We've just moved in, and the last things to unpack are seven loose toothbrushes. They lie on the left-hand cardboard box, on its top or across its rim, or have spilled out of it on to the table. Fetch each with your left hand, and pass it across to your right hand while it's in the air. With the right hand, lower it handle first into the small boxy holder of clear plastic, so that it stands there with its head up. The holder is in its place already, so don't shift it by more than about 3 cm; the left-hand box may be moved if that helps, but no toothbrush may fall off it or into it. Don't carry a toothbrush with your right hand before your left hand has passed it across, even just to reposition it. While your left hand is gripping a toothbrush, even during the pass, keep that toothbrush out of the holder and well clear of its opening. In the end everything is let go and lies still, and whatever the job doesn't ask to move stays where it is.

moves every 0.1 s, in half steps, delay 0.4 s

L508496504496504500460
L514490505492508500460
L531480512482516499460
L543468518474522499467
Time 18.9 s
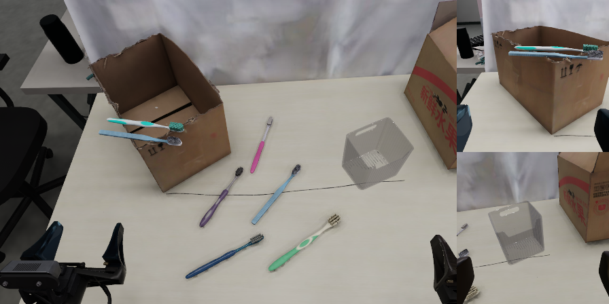C555 R575628291495518598599515502100 L428621301504513599600508495100

L557466523468526500480
L565470527466528502493
L574476530464530504500
L580480534464530506500
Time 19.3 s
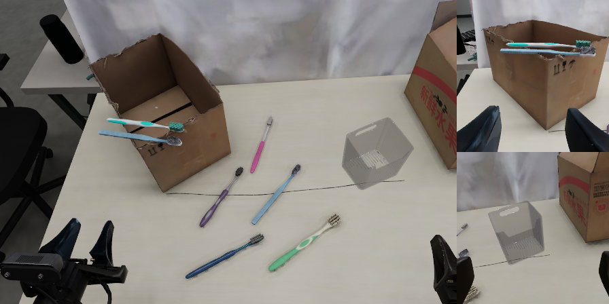C555 R575628291495518598599515502100 L431620302509520598599508489046

L555488523476518503500
L555492521478516505500
L563498525474518507500
L555496523478516505500
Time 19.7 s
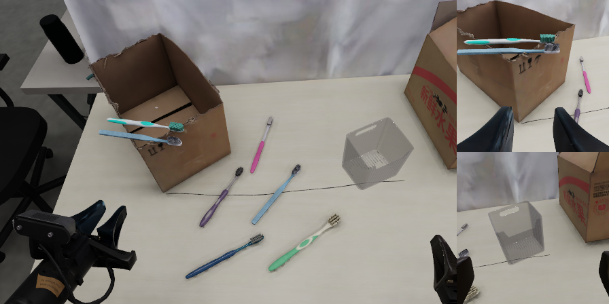C555 R575628291495518598599515502100 L442615306525539589595506470033

L561500521478516507500
L573506520476520507500
L571508518476518507500
L573510516478518509500
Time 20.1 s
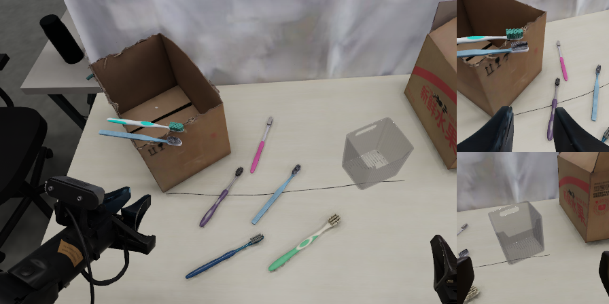C555 R575628291495518598599515502100 L452614310533552579591505459033

L579516512477518511500
L581518512479518511500
L581524508479518511500
L582530504479518513500
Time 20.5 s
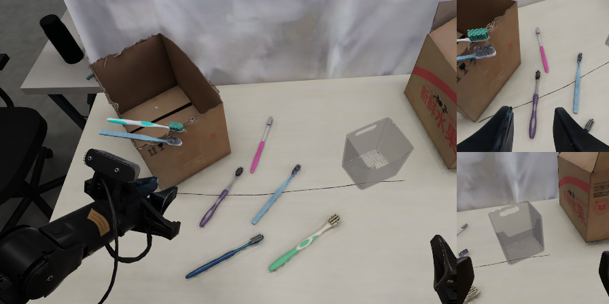C555 R575628291495518598599515502100 L464615314538564567585503448033

L584530502479518511500
L584534496479518513500
L582538492481516513500
L579540488483516513500
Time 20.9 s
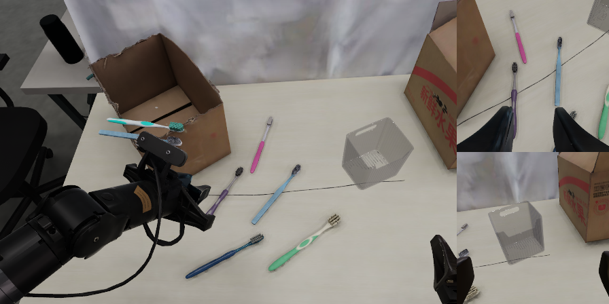C555 R575628291495518598599515502100 L476620316539574555580503439033

L554526491486510509500
L552528489486510509500
L559534483487512511500
L571544478485514513500
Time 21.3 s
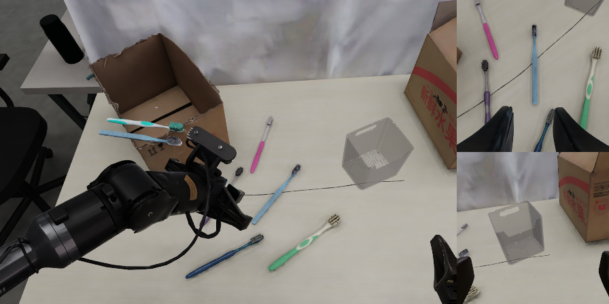C555 R575628291495518598599515502100 L491627315538583541571502430033

L551532483488510509500
L549534481489510511500
L551536477489510511500
L555540473489512511500
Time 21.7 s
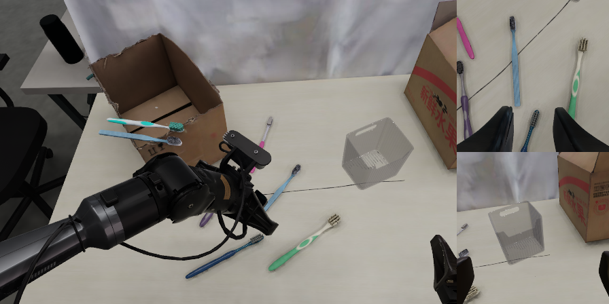C555 R575628291495518598599515502100 L499632313535587534567502426033

L539530478490508509500
L531526482492506506500
L527522485492506506500
L527520485494504506500
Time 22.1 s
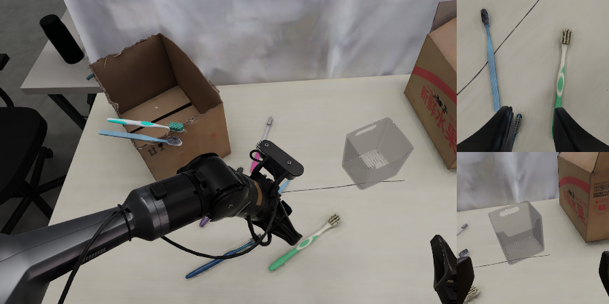C555 R575628291495518598599515502100 L507638310532591527562502421033

L525518485494504506500
L517512487496502504500
L514510491496502502500
L514510491496502502500
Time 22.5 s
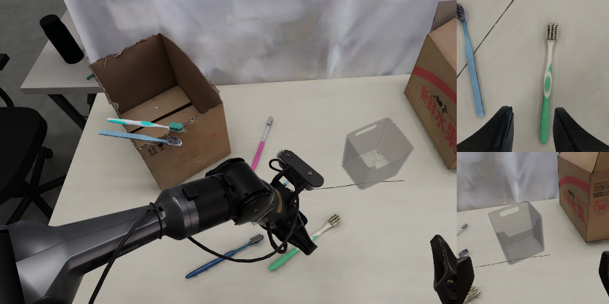C555 R575628291495518598599515502100 L512643308529593522559501419033

L516510491
L513510489496502504500
L512508491
L510506493
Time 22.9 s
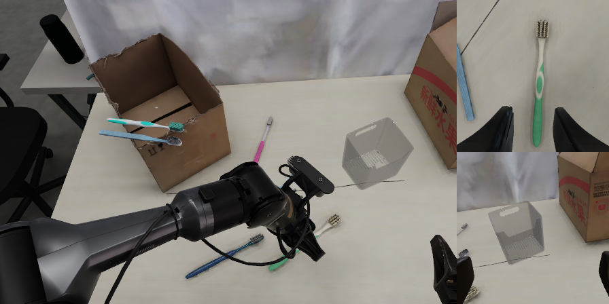C555 R575628291495518598599515502100 L515646306527594520557501418033

L508504494
L506502494
L504500496
L504500498
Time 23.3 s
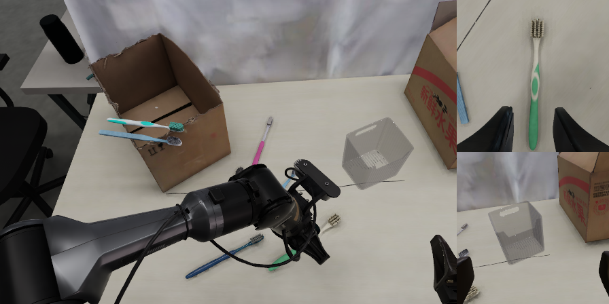C555 R575628291495518598599515502100 L516647305526595519556501417033

L504500498
L504500498
L504500498
L504498498
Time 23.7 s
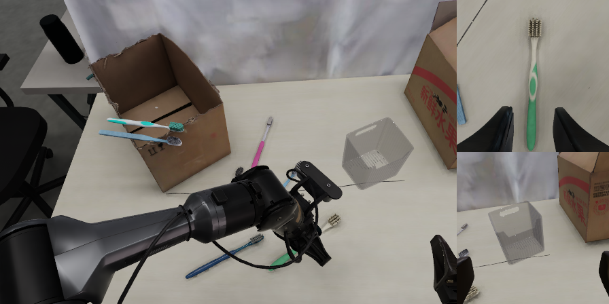C555 R575628291495518598599515502100 L517648305526595518555501417033

hold
hold
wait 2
L494522494
L485542491
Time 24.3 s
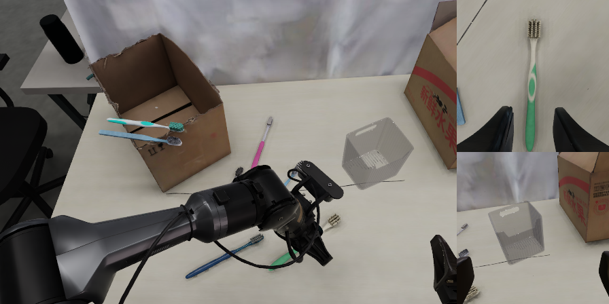C555 R575628291495518598599515502100 L517648305526595518556501417033

L477566487498502500500
L473580483
L477568487
L479564489
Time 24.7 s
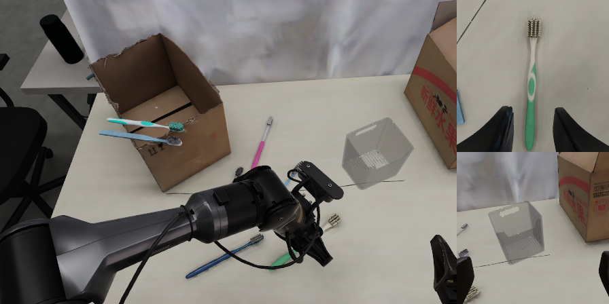C555 R575628291495518598599515502100 L517649304526595518556501417033

L481558491
L483556491
L488542495
L490534497
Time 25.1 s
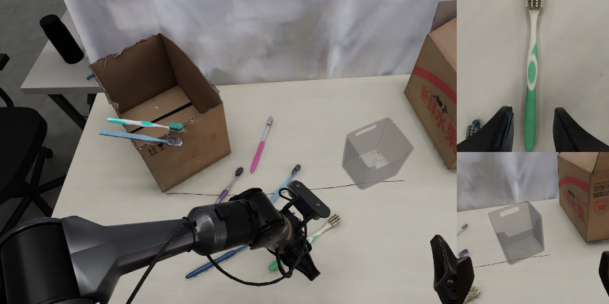C555 R575628291495518598599515502100 L513660302525595517556500417033

L492532496
L492532496
L492526496
L492522498
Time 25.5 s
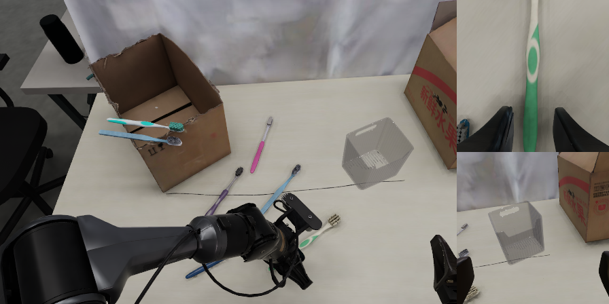C555 R575628291495518598599515502100 L510668300525595517555500417033

L494522498
L494522498
L494520498
L492516496
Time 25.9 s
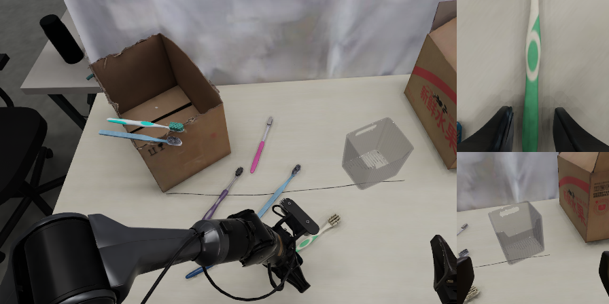C555 R575628291495518598599515502100 L510672300526595517555500417033

L492514496
L494512498
L494510498
L494508498
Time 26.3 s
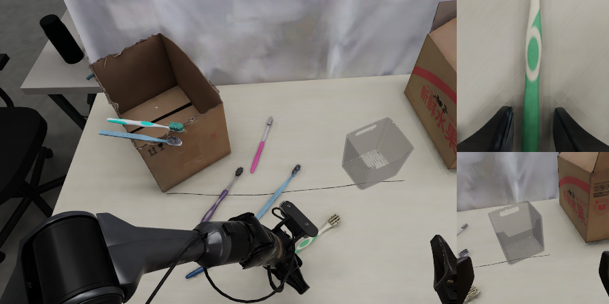C555 R575628291495518598599515502100 L510674300526595517556500417033

L494506498
L494506498
L494506498
L494506498
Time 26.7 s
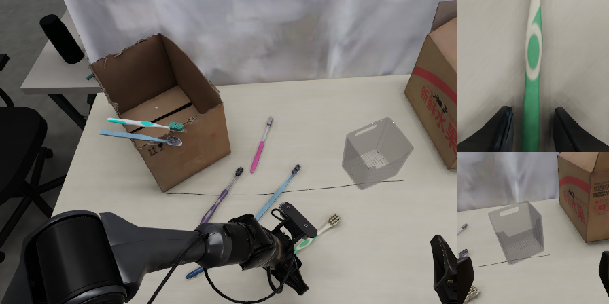C555 R575628291495518598599515502100 L509675300526595517556500417033

L494506498
L494506498
L494506498
L494506498
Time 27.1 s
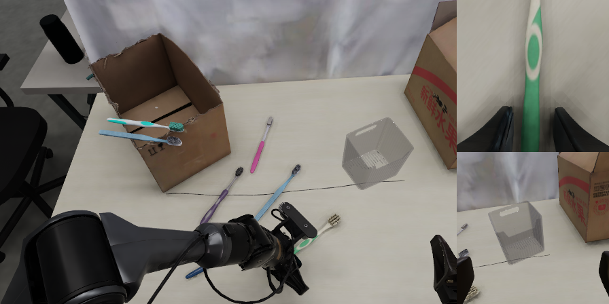C555 R575628291495518598599515502100 L509675300526595517556500417033

R496490502498498502460 L494506498500500502467
R494480504494498506460 L494506498500500502467
R486458509491496511460 L494506496500500502483
R479444513485492517470 L496504496498500502489
R471432520481490521483 L494496496498500502489
R467430524479490521495 L494488496498500502489
R463432528479488523500 L494466496
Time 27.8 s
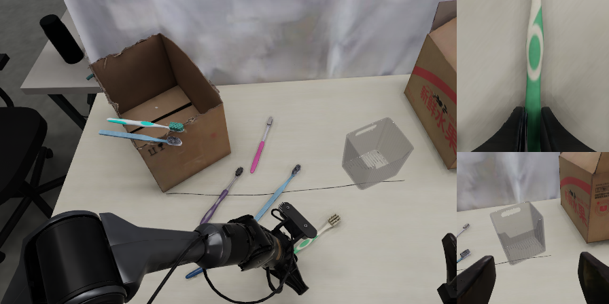C555 R575625292494520598599517503052 L509675300526595518556500417011

R462434532479488523500 L496444498
R458438536477488521500 L500422506498500498490
R456440538477486521500 L505408516498502492490
R452442541477486521500 L505404528495504484490
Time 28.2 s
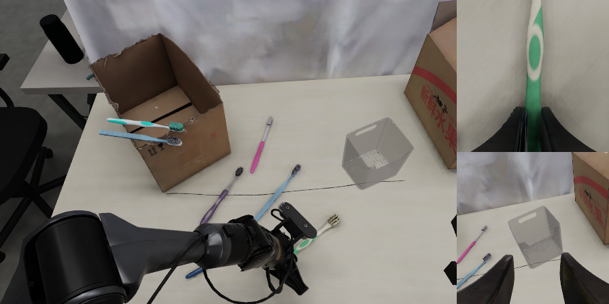C555 R570613296486528595596528506035 L508674299525595517556500417011

R448446543479484519500 L504404540493504478490
R450452543479486517500 L506406544495506474490
R452458541481486515500 L508406544496508470490
R462470530485490513500 L508420536497508474490
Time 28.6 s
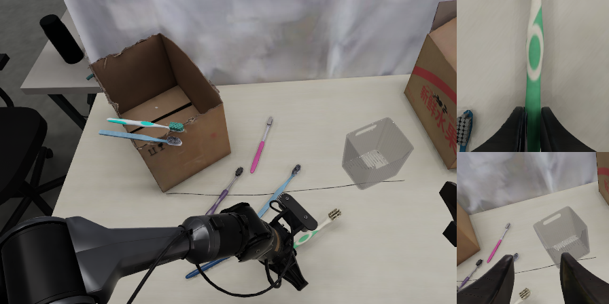C555 R564603301476536590592538509035 L508664300526595516555499416011

R462474530485488513500 L508418534501510472490
R458474532485488513500 L508414534502510470490
R458474530487488511500 L508414534504510470490
R458474532487488511500 L510408536508510468490
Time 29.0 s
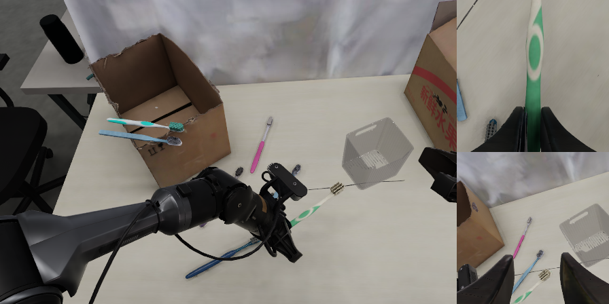C555 R556595308467542584587547511035 L509651307538592511552489415011

R456476534485488513500 L508404536512510467490
R458478532485488513500 L506408532512510469490
R454480532485486513500 L504406532514510469490
R450482535483486511500 L502402532518510469490
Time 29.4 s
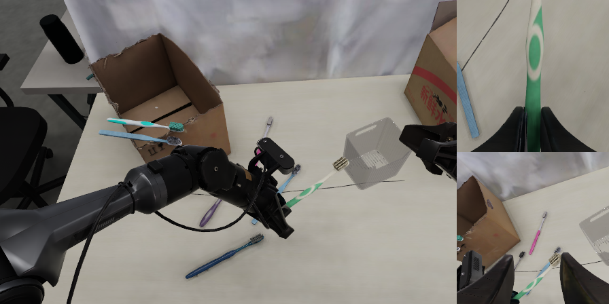C555 R549590314458546578583554513035 L510639314554584510546481413011

R454482530487486511500 L501408528518510471490
R454484530487486511500 L499406526518510471490
R455488528487486511500 L497412524519508473490
R457488524488488509500 L497418520519508475490
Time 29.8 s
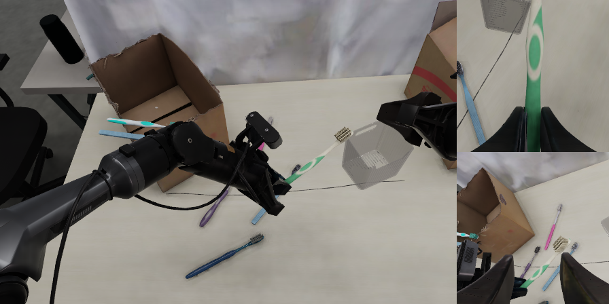C555 R542587321450550571579560513035 L510627320566574512539480410011

R469492514490492507500 L499434514515506481490
R475494511492492506500 L498442508513506485490
R477496511492492504500 L498446506511504485490
R477496511492492504500 L498448506511504485490
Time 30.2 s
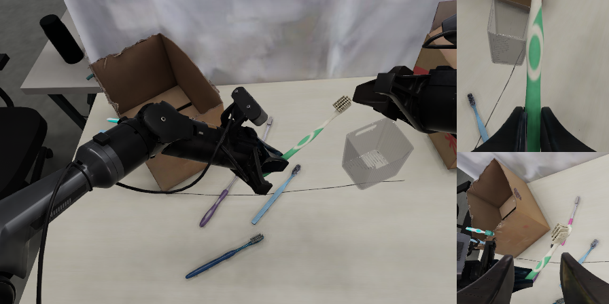C555 R535584327443552564575565514035 L509616325576563516533484407011

R480496509494494504500 L498450506509504487490
R484496505496496504500 L498456504507504490490
R486496503496496504500 L498458502507504490490
R484496505496496504500 L498460502509502489490
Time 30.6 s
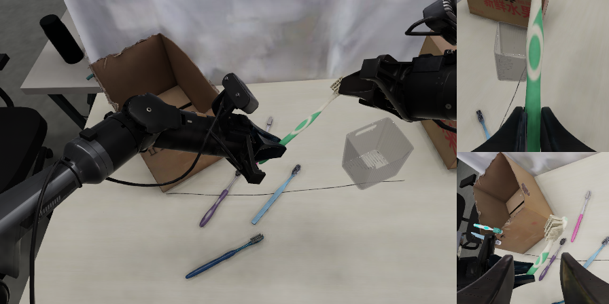C555 R532584329440553561573567514035 L509611326579558518532486406011

R484498505494494504500 L498458502509502489490
R486498505494496502500 L500462502508502492490
R488498503496496502500 L500466502506502492490
R492498500 L500468500506502492490
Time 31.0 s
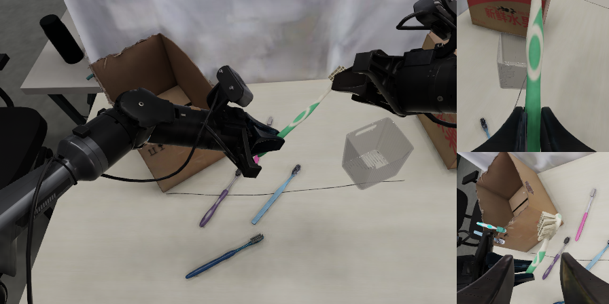C555 R530583330439553559572568514035 L509608328581555519530488406011

R494500500 L500472498506502494490
R494500498 L500474498504502494490
R494498498 L500474496504502494490
R496498498 L500474498504502494490
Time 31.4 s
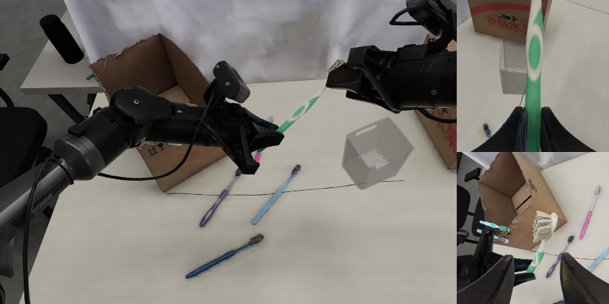C555 R529583331437553557571569514035 L508606328582553520530489405011

R496498498 L500476496504502496490
R496498498 L500476496504502496490
R496498498 L500476496504502496490
R496498498 L500476496504502496490
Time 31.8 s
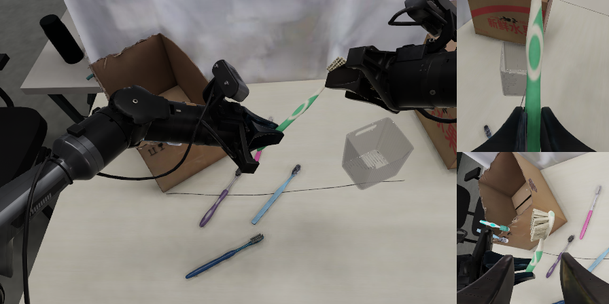C555 R529583331437553557571569514035 L508605329583552520530490405011

R496498498 L500476496504502496490
L500476496504502496490
L500476496504502496490
L500476496504502496490
L500480498
L500488500
L500494500
hold
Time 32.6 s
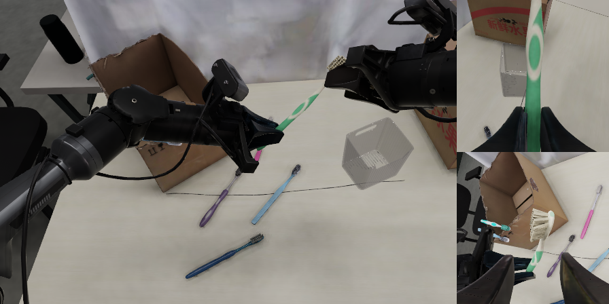C555 R528583331437553556571569514035 L508604328583552521530490405011

hold
hold
hold
R492508508502496504500
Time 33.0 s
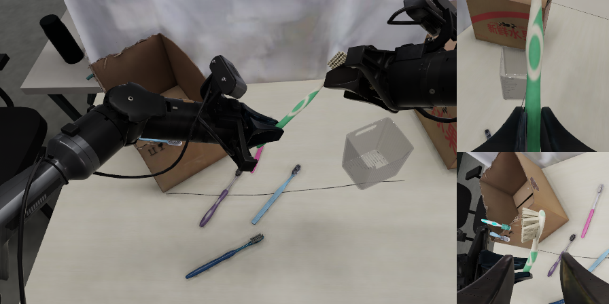C555 R528583331436553556570570514035 L508603328584551521529491405011

R483518517504494506500
R485518515504494504500
R487518519
R489516521504500502500
R487516521
R489516519504500502500
R489514517
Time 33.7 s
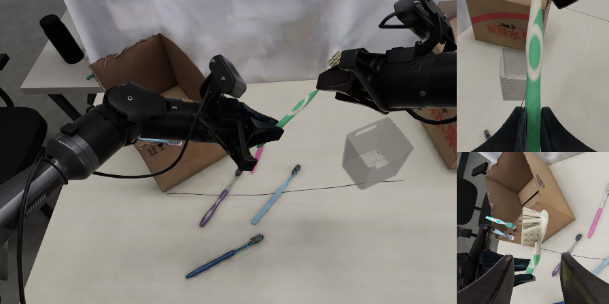C555 R526585332433551554568571517035 L508602328584551521529490405011

R491514515
R491512515
R493512512
R497510510
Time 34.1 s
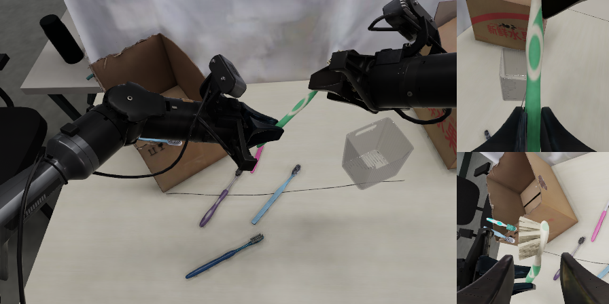C555 R523587335432550554567572518035 L508602328584551521529491405011

R500506508
R502506508
R502506506
R502506506
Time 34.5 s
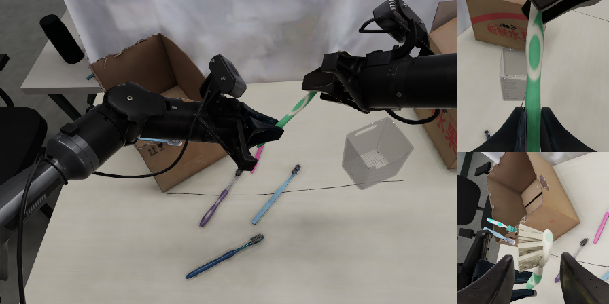C555 R521588336431549554567572519035 L508602328584551521529491405011

R502504506
R502504506
R502504506
R502504506
R504504506
R504504506
R504504504
R502504504
R502504504
R502504504
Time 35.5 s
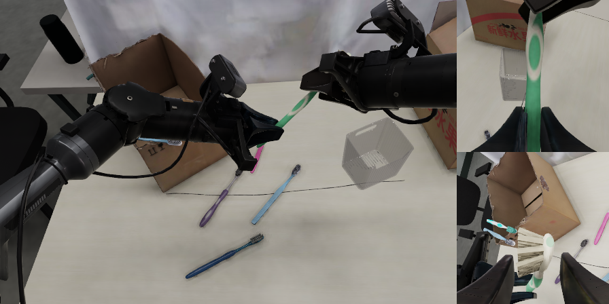C555 R521588336432549554567572519035 L508602328584551521529491405011

R502504504
R502504502
R502504502
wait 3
R502502500502500500465
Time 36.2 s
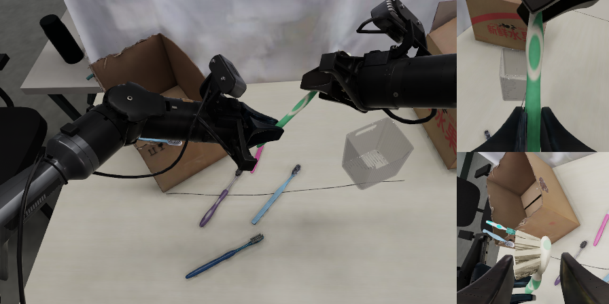C555 R521588337432549554567572519035 L508602328584551521529491405011

R502502500502500500465
R502500500500500500481
R502500498500498498494
R502500498500498498494
R502500498500498498494
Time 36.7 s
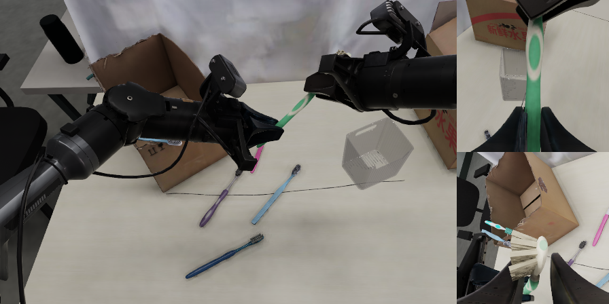C555 R521589337432549554567572519013 L508602328584551521529491405011

R502500498
hold
hold
hold
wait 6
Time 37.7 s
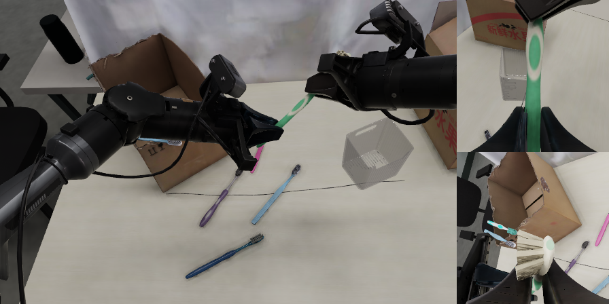C555 R520588337431548554566573519007 L508602328584550521529491405011

L500500500500500500521
L500500500500500500521
L500500500500500500515
R502498504498504504494
R502498504498506504495 L500504502
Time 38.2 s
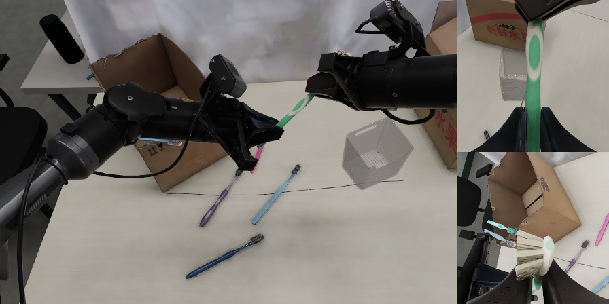C555 R521588337431549554566572519007 L508602328584550521529490405014

R500498504498506504494
R500498504498506504495
R500498504498504504495 L498502500
R498498504498504504495 L494500500
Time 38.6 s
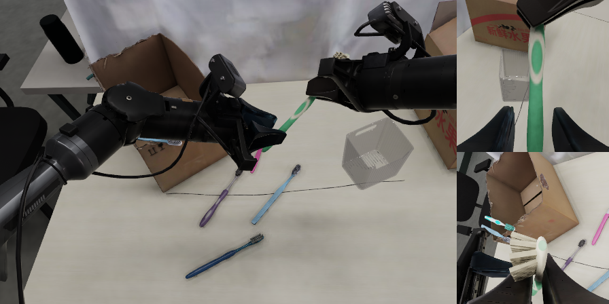C555 R521589336431550553568570522006 L508602328584550521529491405031

R502494506498504504495 L482494497
R508490508498504504494 L470488492
R521492519502504498494 L461504480494502508500
R534492528506502492494 L456524470489502515500
R542502538509502483494 L464560462481500525500
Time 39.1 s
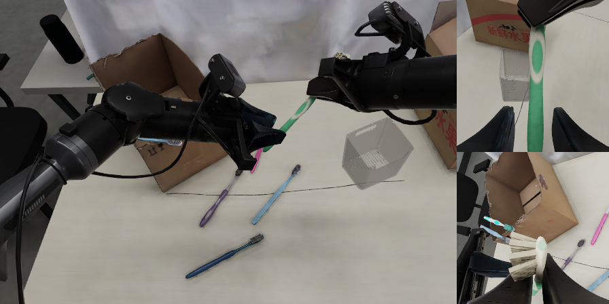C555 R521589336432550553568570521006 L508602328584550521529491405031

R548512544511500477494 L470584458478498531500
R542516540509500480494 L478584463480498529500
R542518540511500477494 L480586461482500531500
R546520542511500473494 L478586459482498531500
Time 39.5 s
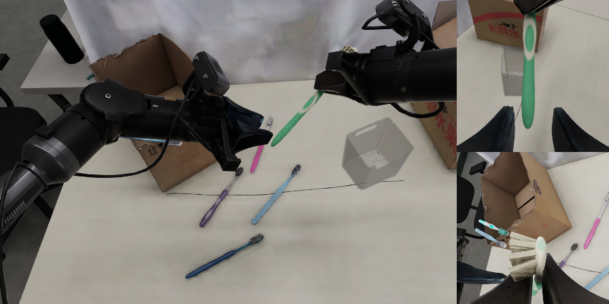C555 R525589339434552554570568522006 L502600326583553520529490405031

R546520542511500473494 L478582459484498531500
R550522541509500474494 L472584461486496533500
R554522543509498474494 L468584462488496535500
R552520539509498476495 L466578466490496533500
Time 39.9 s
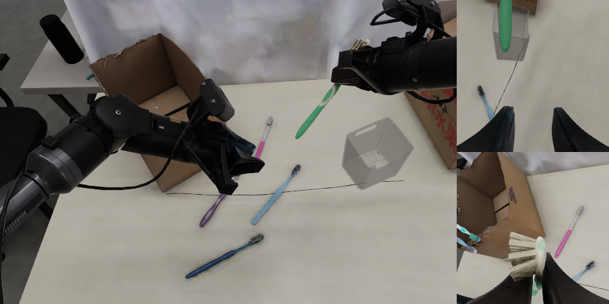C555 R532593346441557556579556526006 L499612320573567514531485406031

R556522539509498474495 L462578466492496534500
R560524539509498472495 L456578466494496536500
R556520535507498474495 L458570470496496534500
R558520533507498474495 L454568472498496534500
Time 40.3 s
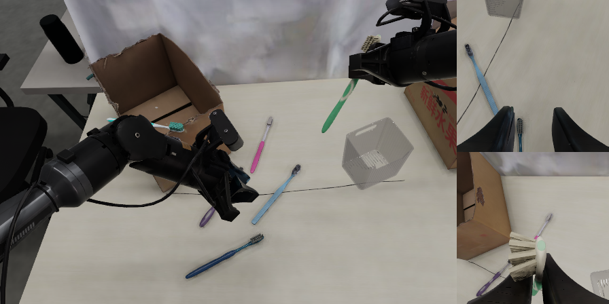C555 R541598353449564558586541531006 L495624313560579508535483408031

R556518529505498476495 L455562474502496532500
R552516527505498478495 L459556478502496530500
R535508520503500486495 L469540486501498522500
R529506517503500488495 L473532489503498518500
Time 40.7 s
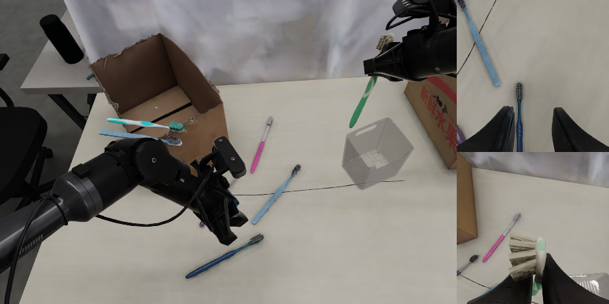C555 R552603359460570559591523535006 L488636307543590505539487409031

R525504515503500490495 L475530489503500516500
R525502513503500490495 L475530489503500516500
R523502513502502492495 L480526491503500514500
R515498509 L484522495503500510500
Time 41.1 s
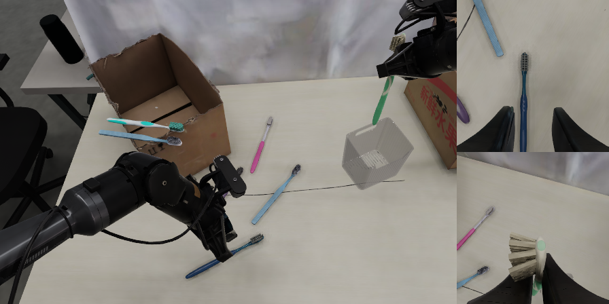C555 R559607362466573559592512537006 L483642304532595506542492410031

R513498509502502498495 L486520495502500508500
R513498509502502496495 L484520495502500508500
R515498509 L484520493503500510500
R512498507502502496495 L486518495503500510500
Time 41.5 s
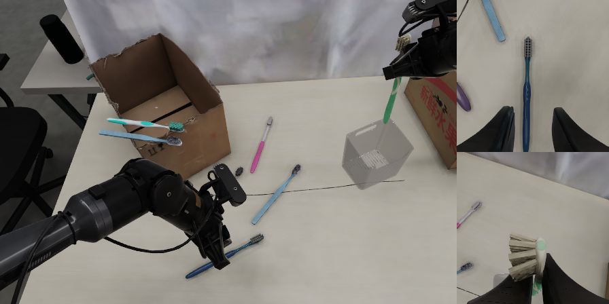C555 R563608364470575559592506539006 L480645302524597507543496410031

R510496507 L488516495502500508500
R506494506 L490514497502502506500
R504494506 L490512497
R502492504 L492510498
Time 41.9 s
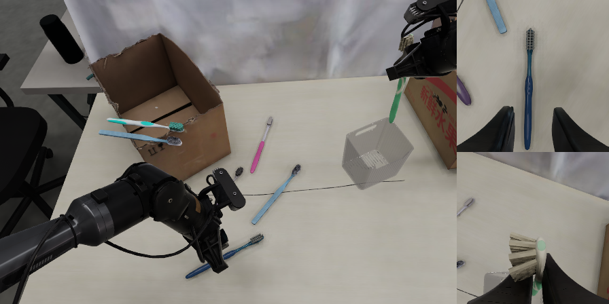C555 R565610365472576559592503539006 L479647302521597508543498410031

R500492504 L494510498
R498492504 L494510498
R498492504 L494510498
R498492504 L494510498
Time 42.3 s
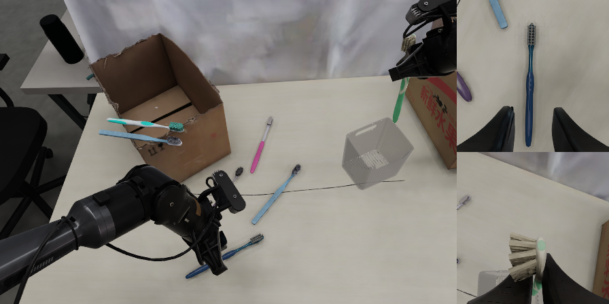C555 R566610365473577558592502540006 L478647301520598508543499410031

R498492504 L494510498
R498492504 L496506498
R498492504 L498504500
R498494504
R498494502
R498496502
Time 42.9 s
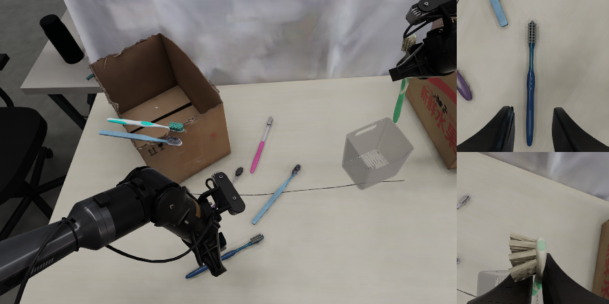C555 R566610365473577558592502540006 L477648301519598508542499409031

R498496502
R498496502
R498496502
R498496502
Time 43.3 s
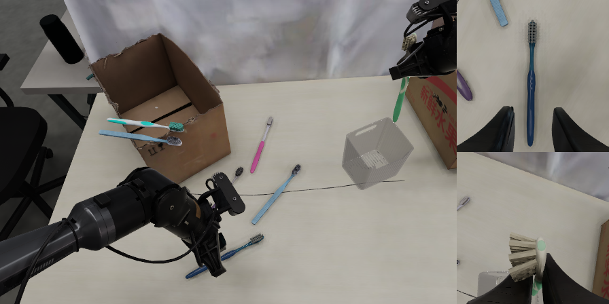C555 R566609365473576559592502539006 L477648301519598509542500409031

R498496502
R498496502
R500496502
hold
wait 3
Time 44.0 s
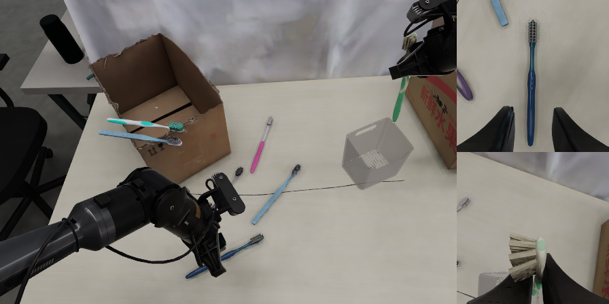C555 R566609365473576559592503539006 L477648301519598509542500409031

hold
R500508500502504504494 L494514498
R500520498504508508494 L488528495
R500542498502510508494 L482546493
R500556498500508508494 L478556491
R498566498500504506494 L476562491
R498570498 L478564491500498498500
R500570500 L478562493
R500568500 L480560493
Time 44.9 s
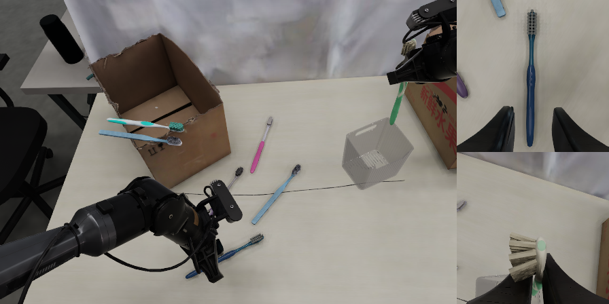C555 R567615366474575561594505534006 L474655299518598509542500409031

R500548500 L486540497
R502548500 L492530498
R502548500 L494526500
R502548500 L496524500
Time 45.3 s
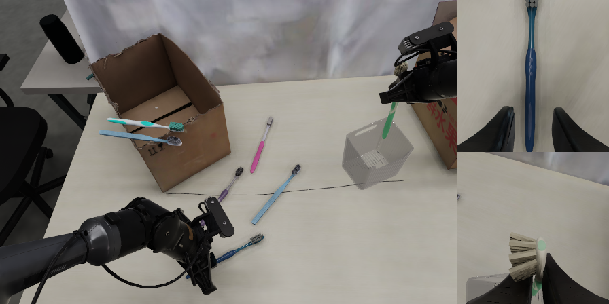C555 R566625365473574562594506534007 L471664298518598509542500409031

R502546498 L496524500
R502540498 L496522500
R502534498 L496520500
R502528498 L496514500
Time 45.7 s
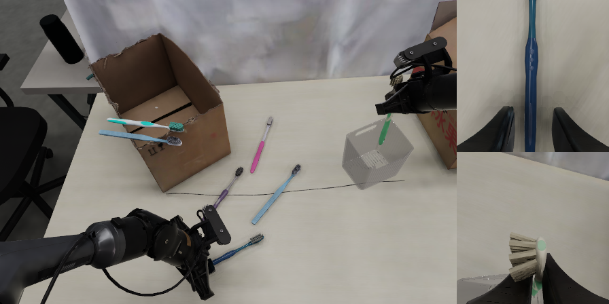C555 R566633366473573563594505534006 L469670297519598509542500409031

R502528496 L496514500
R502528496 L496514500
R502530496 L496514498
R502526496 L496512498
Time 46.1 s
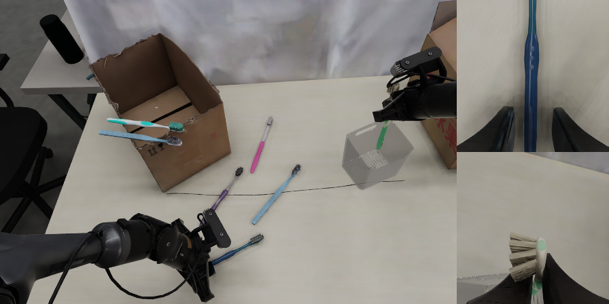C555 R566636366473573563594505534006 L469673297519598509542500409031

R502524496 L496510498
R502518496 L496508500
R502516496 L498506500
R502516494 L498504500
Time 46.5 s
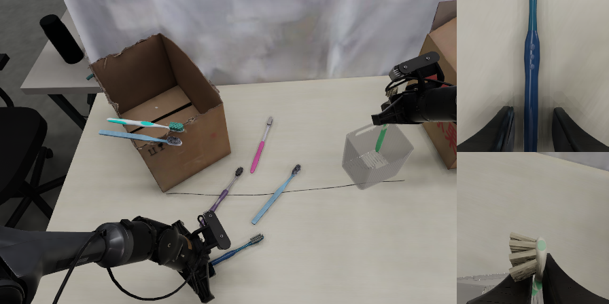C555 R566639366473573563594505534006 L468674297519598509542501409031

R502514494 L498504500
R502514494 L496504500
R502514496 L496504500
R502514496 L498504500
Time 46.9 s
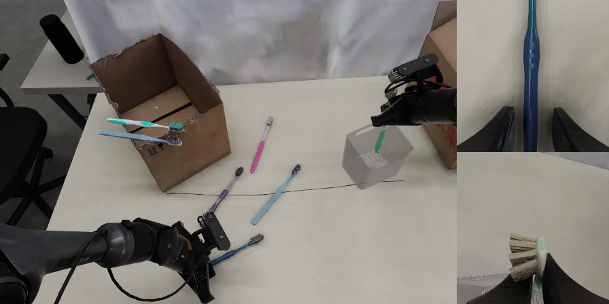C555 R566640366473573563594505534006 L468675297519598509542500409031

R502514494 L498504500
R502512494 L496504500
R502512494 L498504500
R502512496 L498504500
R502512496 L498504500
R502512494 L496504500
R502512494 L498504500
R502512496 L498504500
R502512496 L498504500
R502512494 L498504500
R502512494 L498504500
R502512494 L498504500
R502512496 L496504500
R502512496 L496504500
R502510496 L498504500
R502510496 L498504500
R502510496 L498504500
R502510496 L498504500
R502510496 L498504500
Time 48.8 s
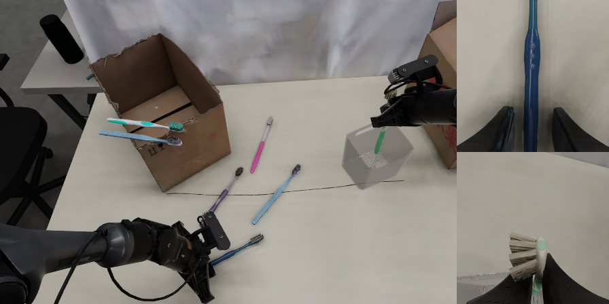C555 R566640366473573563594505534006 L468675297519598509542500409031

R502510496 L498504500
R502510496498502502514 L496504500498498502469
R502508496498502500511 L498504500498498502469
R502508498498502500507 L498504496496500502484
R502506498 L498504496498500502490
R502508496 L498504496498500502490
R502508496 L496504496498500502490
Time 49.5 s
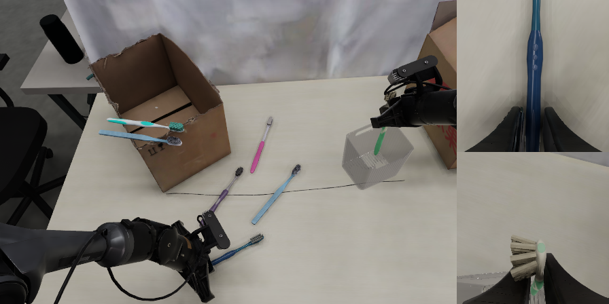C555 R566641366473573563594506534017 L468675297520598510544500410010

R502508496 L496504496
R502508496 L496504496
R503506490 L498498496
R505504484 L498492496
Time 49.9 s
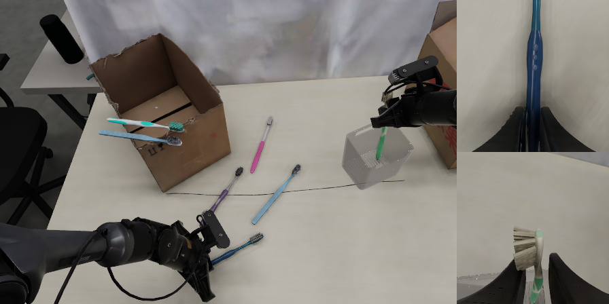C555 R566641366473573563594506533017 L468675297519598510544500410010

R511492471 L496472496
R516478461 L498452496
R516456455 L506430504498500498490
R511442451500498504500 L515416513500500494490
R490430454497498512500 L533412526503496486490
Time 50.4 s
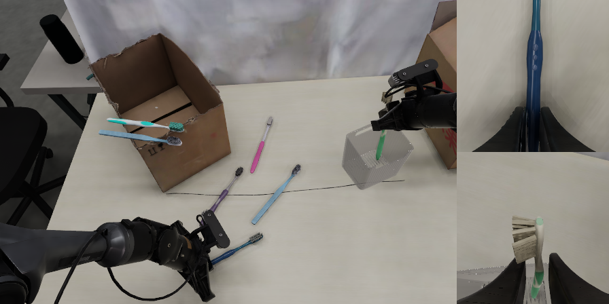C555 R567642364474574562594506533017 L468675297519598510544501410010

R472426457495498518500 L548410540505494478490
R438426465491500528500 L565408551507490472490
R414422472490500537500 L573406556508490466490
R396422471488500543500 L575400556508492462490
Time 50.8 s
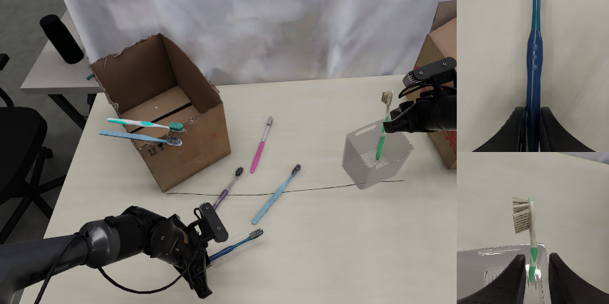C555 R569635358474573563594506532017 L469665297520598509543499410010

R388420468486498545500 L573396556510494461490
R386418460484496547500 L569390554510496461490
R387416454482496547500 L567386551512498461490
R389414446480494545500 L561382547512498461490
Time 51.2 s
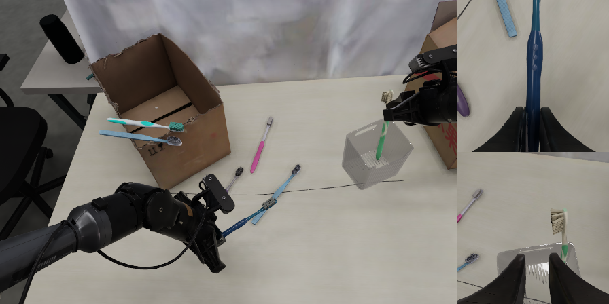C555 R559622353462570561592525529017 L481651307536592514549494413010

R391414440478492545500 L558380545514500461490
R398416435478490541500 L552378539514500463490
R404418431478488539500 L548378536514502463490
R421428436480488533500 L538392528512502469490
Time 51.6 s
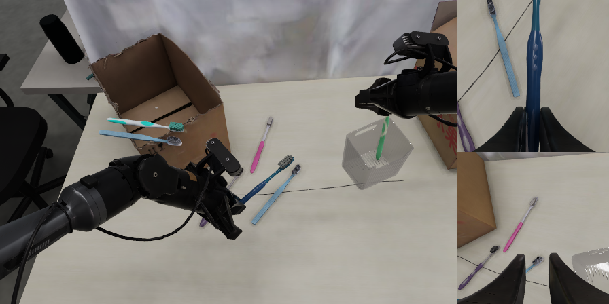C555 R542610348445563555583549526017 L492635316553582521550489414010

R435438441481488527500 L529406520511504473490
R452454454487490519500 L521428513509504481490
R464464464491492515500 L516442507507504486490
R477472473495494510500 L512458501505502490490
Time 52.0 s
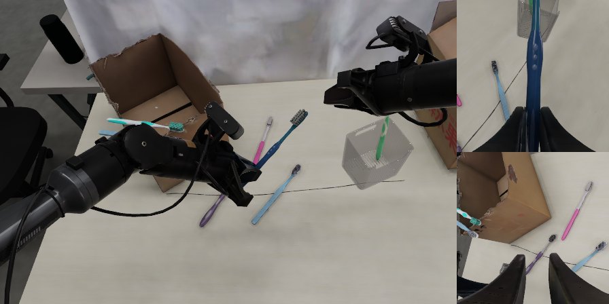C555 R526598339431556545569569522017 L499619324567569527549486414010

R483478477496494506500 L508466500504502492490
R487482481498494504500 L506472500504502494490
R489484485500494504500 L504472500504502494490
R491486486500494502500 L504474500504502496490
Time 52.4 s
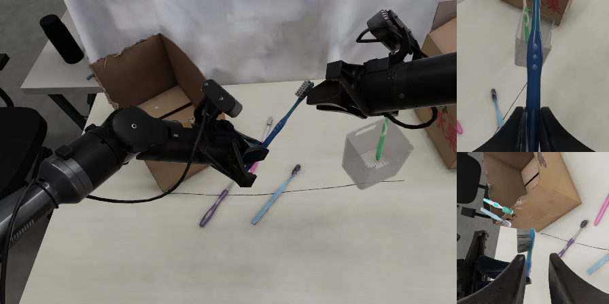C555 R521593335426553541563575518017 L502612326572563528547485413010

R491486486 L504476498
R491486486 L502478498
R493488488 L502478498
R493490488 L502478498
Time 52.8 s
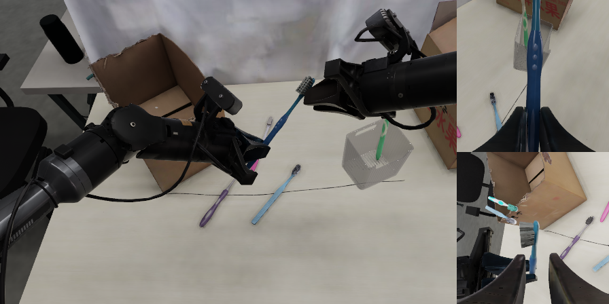C555 R520592334424552539562576518017 L502611326573562529547484413010

R493492488 L504480498
R493492488 L502480498
R493492488 L502478498
R493492488 L502478498
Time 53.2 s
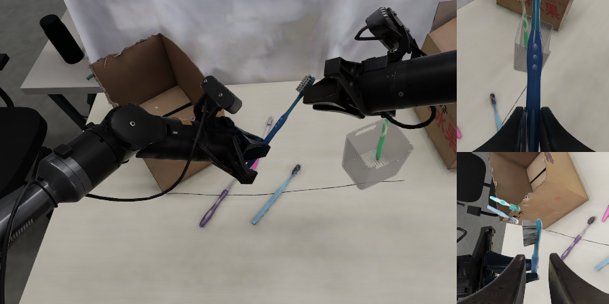C555 R520592333424552539562577518017 L502610326573562529547485413010

R493492488 L504478498
R495492490 L502480498
R498492494 L502480496
R498494496 L502480496
R498496498 L502480498
R498496498 L502480498
R500496498 L502480498
R500496498 L502480496
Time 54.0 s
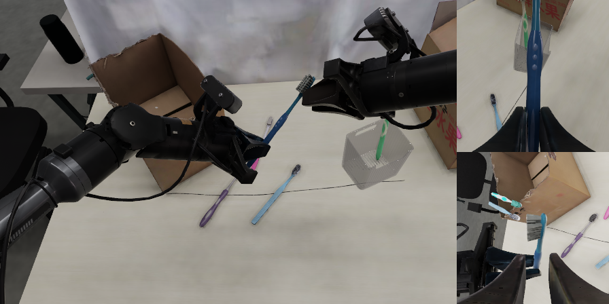C555 R519591332424552538562577519017 L502610326573562529547485413010

R500496498 L502480496
R498496498 L502482498
R498496498 L502482498
L502482496
L502484496
L502486496
L502484496
L502484496
L502484496
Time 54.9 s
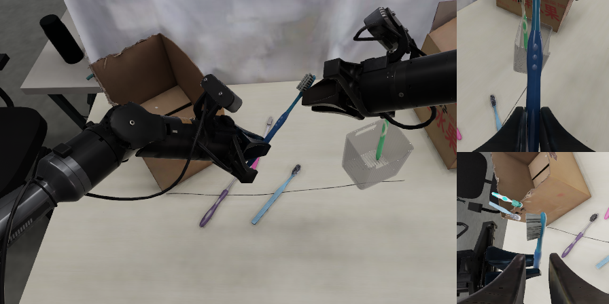C555 R519591332423552538561577519017 L503609326573561529547485413010

L502486496
L502484496
L500486498
L500486498
L500488498
L500488498
R494508502500500502518 L500488498
R488514507500498502518 L500488498
R481524511500498502508 L500488498
R479532517 L500488498
R481536521 L500488498
R483534521498502500500 L500490498
R487528521 L500490498
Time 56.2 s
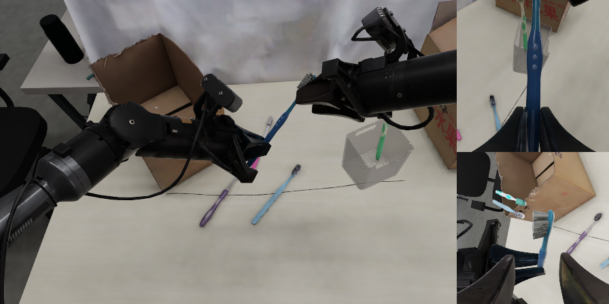C555 R517590331422550536560577521034 L503609326574561529547485413010

R487526519 L500492500
R487526519 L500492498
R491524517 L500492498
R493524516 L500492498
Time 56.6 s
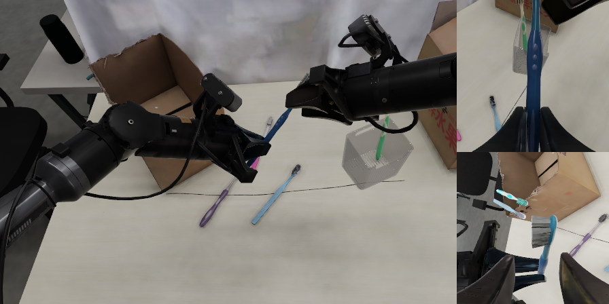C555 R514593333421550536559578521034 L503609326574561529547485413010

R493524516 L500492498
R495522514 L500492500
R497520514 L500494500
R499518512 L500496500
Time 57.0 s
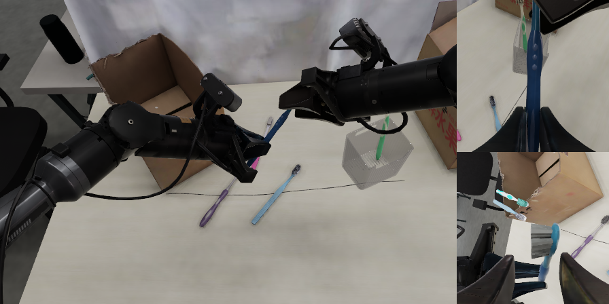C555 R512595334421550536559578521034 L503609326574561529547485413010

R501518512 L500496500
R501516512 L500496500
R501516512 L500496500
R503516512 L500496500
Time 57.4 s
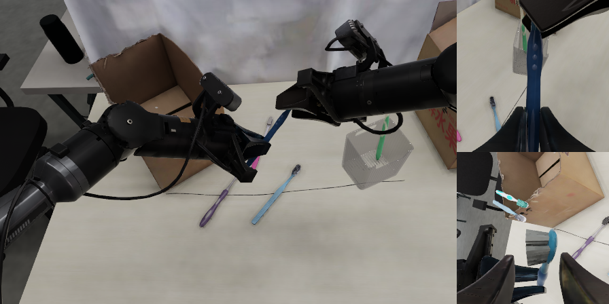C555 R511595334421550536559578521034 L503608326574561529546485413010

R503516512 L500496500
R503516512
R501516512
R501516512
R503514510
R502512506
R502512506
R500512506
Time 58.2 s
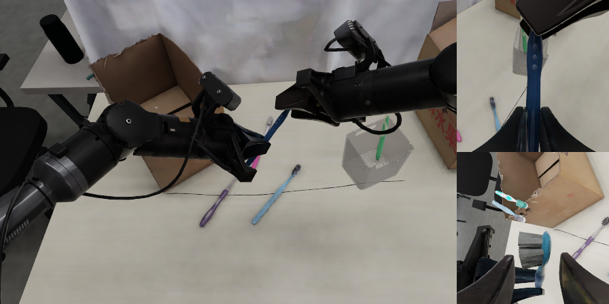C555 R511596335421550536559578521034 L503608326574561529546485413010

R502512506
R502512506
R502510506
R500510506
R500510506
R502510506
R502510506
R502510506
R500510506
R502510506
R502510506
R500510506
R500508504
R500508504
R502508504498502500465
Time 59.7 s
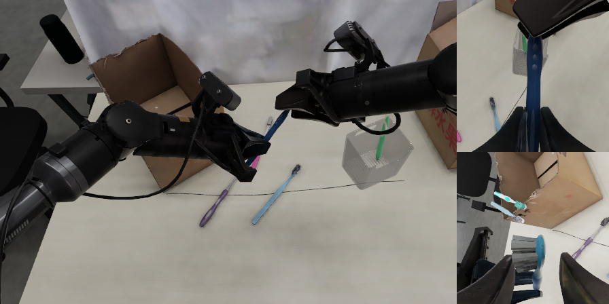C555 R511597335421550536559578521034 L503608326574561529546485413010

R500508504498502500465
R500508504498502500481
R500506504498502500494
R502506504498502500495
R502506504498502500495
R500506504
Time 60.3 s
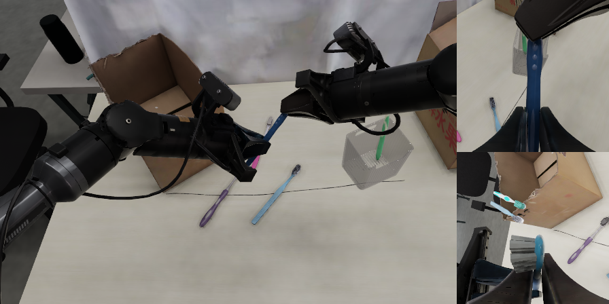C555 R511597335421550536559578521006 L503608326574561529546485413010

R500506504
R500506504
R500506504
R500506504
R500506504
R502506504
R502506504
R500506504
R500506502
R500506504
R500506504
R500506502
R500506502
R500506504
R502506504
R500506504
R500506502
R500504502
R500506502
R500506502
R502504502
R502506504
R500504502
R500504502
R500506502 L500500500500500500515
R500504502 L500500500500500500515
R500504502 L500500500500500500511
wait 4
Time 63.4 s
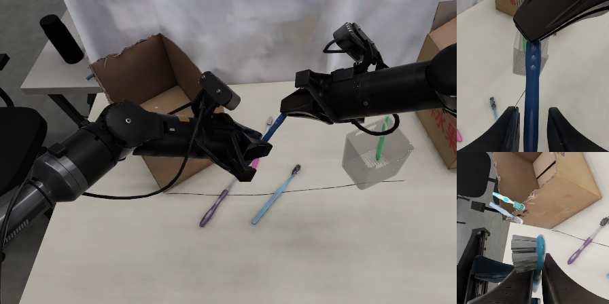C555 R511597336421550536559578520006 L503608326574561529546485413023

L498498500
L496498498
L486488493
L475482489
L461480490494496500500
L452482493490490501500
R504498502 L448492503482480501500
R508494504 L451502513476472499500
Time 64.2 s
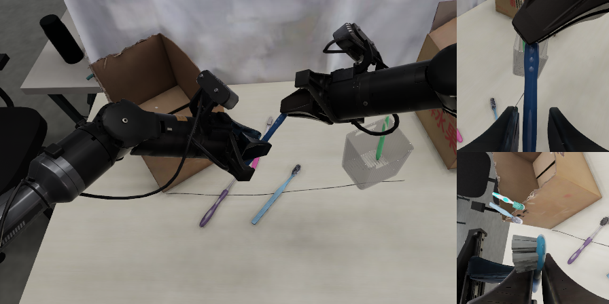C555 R511597336421550536559578520006 L502606325575560529546485413024

R512492507502500498495 L451510521470466500500
R517488511502498496495 L451514523470464500500
R523490511503498488495 L451514523470462498500
R524496509505498484495 L451514523470462498500
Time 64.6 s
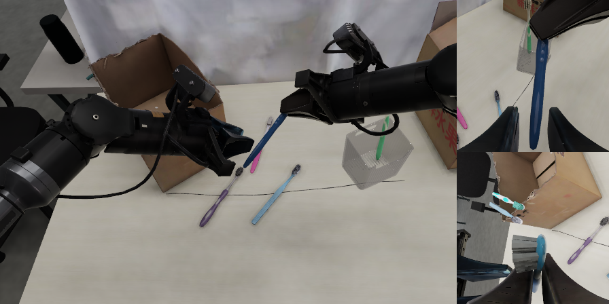C555 R511597336421550536559578519006 L494602326573561532554478419024

R526502509507500478495 L451514523472462497500
R529508511509500476495 L451512521472460497500
R531510512509502474495 L449514521472460495500
R531510510509502474495 L447512521474460495500
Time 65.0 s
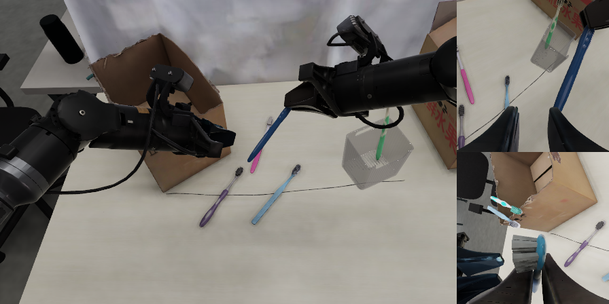C555 R513596338423552537561576520006 L487604329567565535567466434024

R531510512507502474495 L447512519474460495500
R531510512509502476495 L447512517476458495500
R531512514509504476494 L447510517476458495500
R531512514509504474495 L447510517476458495500
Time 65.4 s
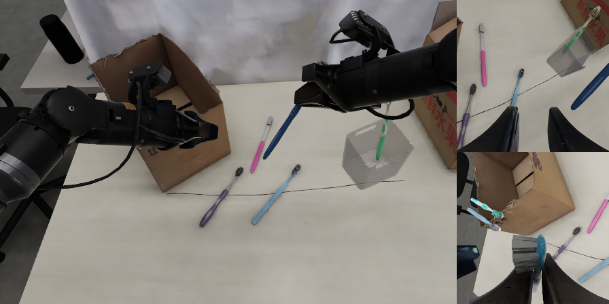C555 R517598340431559541571567523006 L480605333561569539578455457024

R533508518511506475494 L445512515478458495500
R535506520511506475494 L445512515478458495500
R535506522513506475494 L445512513478456495500
R535504524513506475494 L444510511480456495500
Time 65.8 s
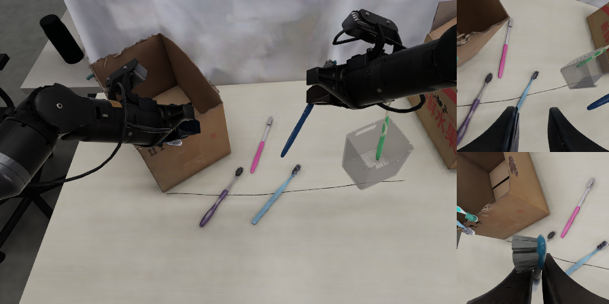C555 R523600343440566545579556523006 L472606336554572543584448483024

R535504526515506477494 L443510511480456493500
R535502526515506477494 L443508511482456493500
R535504526515506477494 L442508509482456493500
R535506524515506475494 L442508507484456493500
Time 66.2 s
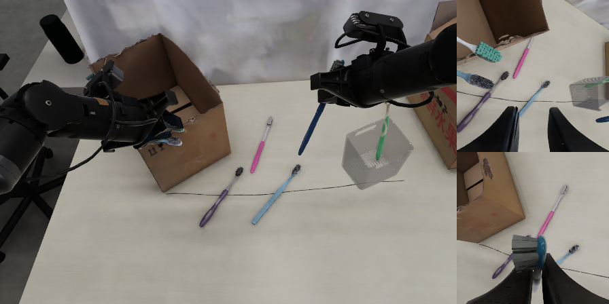C555 R528603345451572549587544523006 L463607339546576546582444510024

R535510524515504475494 L440508507484454493500
R535512522513504475494 L440508507484454493500
R533512522513502475494 L440506505486454493500
R533512520515502475494 L440506503486454493500
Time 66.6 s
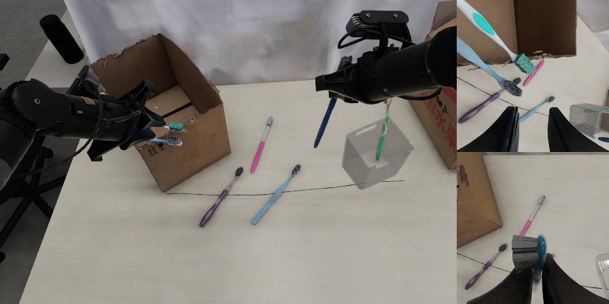C555 R533604349461573556592531523006 L455608341538579548574442536024

R531512520515500475494 L442506501486454495500
R529512518515500477494 L442506501488456495500
R521504513511500483494 L458506500492470496500
R517502511511498485494 L462504500494474496500
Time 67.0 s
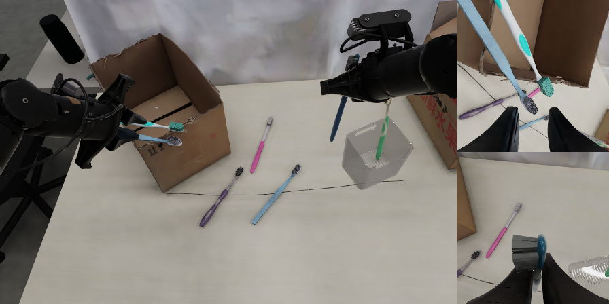C555 R538606352471574561596518523006 L446609342530581550558443558024

R515498509509498485494 L464504498494476498500
R515500509509498485494 L464504498494474498500
R512496507509498489494 L472504497494480500500
R510498505507498490494 L476502499496484500500
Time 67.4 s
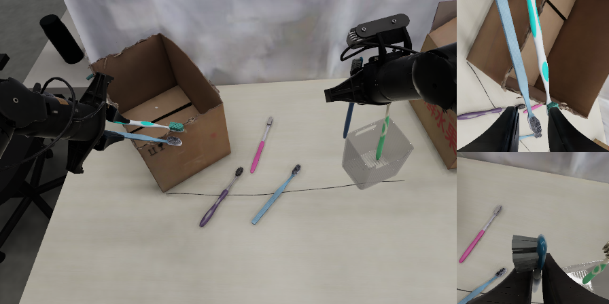C555 R542610355479573565597506524006 L438609343522583551541445572024

R510496505507498490494 L476502499496486500500
R510494505507498490494 L474504499496484498500
R508494504508498494494 L480504497496488500500
R506494504506498494494 L482504497496490502500
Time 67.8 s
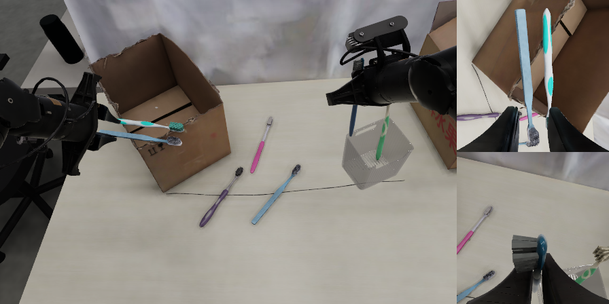C555 R544611356483572567597500525006 L434609343518584551531446578024

R506494504506498494494 L482504499496490502500
R506492504506498494494 L484504499496492502500
R506492504506498494494 L484504499498492502500
R504492502506498496494 L488506499
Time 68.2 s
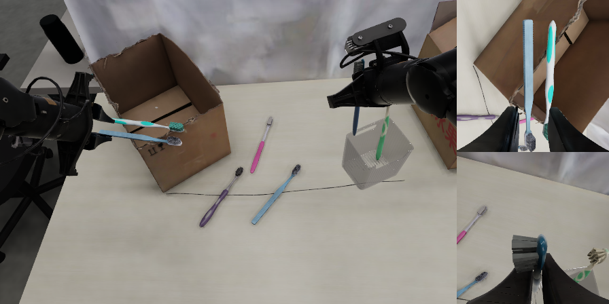C555 R545612356485572568597496526006 L432609343516584551524446581024

R504492502506498496494 L490506499
R504492500504498496494 L490506499
R504488500504498496494 L490506499
R504488500504498496494 L490506499
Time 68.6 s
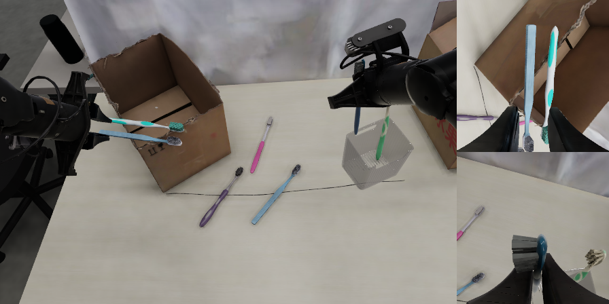C555 R545612357486571569596494526006 L431609342514585551520447582024

R504488500 L492506498
R504488500 L492506498
R504488500 L492506498
R502490500 L494506498
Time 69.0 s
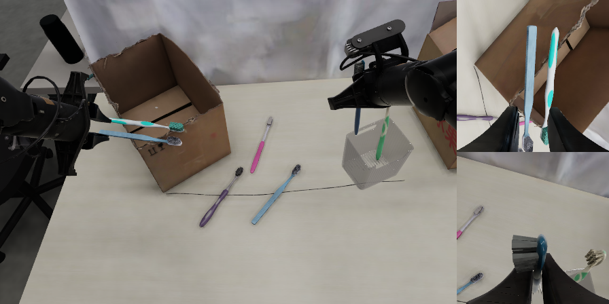C555 R545612357486571569596494526006 L430609342514585551520447582024

R502490500 L494506498
R500492500 L496506498
R500492500 L496506498
R500492500 L496506498
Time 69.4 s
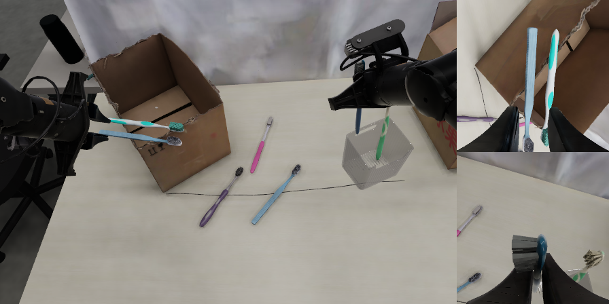C555 R546612357487571569596492526006 L430609342514585551520447582024

R500492500 L496506498
R500492500 L496506500
R500492500 L496506500
R500494500 L498506500
L498506500
L498506500
L498506500
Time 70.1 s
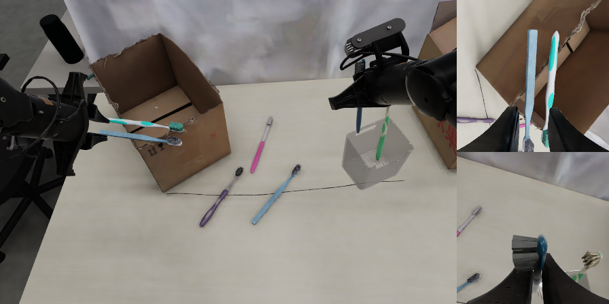C555 R546612357487571570596492527006 L430609342513585552520447582024

L498506500
L498506500
L498504500
hold
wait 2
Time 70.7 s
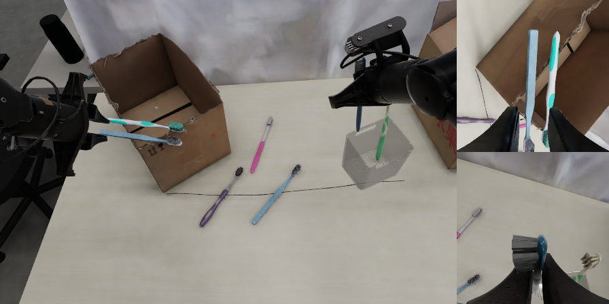C555 R546611357487570570596492527006 L429609342513585551520447583024

R500512498 L494510508496500500500
R500522498 L491518517492500502500
R500546498502498500494 L485532527488502503500
R500562502 L482536535484502505500
R498574504 L478540537482502505500
R498576506 L478540537482502505500
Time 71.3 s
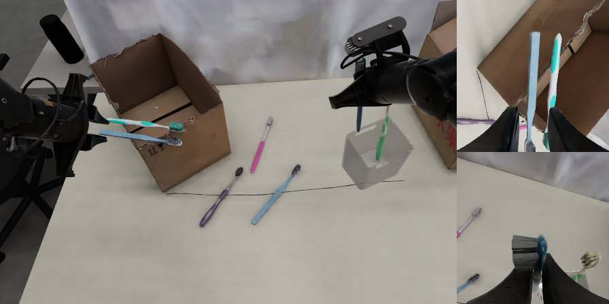C555 R546612357487570570596491527006 L429611343512586550519449584024

R498578506 L484538531484502503500
R498580506 L489534525488502503500
R498562506 L497522514492502502500
R496556506 L499518510
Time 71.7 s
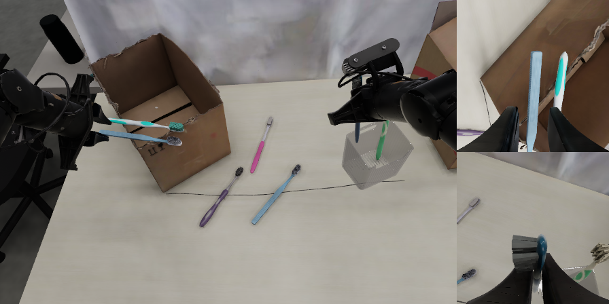C555 R546620356486570570595490528006 L426617348510589544520455587024

R498552504 L503514510
R498552504 L503512510
R498550502 L503516512
R498544502 L503518510498502500500
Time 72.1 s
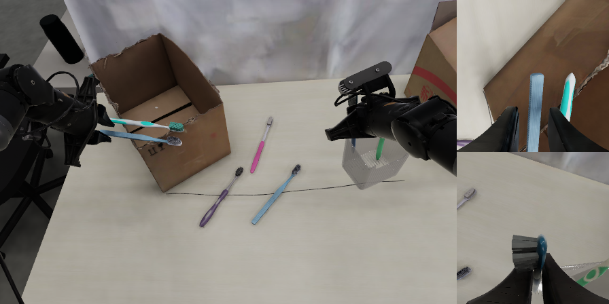C555 R546630356486570571595490528006 L424623352509592538521461590024

R498538502 L504520508
R498532500 L504518504
R498532500 L504516504
R500532500 L506516504
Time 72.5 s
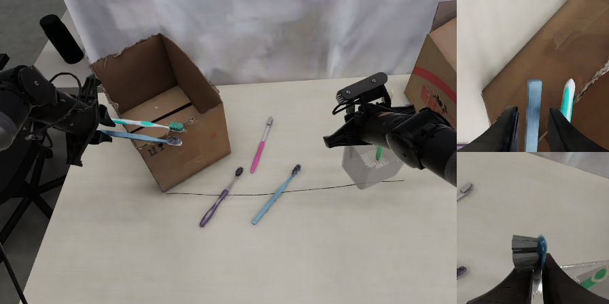C555 R546636357486569571595490528006 L423624353509592538521461590024

R498534500 L506516506
R500532500 L506516504
R500528498 L506514504
R500524498 L506510502496502500500
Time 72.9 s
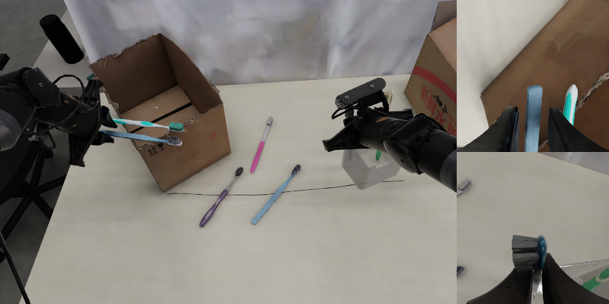C555 R546639357487569571595490528006 L423626354509592538521461590024

R500520498 L506508500
R500520498 L506506500
R500520498 L508504500
R500518498 L508504500
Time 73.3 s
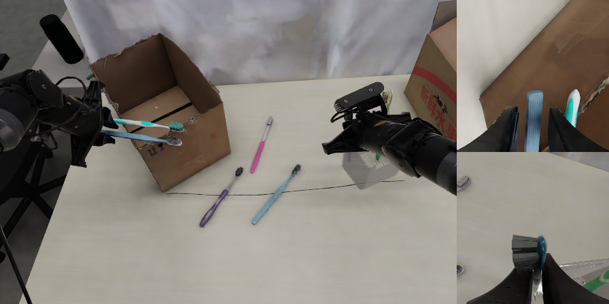C555 R546641357486569571595490528006 L423628355509592538521461590024

R500518498 L508504500
R500518498 L506504500
R500518498 L506504500
R500518498 L506502500
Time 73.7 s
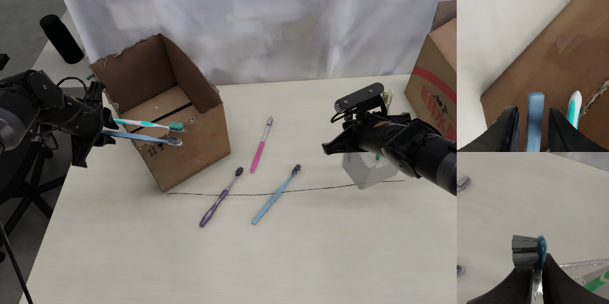C555 R546641357486569571595490528006 L423628355509592537521462590024

R500516500 L504500500
R500510500 L504500500
R500504500 L504502500
L504500500
L504500500
L504500500
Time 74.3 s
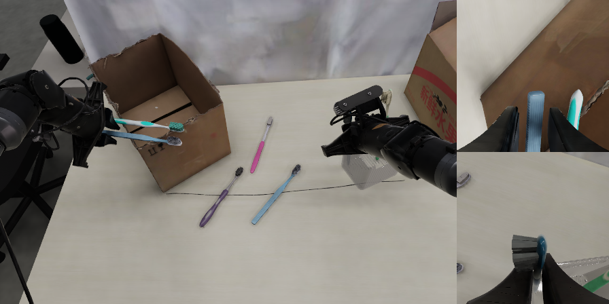C555 R546643357486569571595490528006 L423629355509593537521462590024

L504500500
hold
hold
hold
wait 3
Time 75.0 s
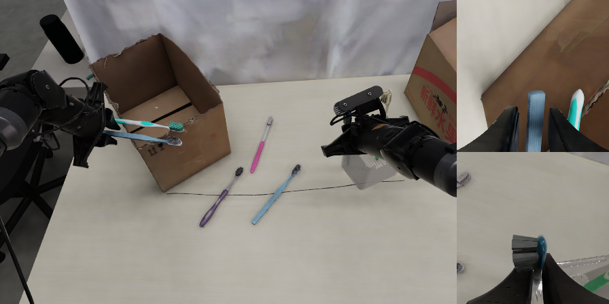C555 R546643357486569571596491528006 L424629355509593536522463590024

hold
R500500500500500498514 L500500500500500500476
R502500500500500498511 L500500500500500500476
R500500500500500500507 L500500500500500500490
L500500500500500500490
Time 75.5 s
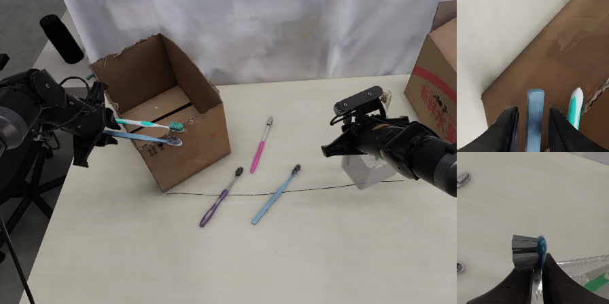C555 R546643357486569571596491528006 L424629355509593536522463590024

L500500500500500500490
hold
hold
hold
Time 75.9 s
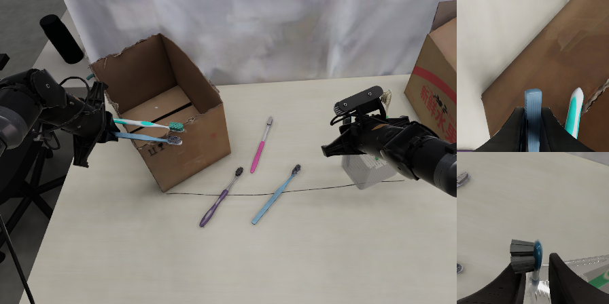C555 R546643357486569571596491528017 L424629355509593536522463590010

R504500492 L500494500
R505498482 L500486500
R508486466 L504466500
R512468455 L508448500500500498490
R507444452502502502500 L532440498499496490490
R505432450500502504500 L554438497501494482490
R498434460499504510500 L574450496499492476490
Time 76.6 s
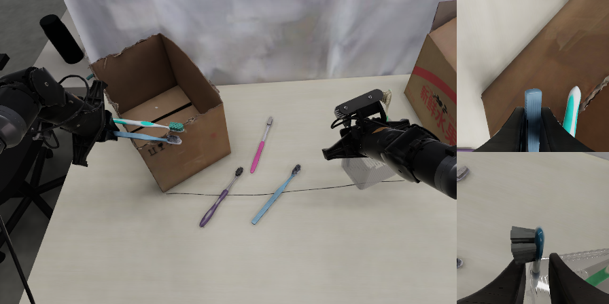C555 R546645355487570570596491528017 L424627355509593536522463590010

R486440469497504514500 L586458493498490470490
R481446477497506518500 L586466491498490470490
R473444485497506524500 L588472489496492470490
R465442490497508528500 L589470487496492468490
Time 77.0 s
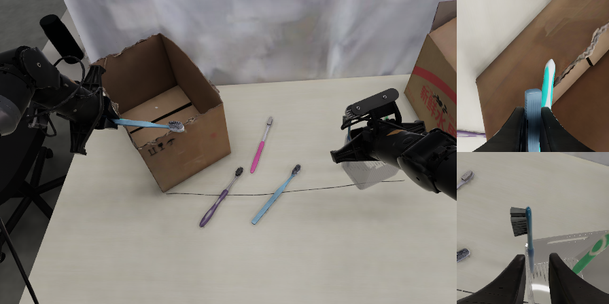C555 R548636348486569571596492526017 L429619355512593536519462591010

R461444490498506530500 L587470485496492468490
R459442488496506532500 L589472481494492468490
R457438486496506534500 L589474479494492468490
R457438486496504534500 L587474477492494470490
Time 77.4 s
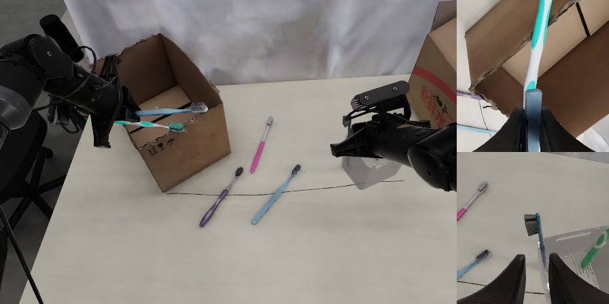C555 R545629345481568571597504522017 L443614354524591534509463592010

R455436484496502534500 L587478475492494468490
R453434482496500534500 L587480471490492468490
R453434480498500532500 L583484472490492468490
R451430477498498534500 L583488470486490469490
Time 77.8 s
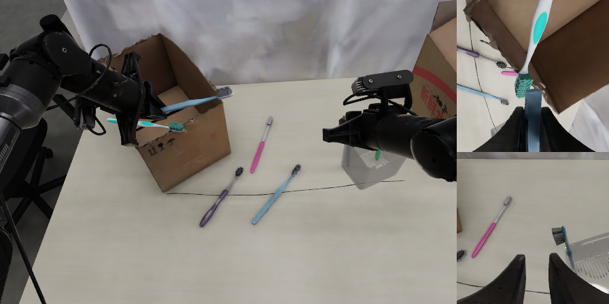C555 R539621344472566570596521518017 L457612352537587532500466594010

R451426475496496536500 L584492468484490469490
R455430474496496534500 L575494470487490473490
R454428472496494534500 L570496468487490473490
R456430470498492530500 L564498469487490475490
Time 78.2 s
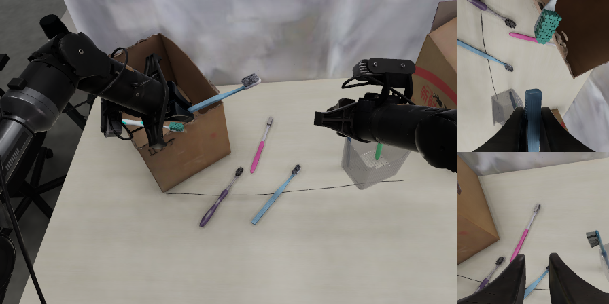C555 R532612343462561569591539516017 L471610347549583527492473596010

R458434470497492528500 L557498471487490477490
R471450476499494518500 L539496482491492482490
R477456479499494516500 L529496484491492484490
R479460479499494514500 L525496487493492486490
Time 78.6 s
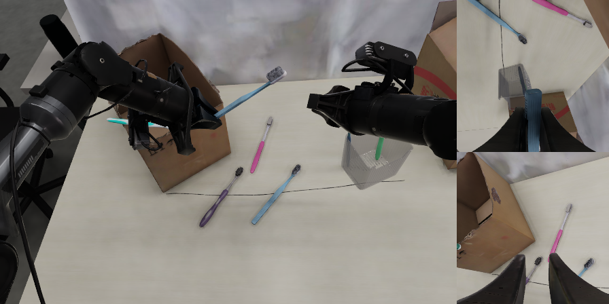C555 R524601340449554567580558514017 L484611342560577522484484598010

R479460479499494514500 L525498487493494488490
R481462481501494512500 L523496487493494488490
R485468483501494510500 L516496491495494490490
R487470483500494508500 L514498491496494492490
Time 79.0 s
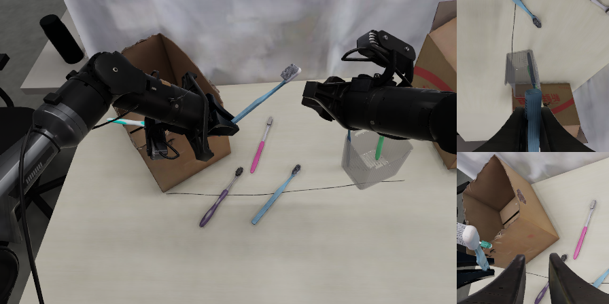C555 R520596338443549566574566515017 L490611339564574520480491598010

R487470483500494508500 L514496491496494492490
R487468483502494508500 L514496491496494492490
R489472485502496506500 L510496493498496492490
R489476485502496504500 L508496494498496492490
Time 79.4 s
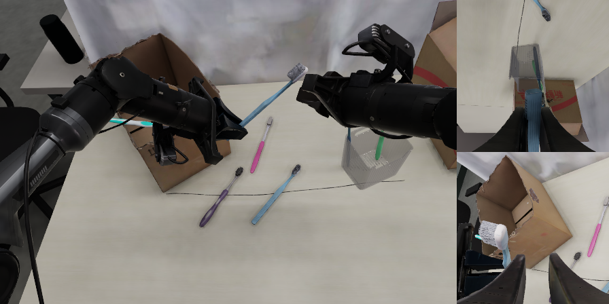C555 R518593337440547565570570515017 L493612337566573518479495598010

R491476486502496504500 L508494496500496494490
R493478486 L506494496500496494490
R495480488 L504494496
R495480488 L502494496
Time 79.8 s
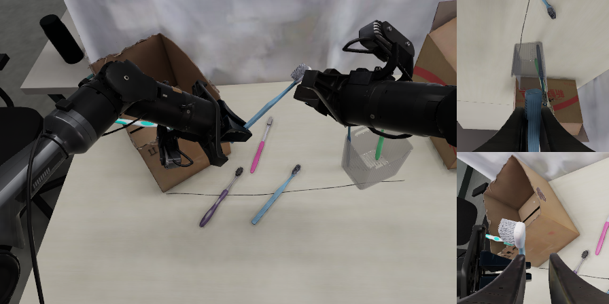C555 R517591336438545564568572515017 L495612336568571517477498597010

R495482488 L502494498
R495482488 L502494498
R495484488 L502494498
R495484488 L502494498
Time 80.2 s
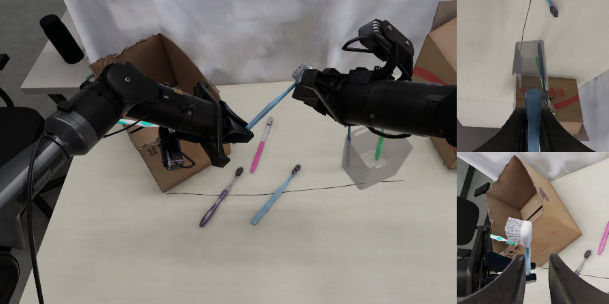C555 R517590335437544564567572515017 L495612336568571517477498597010

R495484488 L502494498
R495484488 L502494498
R495484488
R495486490
R496490494
R498496498
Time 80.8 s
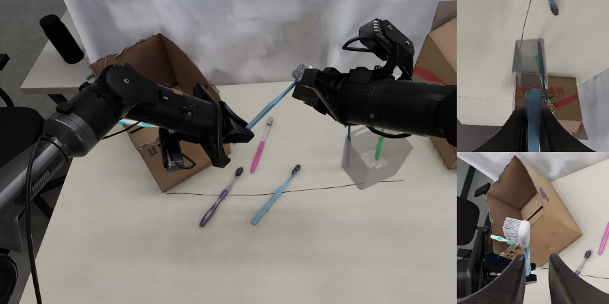C555 R517590335437544564567572516017 L495612336569570518476498597010

hold
hold
hold
R490506507498498500518
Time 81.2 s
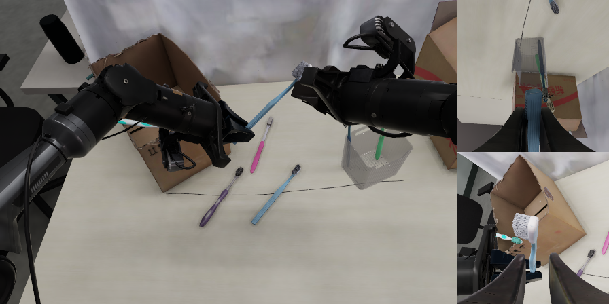C555 R516588334436543564566573517017 L496612335569570518476498597010

R481512515498498500518
R481512513498498500508
R481518517
R483516521
R483514523
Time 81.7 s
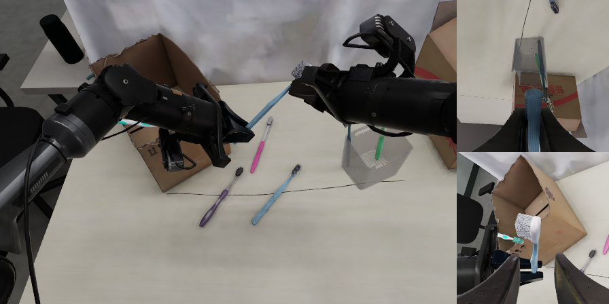C555 R516587334436543563566573517030 L496612335569570519476498597010

R485512523
R487510521
R487510521
R487510521
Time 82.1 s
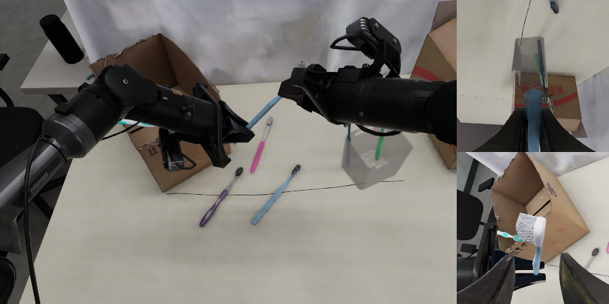C555 R512590336435544562566573517034 L496612335569570519476498597010

R491508519
R495506516
R497506514
R497504512
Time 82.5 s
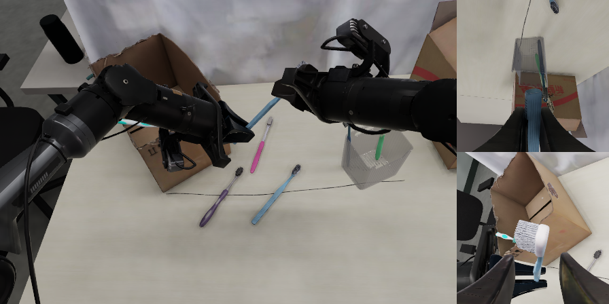C555 R510591338435544562566573517034 L496612335569570519476498597010

R499504510
R499504510
R499504510
R499504510
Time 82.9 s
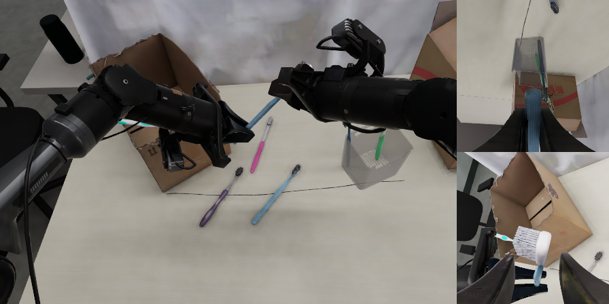C555 R510592339435544562566573517034 L496612335569570519476498597010

R499504510
R499504510
R499504510
R498502508
R500500504
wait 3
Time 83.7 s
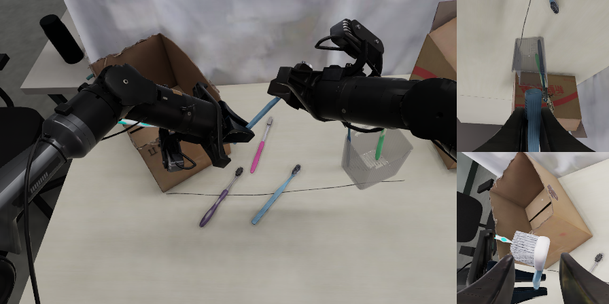C555 R509592339435544562566573517034 L496612335569570519476498597010

R500500500500500500465
R500500500500500500465
R500500500500500500481
hold
hold
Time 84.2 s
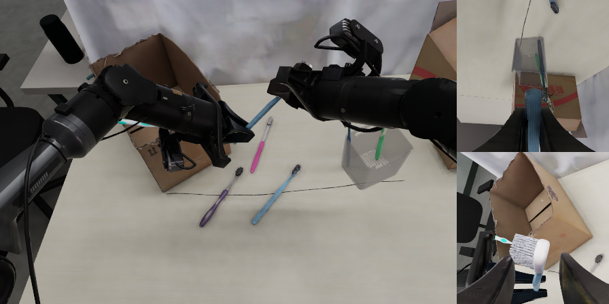C555 R509592340435544562566573517027 L496612335569570519476498597010

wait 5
L500500500500500500515
L500500500500500500515
L500500500500500500511
hold
hold
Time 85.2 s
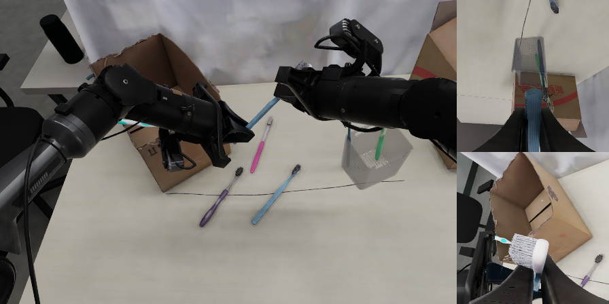C555 R509592340435544562566573517005 L496612335569570519476498597012

hold
L498498500
L496498500
R504496502 L486488497
R508494502 L474478493
R526496493502500494496 L456474496504502506500
R541498482501498488496 L440474501509504512500
R560510467505498476496 L429486514517506519500
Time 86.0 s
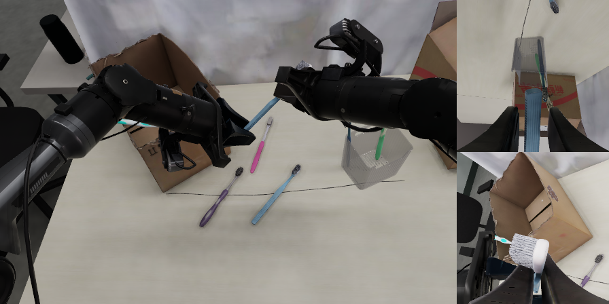C555 R509592340435544562566573517005 L495611335569570519476498597024

R574524456506496468496 L423496524525506527500
R560528463504498470496 L439502521521506523500
R563534471504498466496 L435506525523506525500
R567540476506498462496 L425508530526508529500
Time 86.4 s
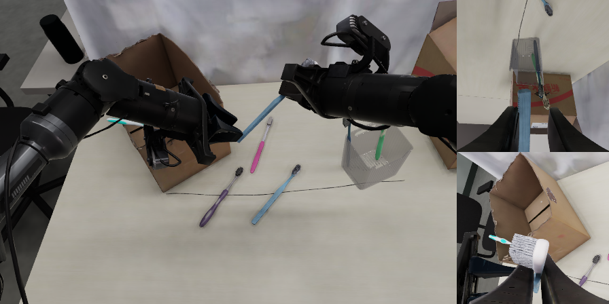C555 R512591339436544563567572518005 L489608335568571521475496597024

R557534483504498468496 L439506525521506525500
R558534495504498466496 L433508526522506529500
R564534505504498462496 L423508528524506533500
R554530503502498468496 L435504523519506527500
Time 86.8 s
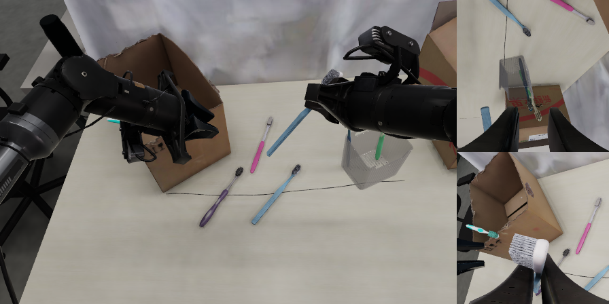C555 R522594334443551564577560521005 L479608339560575527479482596024

R559530517500498464496 L427504526520506529500
R564530531500498462496 L419504524522508533500
R554524529500498468496 L433502522520506529500
R554526541498498468496 L431502520518506529500
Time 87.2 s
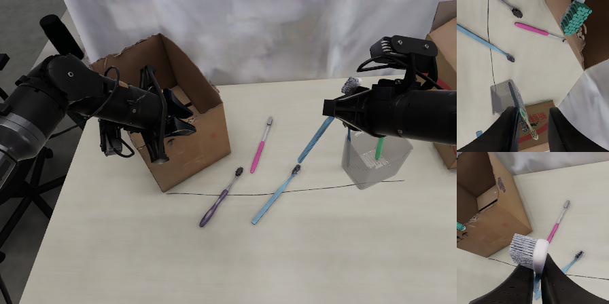C555 R532598334453559565587543524005 L467609343548580535487467594024

R555526551496498466496 L427504518516506531500
R555526553496498468496 L429504516514508531500
R557528557496500468496 L425502514514508531500
R555526555497500472496 L429500512514506531500
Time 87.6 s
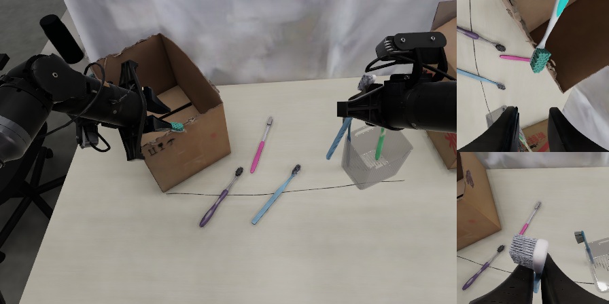C555 R538601338461565566592530525005 L458609346539583541495458591024

R551524551495500474496 L435500511512506529500
R538518534495500482496 L452500509509504522500
R531516526495500484496 L458500506507504518500
R529516524497500486496 L462500506505504516500
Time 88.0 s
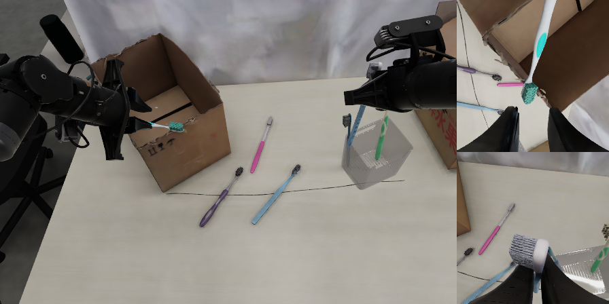C555 R547605349472571565596514525005 L447609348527585546506451587024

R529516524497500486496 L462500506505504516500
R527514521495500488496 L466500506505504516500
R523512513495500490496 L472498505505502514500
R520510509496500492496 L476498505505502512500
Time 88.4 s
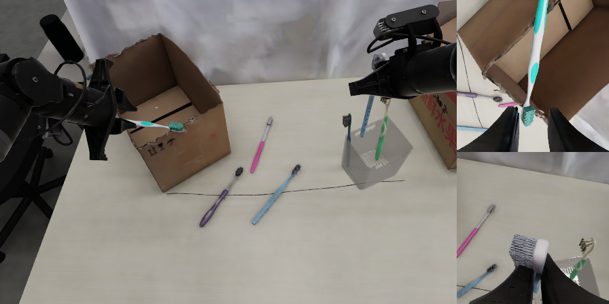C555 R551607355478574564597507525005 L441609348521585548512449585024

R520510509498500492496 L476498505505502510500
R523510511498500492496 L474498503505502510500
R520510509498500492496 L476500503503502510500
R518508505498500492496 L480500503503502510500
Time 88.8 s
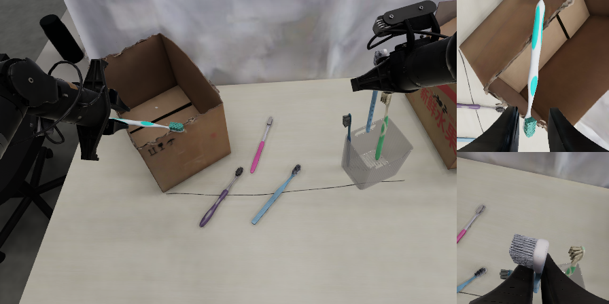C555 R553609358480575563597504525005 L438609349518585549516448584024

R516508503496500494496 L482500503502500508500
R516506501496500494496 L484500503502500508500
R514506501498500494496 L484500503502500506500
R512506499 L486500503502500506500
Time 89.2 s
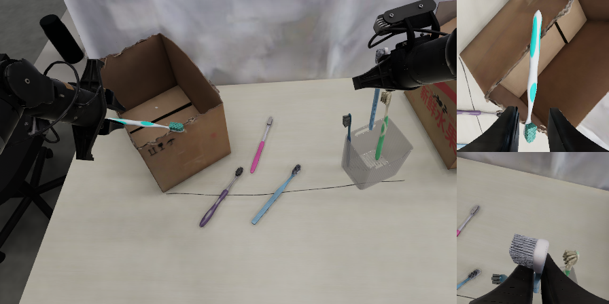C555 R554610360481575563597503526005 L436609349516585550518448583024

R512506497 L488500503
R512506497 L488500503
R512506499 L490500503
R512506497 L490500503
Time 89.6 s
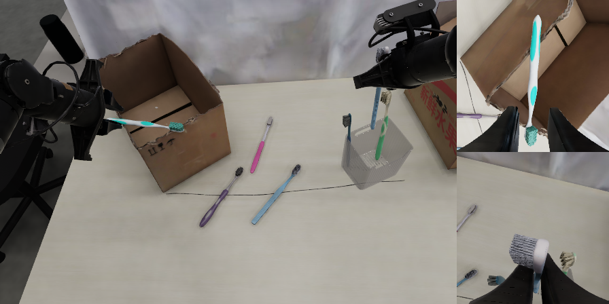C555 R555610361482576563597502526005 L435609349515585550519448583024

R512506497 L490500503
R512506497 L490500503
R512506499 L490500503
R512506497 L492500502
R510506497 L494500502
R508504498 L496500500
R508504498
R508506498
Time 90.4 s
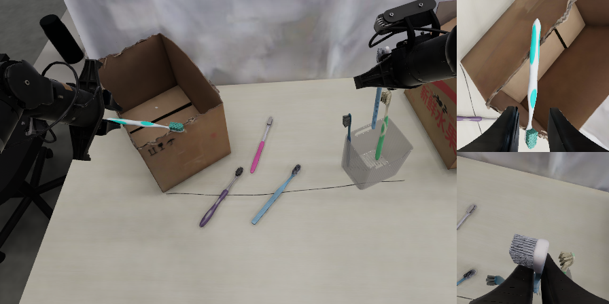C555 R555610361482576563597501526005 L434609349513585551520447583024

R508504498
R508506498
R508504498
R508506498
R508506498
R508506498
R508504498
R508506498
R506504498
R506504498
R506504498
R504504498
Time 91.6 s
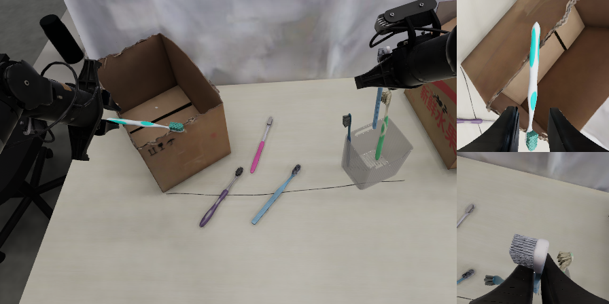C555 R556610361483576563597501526005 L434609349513585551520447583024

R504518498 L504512508494500500500
R504532496 L509524518490500503500
R504556498 L513540527484500503500
R504570502500498498496 L520550535480500503500
R502576504 L522554535478500503500
R502578504 L522554533478500503500
R500552504 L517536519484500503500
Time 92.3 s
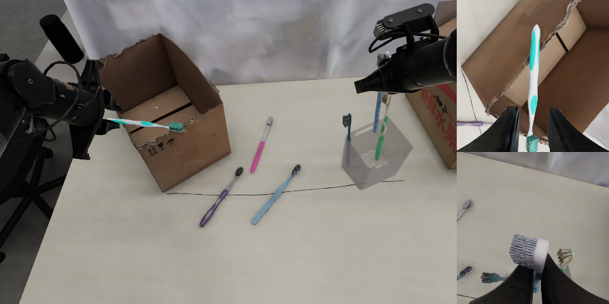C555 R556614361483577561597500526005 L434611351512586549521449584024

R500548504 L513528511490500501500
R500548504 L508522508494500500500
R500550504 L509522510
R500546504 L509524512
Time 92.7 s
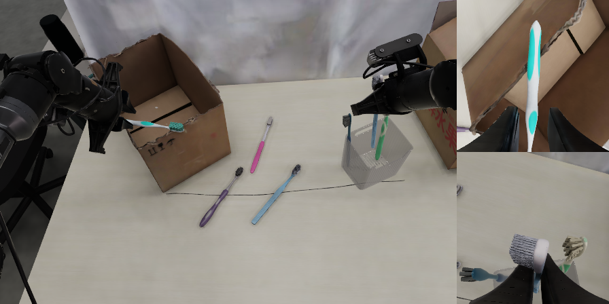C555 R557628360484578561596498527005 L436621357510591539522459589024

R500538504 L509524512
R500530502 L509522510496498500500
R500522502 L506522506
R500520502 L506520504
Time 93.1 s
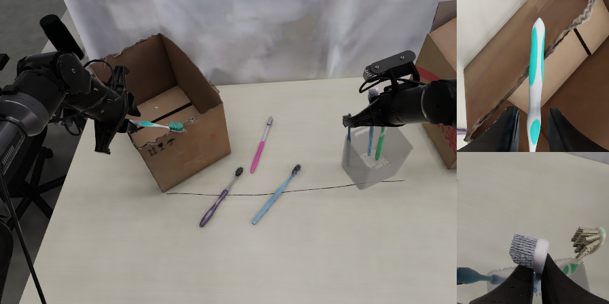C555 R556634360484577561596498527005 L437623358509592538523461589024

R500518502 L506518506
R500520500 L508520506
R502518500 L508518504
R502516500 L508518502
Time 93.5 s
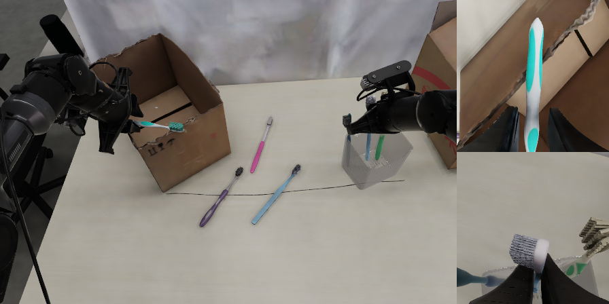C555 R556639361484577562596498527005 L437625359509592537522461590024

R502514500 L506516502
R502510500 L506516502
R500508500 L506514500
R500506500 L506512500
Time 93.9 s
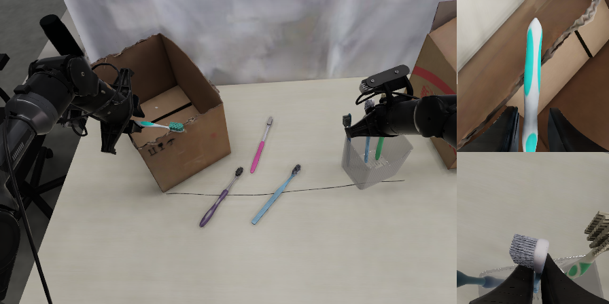C555 R556641361484577562596498528005 L437626360509592538522461589024

R500506500 L506512500
R502506500 L506512500
R502504500 L506512500
L506512500
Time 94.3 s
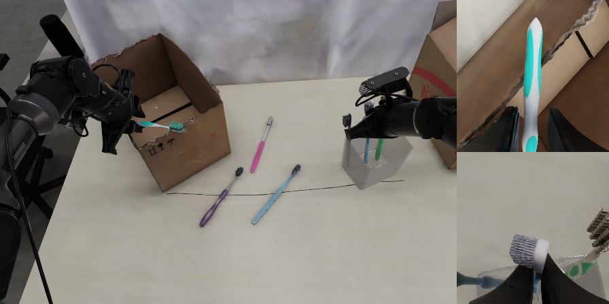C555 R556642361483577562596498528005 L437627360509592538522461589024

L506512500
L506510500
L504506500
L504506500
L504506498
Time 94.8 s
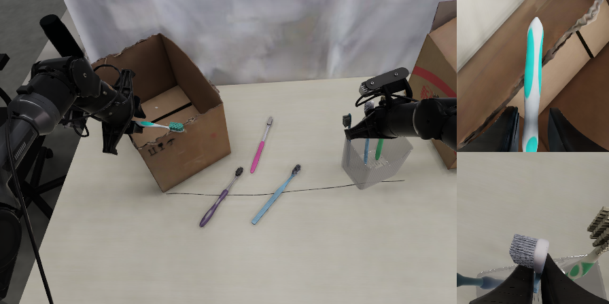C555 R556642361483577562596499527005 L437628360509592537522462590024

L504506500
L504506500
L504506500
L504506500
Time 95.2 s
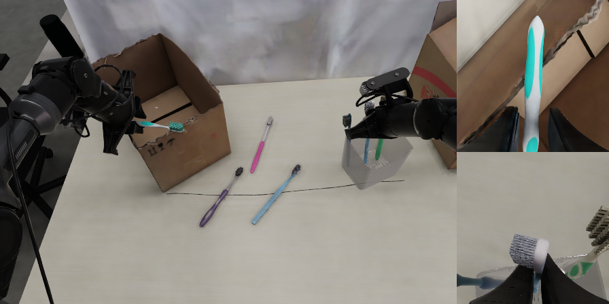C555 R557643361483577562596499527005 L438628360509592537522462590024

L504506500
L504504500
L502502500
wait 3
R498500500500502500514 L500500500498500500476
R500500500500502500513 L500500498498500500476
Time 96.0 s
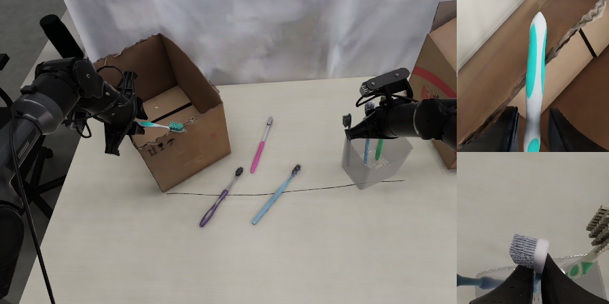C555 R557643361483577562596499527005 L438628360509593536522462590024

R500500500500500500509 L500498498498500500490
L500498498498500500491
L500498498498500500491
hold
hold
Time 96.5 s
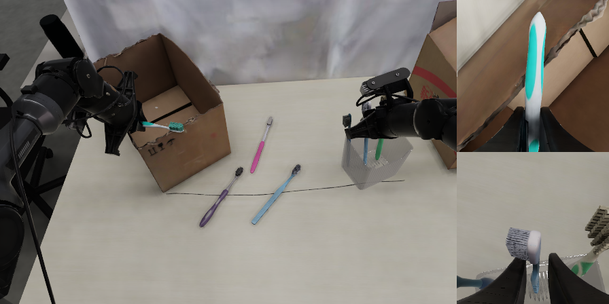C555 R557643361483577562597500526016 L438629360509593536522463590010

hold
R502500492 L500492500
R503498486 L500484500
R507486472 L502464496502500498491
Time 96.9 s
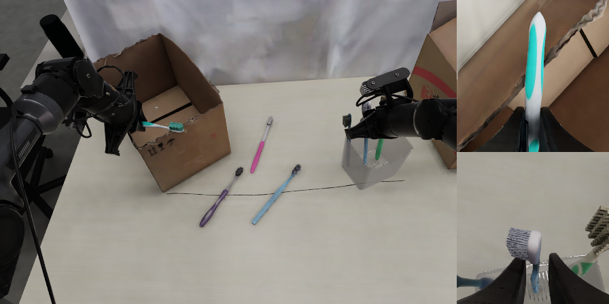C555 R557643361483577562596499526017 L438629360509593536522463590010

R510468461 L504446494
R512444453 L515440471501500488491
R509430449502502502500 L525438449501498480491
R495426448502504508500 L538450432498496470491
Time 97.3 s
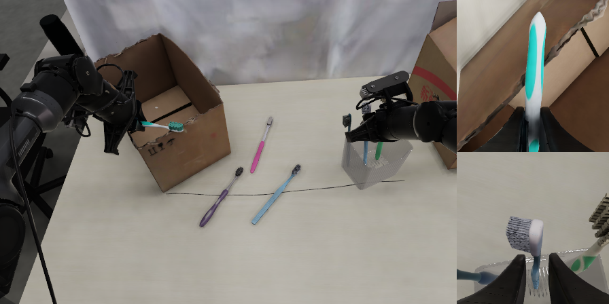C555 R557644359484578561596499527017 L438628360509593535522464591010

R483428449503508514500 L546468423496494466491
R478440455501506514500 L544482432496494468491
R466444456501508518500 L547484441496494468491
R454444454503508522500 L553482449498492468491
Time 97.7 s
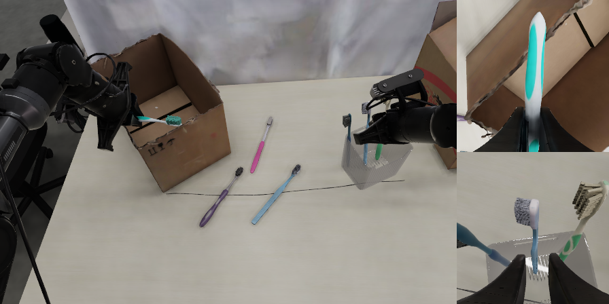C555 R558635353483576563596500526017 L440619355514593535520463591010

R450442457503510526500 L556482455498492468491
R446442459503510528500 L562478465498492466491
R444442461504510530500 L571476472498492466491
R446448463501510528500 L569476478498492468491
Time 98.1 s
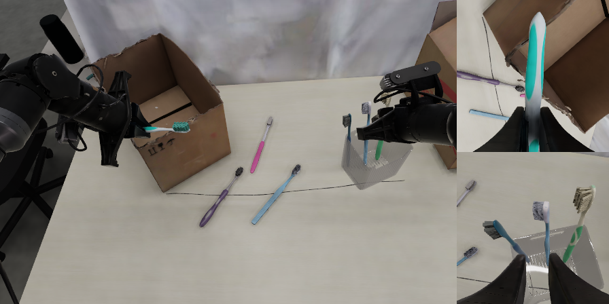C555 R555625347479572566597508522017 L448616344528590532511464592010

R444446467502510530500 L575472484496490468491
R440444469502508532500 L582470490494490466491
R443442475502508530500 L578470492494490468491
R441436479504506530500 L580470498494492468491
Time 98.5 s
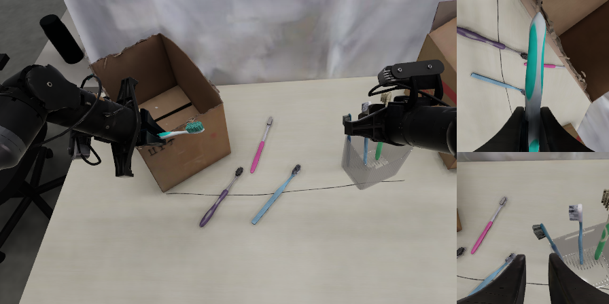C555 R545615341472566569596523516017 L457614338542586531501466594010

R439432481504506532500 L584470504492492470491
R439432481502506532500 L587468507490492470491
R437432483502506532500 L589468509491492472491
R437434485502504532500 L583470510491492474491
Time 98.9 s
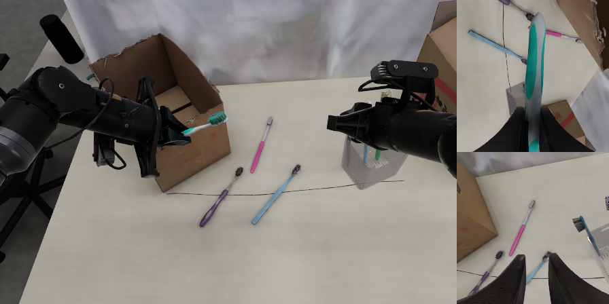C555 R534607336464561571590541511017 L471610335555579528492471595010

R443442487501504528500 L575474510491494476491
R460458492501502520500 L553480509493494482491
R466466496501502516500 L545482510495494486491
R468470498501500512500 L538482508497496486491
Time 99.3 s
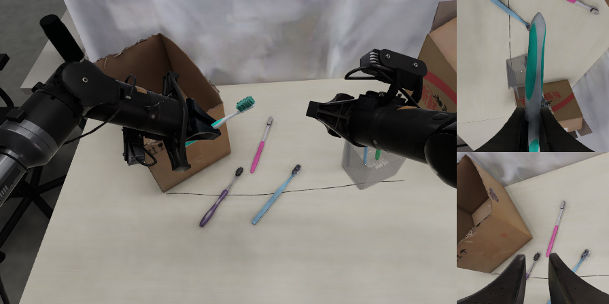C555 R525600333457555571583555508017 L484607335563574525486479597010

R470470498503502512500 L538482508497496488491
R474472497503500510500 L534482508497496488491
R480476499502500508500 L524486509497496490491
R482478499502500508500 L520486507499496490491
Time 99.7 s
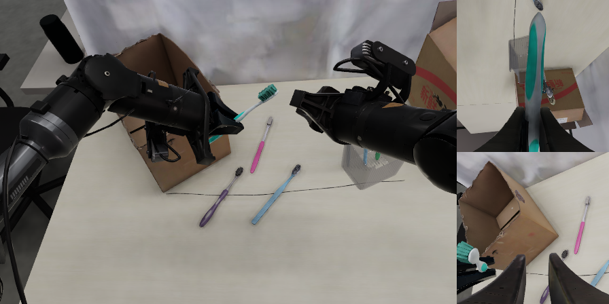C555 R518594332452551571576564506017 L492605336568570522483485597010

R482480499502500508500 L520486507500496492491
R482480499502500508500 L522486507500496492491
R484480499502500506500 L520486507500496492491
R488480501 L516488507500496492491
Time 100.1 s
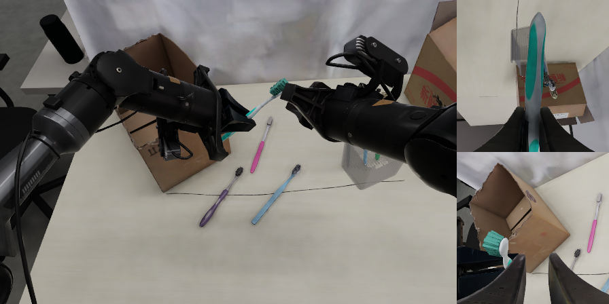C555 R514591331450549571573568505017 L497605336570568521483488598010

R488482501 L514488507500496492491
R492486500502500502500 L510488507502496494491
R494490498 L508488506502498494491
R496490498 L506488506502498494491
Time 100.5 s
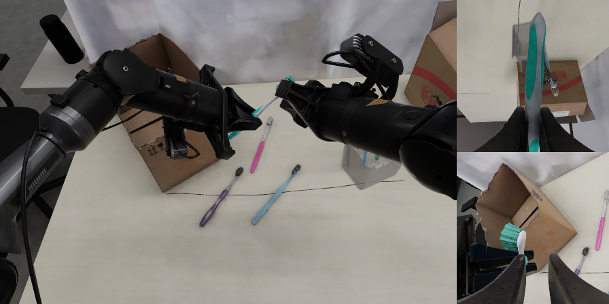C555 R512590331448547571571571504017 L500604336571568520482490598010

R496492498 L506488506502498494491
R498492500 L506488506502498496491
R498492500 L504490506
R498492500 L504490506
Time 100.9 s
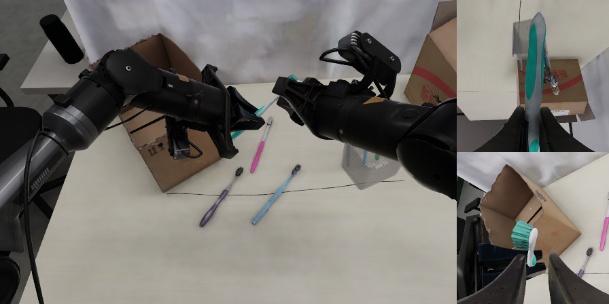C555 R511589331448546571570572504017 L501604336571567520481491598010

R498492500 L504492504
R498492500 L504492504
R498494500 L502492504
R498496498 L502492504
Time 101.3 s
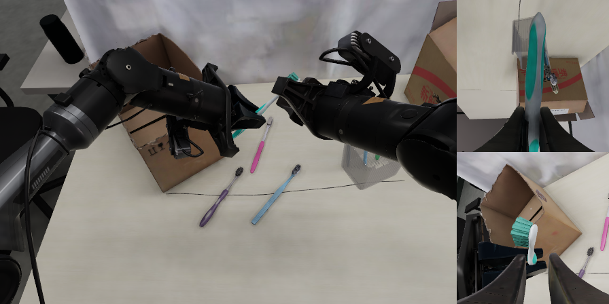C555 R511589331448546571570572504017 L501604336572567520481491598010

R498496498 L502492504
R498496498 L502492504
L502492504
L502492504
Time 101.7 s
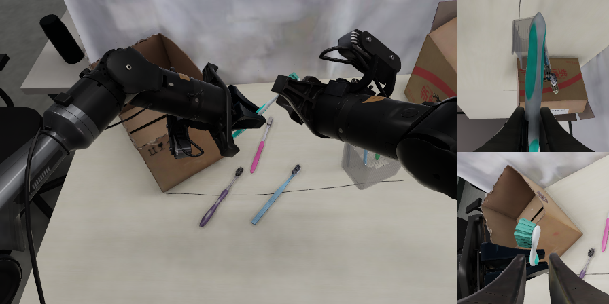C555 R511588331448546572569572505017 L501604336572567520481491598010

L502492504
L502494504
L500496502
hold
hold
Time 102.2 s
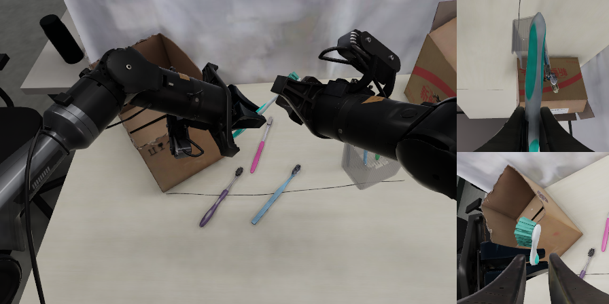C555 R511588331448546572570572505017 L501603336572566520481491598010

hold
R492508508500502502518
R483514515500504504518
R485512515502502504508
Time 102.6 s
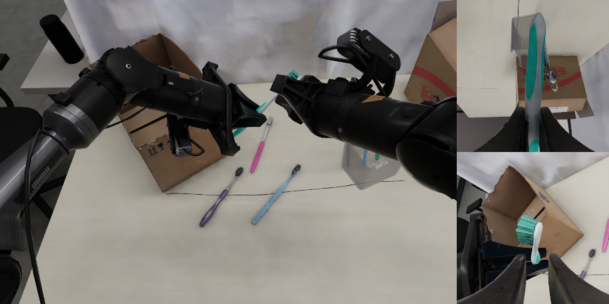C555 R511588331448546572570572505017 L501603336572566521481491598010

R485508517
R485506517
R485510517502502502500
R487506517
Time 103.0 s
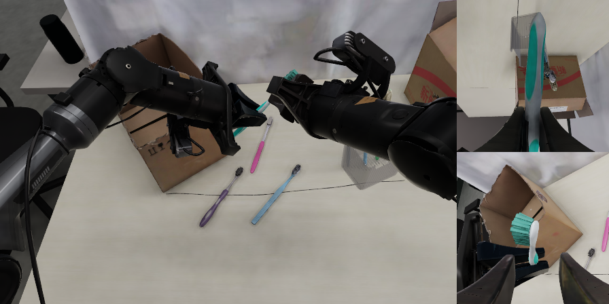C555 R509589332448546572570572504034 L501603337573566521481490598010

R489500515
R489496515504500504500
R487496515504498504500
R489496513504498504500
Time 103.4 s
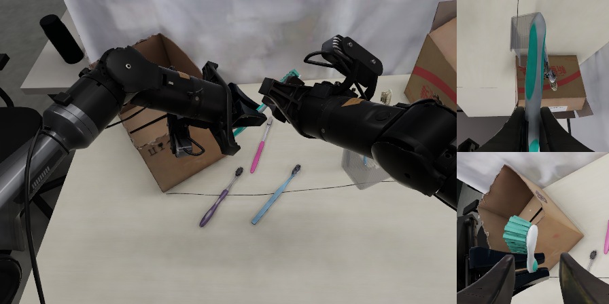C555 R507592334449547572570572503034 L501603337573566521481490598010

R492494508
R494494504
R494492502
R494492502
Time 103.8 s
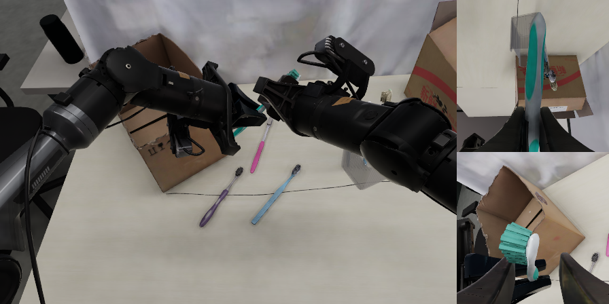C555 R506594337449546573570572503034 L501603337573566521481490598010

R496492502
R496492502
R496492500
R496492502
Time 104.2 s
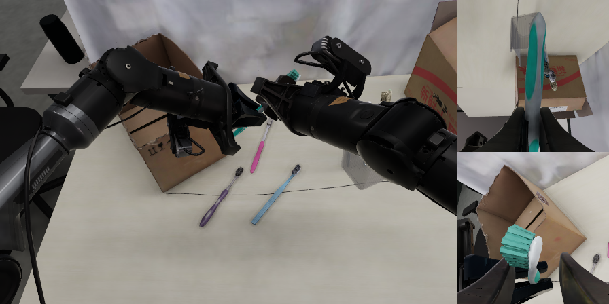C555 R505594337449546573570572503034 L501603337573566521481490598010

R496492502
R496492500
R496492500
R496492500
R496492502
R498492502
R498492500
R498494500
R498494500
R498494500
R498494500
R498494500
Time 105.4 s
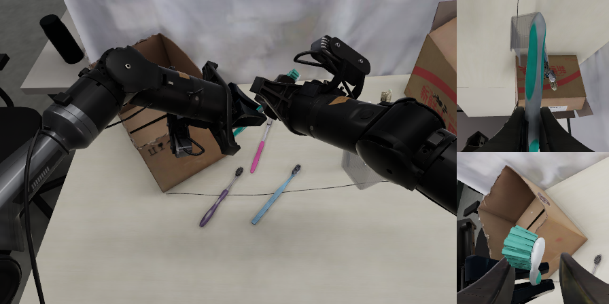C555 R505593337449546573569572504034 L501603337573566521481490598010

R498494500
R498496500
R500496500
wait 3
R502498500500500500466
R502498500500500500466
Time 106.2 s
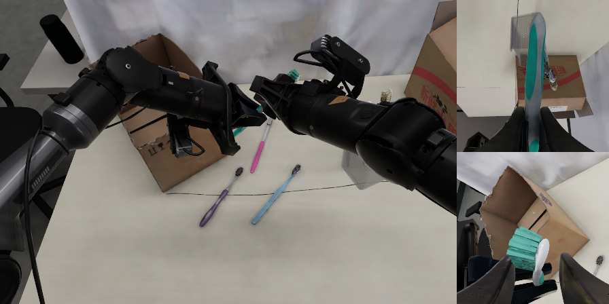C555 R505593337448545573569572505034 L501603337573566521481490598010

R502498500500500500481
R502498502500502500494
R502498502500502500495
R502498500500502502495
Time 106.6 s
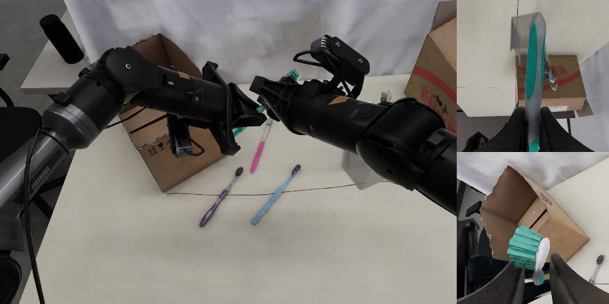C555 R504593337448545573569572505006 L501603337573566521481490598010

hold
hold
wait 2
L500500500500500500523
L502500500500500500523
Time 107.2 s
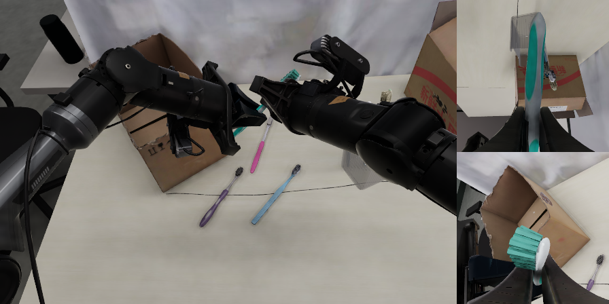C555 R504593337448545573569572505006 L501603337573566521480490598010

L500500500500500500516
hold
hold
hold
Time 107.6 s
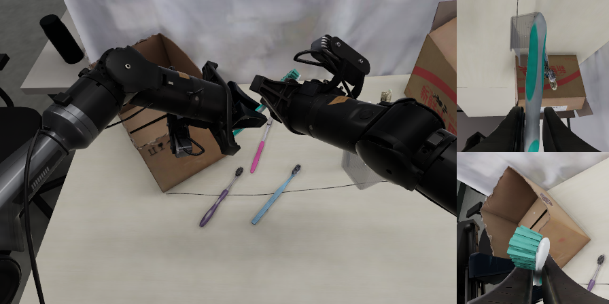C555 R504593337448544573568573504006 L501603337573565521481490598023

hold
L498498500
L496496498
L484486495
L473476489
L457466484
L449458481500502502500
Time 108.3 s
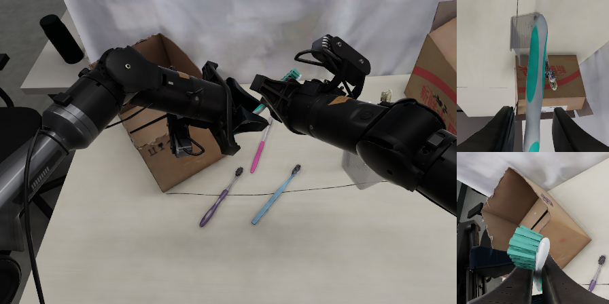C555 R504593337448544573568573504006 L501603337573565521481490598031

L457470484506508506500
L467482490513514511500
R502498500 L484508497521522519500
R504496502 L494526502525528525500
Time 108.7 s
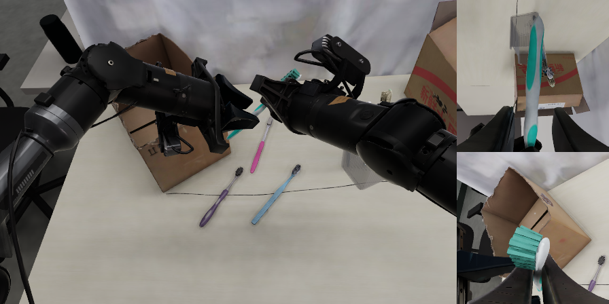C555 R505593337448544573568573504006 L497599335573565522480490597031

R512492501 L502538506527532527500
R518488503500500498495 L509546510527536527500
R528492503498500496495 L511550509528536529500
R534496502498502494495 L511550511530536528500
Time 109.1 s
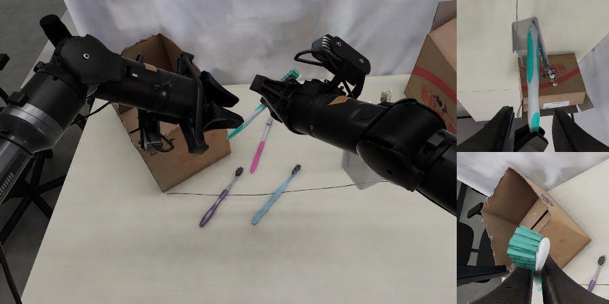C555 R505592337448544573568573505006 L492596334571567521487483598031

R542504504497502490495 L511546513529536526500
R548512505497502486495 L511546513529538526500
R552522505497502484495 L511546513529538526500
R552528505495500482495 L511546513529538526500
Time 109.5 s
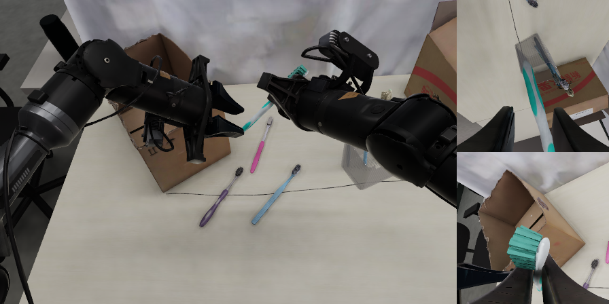C555 R508592338449545573570571505006 L493603334565574518509469594031

R550530505495500482495 L511544513529538524500
R550528505495500482495 L511544511527538525500
R550528505495500484495 L511544511527540525500
R550528505493500484495 L511546509525540525500
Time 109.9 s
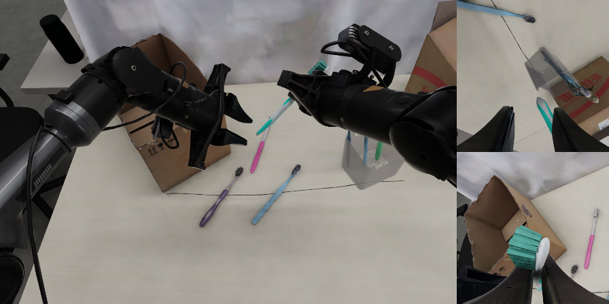C555 R516593339454548574576565505006 L495610335558579517533458585031

R550526507493498484495 L509546510525540525500
R550526507493498484495 L508546508525542525500
R548526507493496484495 L508546508525542525500
R546526508493496484495 L508546506523542525500
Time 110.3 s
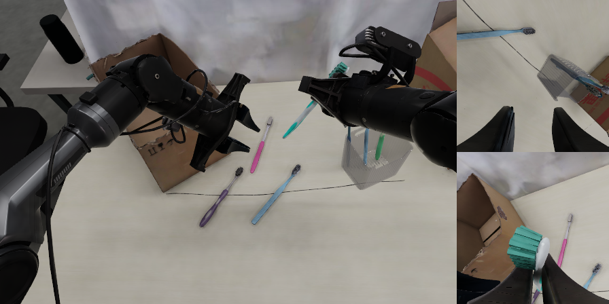C555 R525597341460554574583556505006 L497616336552583517555452568031

R545524510493496484495 L508546506523542525500
R545526512493496486495 L508546506521542525500
R543526514493494488495 L508546506521544525500
R541526516493494488495 L508546504521544525500
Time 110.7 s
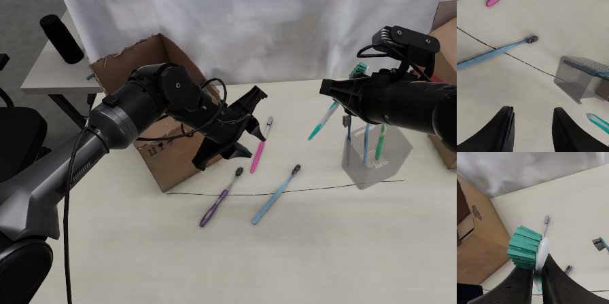C555 R534600343464559573588547505006 L498622336546587517574451547031

R539526518491494488495 L510544505521544525500
R539524520491494490495 L510542505521544525500
R539518522494492492495 L510542503521544525500
R537516524496492492495 L510538503521544523500
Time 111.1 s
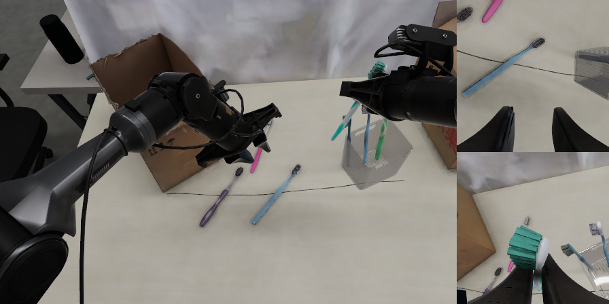C555 R543603344468562571592539507006 L500629336540590517587457523031

R537514524496492492495 L510538503519544523500
R537514526496492492495 L510540503519546523500
R537514526496490494495 L508540504519546523500
R538514528496490496495 L510538503519546523500
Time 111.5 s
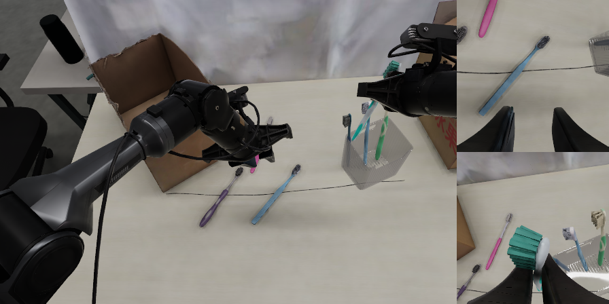C555 R551606347471567569594532509006 L502634336533592518594467496031

R538514528498490496495 L510538501517544523500
R533512524498492498495 L508536502515540521500
R525508519498492500495 L506528502513532515500
R519506517498494500495 L506524504511528513500
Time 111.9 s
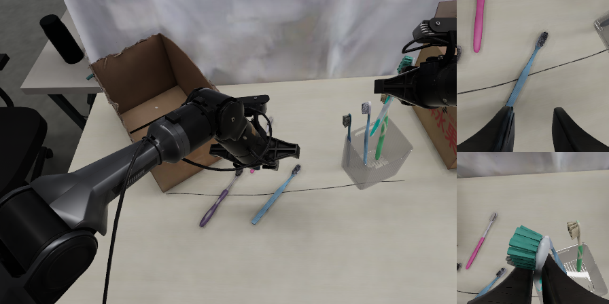C555 R558608352472569567596526513006 L504639336528594520593478470031

R515504515 L506522502509524512500
R511506513498496502495 L504522502507520512500
R511506513 L504518502507518510500
R509504512498496504495 L504516502507516510500
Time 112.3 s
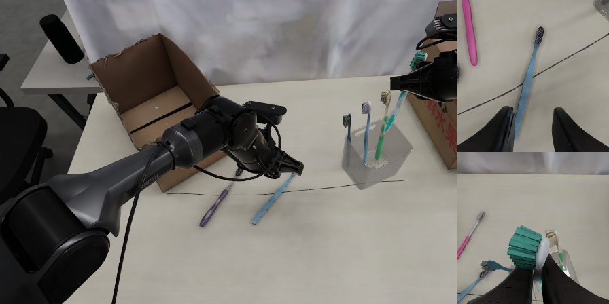C555 R565610355472570566596522517006 L505643335524595521586489451031

R509504512 L504516504507516510500
R507504512498496504495 L504516504507516510500
R503502510 L504514504504512508500
R498502506 L504510504504508504500
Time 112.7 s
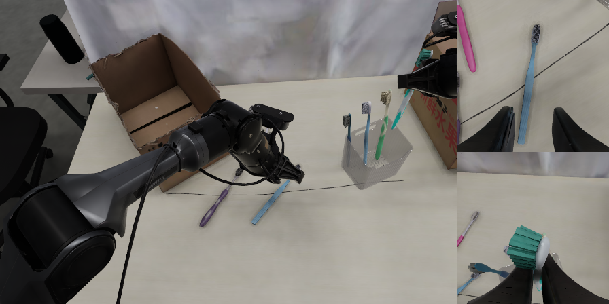C555 R568611357472570565596520519006 L506646335522595522581495441031

R496502504 L504506504504506504500
R496502504 L502506504504504502500
R496502504 L502506504
R496502504 L500506504
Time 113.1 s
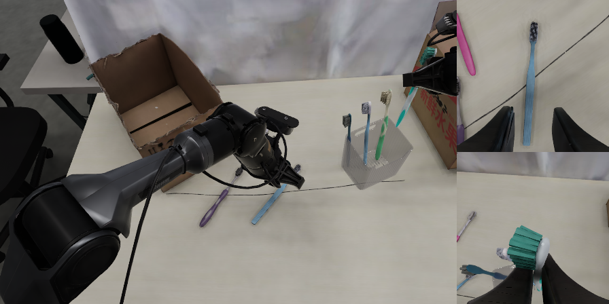C555 R570611358471570565596520521006 L506647335521595522577498437031

R494502504 L500506502
R494502502 L500506502
R494500502 L500506502
R494500504 L500506502
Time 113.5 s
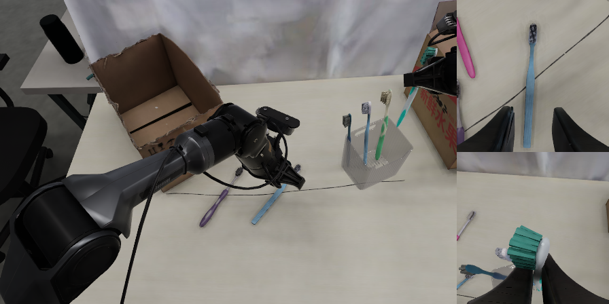C555 R570611358471570565596520521006 L506647335521595523577498436031

R494500504 L500506502
R494500504 L500506502
R494502502 L500506502
R494502502 L500506500
R496502502 L500504500
R496502502
R496502502
R496500502
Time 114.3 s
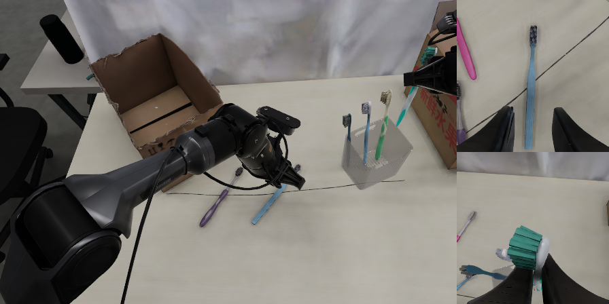C555 R570611358471570565596520521006 L506648335521595523576499435031

R496500502
R496500502
R496502502
R496502502
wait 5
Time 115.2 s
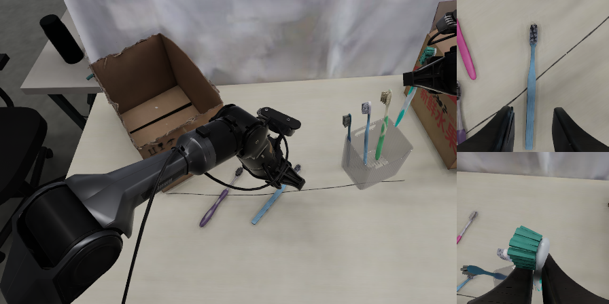C555 R570611359470570565595521521006 L506648335520595523576499435031

hold
hold
R502510500500498498495 L496514496
R502520500 L492528492
R502544500498498496495 L487546487
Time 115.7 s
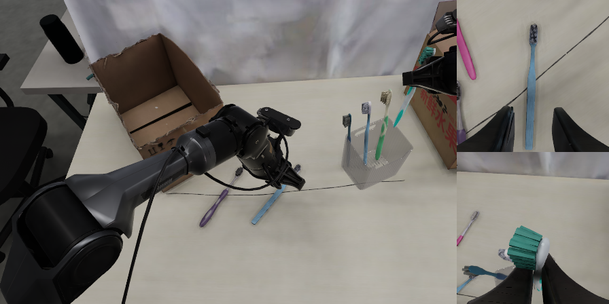C555 R570611359469570564595522521006 L506648335520595523576499435031

R502562500 L485558483
R504576504 L485562483
R502578506 L485562483
R502578506 L485560485
R502576506 L485560485500500500500
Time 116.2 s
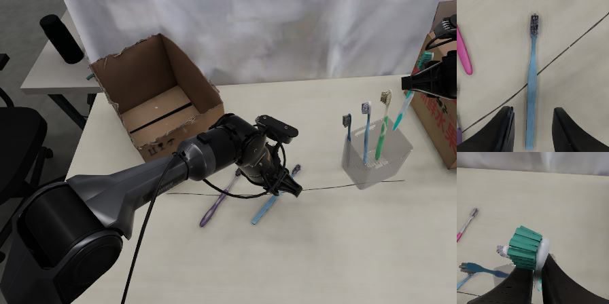C555 R570615358469571563595522522006 L505653333520595523576500435031

R504552504 L489540491
R504546504 L494532494
R504544504 L498526496
R504544502 L498524496
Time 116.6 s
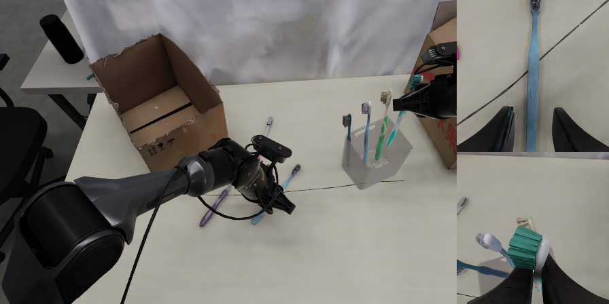C555 R569629358469572562595522522006 L501665330520595523576500434031

R504542502 L496526496
R504534500 L496524496
R504528500 L496520496
R504522500 L496516498
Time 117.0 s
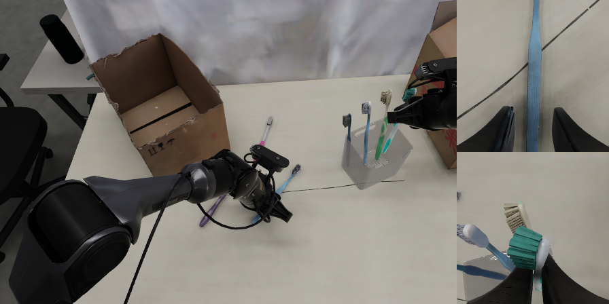C555 R569635359469571563595522522006 L501669329520595523575500434031

R504522500 L498514498
R504524498 L498514498
R504526498 L498516498
R504522498 L496514496
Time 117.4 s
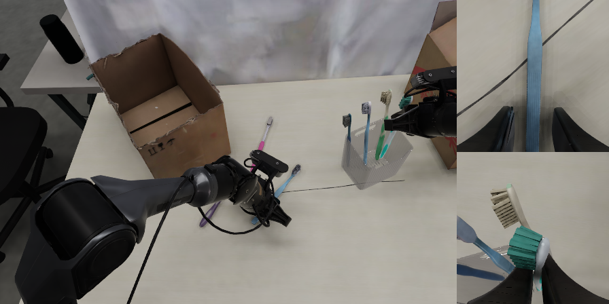C555 R569640359469571563595522522006 L500672329520595523575500434031

R504518498 L496512496
R504514498 L498508498
R504512498 L498504498
R504510496 L498504498
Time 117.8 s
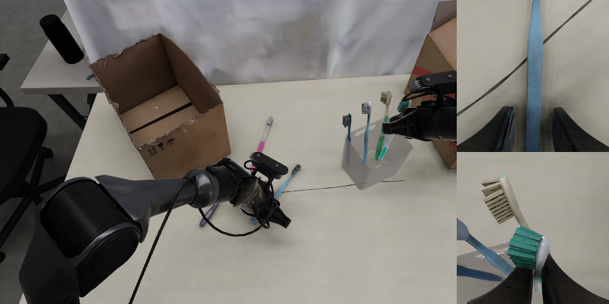C555 R569642359469571563595522522006 L500674329520595523575500434031

R504508496 L498504498
R504508496 L498504498
R504508496 L498504498
R504508496 L498504498
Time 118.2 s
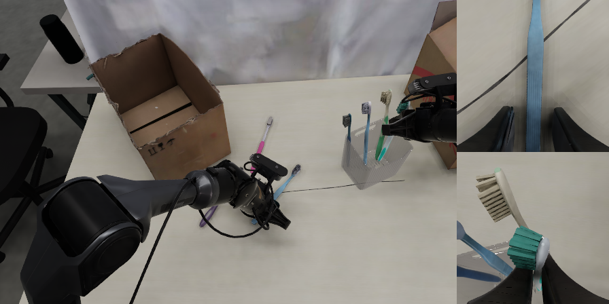C555 R569643359469571563595522522006 L500675328520595523575500434031

R504508496 L498504498
R504506498 L498504498
R504506498 L498504498
R504506498 L498504498
R502506498 L498502498
R502506498 L498504498
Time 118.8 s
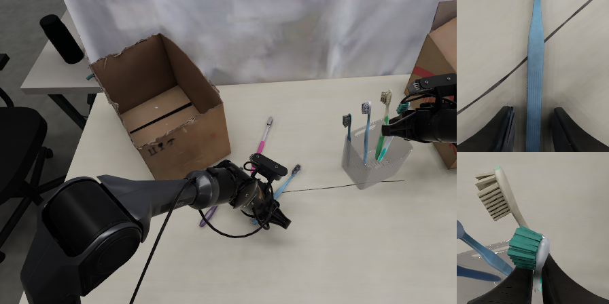C555 R569644359469571563595522522006 L500675329520595523576500434031

R502506498 L498502498
R502504498
R502504498 L498504498
R502504498 L498502498
R502504498
R502504498 L498502498
R502504498 L498502498
R502504498 L498502498
L498502498
L498502498
L498502498
L498502498
R500500500500498500514 L498502498500500500469
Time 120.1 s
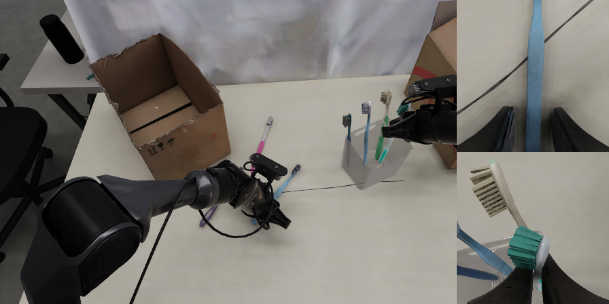C555 R570644359469571563595521522006 L500675329520595523576500435031

R500500500500498500512 L498502498500500500469
R500498500500500500507 L498502498500500500484
L498502498498500502490
L498502498498500502490
L500502498498500500490
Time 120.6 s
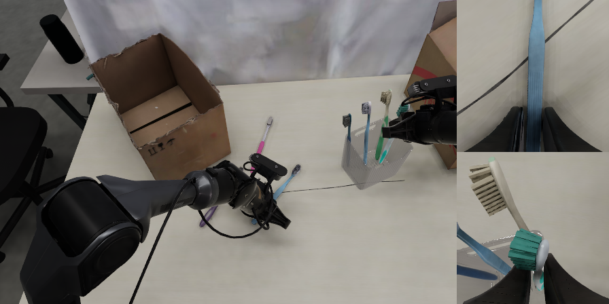C555 R570645359470571563595521523017 L500675329520595524576500434011

hold
hold
R500498492 L498494498
R503496484 L498486498
R508486468 L498464498
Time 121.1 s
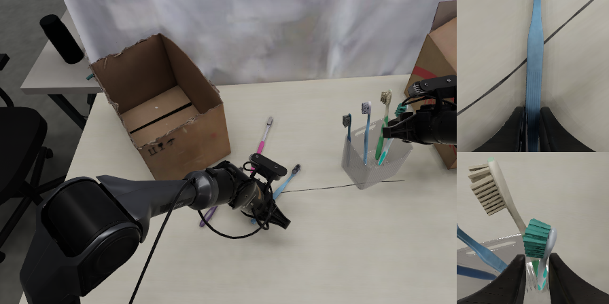C555 R570645359470571563595521522017 L500675329520595524576500434011

R514474455 L498442498
R511452451 L504414502500502496490
R505436450500496504500 L515392511503506490490
R482422461497496514500 L525378515505512478490
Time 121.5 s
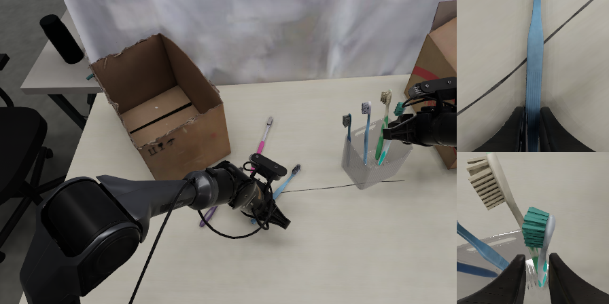C555 R570645357470572563595521521017 L500675328520595523575500434011

R460416470495498522500 L527372515504516470490
R431408482494498534500 L527368515506520464490
R409404489494498542500 L531364514510524461490
R395400486492496546500 L531362514514526459490
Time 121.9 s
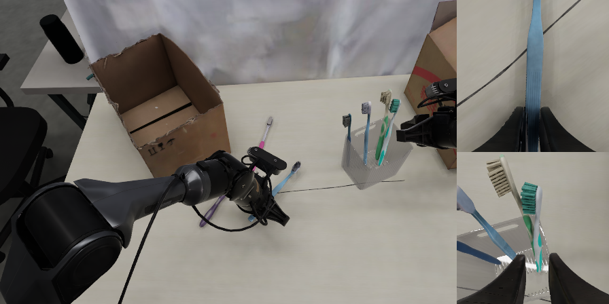C555 R572635350469570564595523521017 L500663327522595520573497432011

R389398482489496549500 L531362512518526459490
R388394472487494549500 L527360511522524459490
R390394464485492549500 L524360509524524461490
R396398455484490547500 L520362507526522463490
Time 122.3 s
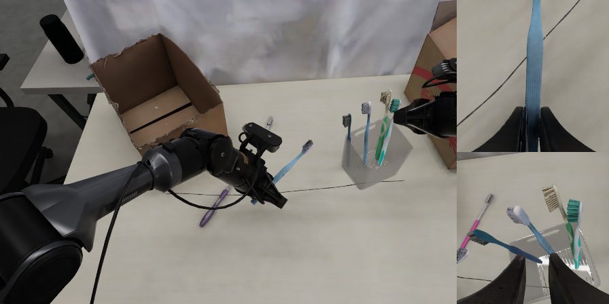C555 R563623348458566562590540519017 L503647328540590519565487425011

R401400449482488543500 L518364505528522464490
R417414452484488537500 L514380503526518469490
R432426456486488531500 L510394501525516473490
R450444463491490520500 L506416502519510479490
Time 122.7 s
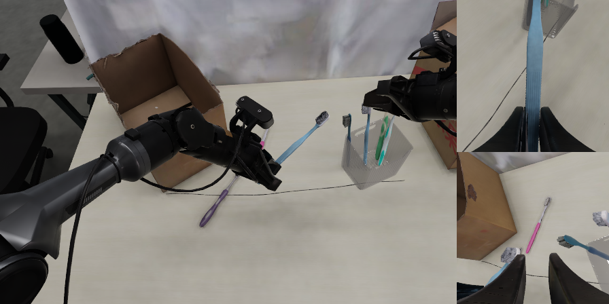C555 R546607345440557557576563516017 L507629330559578520552482417011

R462456470493490514500 L506430500515508483490
R475468477497492510500 L504442500511506487490
R481474483498494508500 L504450500510504491490
R487482487500496506500 L502456500508504492490
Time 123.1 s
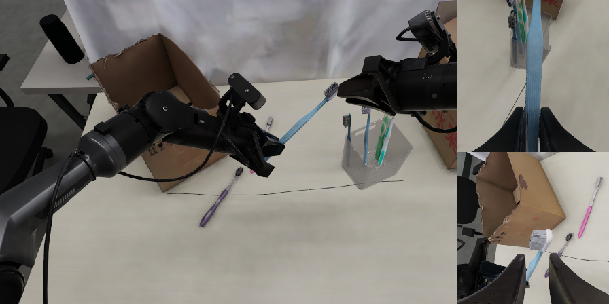C555 R533595339428549549561578512017 L509616330572566522542484410011

R489482489 L502460500508502494490
R489484489 L502462500508502494490
R491486490 L502462500506502494490
R491486490 L502462500506502494490
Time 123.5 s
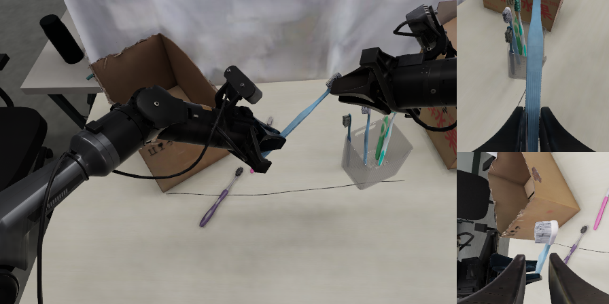C555 R530592337425547546557581511017 L509612331575562522539486409011

R493486490 L502464500506502494490
R493486490 L502466500506502494490
R494486492 L500466500506502494490
R494488492 L500466500506502494490
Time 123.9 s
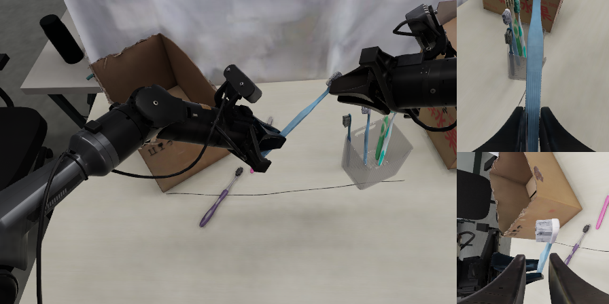C555 R530592337424547546557582511017 L509611330575562522539486409011

R494488492 L502466500506502494490
R494488492 L502466500506502494490
R494488492 L502466500506502494490
R494488492 L502466500506502496490
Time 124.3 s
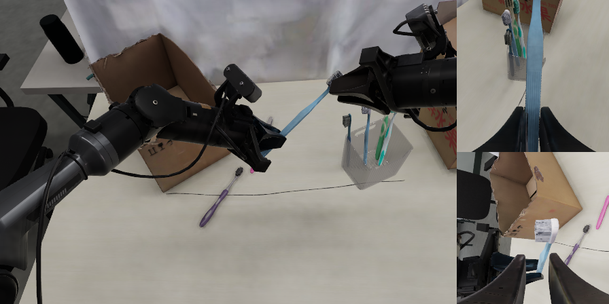C555 R530592337424547546557582511017 L509611331575562522539486409011

R494488492 L502466500506502496490
R496490494 L502466500506502494490
R496494496 L500468500506502496490
R498498496 L500470500506502496490
R498498498 L500470500506500496490
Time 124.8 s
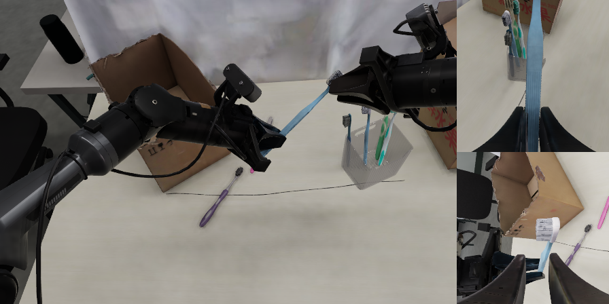C555 R529591336424546546556582511017 L509611331576562522538486409011

L500468500506500496490
L500468500506500496490
L500468500506502496490
L500468500506502496490
L500468500506502496490
L500468500506502496490
L500468500506500496490
L500468500506500496490
L500468500506502496490
L500468500508502496490
L500468500508502496490
L500468500506500496490
L500468500506500496490
L502468500506500496490
R496510504500498502518 L500468500508502496490
R492522508498498502518 L500468502508502496490
R487536513496500504509 L500468502508500496490
R485548517494500504500 L502468500506500494490
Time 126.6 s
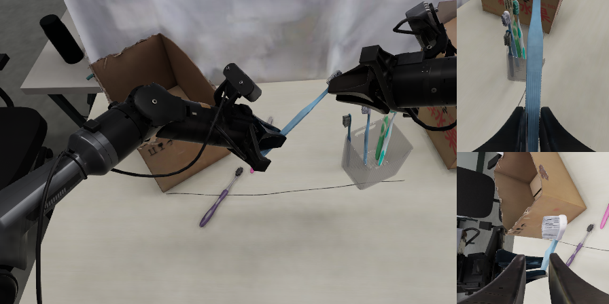C555 R529590336423545545556582512017 L509611330576562522538486409011

R489548523494502504500 L500468500506500494490
R489538523494504502500 L500468502506500496490
R487532521496504502500 L500468500506500496490
R487526519 L502470500506502494490
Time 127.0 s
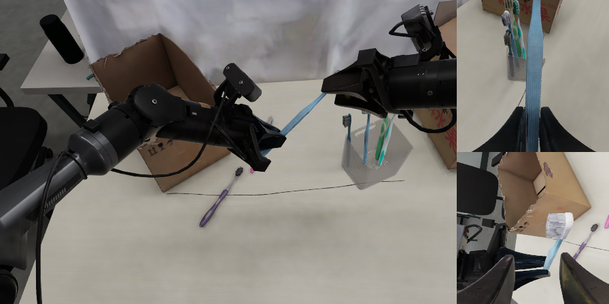C555 R527592336421544543554583514035 L509611330576562522538486409011

R489526519 L500470502506502496490
R493526518496504500500 L500470500506500496490
R493526518496504500500 L502470500506500496490
R493524516496504498500 L502470500506502496490
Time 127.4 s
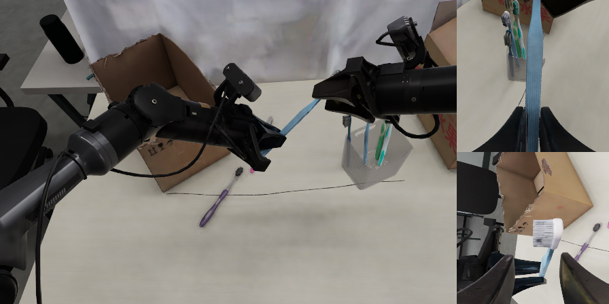C555 R524595337420543543552584514035 L509611330576562522538486409011

R495522514 L500470502506500496490
R499518512 L500470502506500496490
R501516512 L500470500506502496490
R503516512498506500500 L500470502506500496490
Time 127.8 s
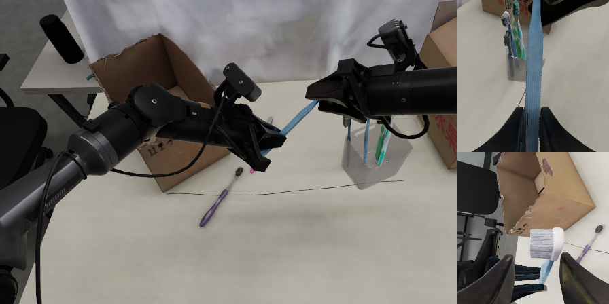C555 R522597339420542543552584513035 L509611330576562522538486409011

R505514512498506498500 L500470500506502496490
R505516512 L500470500506502496490
R505516510 L500470500506502496490
R504514508 L502470500506500496490
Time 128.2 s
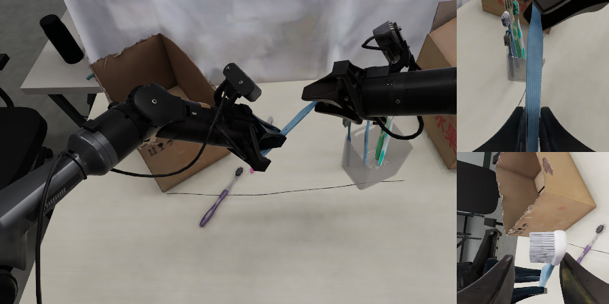C555 R521598339420542543552584513035 L509611330576562522538486409011

R504516508 L500470500506500496490
R505516510 L500472500506500496490
R505516510 L502476502506502496490
R504516508 L502478502506502496490
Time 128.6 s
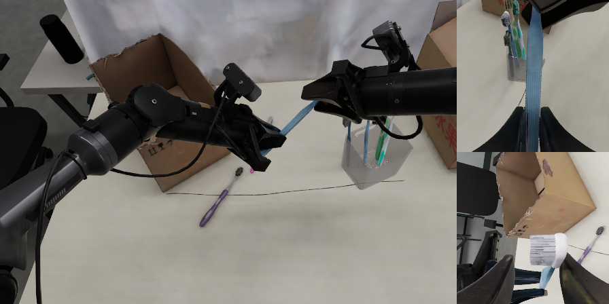C555 R521598339420542543552584513035 L509610330576561522538486409011

R505516510 L500478502
R505516510 L500478502
R505516510 L502478500
R505516510 L502478500
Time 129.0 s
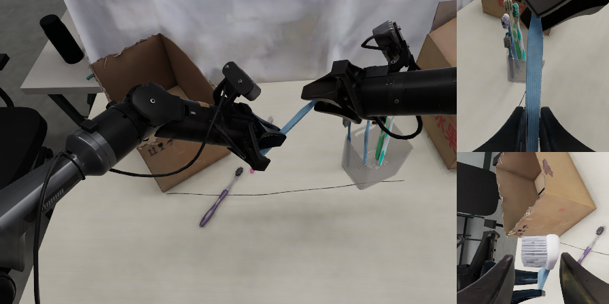C555 R521598339420542543552584513035 L509610330576561522538486408011

R505516510 L502478500
R504514508 L502478500
R504512504 L502478500
R502508500 L502478500
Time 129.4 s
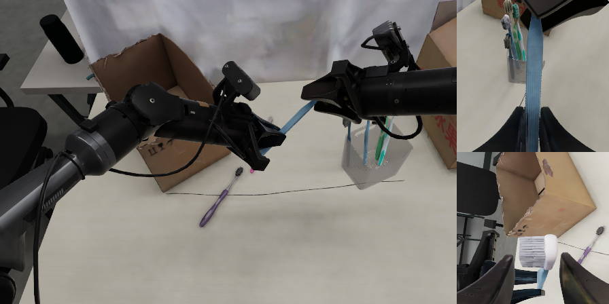C555 R521598340420542543552584513035 L509610331576561522538487408011

R502506500 L502480500
R502506500 L500486500
R502506500 L500494500
R502506500
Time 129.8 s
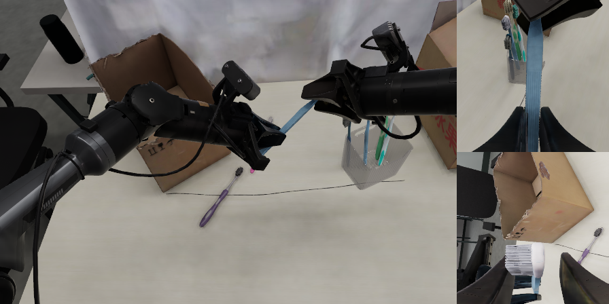C555 R521599341421543544552584512035 L509609331576560523538487408011

R502506500
R502506500
R502504500
hold
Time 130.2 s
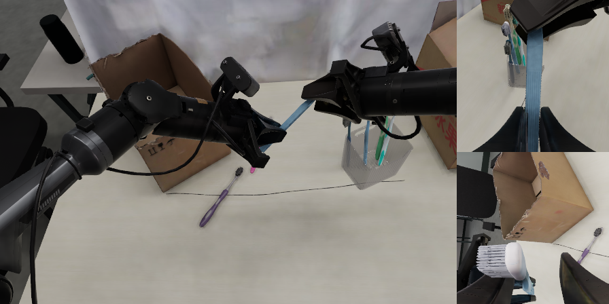C555 R521599341421543544552584512035 L509607331577559523537487408011

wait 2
R500494500
R500486500
R500478500
R498470500
R498476498
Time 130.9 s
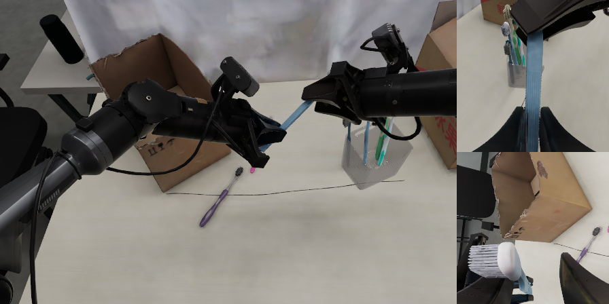C555 R522599340421543544553584511035 L509607331577559523537487408011

R498484496
R498492494
R496494494
R496494494
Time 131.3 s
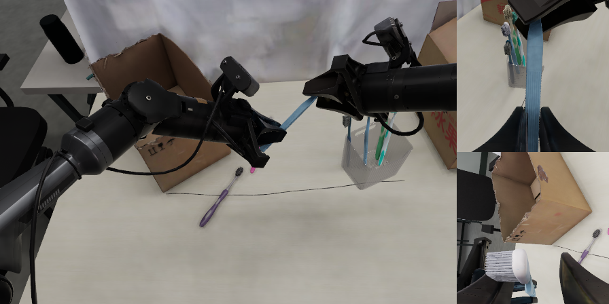C555 R522597341422544546553584510035 L509607331577559523537487408011

R496494494
R498494494
R498494496
R498494496
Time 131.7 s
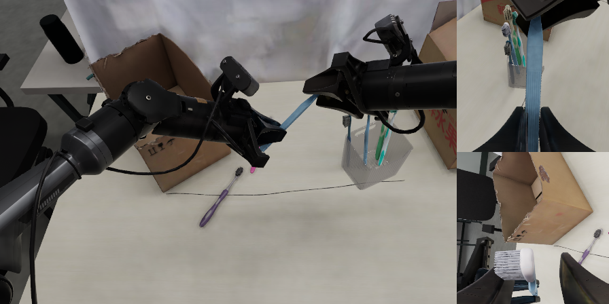C555 R522596341422544545553584510035 L509607331577559523537487408011

R498494496
R498494496
R498494496
R498494496
R496494496
R498494498
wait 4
R500500500500498500465
R500500500500500502465
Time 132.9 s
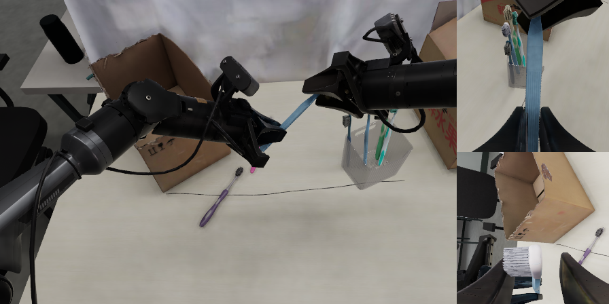C555 R522596341422544544553584511035 L509607331577559523537487408011

R500500500500500500481
hold
hold
hold
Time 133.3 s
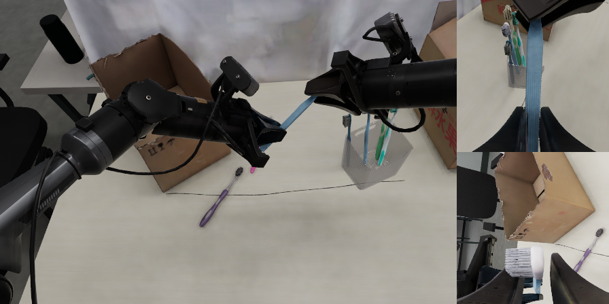C555 R522595341422543544553584511012 L509607331577559523537487408011

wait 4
L500500500500498500522
L500500500500500500522
L500500500500498500516
hold
hold
L498502502
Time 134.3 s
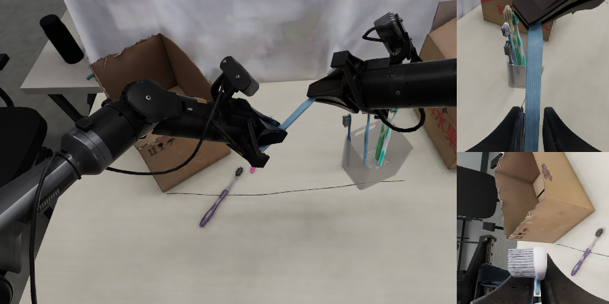C555 R522595341422544544553584511004 L509607331577559523537488408030

L498504504
L498504502
L498504502
R504498502 L494500502
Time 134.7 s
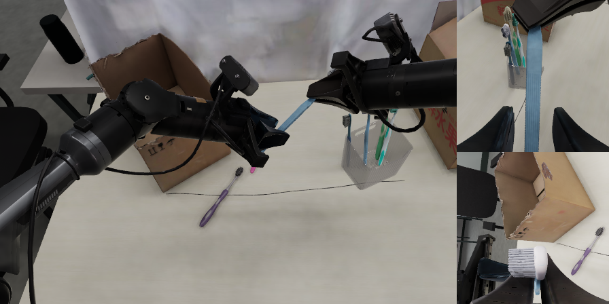C555 R521596341421544544553584511004 L509606330577559524537488408031

R506494504 L490498501
R512490503502498494497 L480490497
R520484505503496488497 L470484492
R524490503505494476497 L462494492494498504500
R524496499504494466497 L460506492492496508500
R528506501506498458497 L460534498487490515500
R532510502506502456497 L462556504483486517500
R536516508508504454497 L462574508479482521500
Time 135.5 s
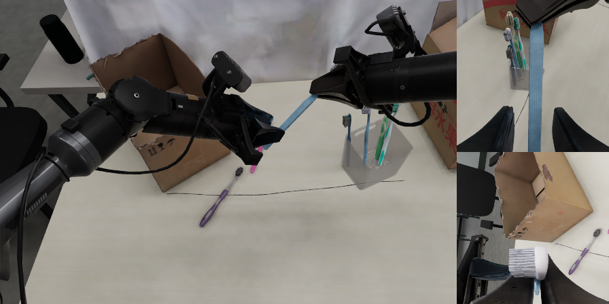C555 R523593341422546543556582514004 L507603330578558525538489408031

R541518514510508455497 L460582510479480523500
R547520520512510455497 L459588514481476525500
R551520523514512455497 L459592516481476525500
R551520525516514457497 L457590518483474525500
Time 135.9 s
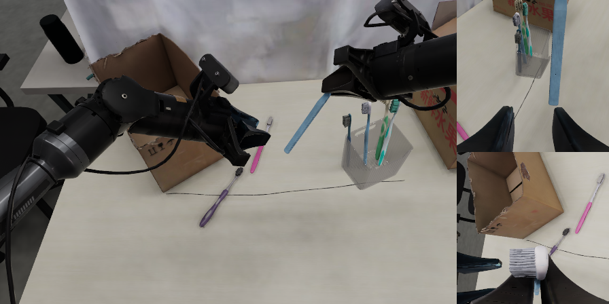C555 R528594341436563544575564518004 L500607330572565525544486411031

R554518529518514457497 L455590516483474525500
R552516531522512459497 L453588515485474525500
R552518533524510459497 L453586513487476527500
R546520530526506461497 L450586511489476527500
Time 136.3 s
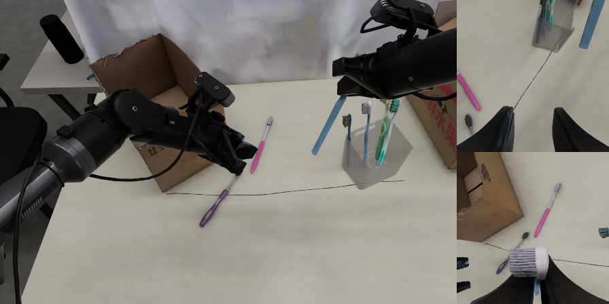C555 R536598343455574550589542517004 L494619332560576527556484419031

R540520528528502460497 L450582509489476527500
R525508521521500473497 L464562506493482518500
R519506517519496477497 L468554506495484516500
R515506513519494481497 L470550504497486514500
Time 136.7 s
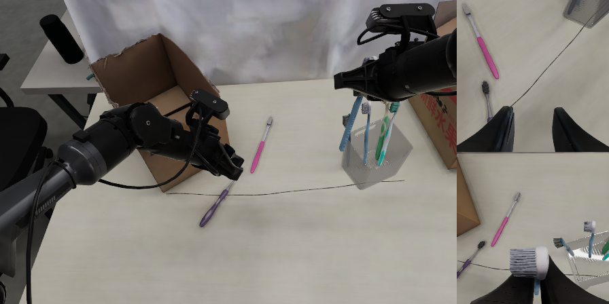C555 R542602346473577557596521516004 L487629333547584528567487427031

R513508513519494481497 L472550503497486514500
R507502512515494485497 L478540501497490512500
R505498510513494487497 L482536501497492510500
R502496508513494489497 L484534501497494510500
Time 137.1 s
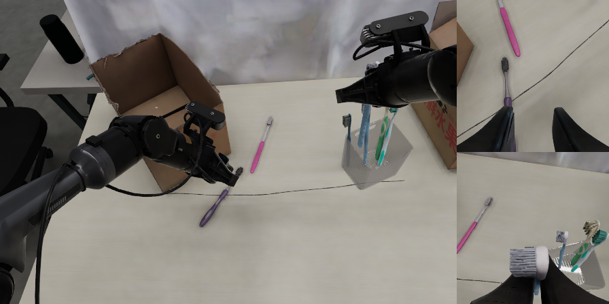C555 R547607349486575564598502519004 L480638334534589530576492436031

R502498506513494489497 L484534501499494510500
R502498506514494491497 L484532501498494508500
R502494506512496493497 L488526501498496506500
R500494506510496495497 L488526501498496506500
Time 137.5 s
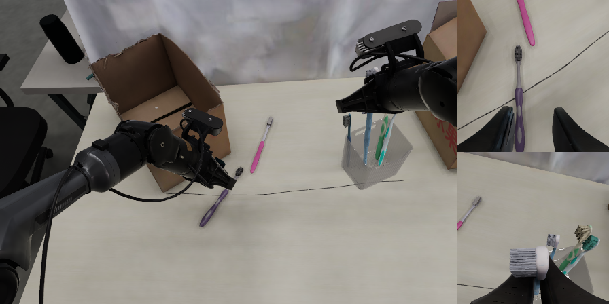C555 R548609350490573567598494521004 L477642335528591531580496440031

R500494506510496493497 L488528501498496508500
R500494504510496495497 L488526501498496506500
R500492504510496495497 L490524499498498506500
R498490504508496498497 L494520498
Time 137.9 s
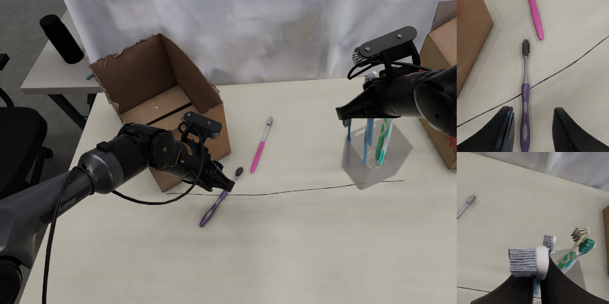C555 R549611350492572569597489523004 L476644335525592531581497442031

R498488504508496498497 L494520498
R498488504508498500497 L496518498
R498488504508498500497 L496518498
R498490504506498500497 L496518498
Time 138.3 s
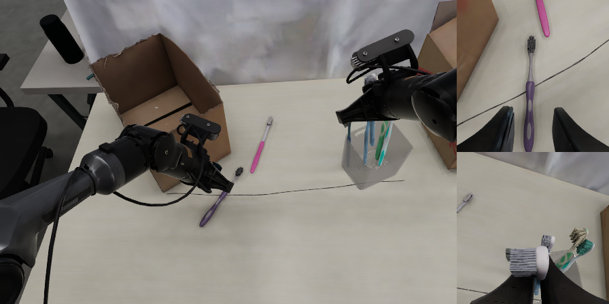C555 R549612350493571570596486524004 L474646335523592531582499443031

R498488504506498500497 L496516498
R498488504506498500497 L496516498
R498488504506498500497 L496516498
R498488504506498500497 L496516498
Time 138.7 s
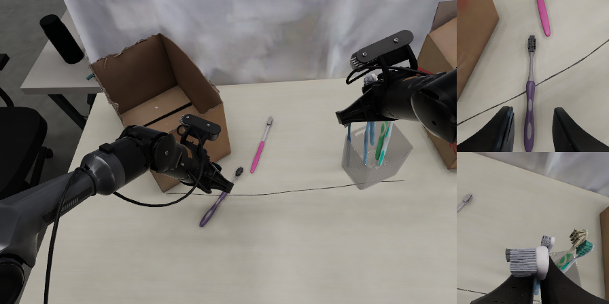C555 R549612350493571570596485525004 L474646335523592532583499444031

R498488504506498500497 L496516498
R498488504506498500497 L496514498
R498488504506498500497 L498508500
R498490504506498500497
R498492502
R500496500
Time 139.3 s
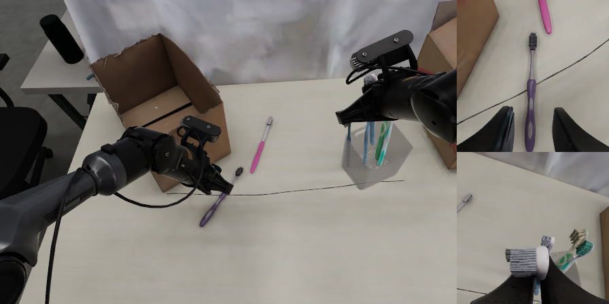C555 R549612350493571570596485525004 L474647335522593531583500444031

hold
hold
hold
R500512502 L498514496496500502500
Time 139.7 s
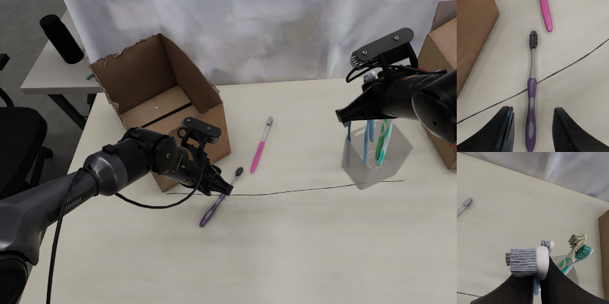C555 R548610351492569572596485525004 L474648335521593531583500444031

R500522502504498500497 L496528492494500504500
R500542504 L491548486490500507500
R498556504 L489560483488500507500
R498566504 L487564483488500509500
R498572506 L487564483488500509500
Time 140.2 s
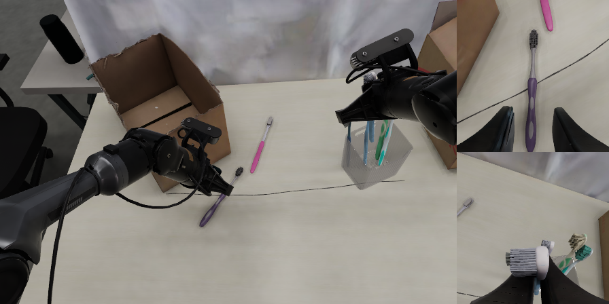C555 R548611351492569572595484525004 L473649335521593530583500444031

R498578506 L487562483488500509500
R498580506 L489560483490500507500
R500558504 L493540488494500504500
R500550504 L496530492
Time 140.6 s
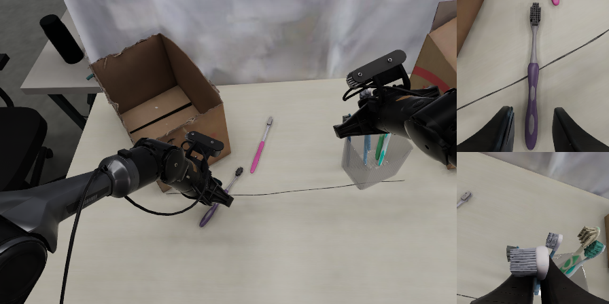C555 R548621350491567573595483526004 L471660332516596523583500444031

R498548504 L498524496498500502500
R500548504 L500524496
R500546502 L498524494
R502540502 L498520494498502502500
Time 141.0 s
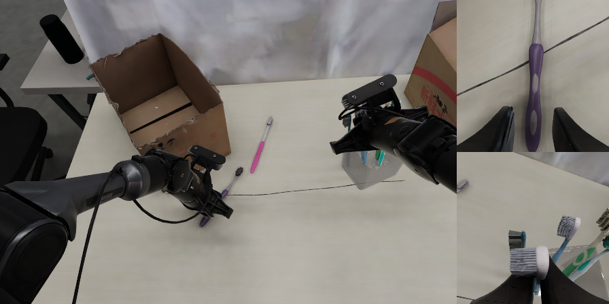C555 R548631351491567574595483527004 L470668330513597519583500444031

R502534502 L498518496
R502528502 L500514496
R502526502 L500512496
R502526502 L500512496498502500500
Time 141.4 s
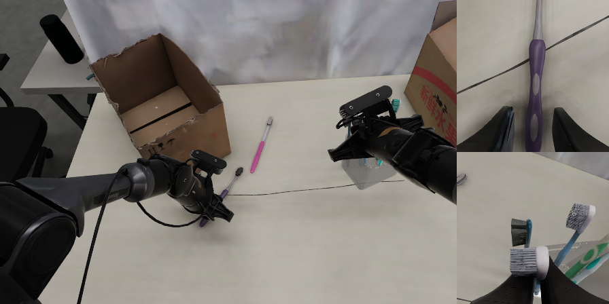C555 R548636351491567574595483527004 L469671329512598518583500444031

R504528500 L500514496
R504526500 L500512496
R504524500 L498510496
R504520502 L500504496
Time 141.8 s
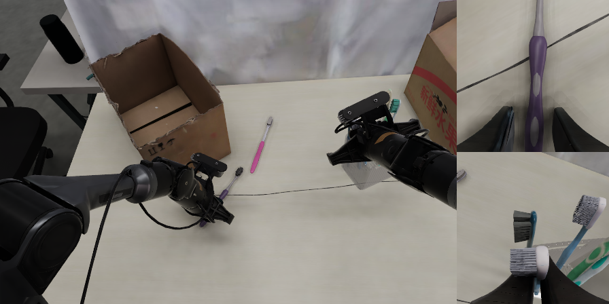C555 R548639351491567574595483527004 L469674329512598518583500444031

R504516500 L500504496
R504514500 L500504496
R506514500 L500504496
R504514500 L500504496
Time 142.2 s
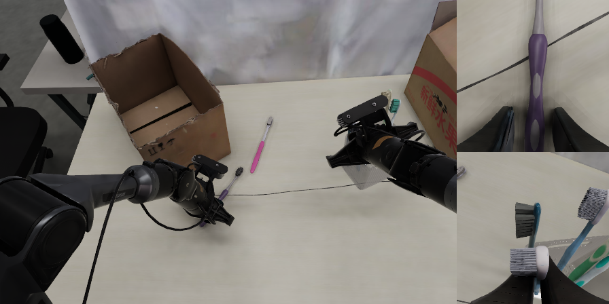C555 R548642351491566574595483527004 L469675329512598518583500444031

R504514500 L500504496
R506512500 L500504496
R506514500 L498504496
R504514500 L498504496
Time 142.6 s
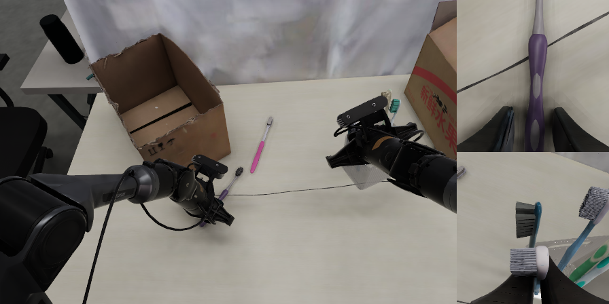C555 R548642351491566574595483527004 L469675329512598518583501444032

R504512500 L498504496
R506514500 L498504496
R506514500 L498504496
R506514500 L498504498
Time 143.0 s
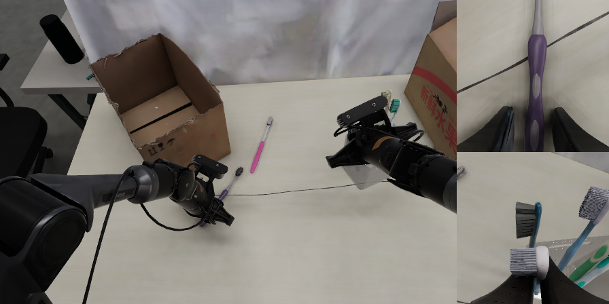C555 R548642351490566574595484527004 L469675329512598518582500443032

R506514500 L498504496
R506514500 L498504496
R506510500 L498504496
R504508500 L498502496
R506508500 L498504498
R506508500 L498504496
R504508500 L498504496
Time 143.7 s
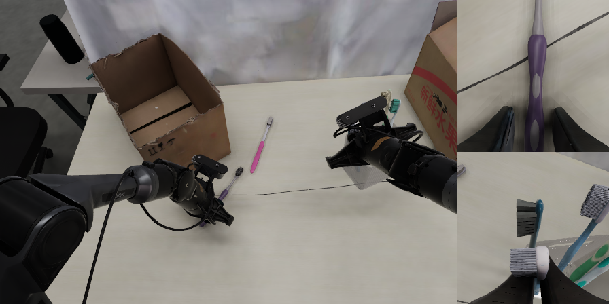C555 R547642351491567574595483527004 L469675329512598518582500443032

R504508500 L498504496
R506508500 L498504496
R504508500 L498504496
R506508500 L498504496
R506508500 L498504496
R504508500 L498504496
R506508500 L498504496
R506508500498504498514 L498504496498498502468
R504508500498502498514 L498504496498498502468
R504508500498502498509 L498504496496500502483
R504508500 L500504494496500502490
R504508498 L500504494496500502490
R504508498 L498504494496500502490
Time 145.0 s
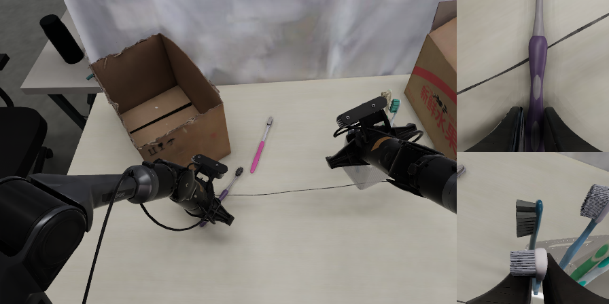C555 R548642351491566574595483527016 L469675329512598519583500444011

R504510500 L500504494
R504508500 L500504494
R507508490 L500498494
R509506481 L498492494
R512496465 L498472494
R514480455 L500452494
R515458449500506502500 L506428498498502498490
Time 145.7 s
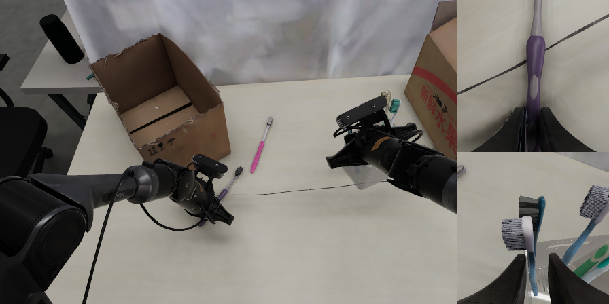C555 R548642351491567574595483527016 L469675329512598519583500444011

R519446445496508502500 L514410507504504494490
R523442449492514508500 L533406510507508486490
R524444453487518515500 L547408510507512478490
R518450463483522525500 L557410509509516472490
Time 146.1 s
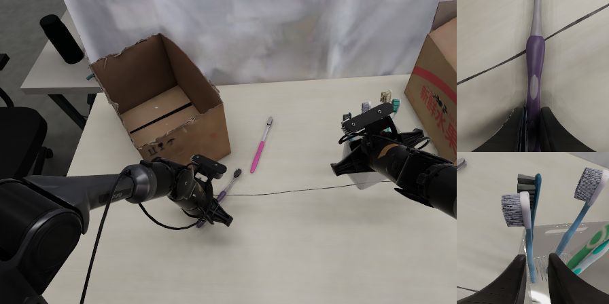C555 R549641346491567574595483527016 L468673327511598515583500444011

R511452471482522531500 L563412509512520467490
R507466482483518525500 L548430507511516473490
R493464484482514529500 L549426509513516473490
R481454483482512535500 L553414511515516471490
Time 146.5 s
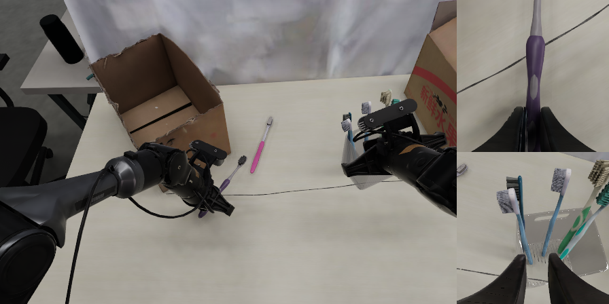C555 R552631339492568573597489521016 L473660328519597517580495440011

R461440484480506543500 L559400511520520467490
R445432487480502547500 L561392511522520465490
R431424490482494547500 L557388509524520465490
R422422494482488547500 L555386509526520465490
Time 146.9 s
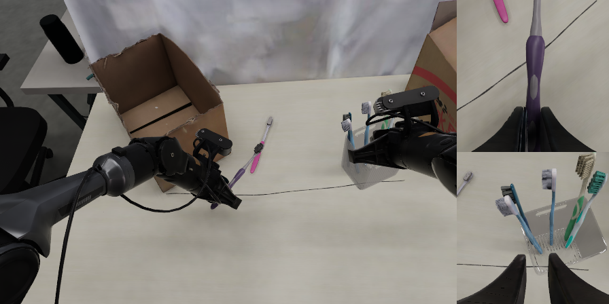C555 R552624336488573567599505512016 L482651329535592519573486433011

R414420497484482547500 L550382507528520464490
R410418499486478545500 L548380505528520464490
R410416499488476543500 L542380504528518466490
R414414499490474541500 L538380500530516468490
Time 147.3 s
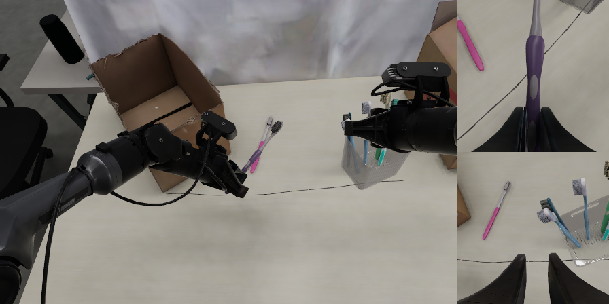C555 R543612335470573562595531510016 L491637330553581524562482424011

R426428498494476534500 L530392498527514473490
R438440497495478528500 L524404497523512477490
R454458496495482520500 L516424497519510483490
R466468496495486514500 L512436497515508485490
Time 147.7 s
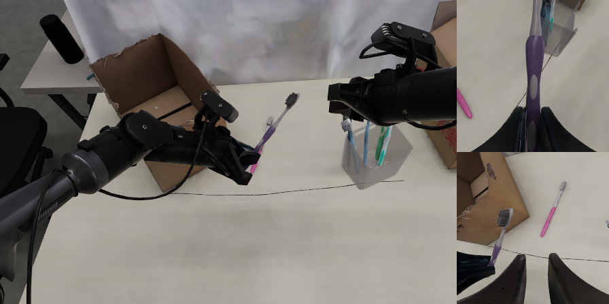C555 R529598336447565554583554517016 L498622332569567529552483416011

R478480495496490508500 L508450496511506489490
R484488495496492506500 L508456496508504492490
R488494495496494504500 L506462496506504494490
R490496495496494504500 L504464496506504494490
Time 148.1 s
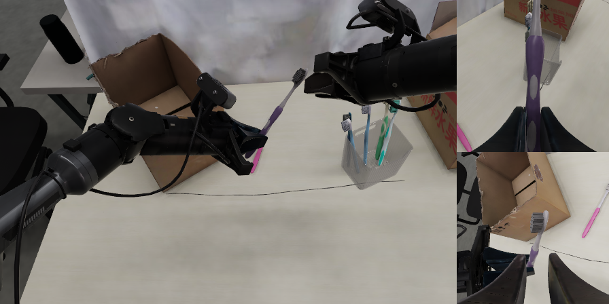C555 R520588336433557547572566523016 L502612332576556533547487413011

R492496494498494502500 L504466494506504494490
R494498494498494502500 L504468494506504494490
R494498496 L504470494504504496490
R494498496 L504470494504504496490
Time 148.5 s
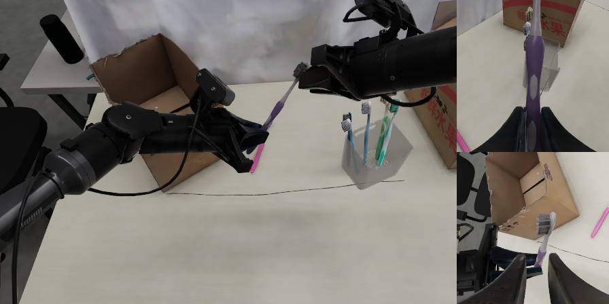C555 R518586336430556545570567525016 L502610333578553533546488412011

R494498496 L502470494504504496490
R496498496 L502472494504504496490
R496498496 L502472494504504496490
R496498496 L502472494504504496490
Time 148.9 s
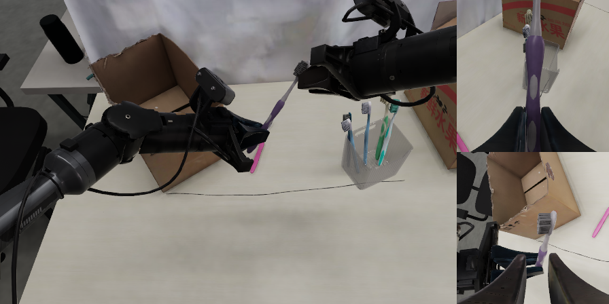C555 R518586336430556545569567525016 L503609333578553533546488412011

R496498496 L502472494504504496490
R496498496 L502472494504504496490
R496500496 L502472494504504496490
L502472494504504496490
L502472494504502496490
L502476496
L502484498
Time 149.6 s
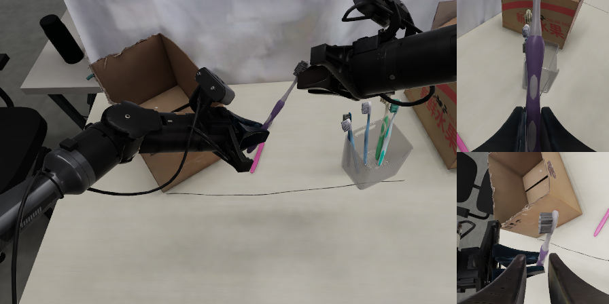C555 R518586336429555543569568526016 L503609333578553533545488412011

L502490498
L502490498
L502490498
L502490498
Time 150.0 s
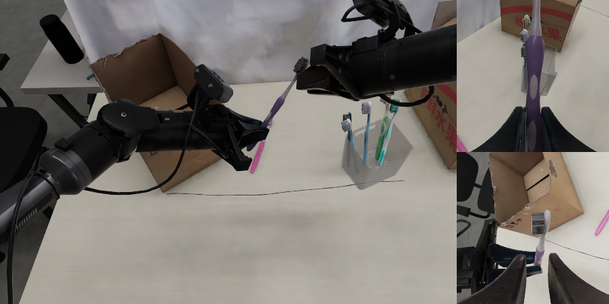C555 R518586336429555543568568526016 L503607332579551533545489411011

L502490498
L502490498
L502492498
L502496498
L500498500
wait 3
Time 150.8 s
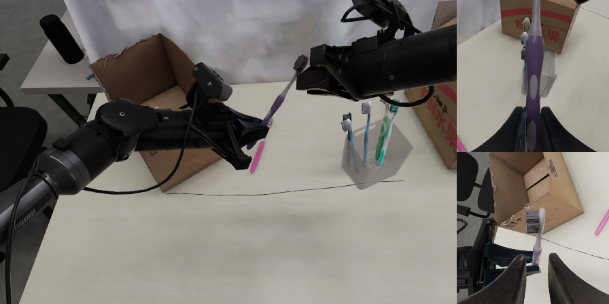C555 R518586336429555543568568526016 L503606332579551534545489411011

hold
R490506509500500502519
R481514515500500502519
R483514515500500502508
R481512517
R481510515
R479510515
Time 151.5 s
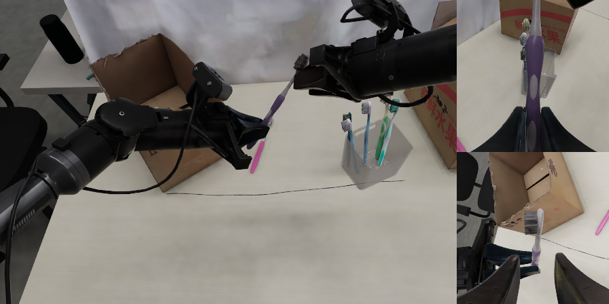C555 R517587336428556542568569525034 L503605332579551533544489411011

R483510515
R485508515
R491504511
R489504511
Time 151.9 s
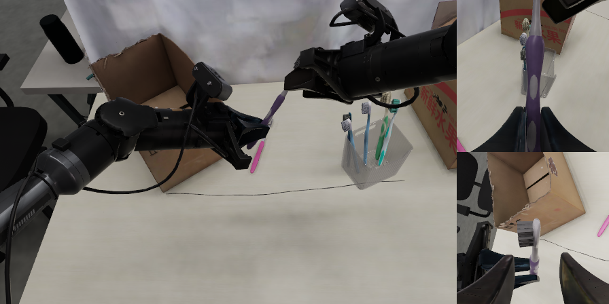C555 R515589338428556541568569525035 L503605332580551533544489411011

R489504511
R489504511
R491502511
R494500508
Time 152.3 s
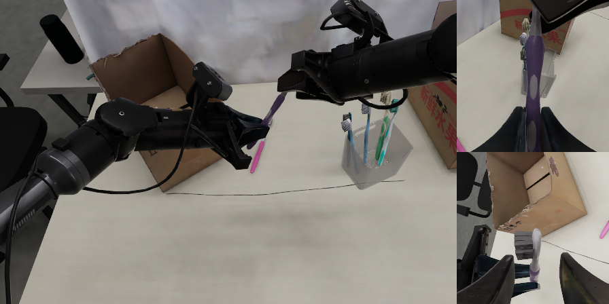C555 R512591339428556541568569525035 L503605332580551533544489411011

R496498506
R498496506
R498498506
R498498506
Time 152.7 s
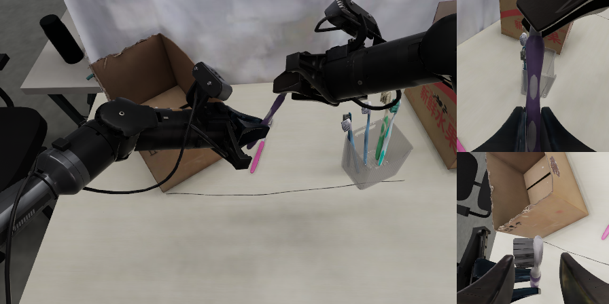C555 R511592340428556541568569525035 L503605332580551533544489411011

R498498506
R498498504
R498496504
R500498504
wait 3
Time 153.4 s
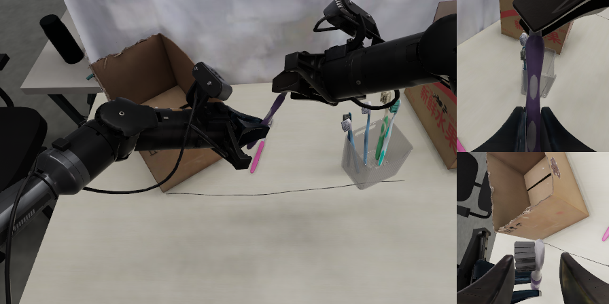C555 R511592341428555542567569525035 L503605332580551533544489411011

hold
hold
hold
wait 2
R500500500500500500465
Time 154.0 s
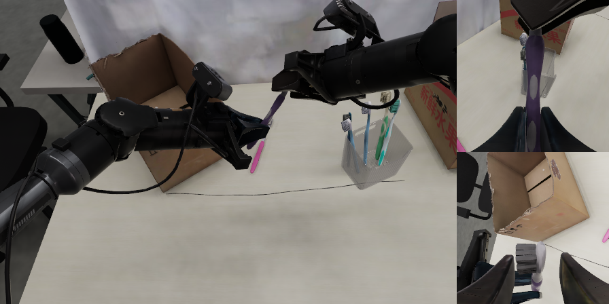C555 R511592341428555542567569525035 L503605332580551533544489411011

R500500500500500502465
R500500500500500502481
hold
hold
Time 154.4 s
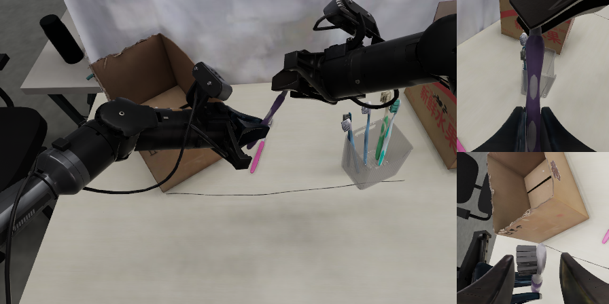C555 R511592341428555543568569525027 L503605332580551533544489411011

hold
hold
hold
hold
hold
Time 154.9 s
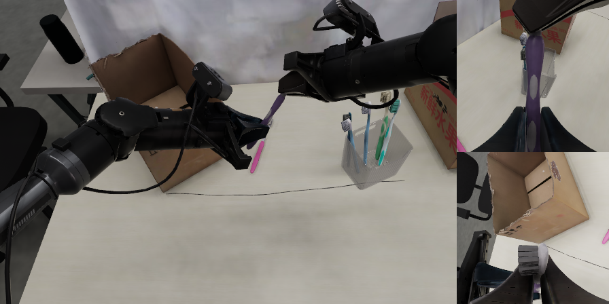C555 R510592341428554543567569526004 L503605332579551534544489411011

hold
L502500500500500500521
L502500500500500500521
L500500500500500500515
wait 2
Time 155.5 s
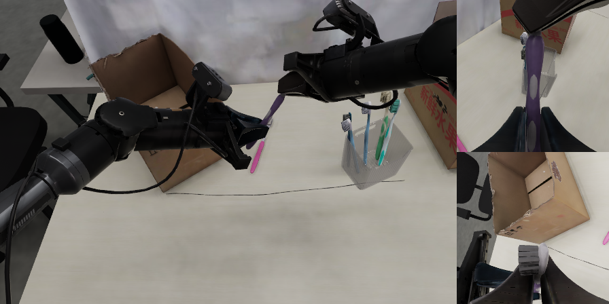C555 R510592341428554543567569526004 L503606332579551534544489411014

hold
hold
L498498498
L496496498
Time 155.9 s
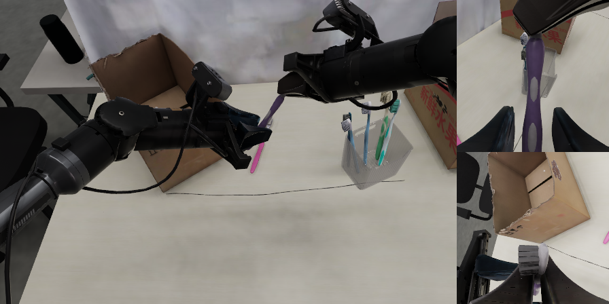C555 R510592341427554543567570526004 L503605332579551534544489411031

R502496500 L483490491
R504494500 L471484485
R510492503500500496496 L459492478494498506500
R518490507500502492496 L454508472487498513500
R535500510501506482496 L458536472477492523500
R545518514501508474496 L463558474474488531500
R553532515502512466496 L463568486472482536500
R559538517504514462496 L464566494476478537500
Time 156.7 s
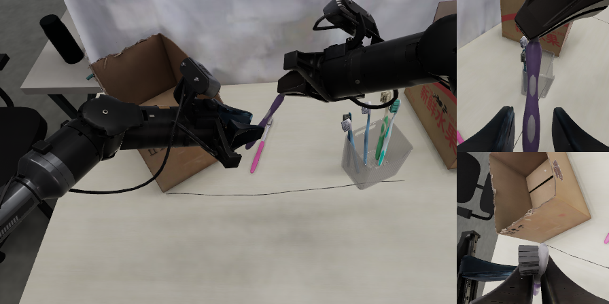C555 R511590341427554543567569526004 L498601330579552533545488411031

R563538517506518460496 L464562506480474537500
R565534515508518460496 L463564518482470537500
R565532513508518462496 L464564532486466535500
R567534515510518461496 L464562540492464534500
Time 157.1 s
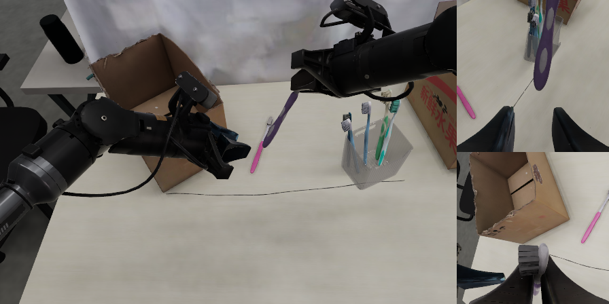C555 R517593342437562546577560524004 L493609326568567530553483417031

R567532516512518461496 L467558552498462534500
R567528518516518461496 L471554562504462532500
R567526520518516463496 L482550575513462527500
R565522521520514463496 L490548583519462525500
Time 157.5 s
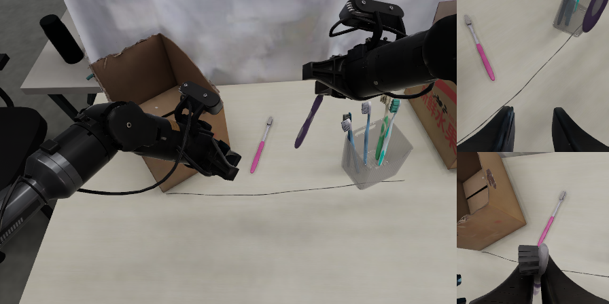C555 R528599344458573554590539517004 L486620329545583532571488431031

R545514516515510475496 L499530562517476515500
R537510514515506475496 L509528562519480511500
R537512512517504475496 L522532567523484511500
R535512510515502477496 L523530561520486509500
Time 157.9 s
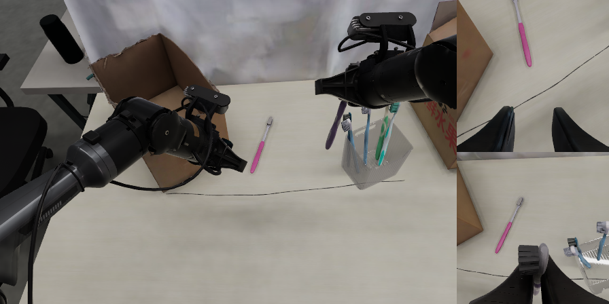C555 R537603346476575561597521512004 L483628338525588540584501446031

R531512510517500475496 L533536558522490507500
R526512509517498477496 L539536556520492503500
R524510509515498477496 L545536552520494501500
R517506509511498485496 L532522536514498501500
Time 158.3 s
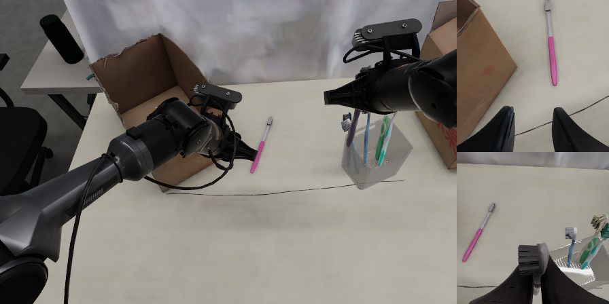C555 R543606347489574567599506510004 L484634347511586550590512458031

R510504507509498487496 L527518527512502499500
R508502506509496489496 L527516525512502499500
R508504504509496489496 L531518522512502499500
R508502504509496489496 L529518520510504499500
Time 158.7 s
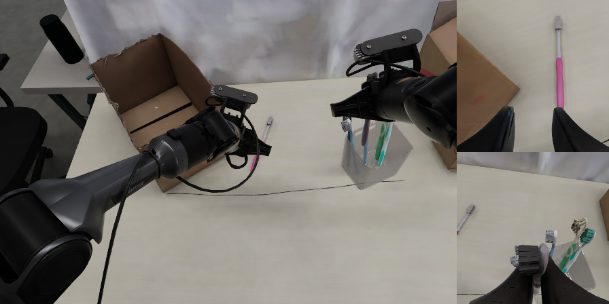C555 R548609348497570571599494510004 L488641355505581558592519465031

R506500504508498492496 L523514515508504500500
R504500506506498494496 L519510513506504500500
R502500504506498494496 L521510511506504500500
R502500504506498494496 L523510511506506500500
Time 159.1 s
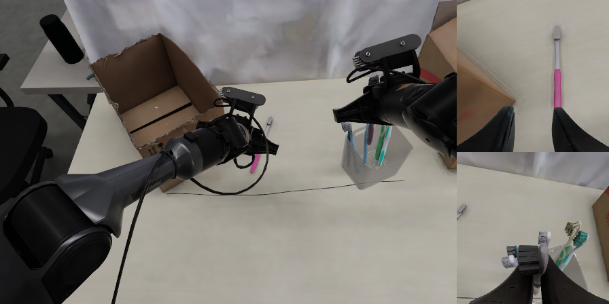C555 R549611348500568574599488511004 L492644359505578562592520468031

R502500504506498494496 L520510509506506500500
R502500504506498494496 L519508509506506500500
R502500504506496496496 L517508509504506500500
R502498504504498496496 L514506507504504500500
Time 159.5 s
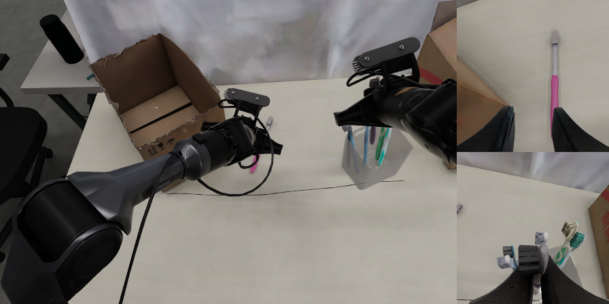C555 R550611348501566575598486512004 L494646360505577564593521468031

R502498504 L514504505
R502498504 L512504503
R502496504 L510502501502506502500
R502498504 L508502502502506502500
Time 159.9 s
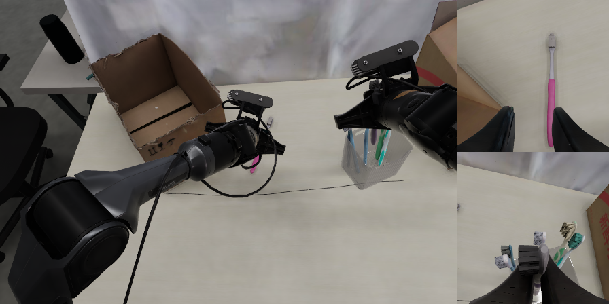C555 R550612348501566575598484512004 L495647361505576565593521468031

R502498504 L508502502502506502500
R502496504 L508502502502506502500
R502498504 L508502502502506502500
R502498504 L508502502502506502500
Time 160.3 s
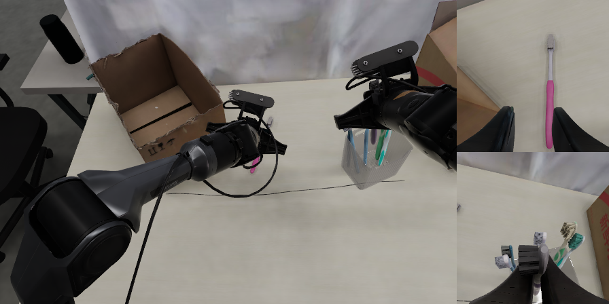C555 R550612348501566576598484512004 L495647361505576565593520469031

R502498504 L508502502
R502498504 L508502502
R502498504 L508502502
R502498504 L506502502
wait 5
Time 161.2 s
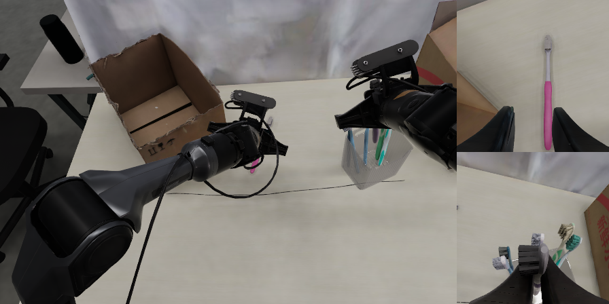C555 R550611348502565576598483512004 L496647361506576565592521467031

hold
R498510500498490500496 L500514500498498500500
R496520498496480498496 L500528498494498502500
R496538498494476498496 L498548498490498503500
R496552496494478500496 L498560496488496505500
R498564498496486500496 L498566496486496503500
R498570500498494502496 L496568496484494503500
R500576502 L496564496484494503500
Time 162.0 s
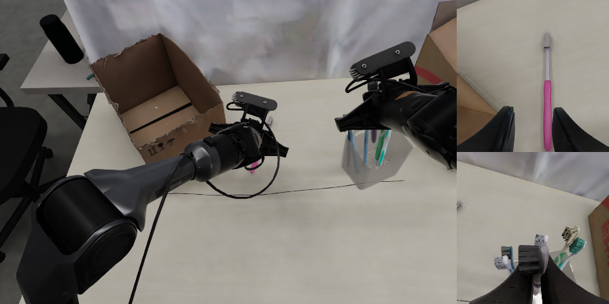C555 R549614348496566575596482521004 L496651362505577564592522466031

R502580504 L496562496486494503500
R504556504 L494540498490496503500
R502550504 L492530500494496500500
R502546504 L492524500496496500500
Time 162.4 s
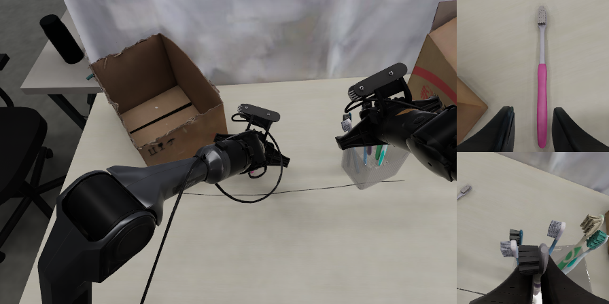C555 R549623348491567574595482527004 L497661361503581559591522465031

R504548502 L492522502
R504544502 L492522502
R504536502 L492520502
R504532502 L492518502
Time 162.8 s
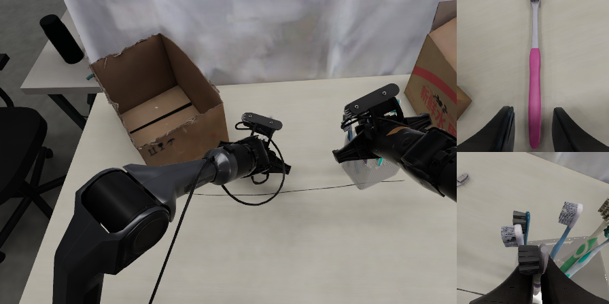C555 R549633348491567574595482527004 L497668360501584555591522464031

R506526500 L492514500
R506524500 L490514501496494500500
R506524500 L488516499496494500500
R506526502 L490518499
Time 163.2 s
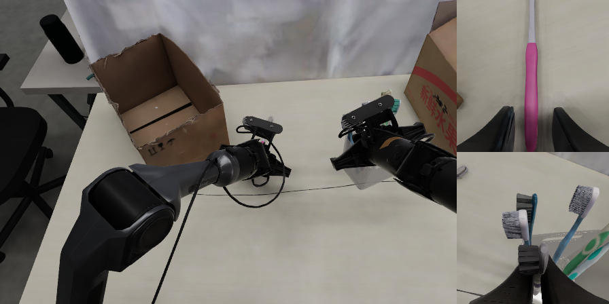C555 R549639348491566574595483527004 L497671360501584554591522464031

R508522500 L490512501
R508518500 L490508501
R508516500 L490508501
R508514500 L490508503
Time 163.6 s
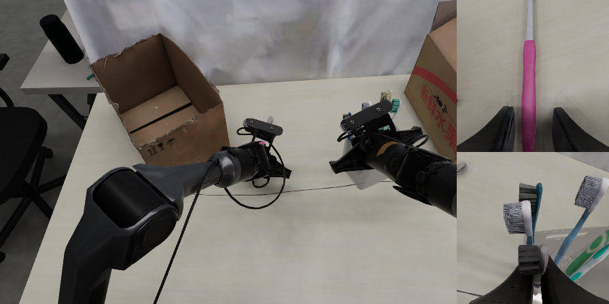C555 R548641348491566574595483527004 L497673360501584554591522465031

R508514500 L490508501
R506512498 L490508501
R506510498 L490508501
R506510498 L490508501
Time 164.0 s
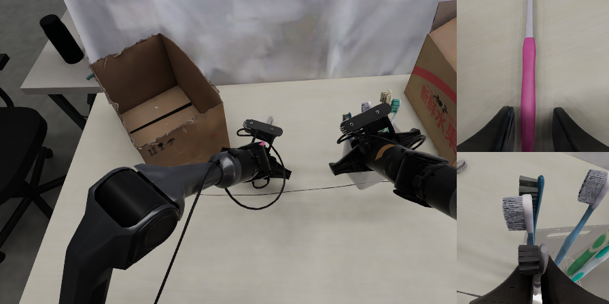C555 R549643348490566575595483527004 L497674360501584554591522465031

R506510498 L490508501
R506510498 L490506501
R506510498 L490506499
R506510498 L490506499
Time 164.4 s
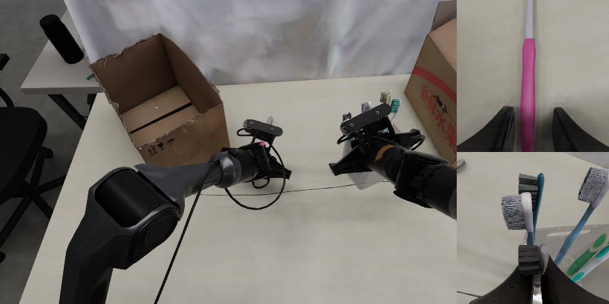C555 R549643348490566575595483527004 L497674360501584554591522465031

R506510498 L492506498
R506510498 L492506498
R506508500 L492506498
R506506500 L492506498
R506504500 L490506499
R504502500 L492506498
R504502500 L492506498
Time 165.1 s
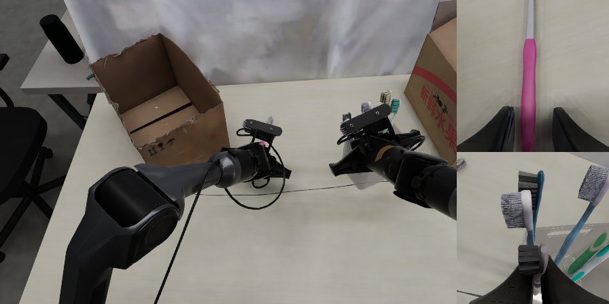C555 R549643348491566574595483527004 L497674360501584554591521466031

R504502500 L492506498
R504502500 L492506498
R504502500 L492506498
R504502500 L492506498
R504500500 L492506498
R504500500 L492506498
L492506498
R504500500 L494506498
R504500500 L494504498
L494504498
L494506498
R504502500500502498514 L494506498498500502469
R504500500500502498513 L494506496498500502469
R504500500500502498509 L496504496498500502484
L498502496498500502489
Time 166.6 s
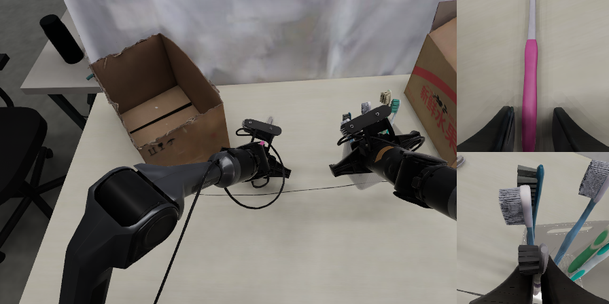C555 R549644348491567574595483527004 L497674360501584554592521466031

L498502496498500502489
L498502496498500502489
L500502496
L500502496
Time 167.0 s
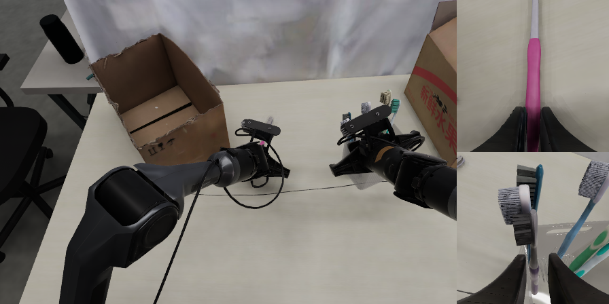C555 R549644348491567574595483527016 L496674361501584554592521466012

R504500494 L500498496
R503500486 L500492496
R507492472 L502476496
R510480457 L502458496
R511458451 L498434492
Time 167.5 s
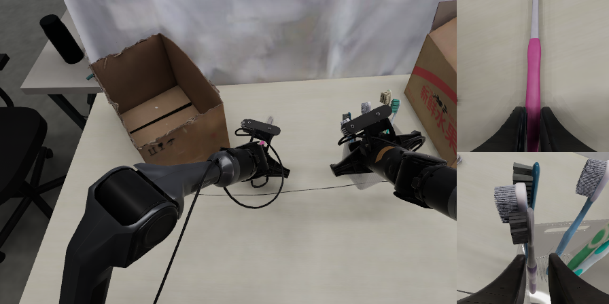C555 R550644348492567574595482526016 L496674361501584554592521466012

R511444447500502502500 L498414492500502498490
R515442451496508508500 L491404480498506494490
R520450455493512512500 L480406469496510494490
R513466471493510510500 L484432471496508494490
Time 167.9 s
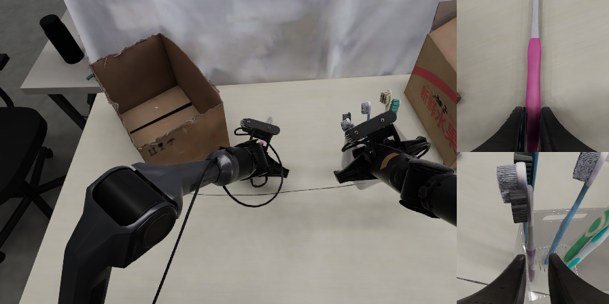C555 R551643343492567574595482527016 L495673360499586552592521466012

R513474479491512515500 L476448457492510494490
R515476483491516519500 L471452445490512495490
R517478485491516520500 L469452444490514493490
R509476485489516523500 L473446441491516490490
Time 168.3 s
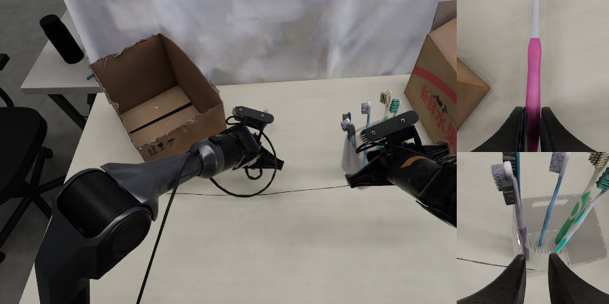C555 R554636335494569572596485522016 L492661357501587550591519464012

R503474486487516527500 L475444435491518486490
R497474488489514525500 L479448441493518486490
R487470487490512531500 L485446439495520484490
R481466487488510533500 L489444435497522480490
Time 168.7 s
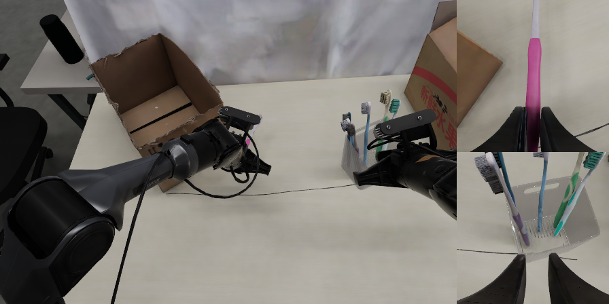C555 R557634332494574567599496513016 L486654348507590543589514457012

R481468491491508528500 L495452446499518484490
R470460494492504532500 L501446448501522480490
R460452494492502538500 L505440444503524476490
R446438497492500546500 L511430441507528472490
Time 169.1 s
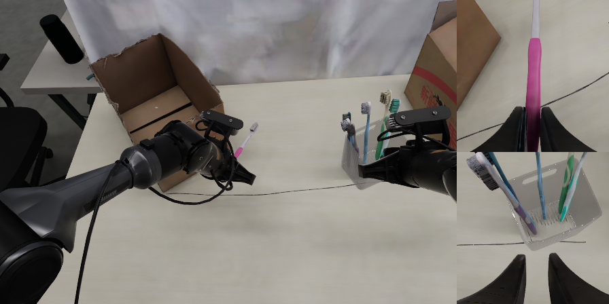C555 R556632329490578561599509506016 L481648340516591538586506450012

R436432499493496548500 L519426443510530469490
R430422506495492548500 L528422454514530469490
R428420508497490548500 L532420464516530469490
R427414512499488548500 L539414474520528469490
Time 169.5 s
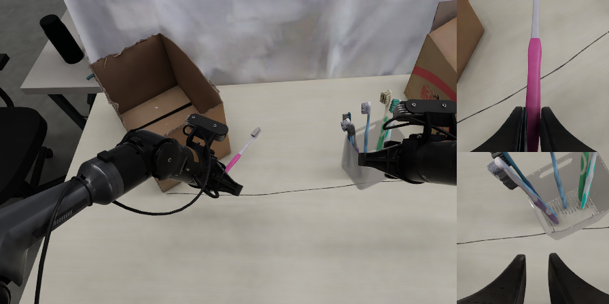C555 R552627327477580555596527501016 L480640331530589534581496441012

R427410514501486548500 L541410480522526469490
R429404516503484548500 L543406488524526471490
R429398516505482548500 L544402494526524471490
R435398515504482546500 L546396502528524470490
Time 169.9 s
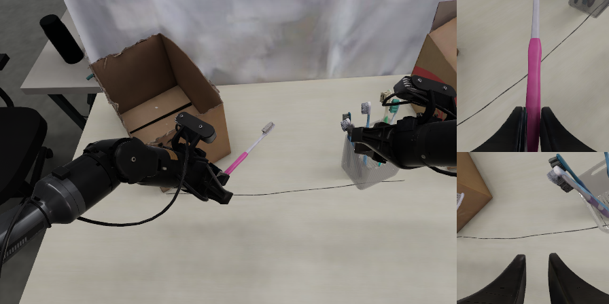C555 R541616328455573551586551502016 L483629325549580534569488429012

R439398515506482544500 L546392506530522470490
R451410513508484538500 L540400504527518475490
R460422510508486532500 L534412502523516479490
R472440509507488524500 L526430501519512483490
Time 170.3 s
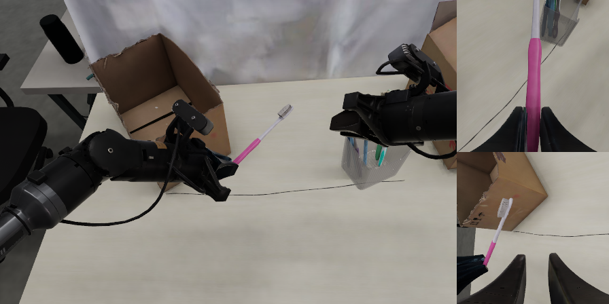C555 R528600330431557545567574508016 L490615324566566535557486419012

R480452507507492518500 L522444499515510487490
R488466507507494512500 L516458495512508491490
R492472504504496508500 L514466495508506494490
R494478504504498506500 L512472495506504494490
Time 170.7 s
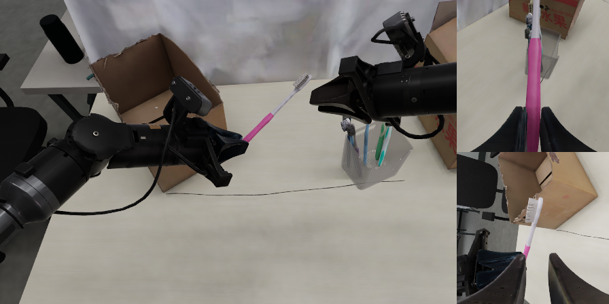C555 R521589332420545540553583514016 L494605326575555536550490414012

R498482504504500506500 L510476493504504494490
R498484504504500506500 L510478493504504496490
R498484504504500506500 L508480494504504496490
R498486504 L508480494504504496490
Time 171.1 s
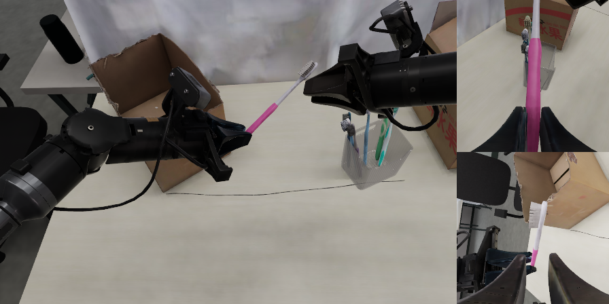C555 R519586332417540538549586516016 L496601326577552537547492412012

R500488504 L508480494504504496490
R500488504 L508482494504504496490
R500488504 L508480494504502496490
R500488504 L508480494
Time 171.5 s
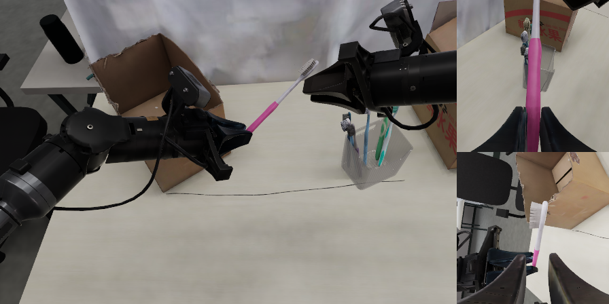C555 R519585332416540538548586516016 L496601326578551537547492412012

R500488504 L508482494
R500488504 L508482494504504496490
R500490504 L508482496504502496490
R500492504 L508482494
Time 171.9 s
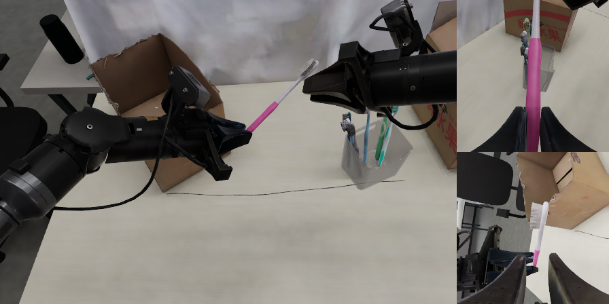C555 R519585332416539538548586517016 L496600326578551537547492412012

R500494504 L508482494
R500496504 L508482494
R502498504 L508482496
R502498504 L508482496
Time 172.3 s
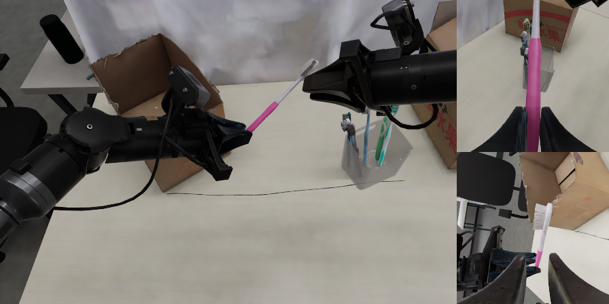C555 R519584332416538538547587517016 L496600326578551537547492412012

R500498502 L508482496
L508482496
L508482496
L506484496
L504486496
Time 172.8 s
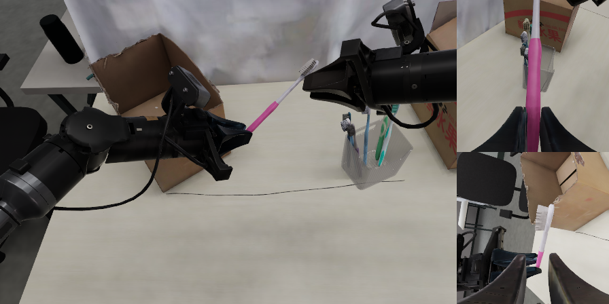C555 R519584332416538538547587518016 L496600326578551537547492412012

L504488496
L502490496
L502490496
L502490496
L502490496
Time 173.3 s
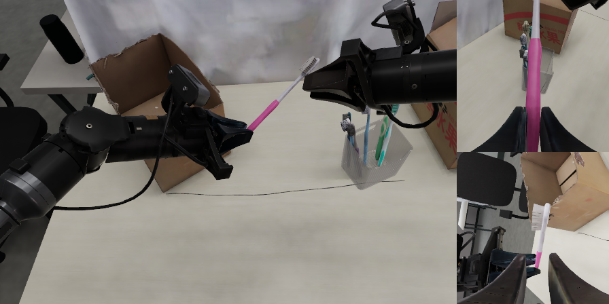C555 R519584332416537538547587518016 L496600326578550537547491412012

R494504506498500500518 L502490496
R487510511498498500518 L502492498
R479516517496498500508 L502494498
R475520519
R479516517
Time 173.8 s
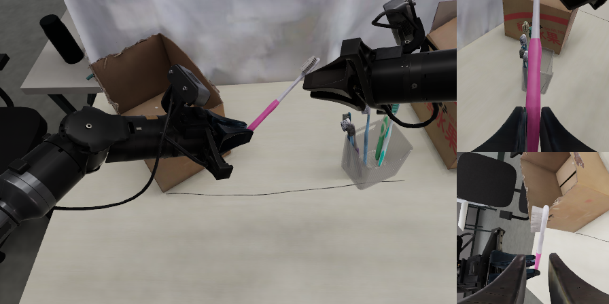C555 R519584333416537539547587518021 L496599326579550537547492412012

R481512513
R482508509
R482506507
R482506507
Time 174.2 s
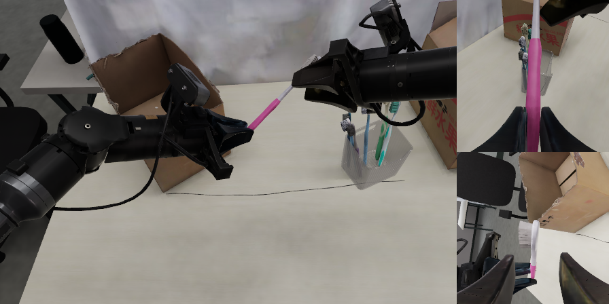C555 R516586335415538538547587517034 L497599326579549537546492412012

R488504507
R488504507
R488504507
R490504505
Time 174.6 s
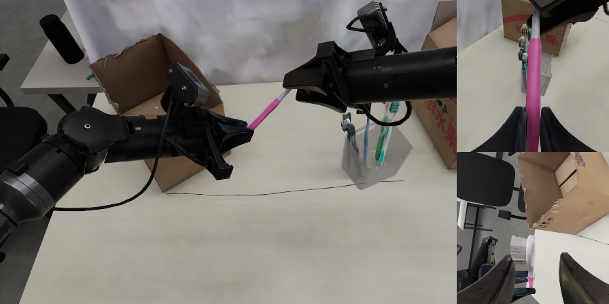C555 R513588337415538538547587517034 L497598326579549537546492412012

R494504502
hold
hold
hold
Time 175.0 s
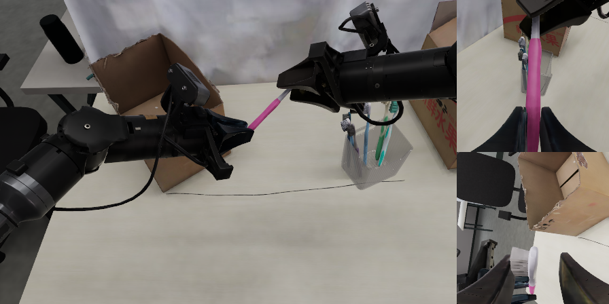C555 R511589338415538538547587517034 L497598326579549537546492412012

hold
R498498500498500500466
R498498500498500500466
R498498498498500500481
R498502498496500500490
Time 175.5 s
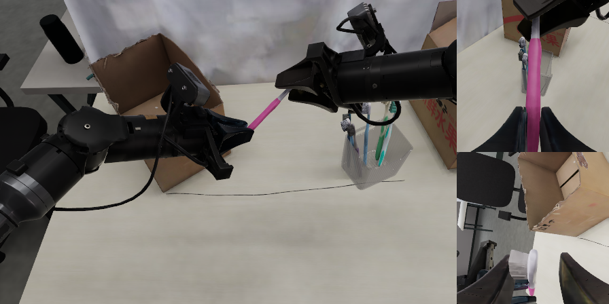C555 R511589338415538538547587517034 L497598326579549537546492412012

R498498498496500502490
R498498498496500502491
hold
hold
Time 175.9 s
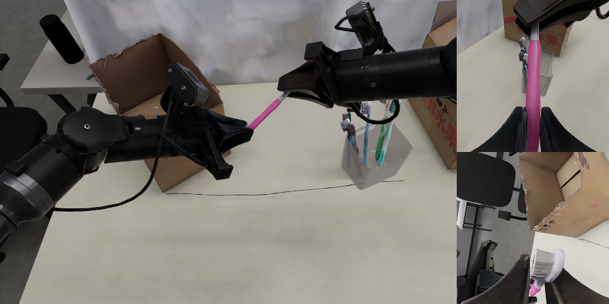C555 R510588338416538538547586518010 L497598326579549537546493412011

R500498496
R500498496
R498498496
R500498496
R500498496
R498498496
R498498496
R498498496
R498498496
R498498496
R498498496
R498498496
R498498496
R498498496
R498498496
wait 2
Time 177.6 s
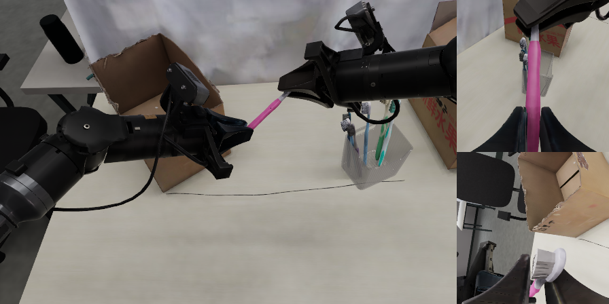C555 R510589339416538538547587517010 L497598326579549537547492412011

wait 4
L500500500500502502521
L500502500500502502521
L500502502500500500515
R506502504506500494491 L498504504
R508504506508500494491 L496502506
R508504506506500494491 L496502506
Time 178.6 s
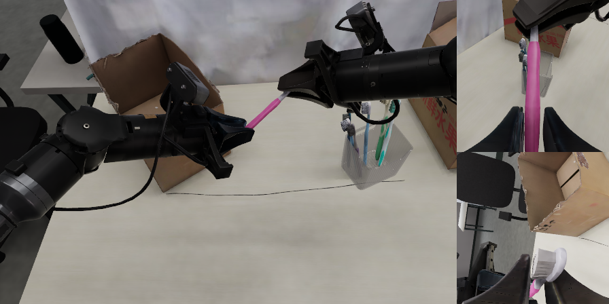C555 R509588338415537537544589513010 L497598325579549536545492411030

R508506506506500494491 L496504506
R508506506506500494491 L496502506
R508508506506500494491 L494502504
R512506507506500494491 L486496501
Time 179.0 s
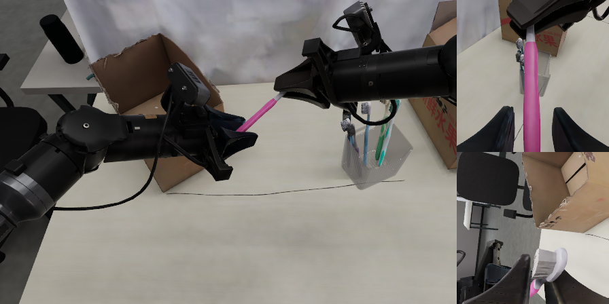C555 R509587337414537536544589514010 L497598325580549536545493411031

R517504509506500494491 L476490497
R535508512509502489491 L459484486496494502500
R553512515511504483491 L443480481496490504500
R573526514517508475491 L431486478494482508500
R587536507522510467491 L425494476491476513500
R570534504518508471491 L441504483491478511500
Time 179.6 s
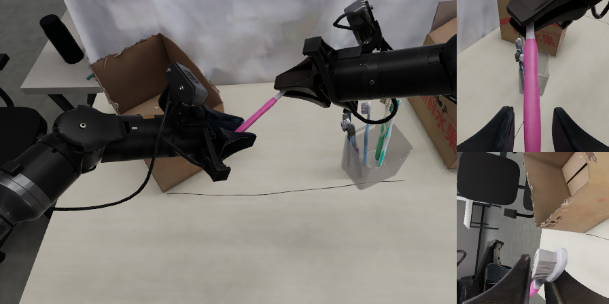C555 R509587337414537536544589515009 L496597324580549536544493411031

R571542508518508469491 L439510485491474511500
R579548510518510467491 L431512486491468511500
R573542512516510469491 L439510489490470509500
R577542518518510467491 L435508491492466508500
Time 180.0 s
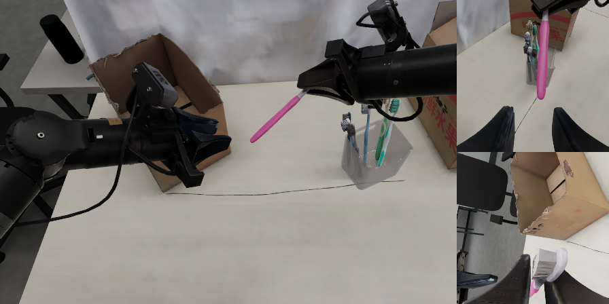C555 R520589338420543542554582520009 L485593320574553541552494414031

R583544522520510463491 L429508492494464508500
R575540520518510467491 L438506493494468506500
R579540524516510465491 L436504495496466504500
R585542526516510463491 L432502494498464504500
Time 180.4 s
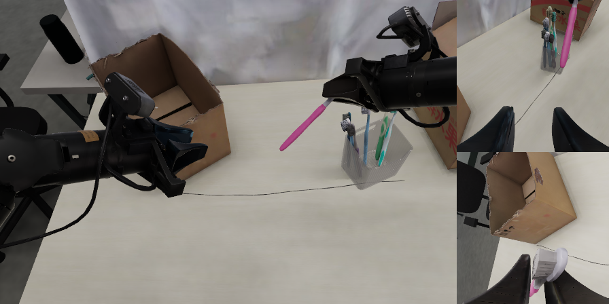C555 R528594339427549547564574523009 L478593318566558548561495421031

R579536524514508465491 L438502495498466504500
R582536528514506463491 L438500495500466502500
R586536532514506461491 L434498495502464502500
R582536534514506463491 L440498495502466500500
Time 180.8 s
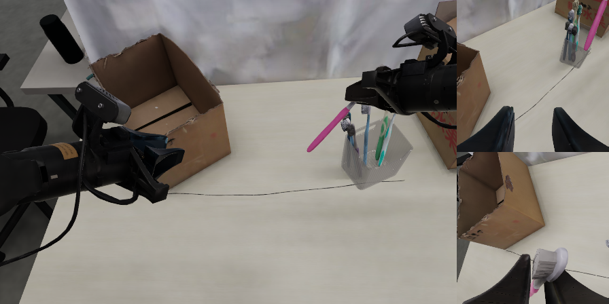C555 R538599341436555554575561526009 L469592316556561557573497432031

R586536540512506463491 L438496497504466500500
R584536540510504465491 L442496497504468498500
R580534538508504468491 L446496497504470498500
R560524529507504474491 L460498498504478498500
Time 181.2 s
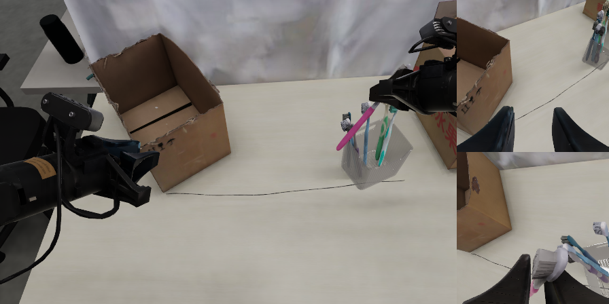C555 R551604345448562559585545527009 L459591314543561567584500446031

R554518527507504478491 L466498500502480498500
R549516525507502480491 L468500500502482498500
R551516525507502480491 L470498500504482498500
R547514524505502480491 L472498499504484500500
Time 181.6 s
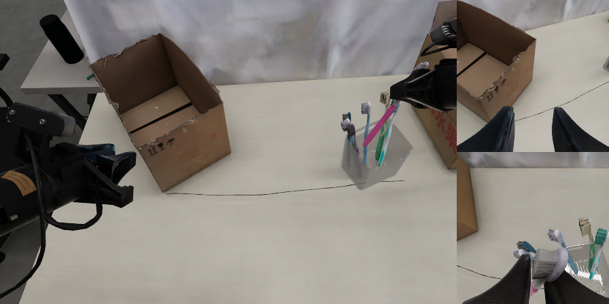C555 R559608349456566562590534528009 L452590313535559573590500457031

R539512518505504484491 L478500501502488500500
R537512516503504484491 L482500503502490498500
R537512516503502486491 L482500501502490498500
R537512518503502486491 L482500501504490498500
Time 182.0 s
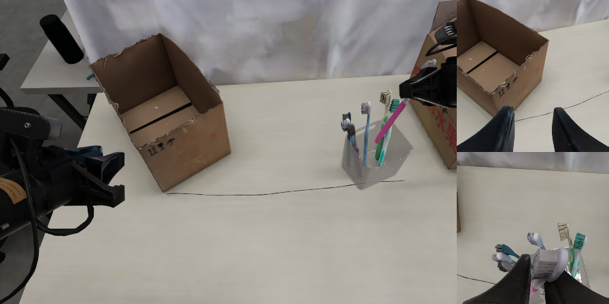C555 R564610352462568563592526528009 L448589313529558576593500464031

R533512514503502486491 L484500501502490498500
R531512512503502488491 L484502503502490498500
R531510512503502488491 L486500503502492498500
R529508513503502488491 L486500503502492498500
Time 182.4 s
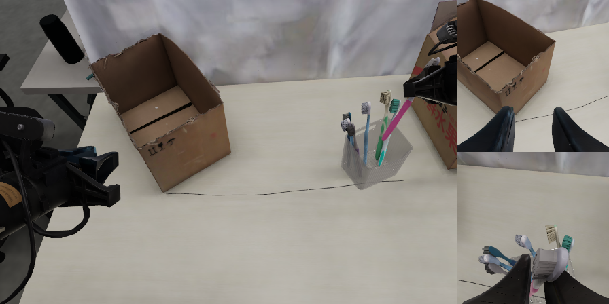C555 R567610353464568564593523528009 L447588312527557577594501466031

R527508511503502490491 L488500503502494498500
R524508509503502490491 L488502503502494500500
R522508509503502490491 L490502503502494500500
R522508509503502490491 L492502502
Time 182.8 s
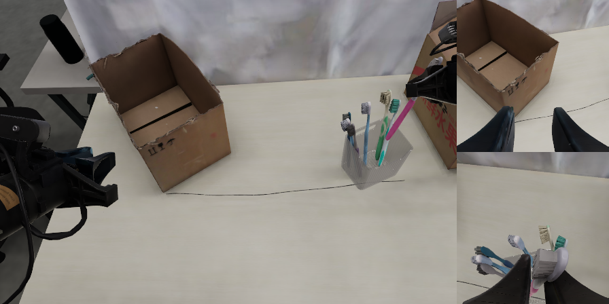C555 R568611354465569564594522528009 L446588312526557578595501468031

R522508509504502492491 L492502502
R520508509504502492491 L492502502
R520508507502502492491 L494502502
R520508507502502492491 L494502502
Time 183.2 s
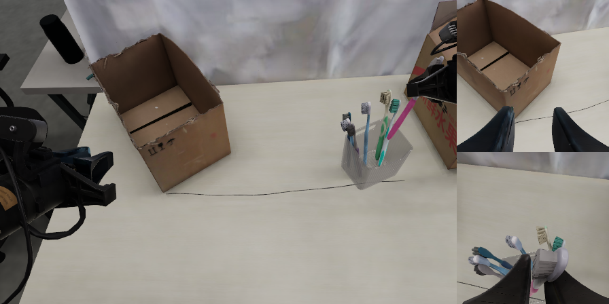C555 R569611354466569564594521528009 L445588312525557578595501469031

R520508507502502492491 L492502502
R520508507502502492491 L492502502
R520508507502502492491 L492502502
R520508507502502492491 L492502502
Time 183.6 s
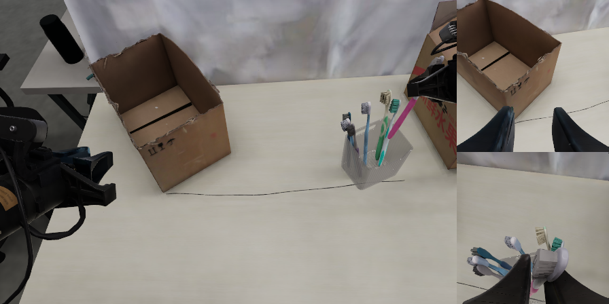C555 R569611354466569564594520528009 L445588312525557579595501469031

R516506507502502494491 L492502502
R512504505 L494502502
R506502504 L494502502
R504500502 L492502502
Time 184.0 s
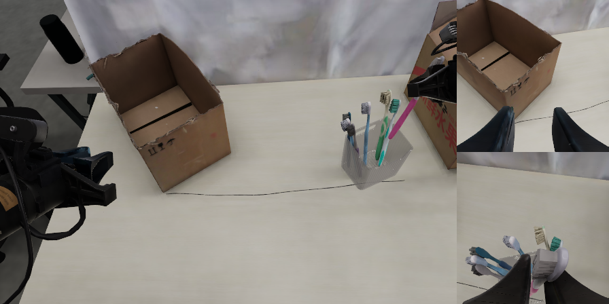C555 R569611354467569564594519528009 L445588312525557579595501469031

L492502502
L492502502
L492502502
L492502502
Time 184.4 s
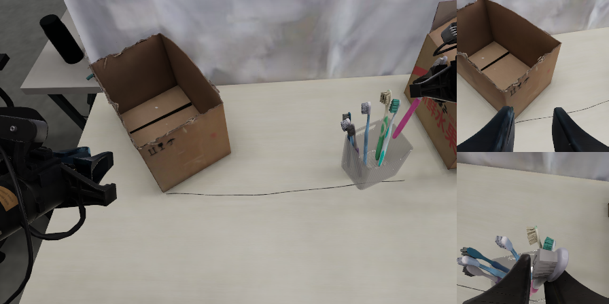C555 R571612355468570565595518527009 L445588312525557579595501469031

L492502502
L494502502
L496500502
L496498502
L496498504
L496498504
R500510500502494494491 L498498502
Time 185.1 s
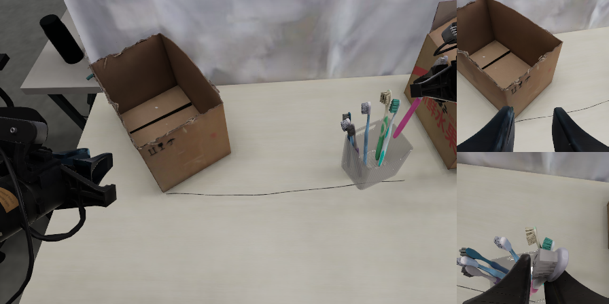C555 R571612355469569565595517527009 L445589312524557579595501470031

R500518502501488488491
R500540502501488488491
R498560500499490490491
R498574498498494494491
R494578500
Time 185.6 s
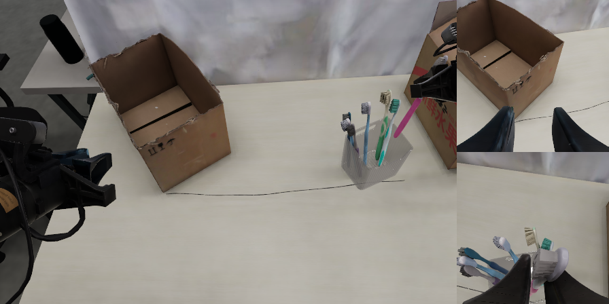C555 R571612355469569565595515529009 L444589312524557579596501471031

R492578500 L500498504
R492574500
R492550500
R492542500
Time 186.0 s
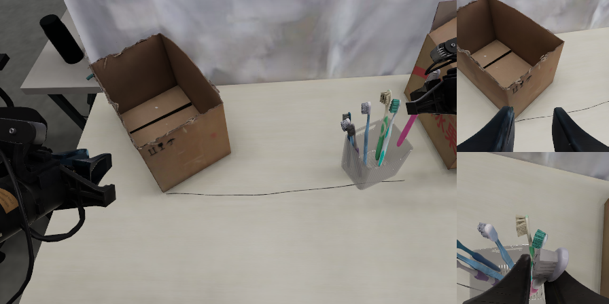C555 R572621355471571564594508534009 L444589312524557579596501471031

R492540498
R492540498
R492538496
R492532496
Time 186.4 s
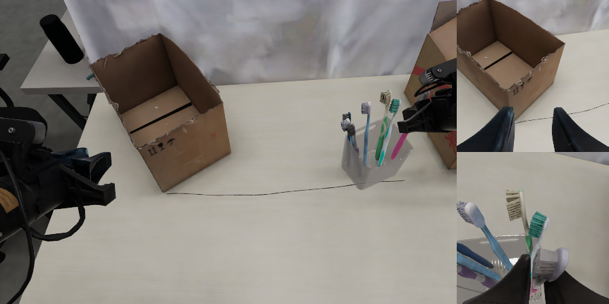C555 R572633356471571563594508534009 L444588312523556579596501471031

R492526496
R492520496
R492520496
R492520496
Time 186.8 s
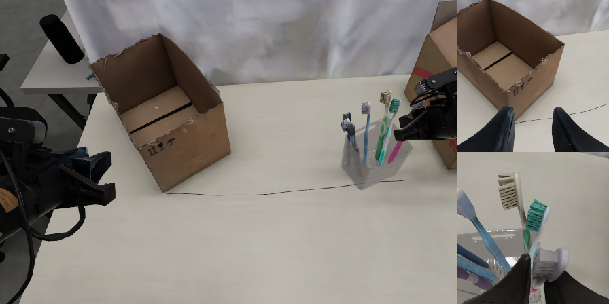C555 R572638356470571564594508534009 L444588312523556579596501471031

R492522496
R492518496
R492514494
R492510494
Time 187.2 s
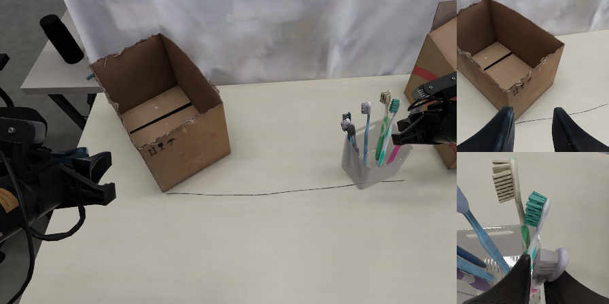C555 R572641356471571564594508534009 L444588312523556579596501471031

R492508494
R492508494
R492506494
R492506494
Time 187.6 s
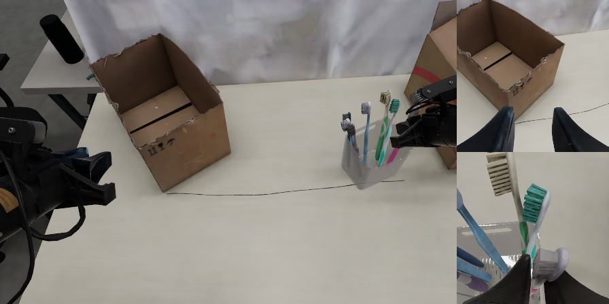C555 R572643356471571564594508535009 L444588312523556579596501471031

R492506494
R492506494
R492506494
R492506494
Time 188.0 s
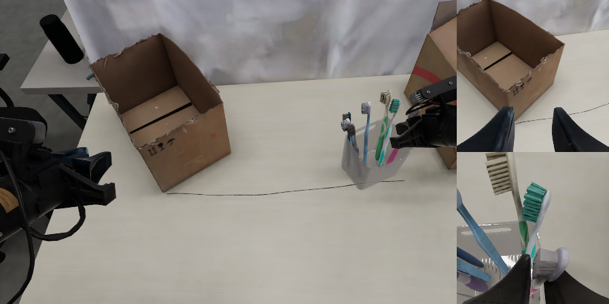C555 R572643356471571564594508535009 L444588312523556579596501471031

R492504494
R494502496
R496502498
R496500498
R496500498
R496500498
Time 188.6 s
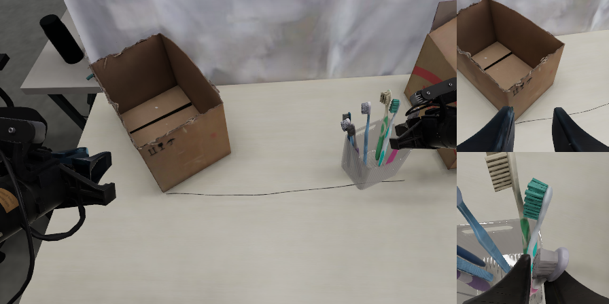C555 R572644356470571564594509534009 L444588312523556579596501471031

R496500498
R496500498
hold
R498500498500500502514
R498500498500500502512
R498500498500500502508
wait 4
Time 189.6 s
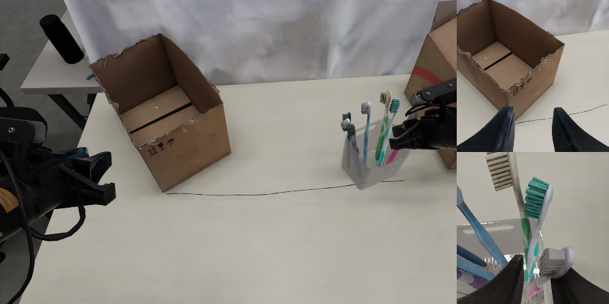C555 R572644356470571564594510533020 L444588312523556579596501471031

hold
R502498494
R503498490
R507490476
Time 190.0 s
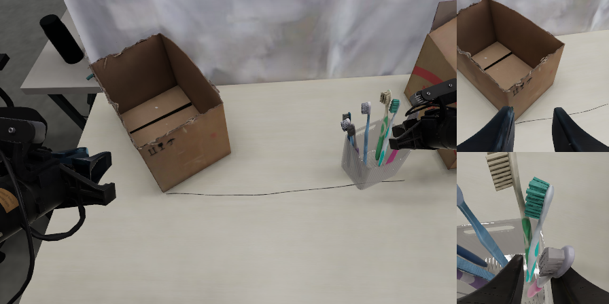C555 R572644356470571564594510533020 L444588312523556579596501471031

R512480463
R518462455
R519448451
R521426451
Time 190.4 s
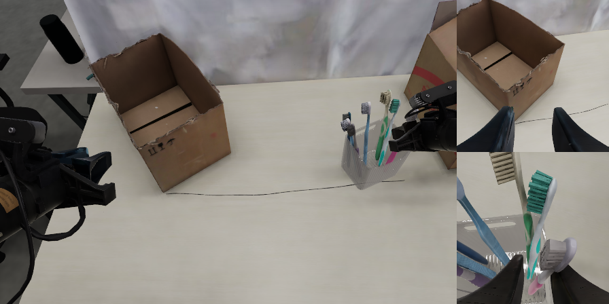C555 R572645354469571563594510534020 L444588312523556579596501471031

R523412449
R525402449
R527396450
R524408457
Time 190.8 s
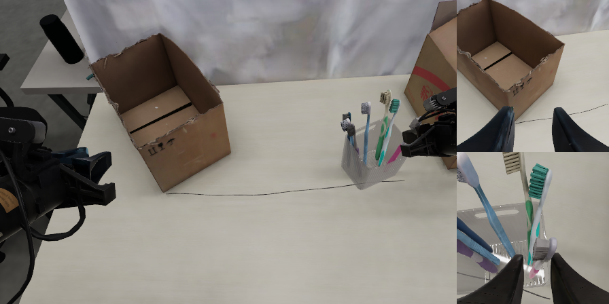C555 R574638348469570564594510534020 L444588312523556579596501471031

R520422463
R517442473
R515456479
R513470485
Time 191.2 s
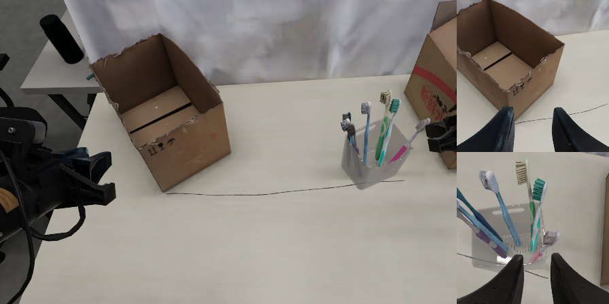C555 R577623340468570564593511534020 L444588312523556579596501471031

R512478491
R510484495
R508486496
R508488498
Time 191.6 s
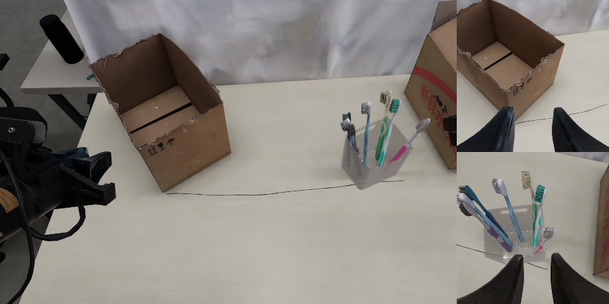C555 R579614336468570563593511535020 L444588312523556579596501471031

R508490498
R508490500
R508490500
R508490500
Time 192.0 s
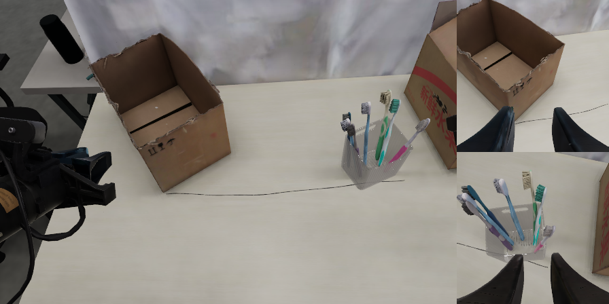C555 R579613335468571563593512535020 L444588312523556579596501471031

R508490500
R508490500
R506492498
R504494498
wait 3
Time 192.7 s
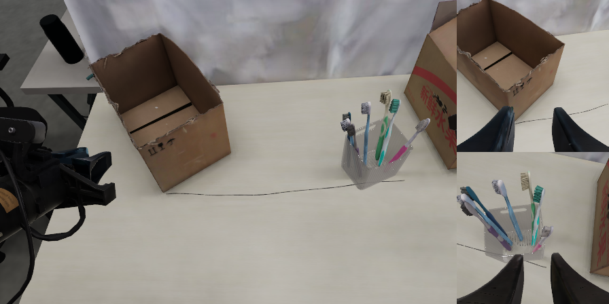C555 R580612335468571563593511534020 L444588312523556579596501471031

hold
hold
hold
hold
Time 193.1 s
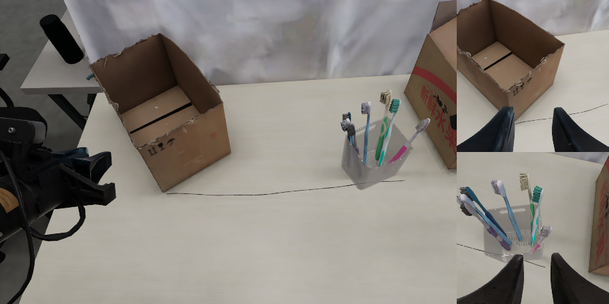C555 R580612335469571564593511534020 L444588312523556579596501471031

hold
hold
hold
hold
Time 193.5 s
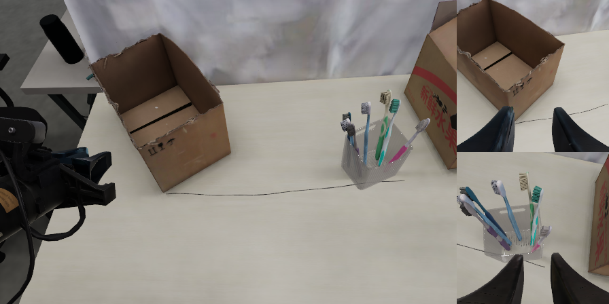C555 R580612335469571564593510534020 L444588312523556579596501471031

hold
hold
hold
hold
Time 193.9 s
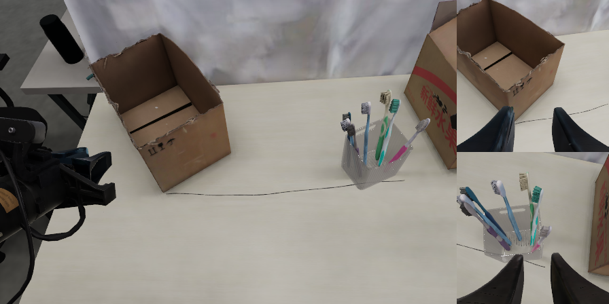C555 R580612335469571564593510534020 L444588312523556579596501471031

done
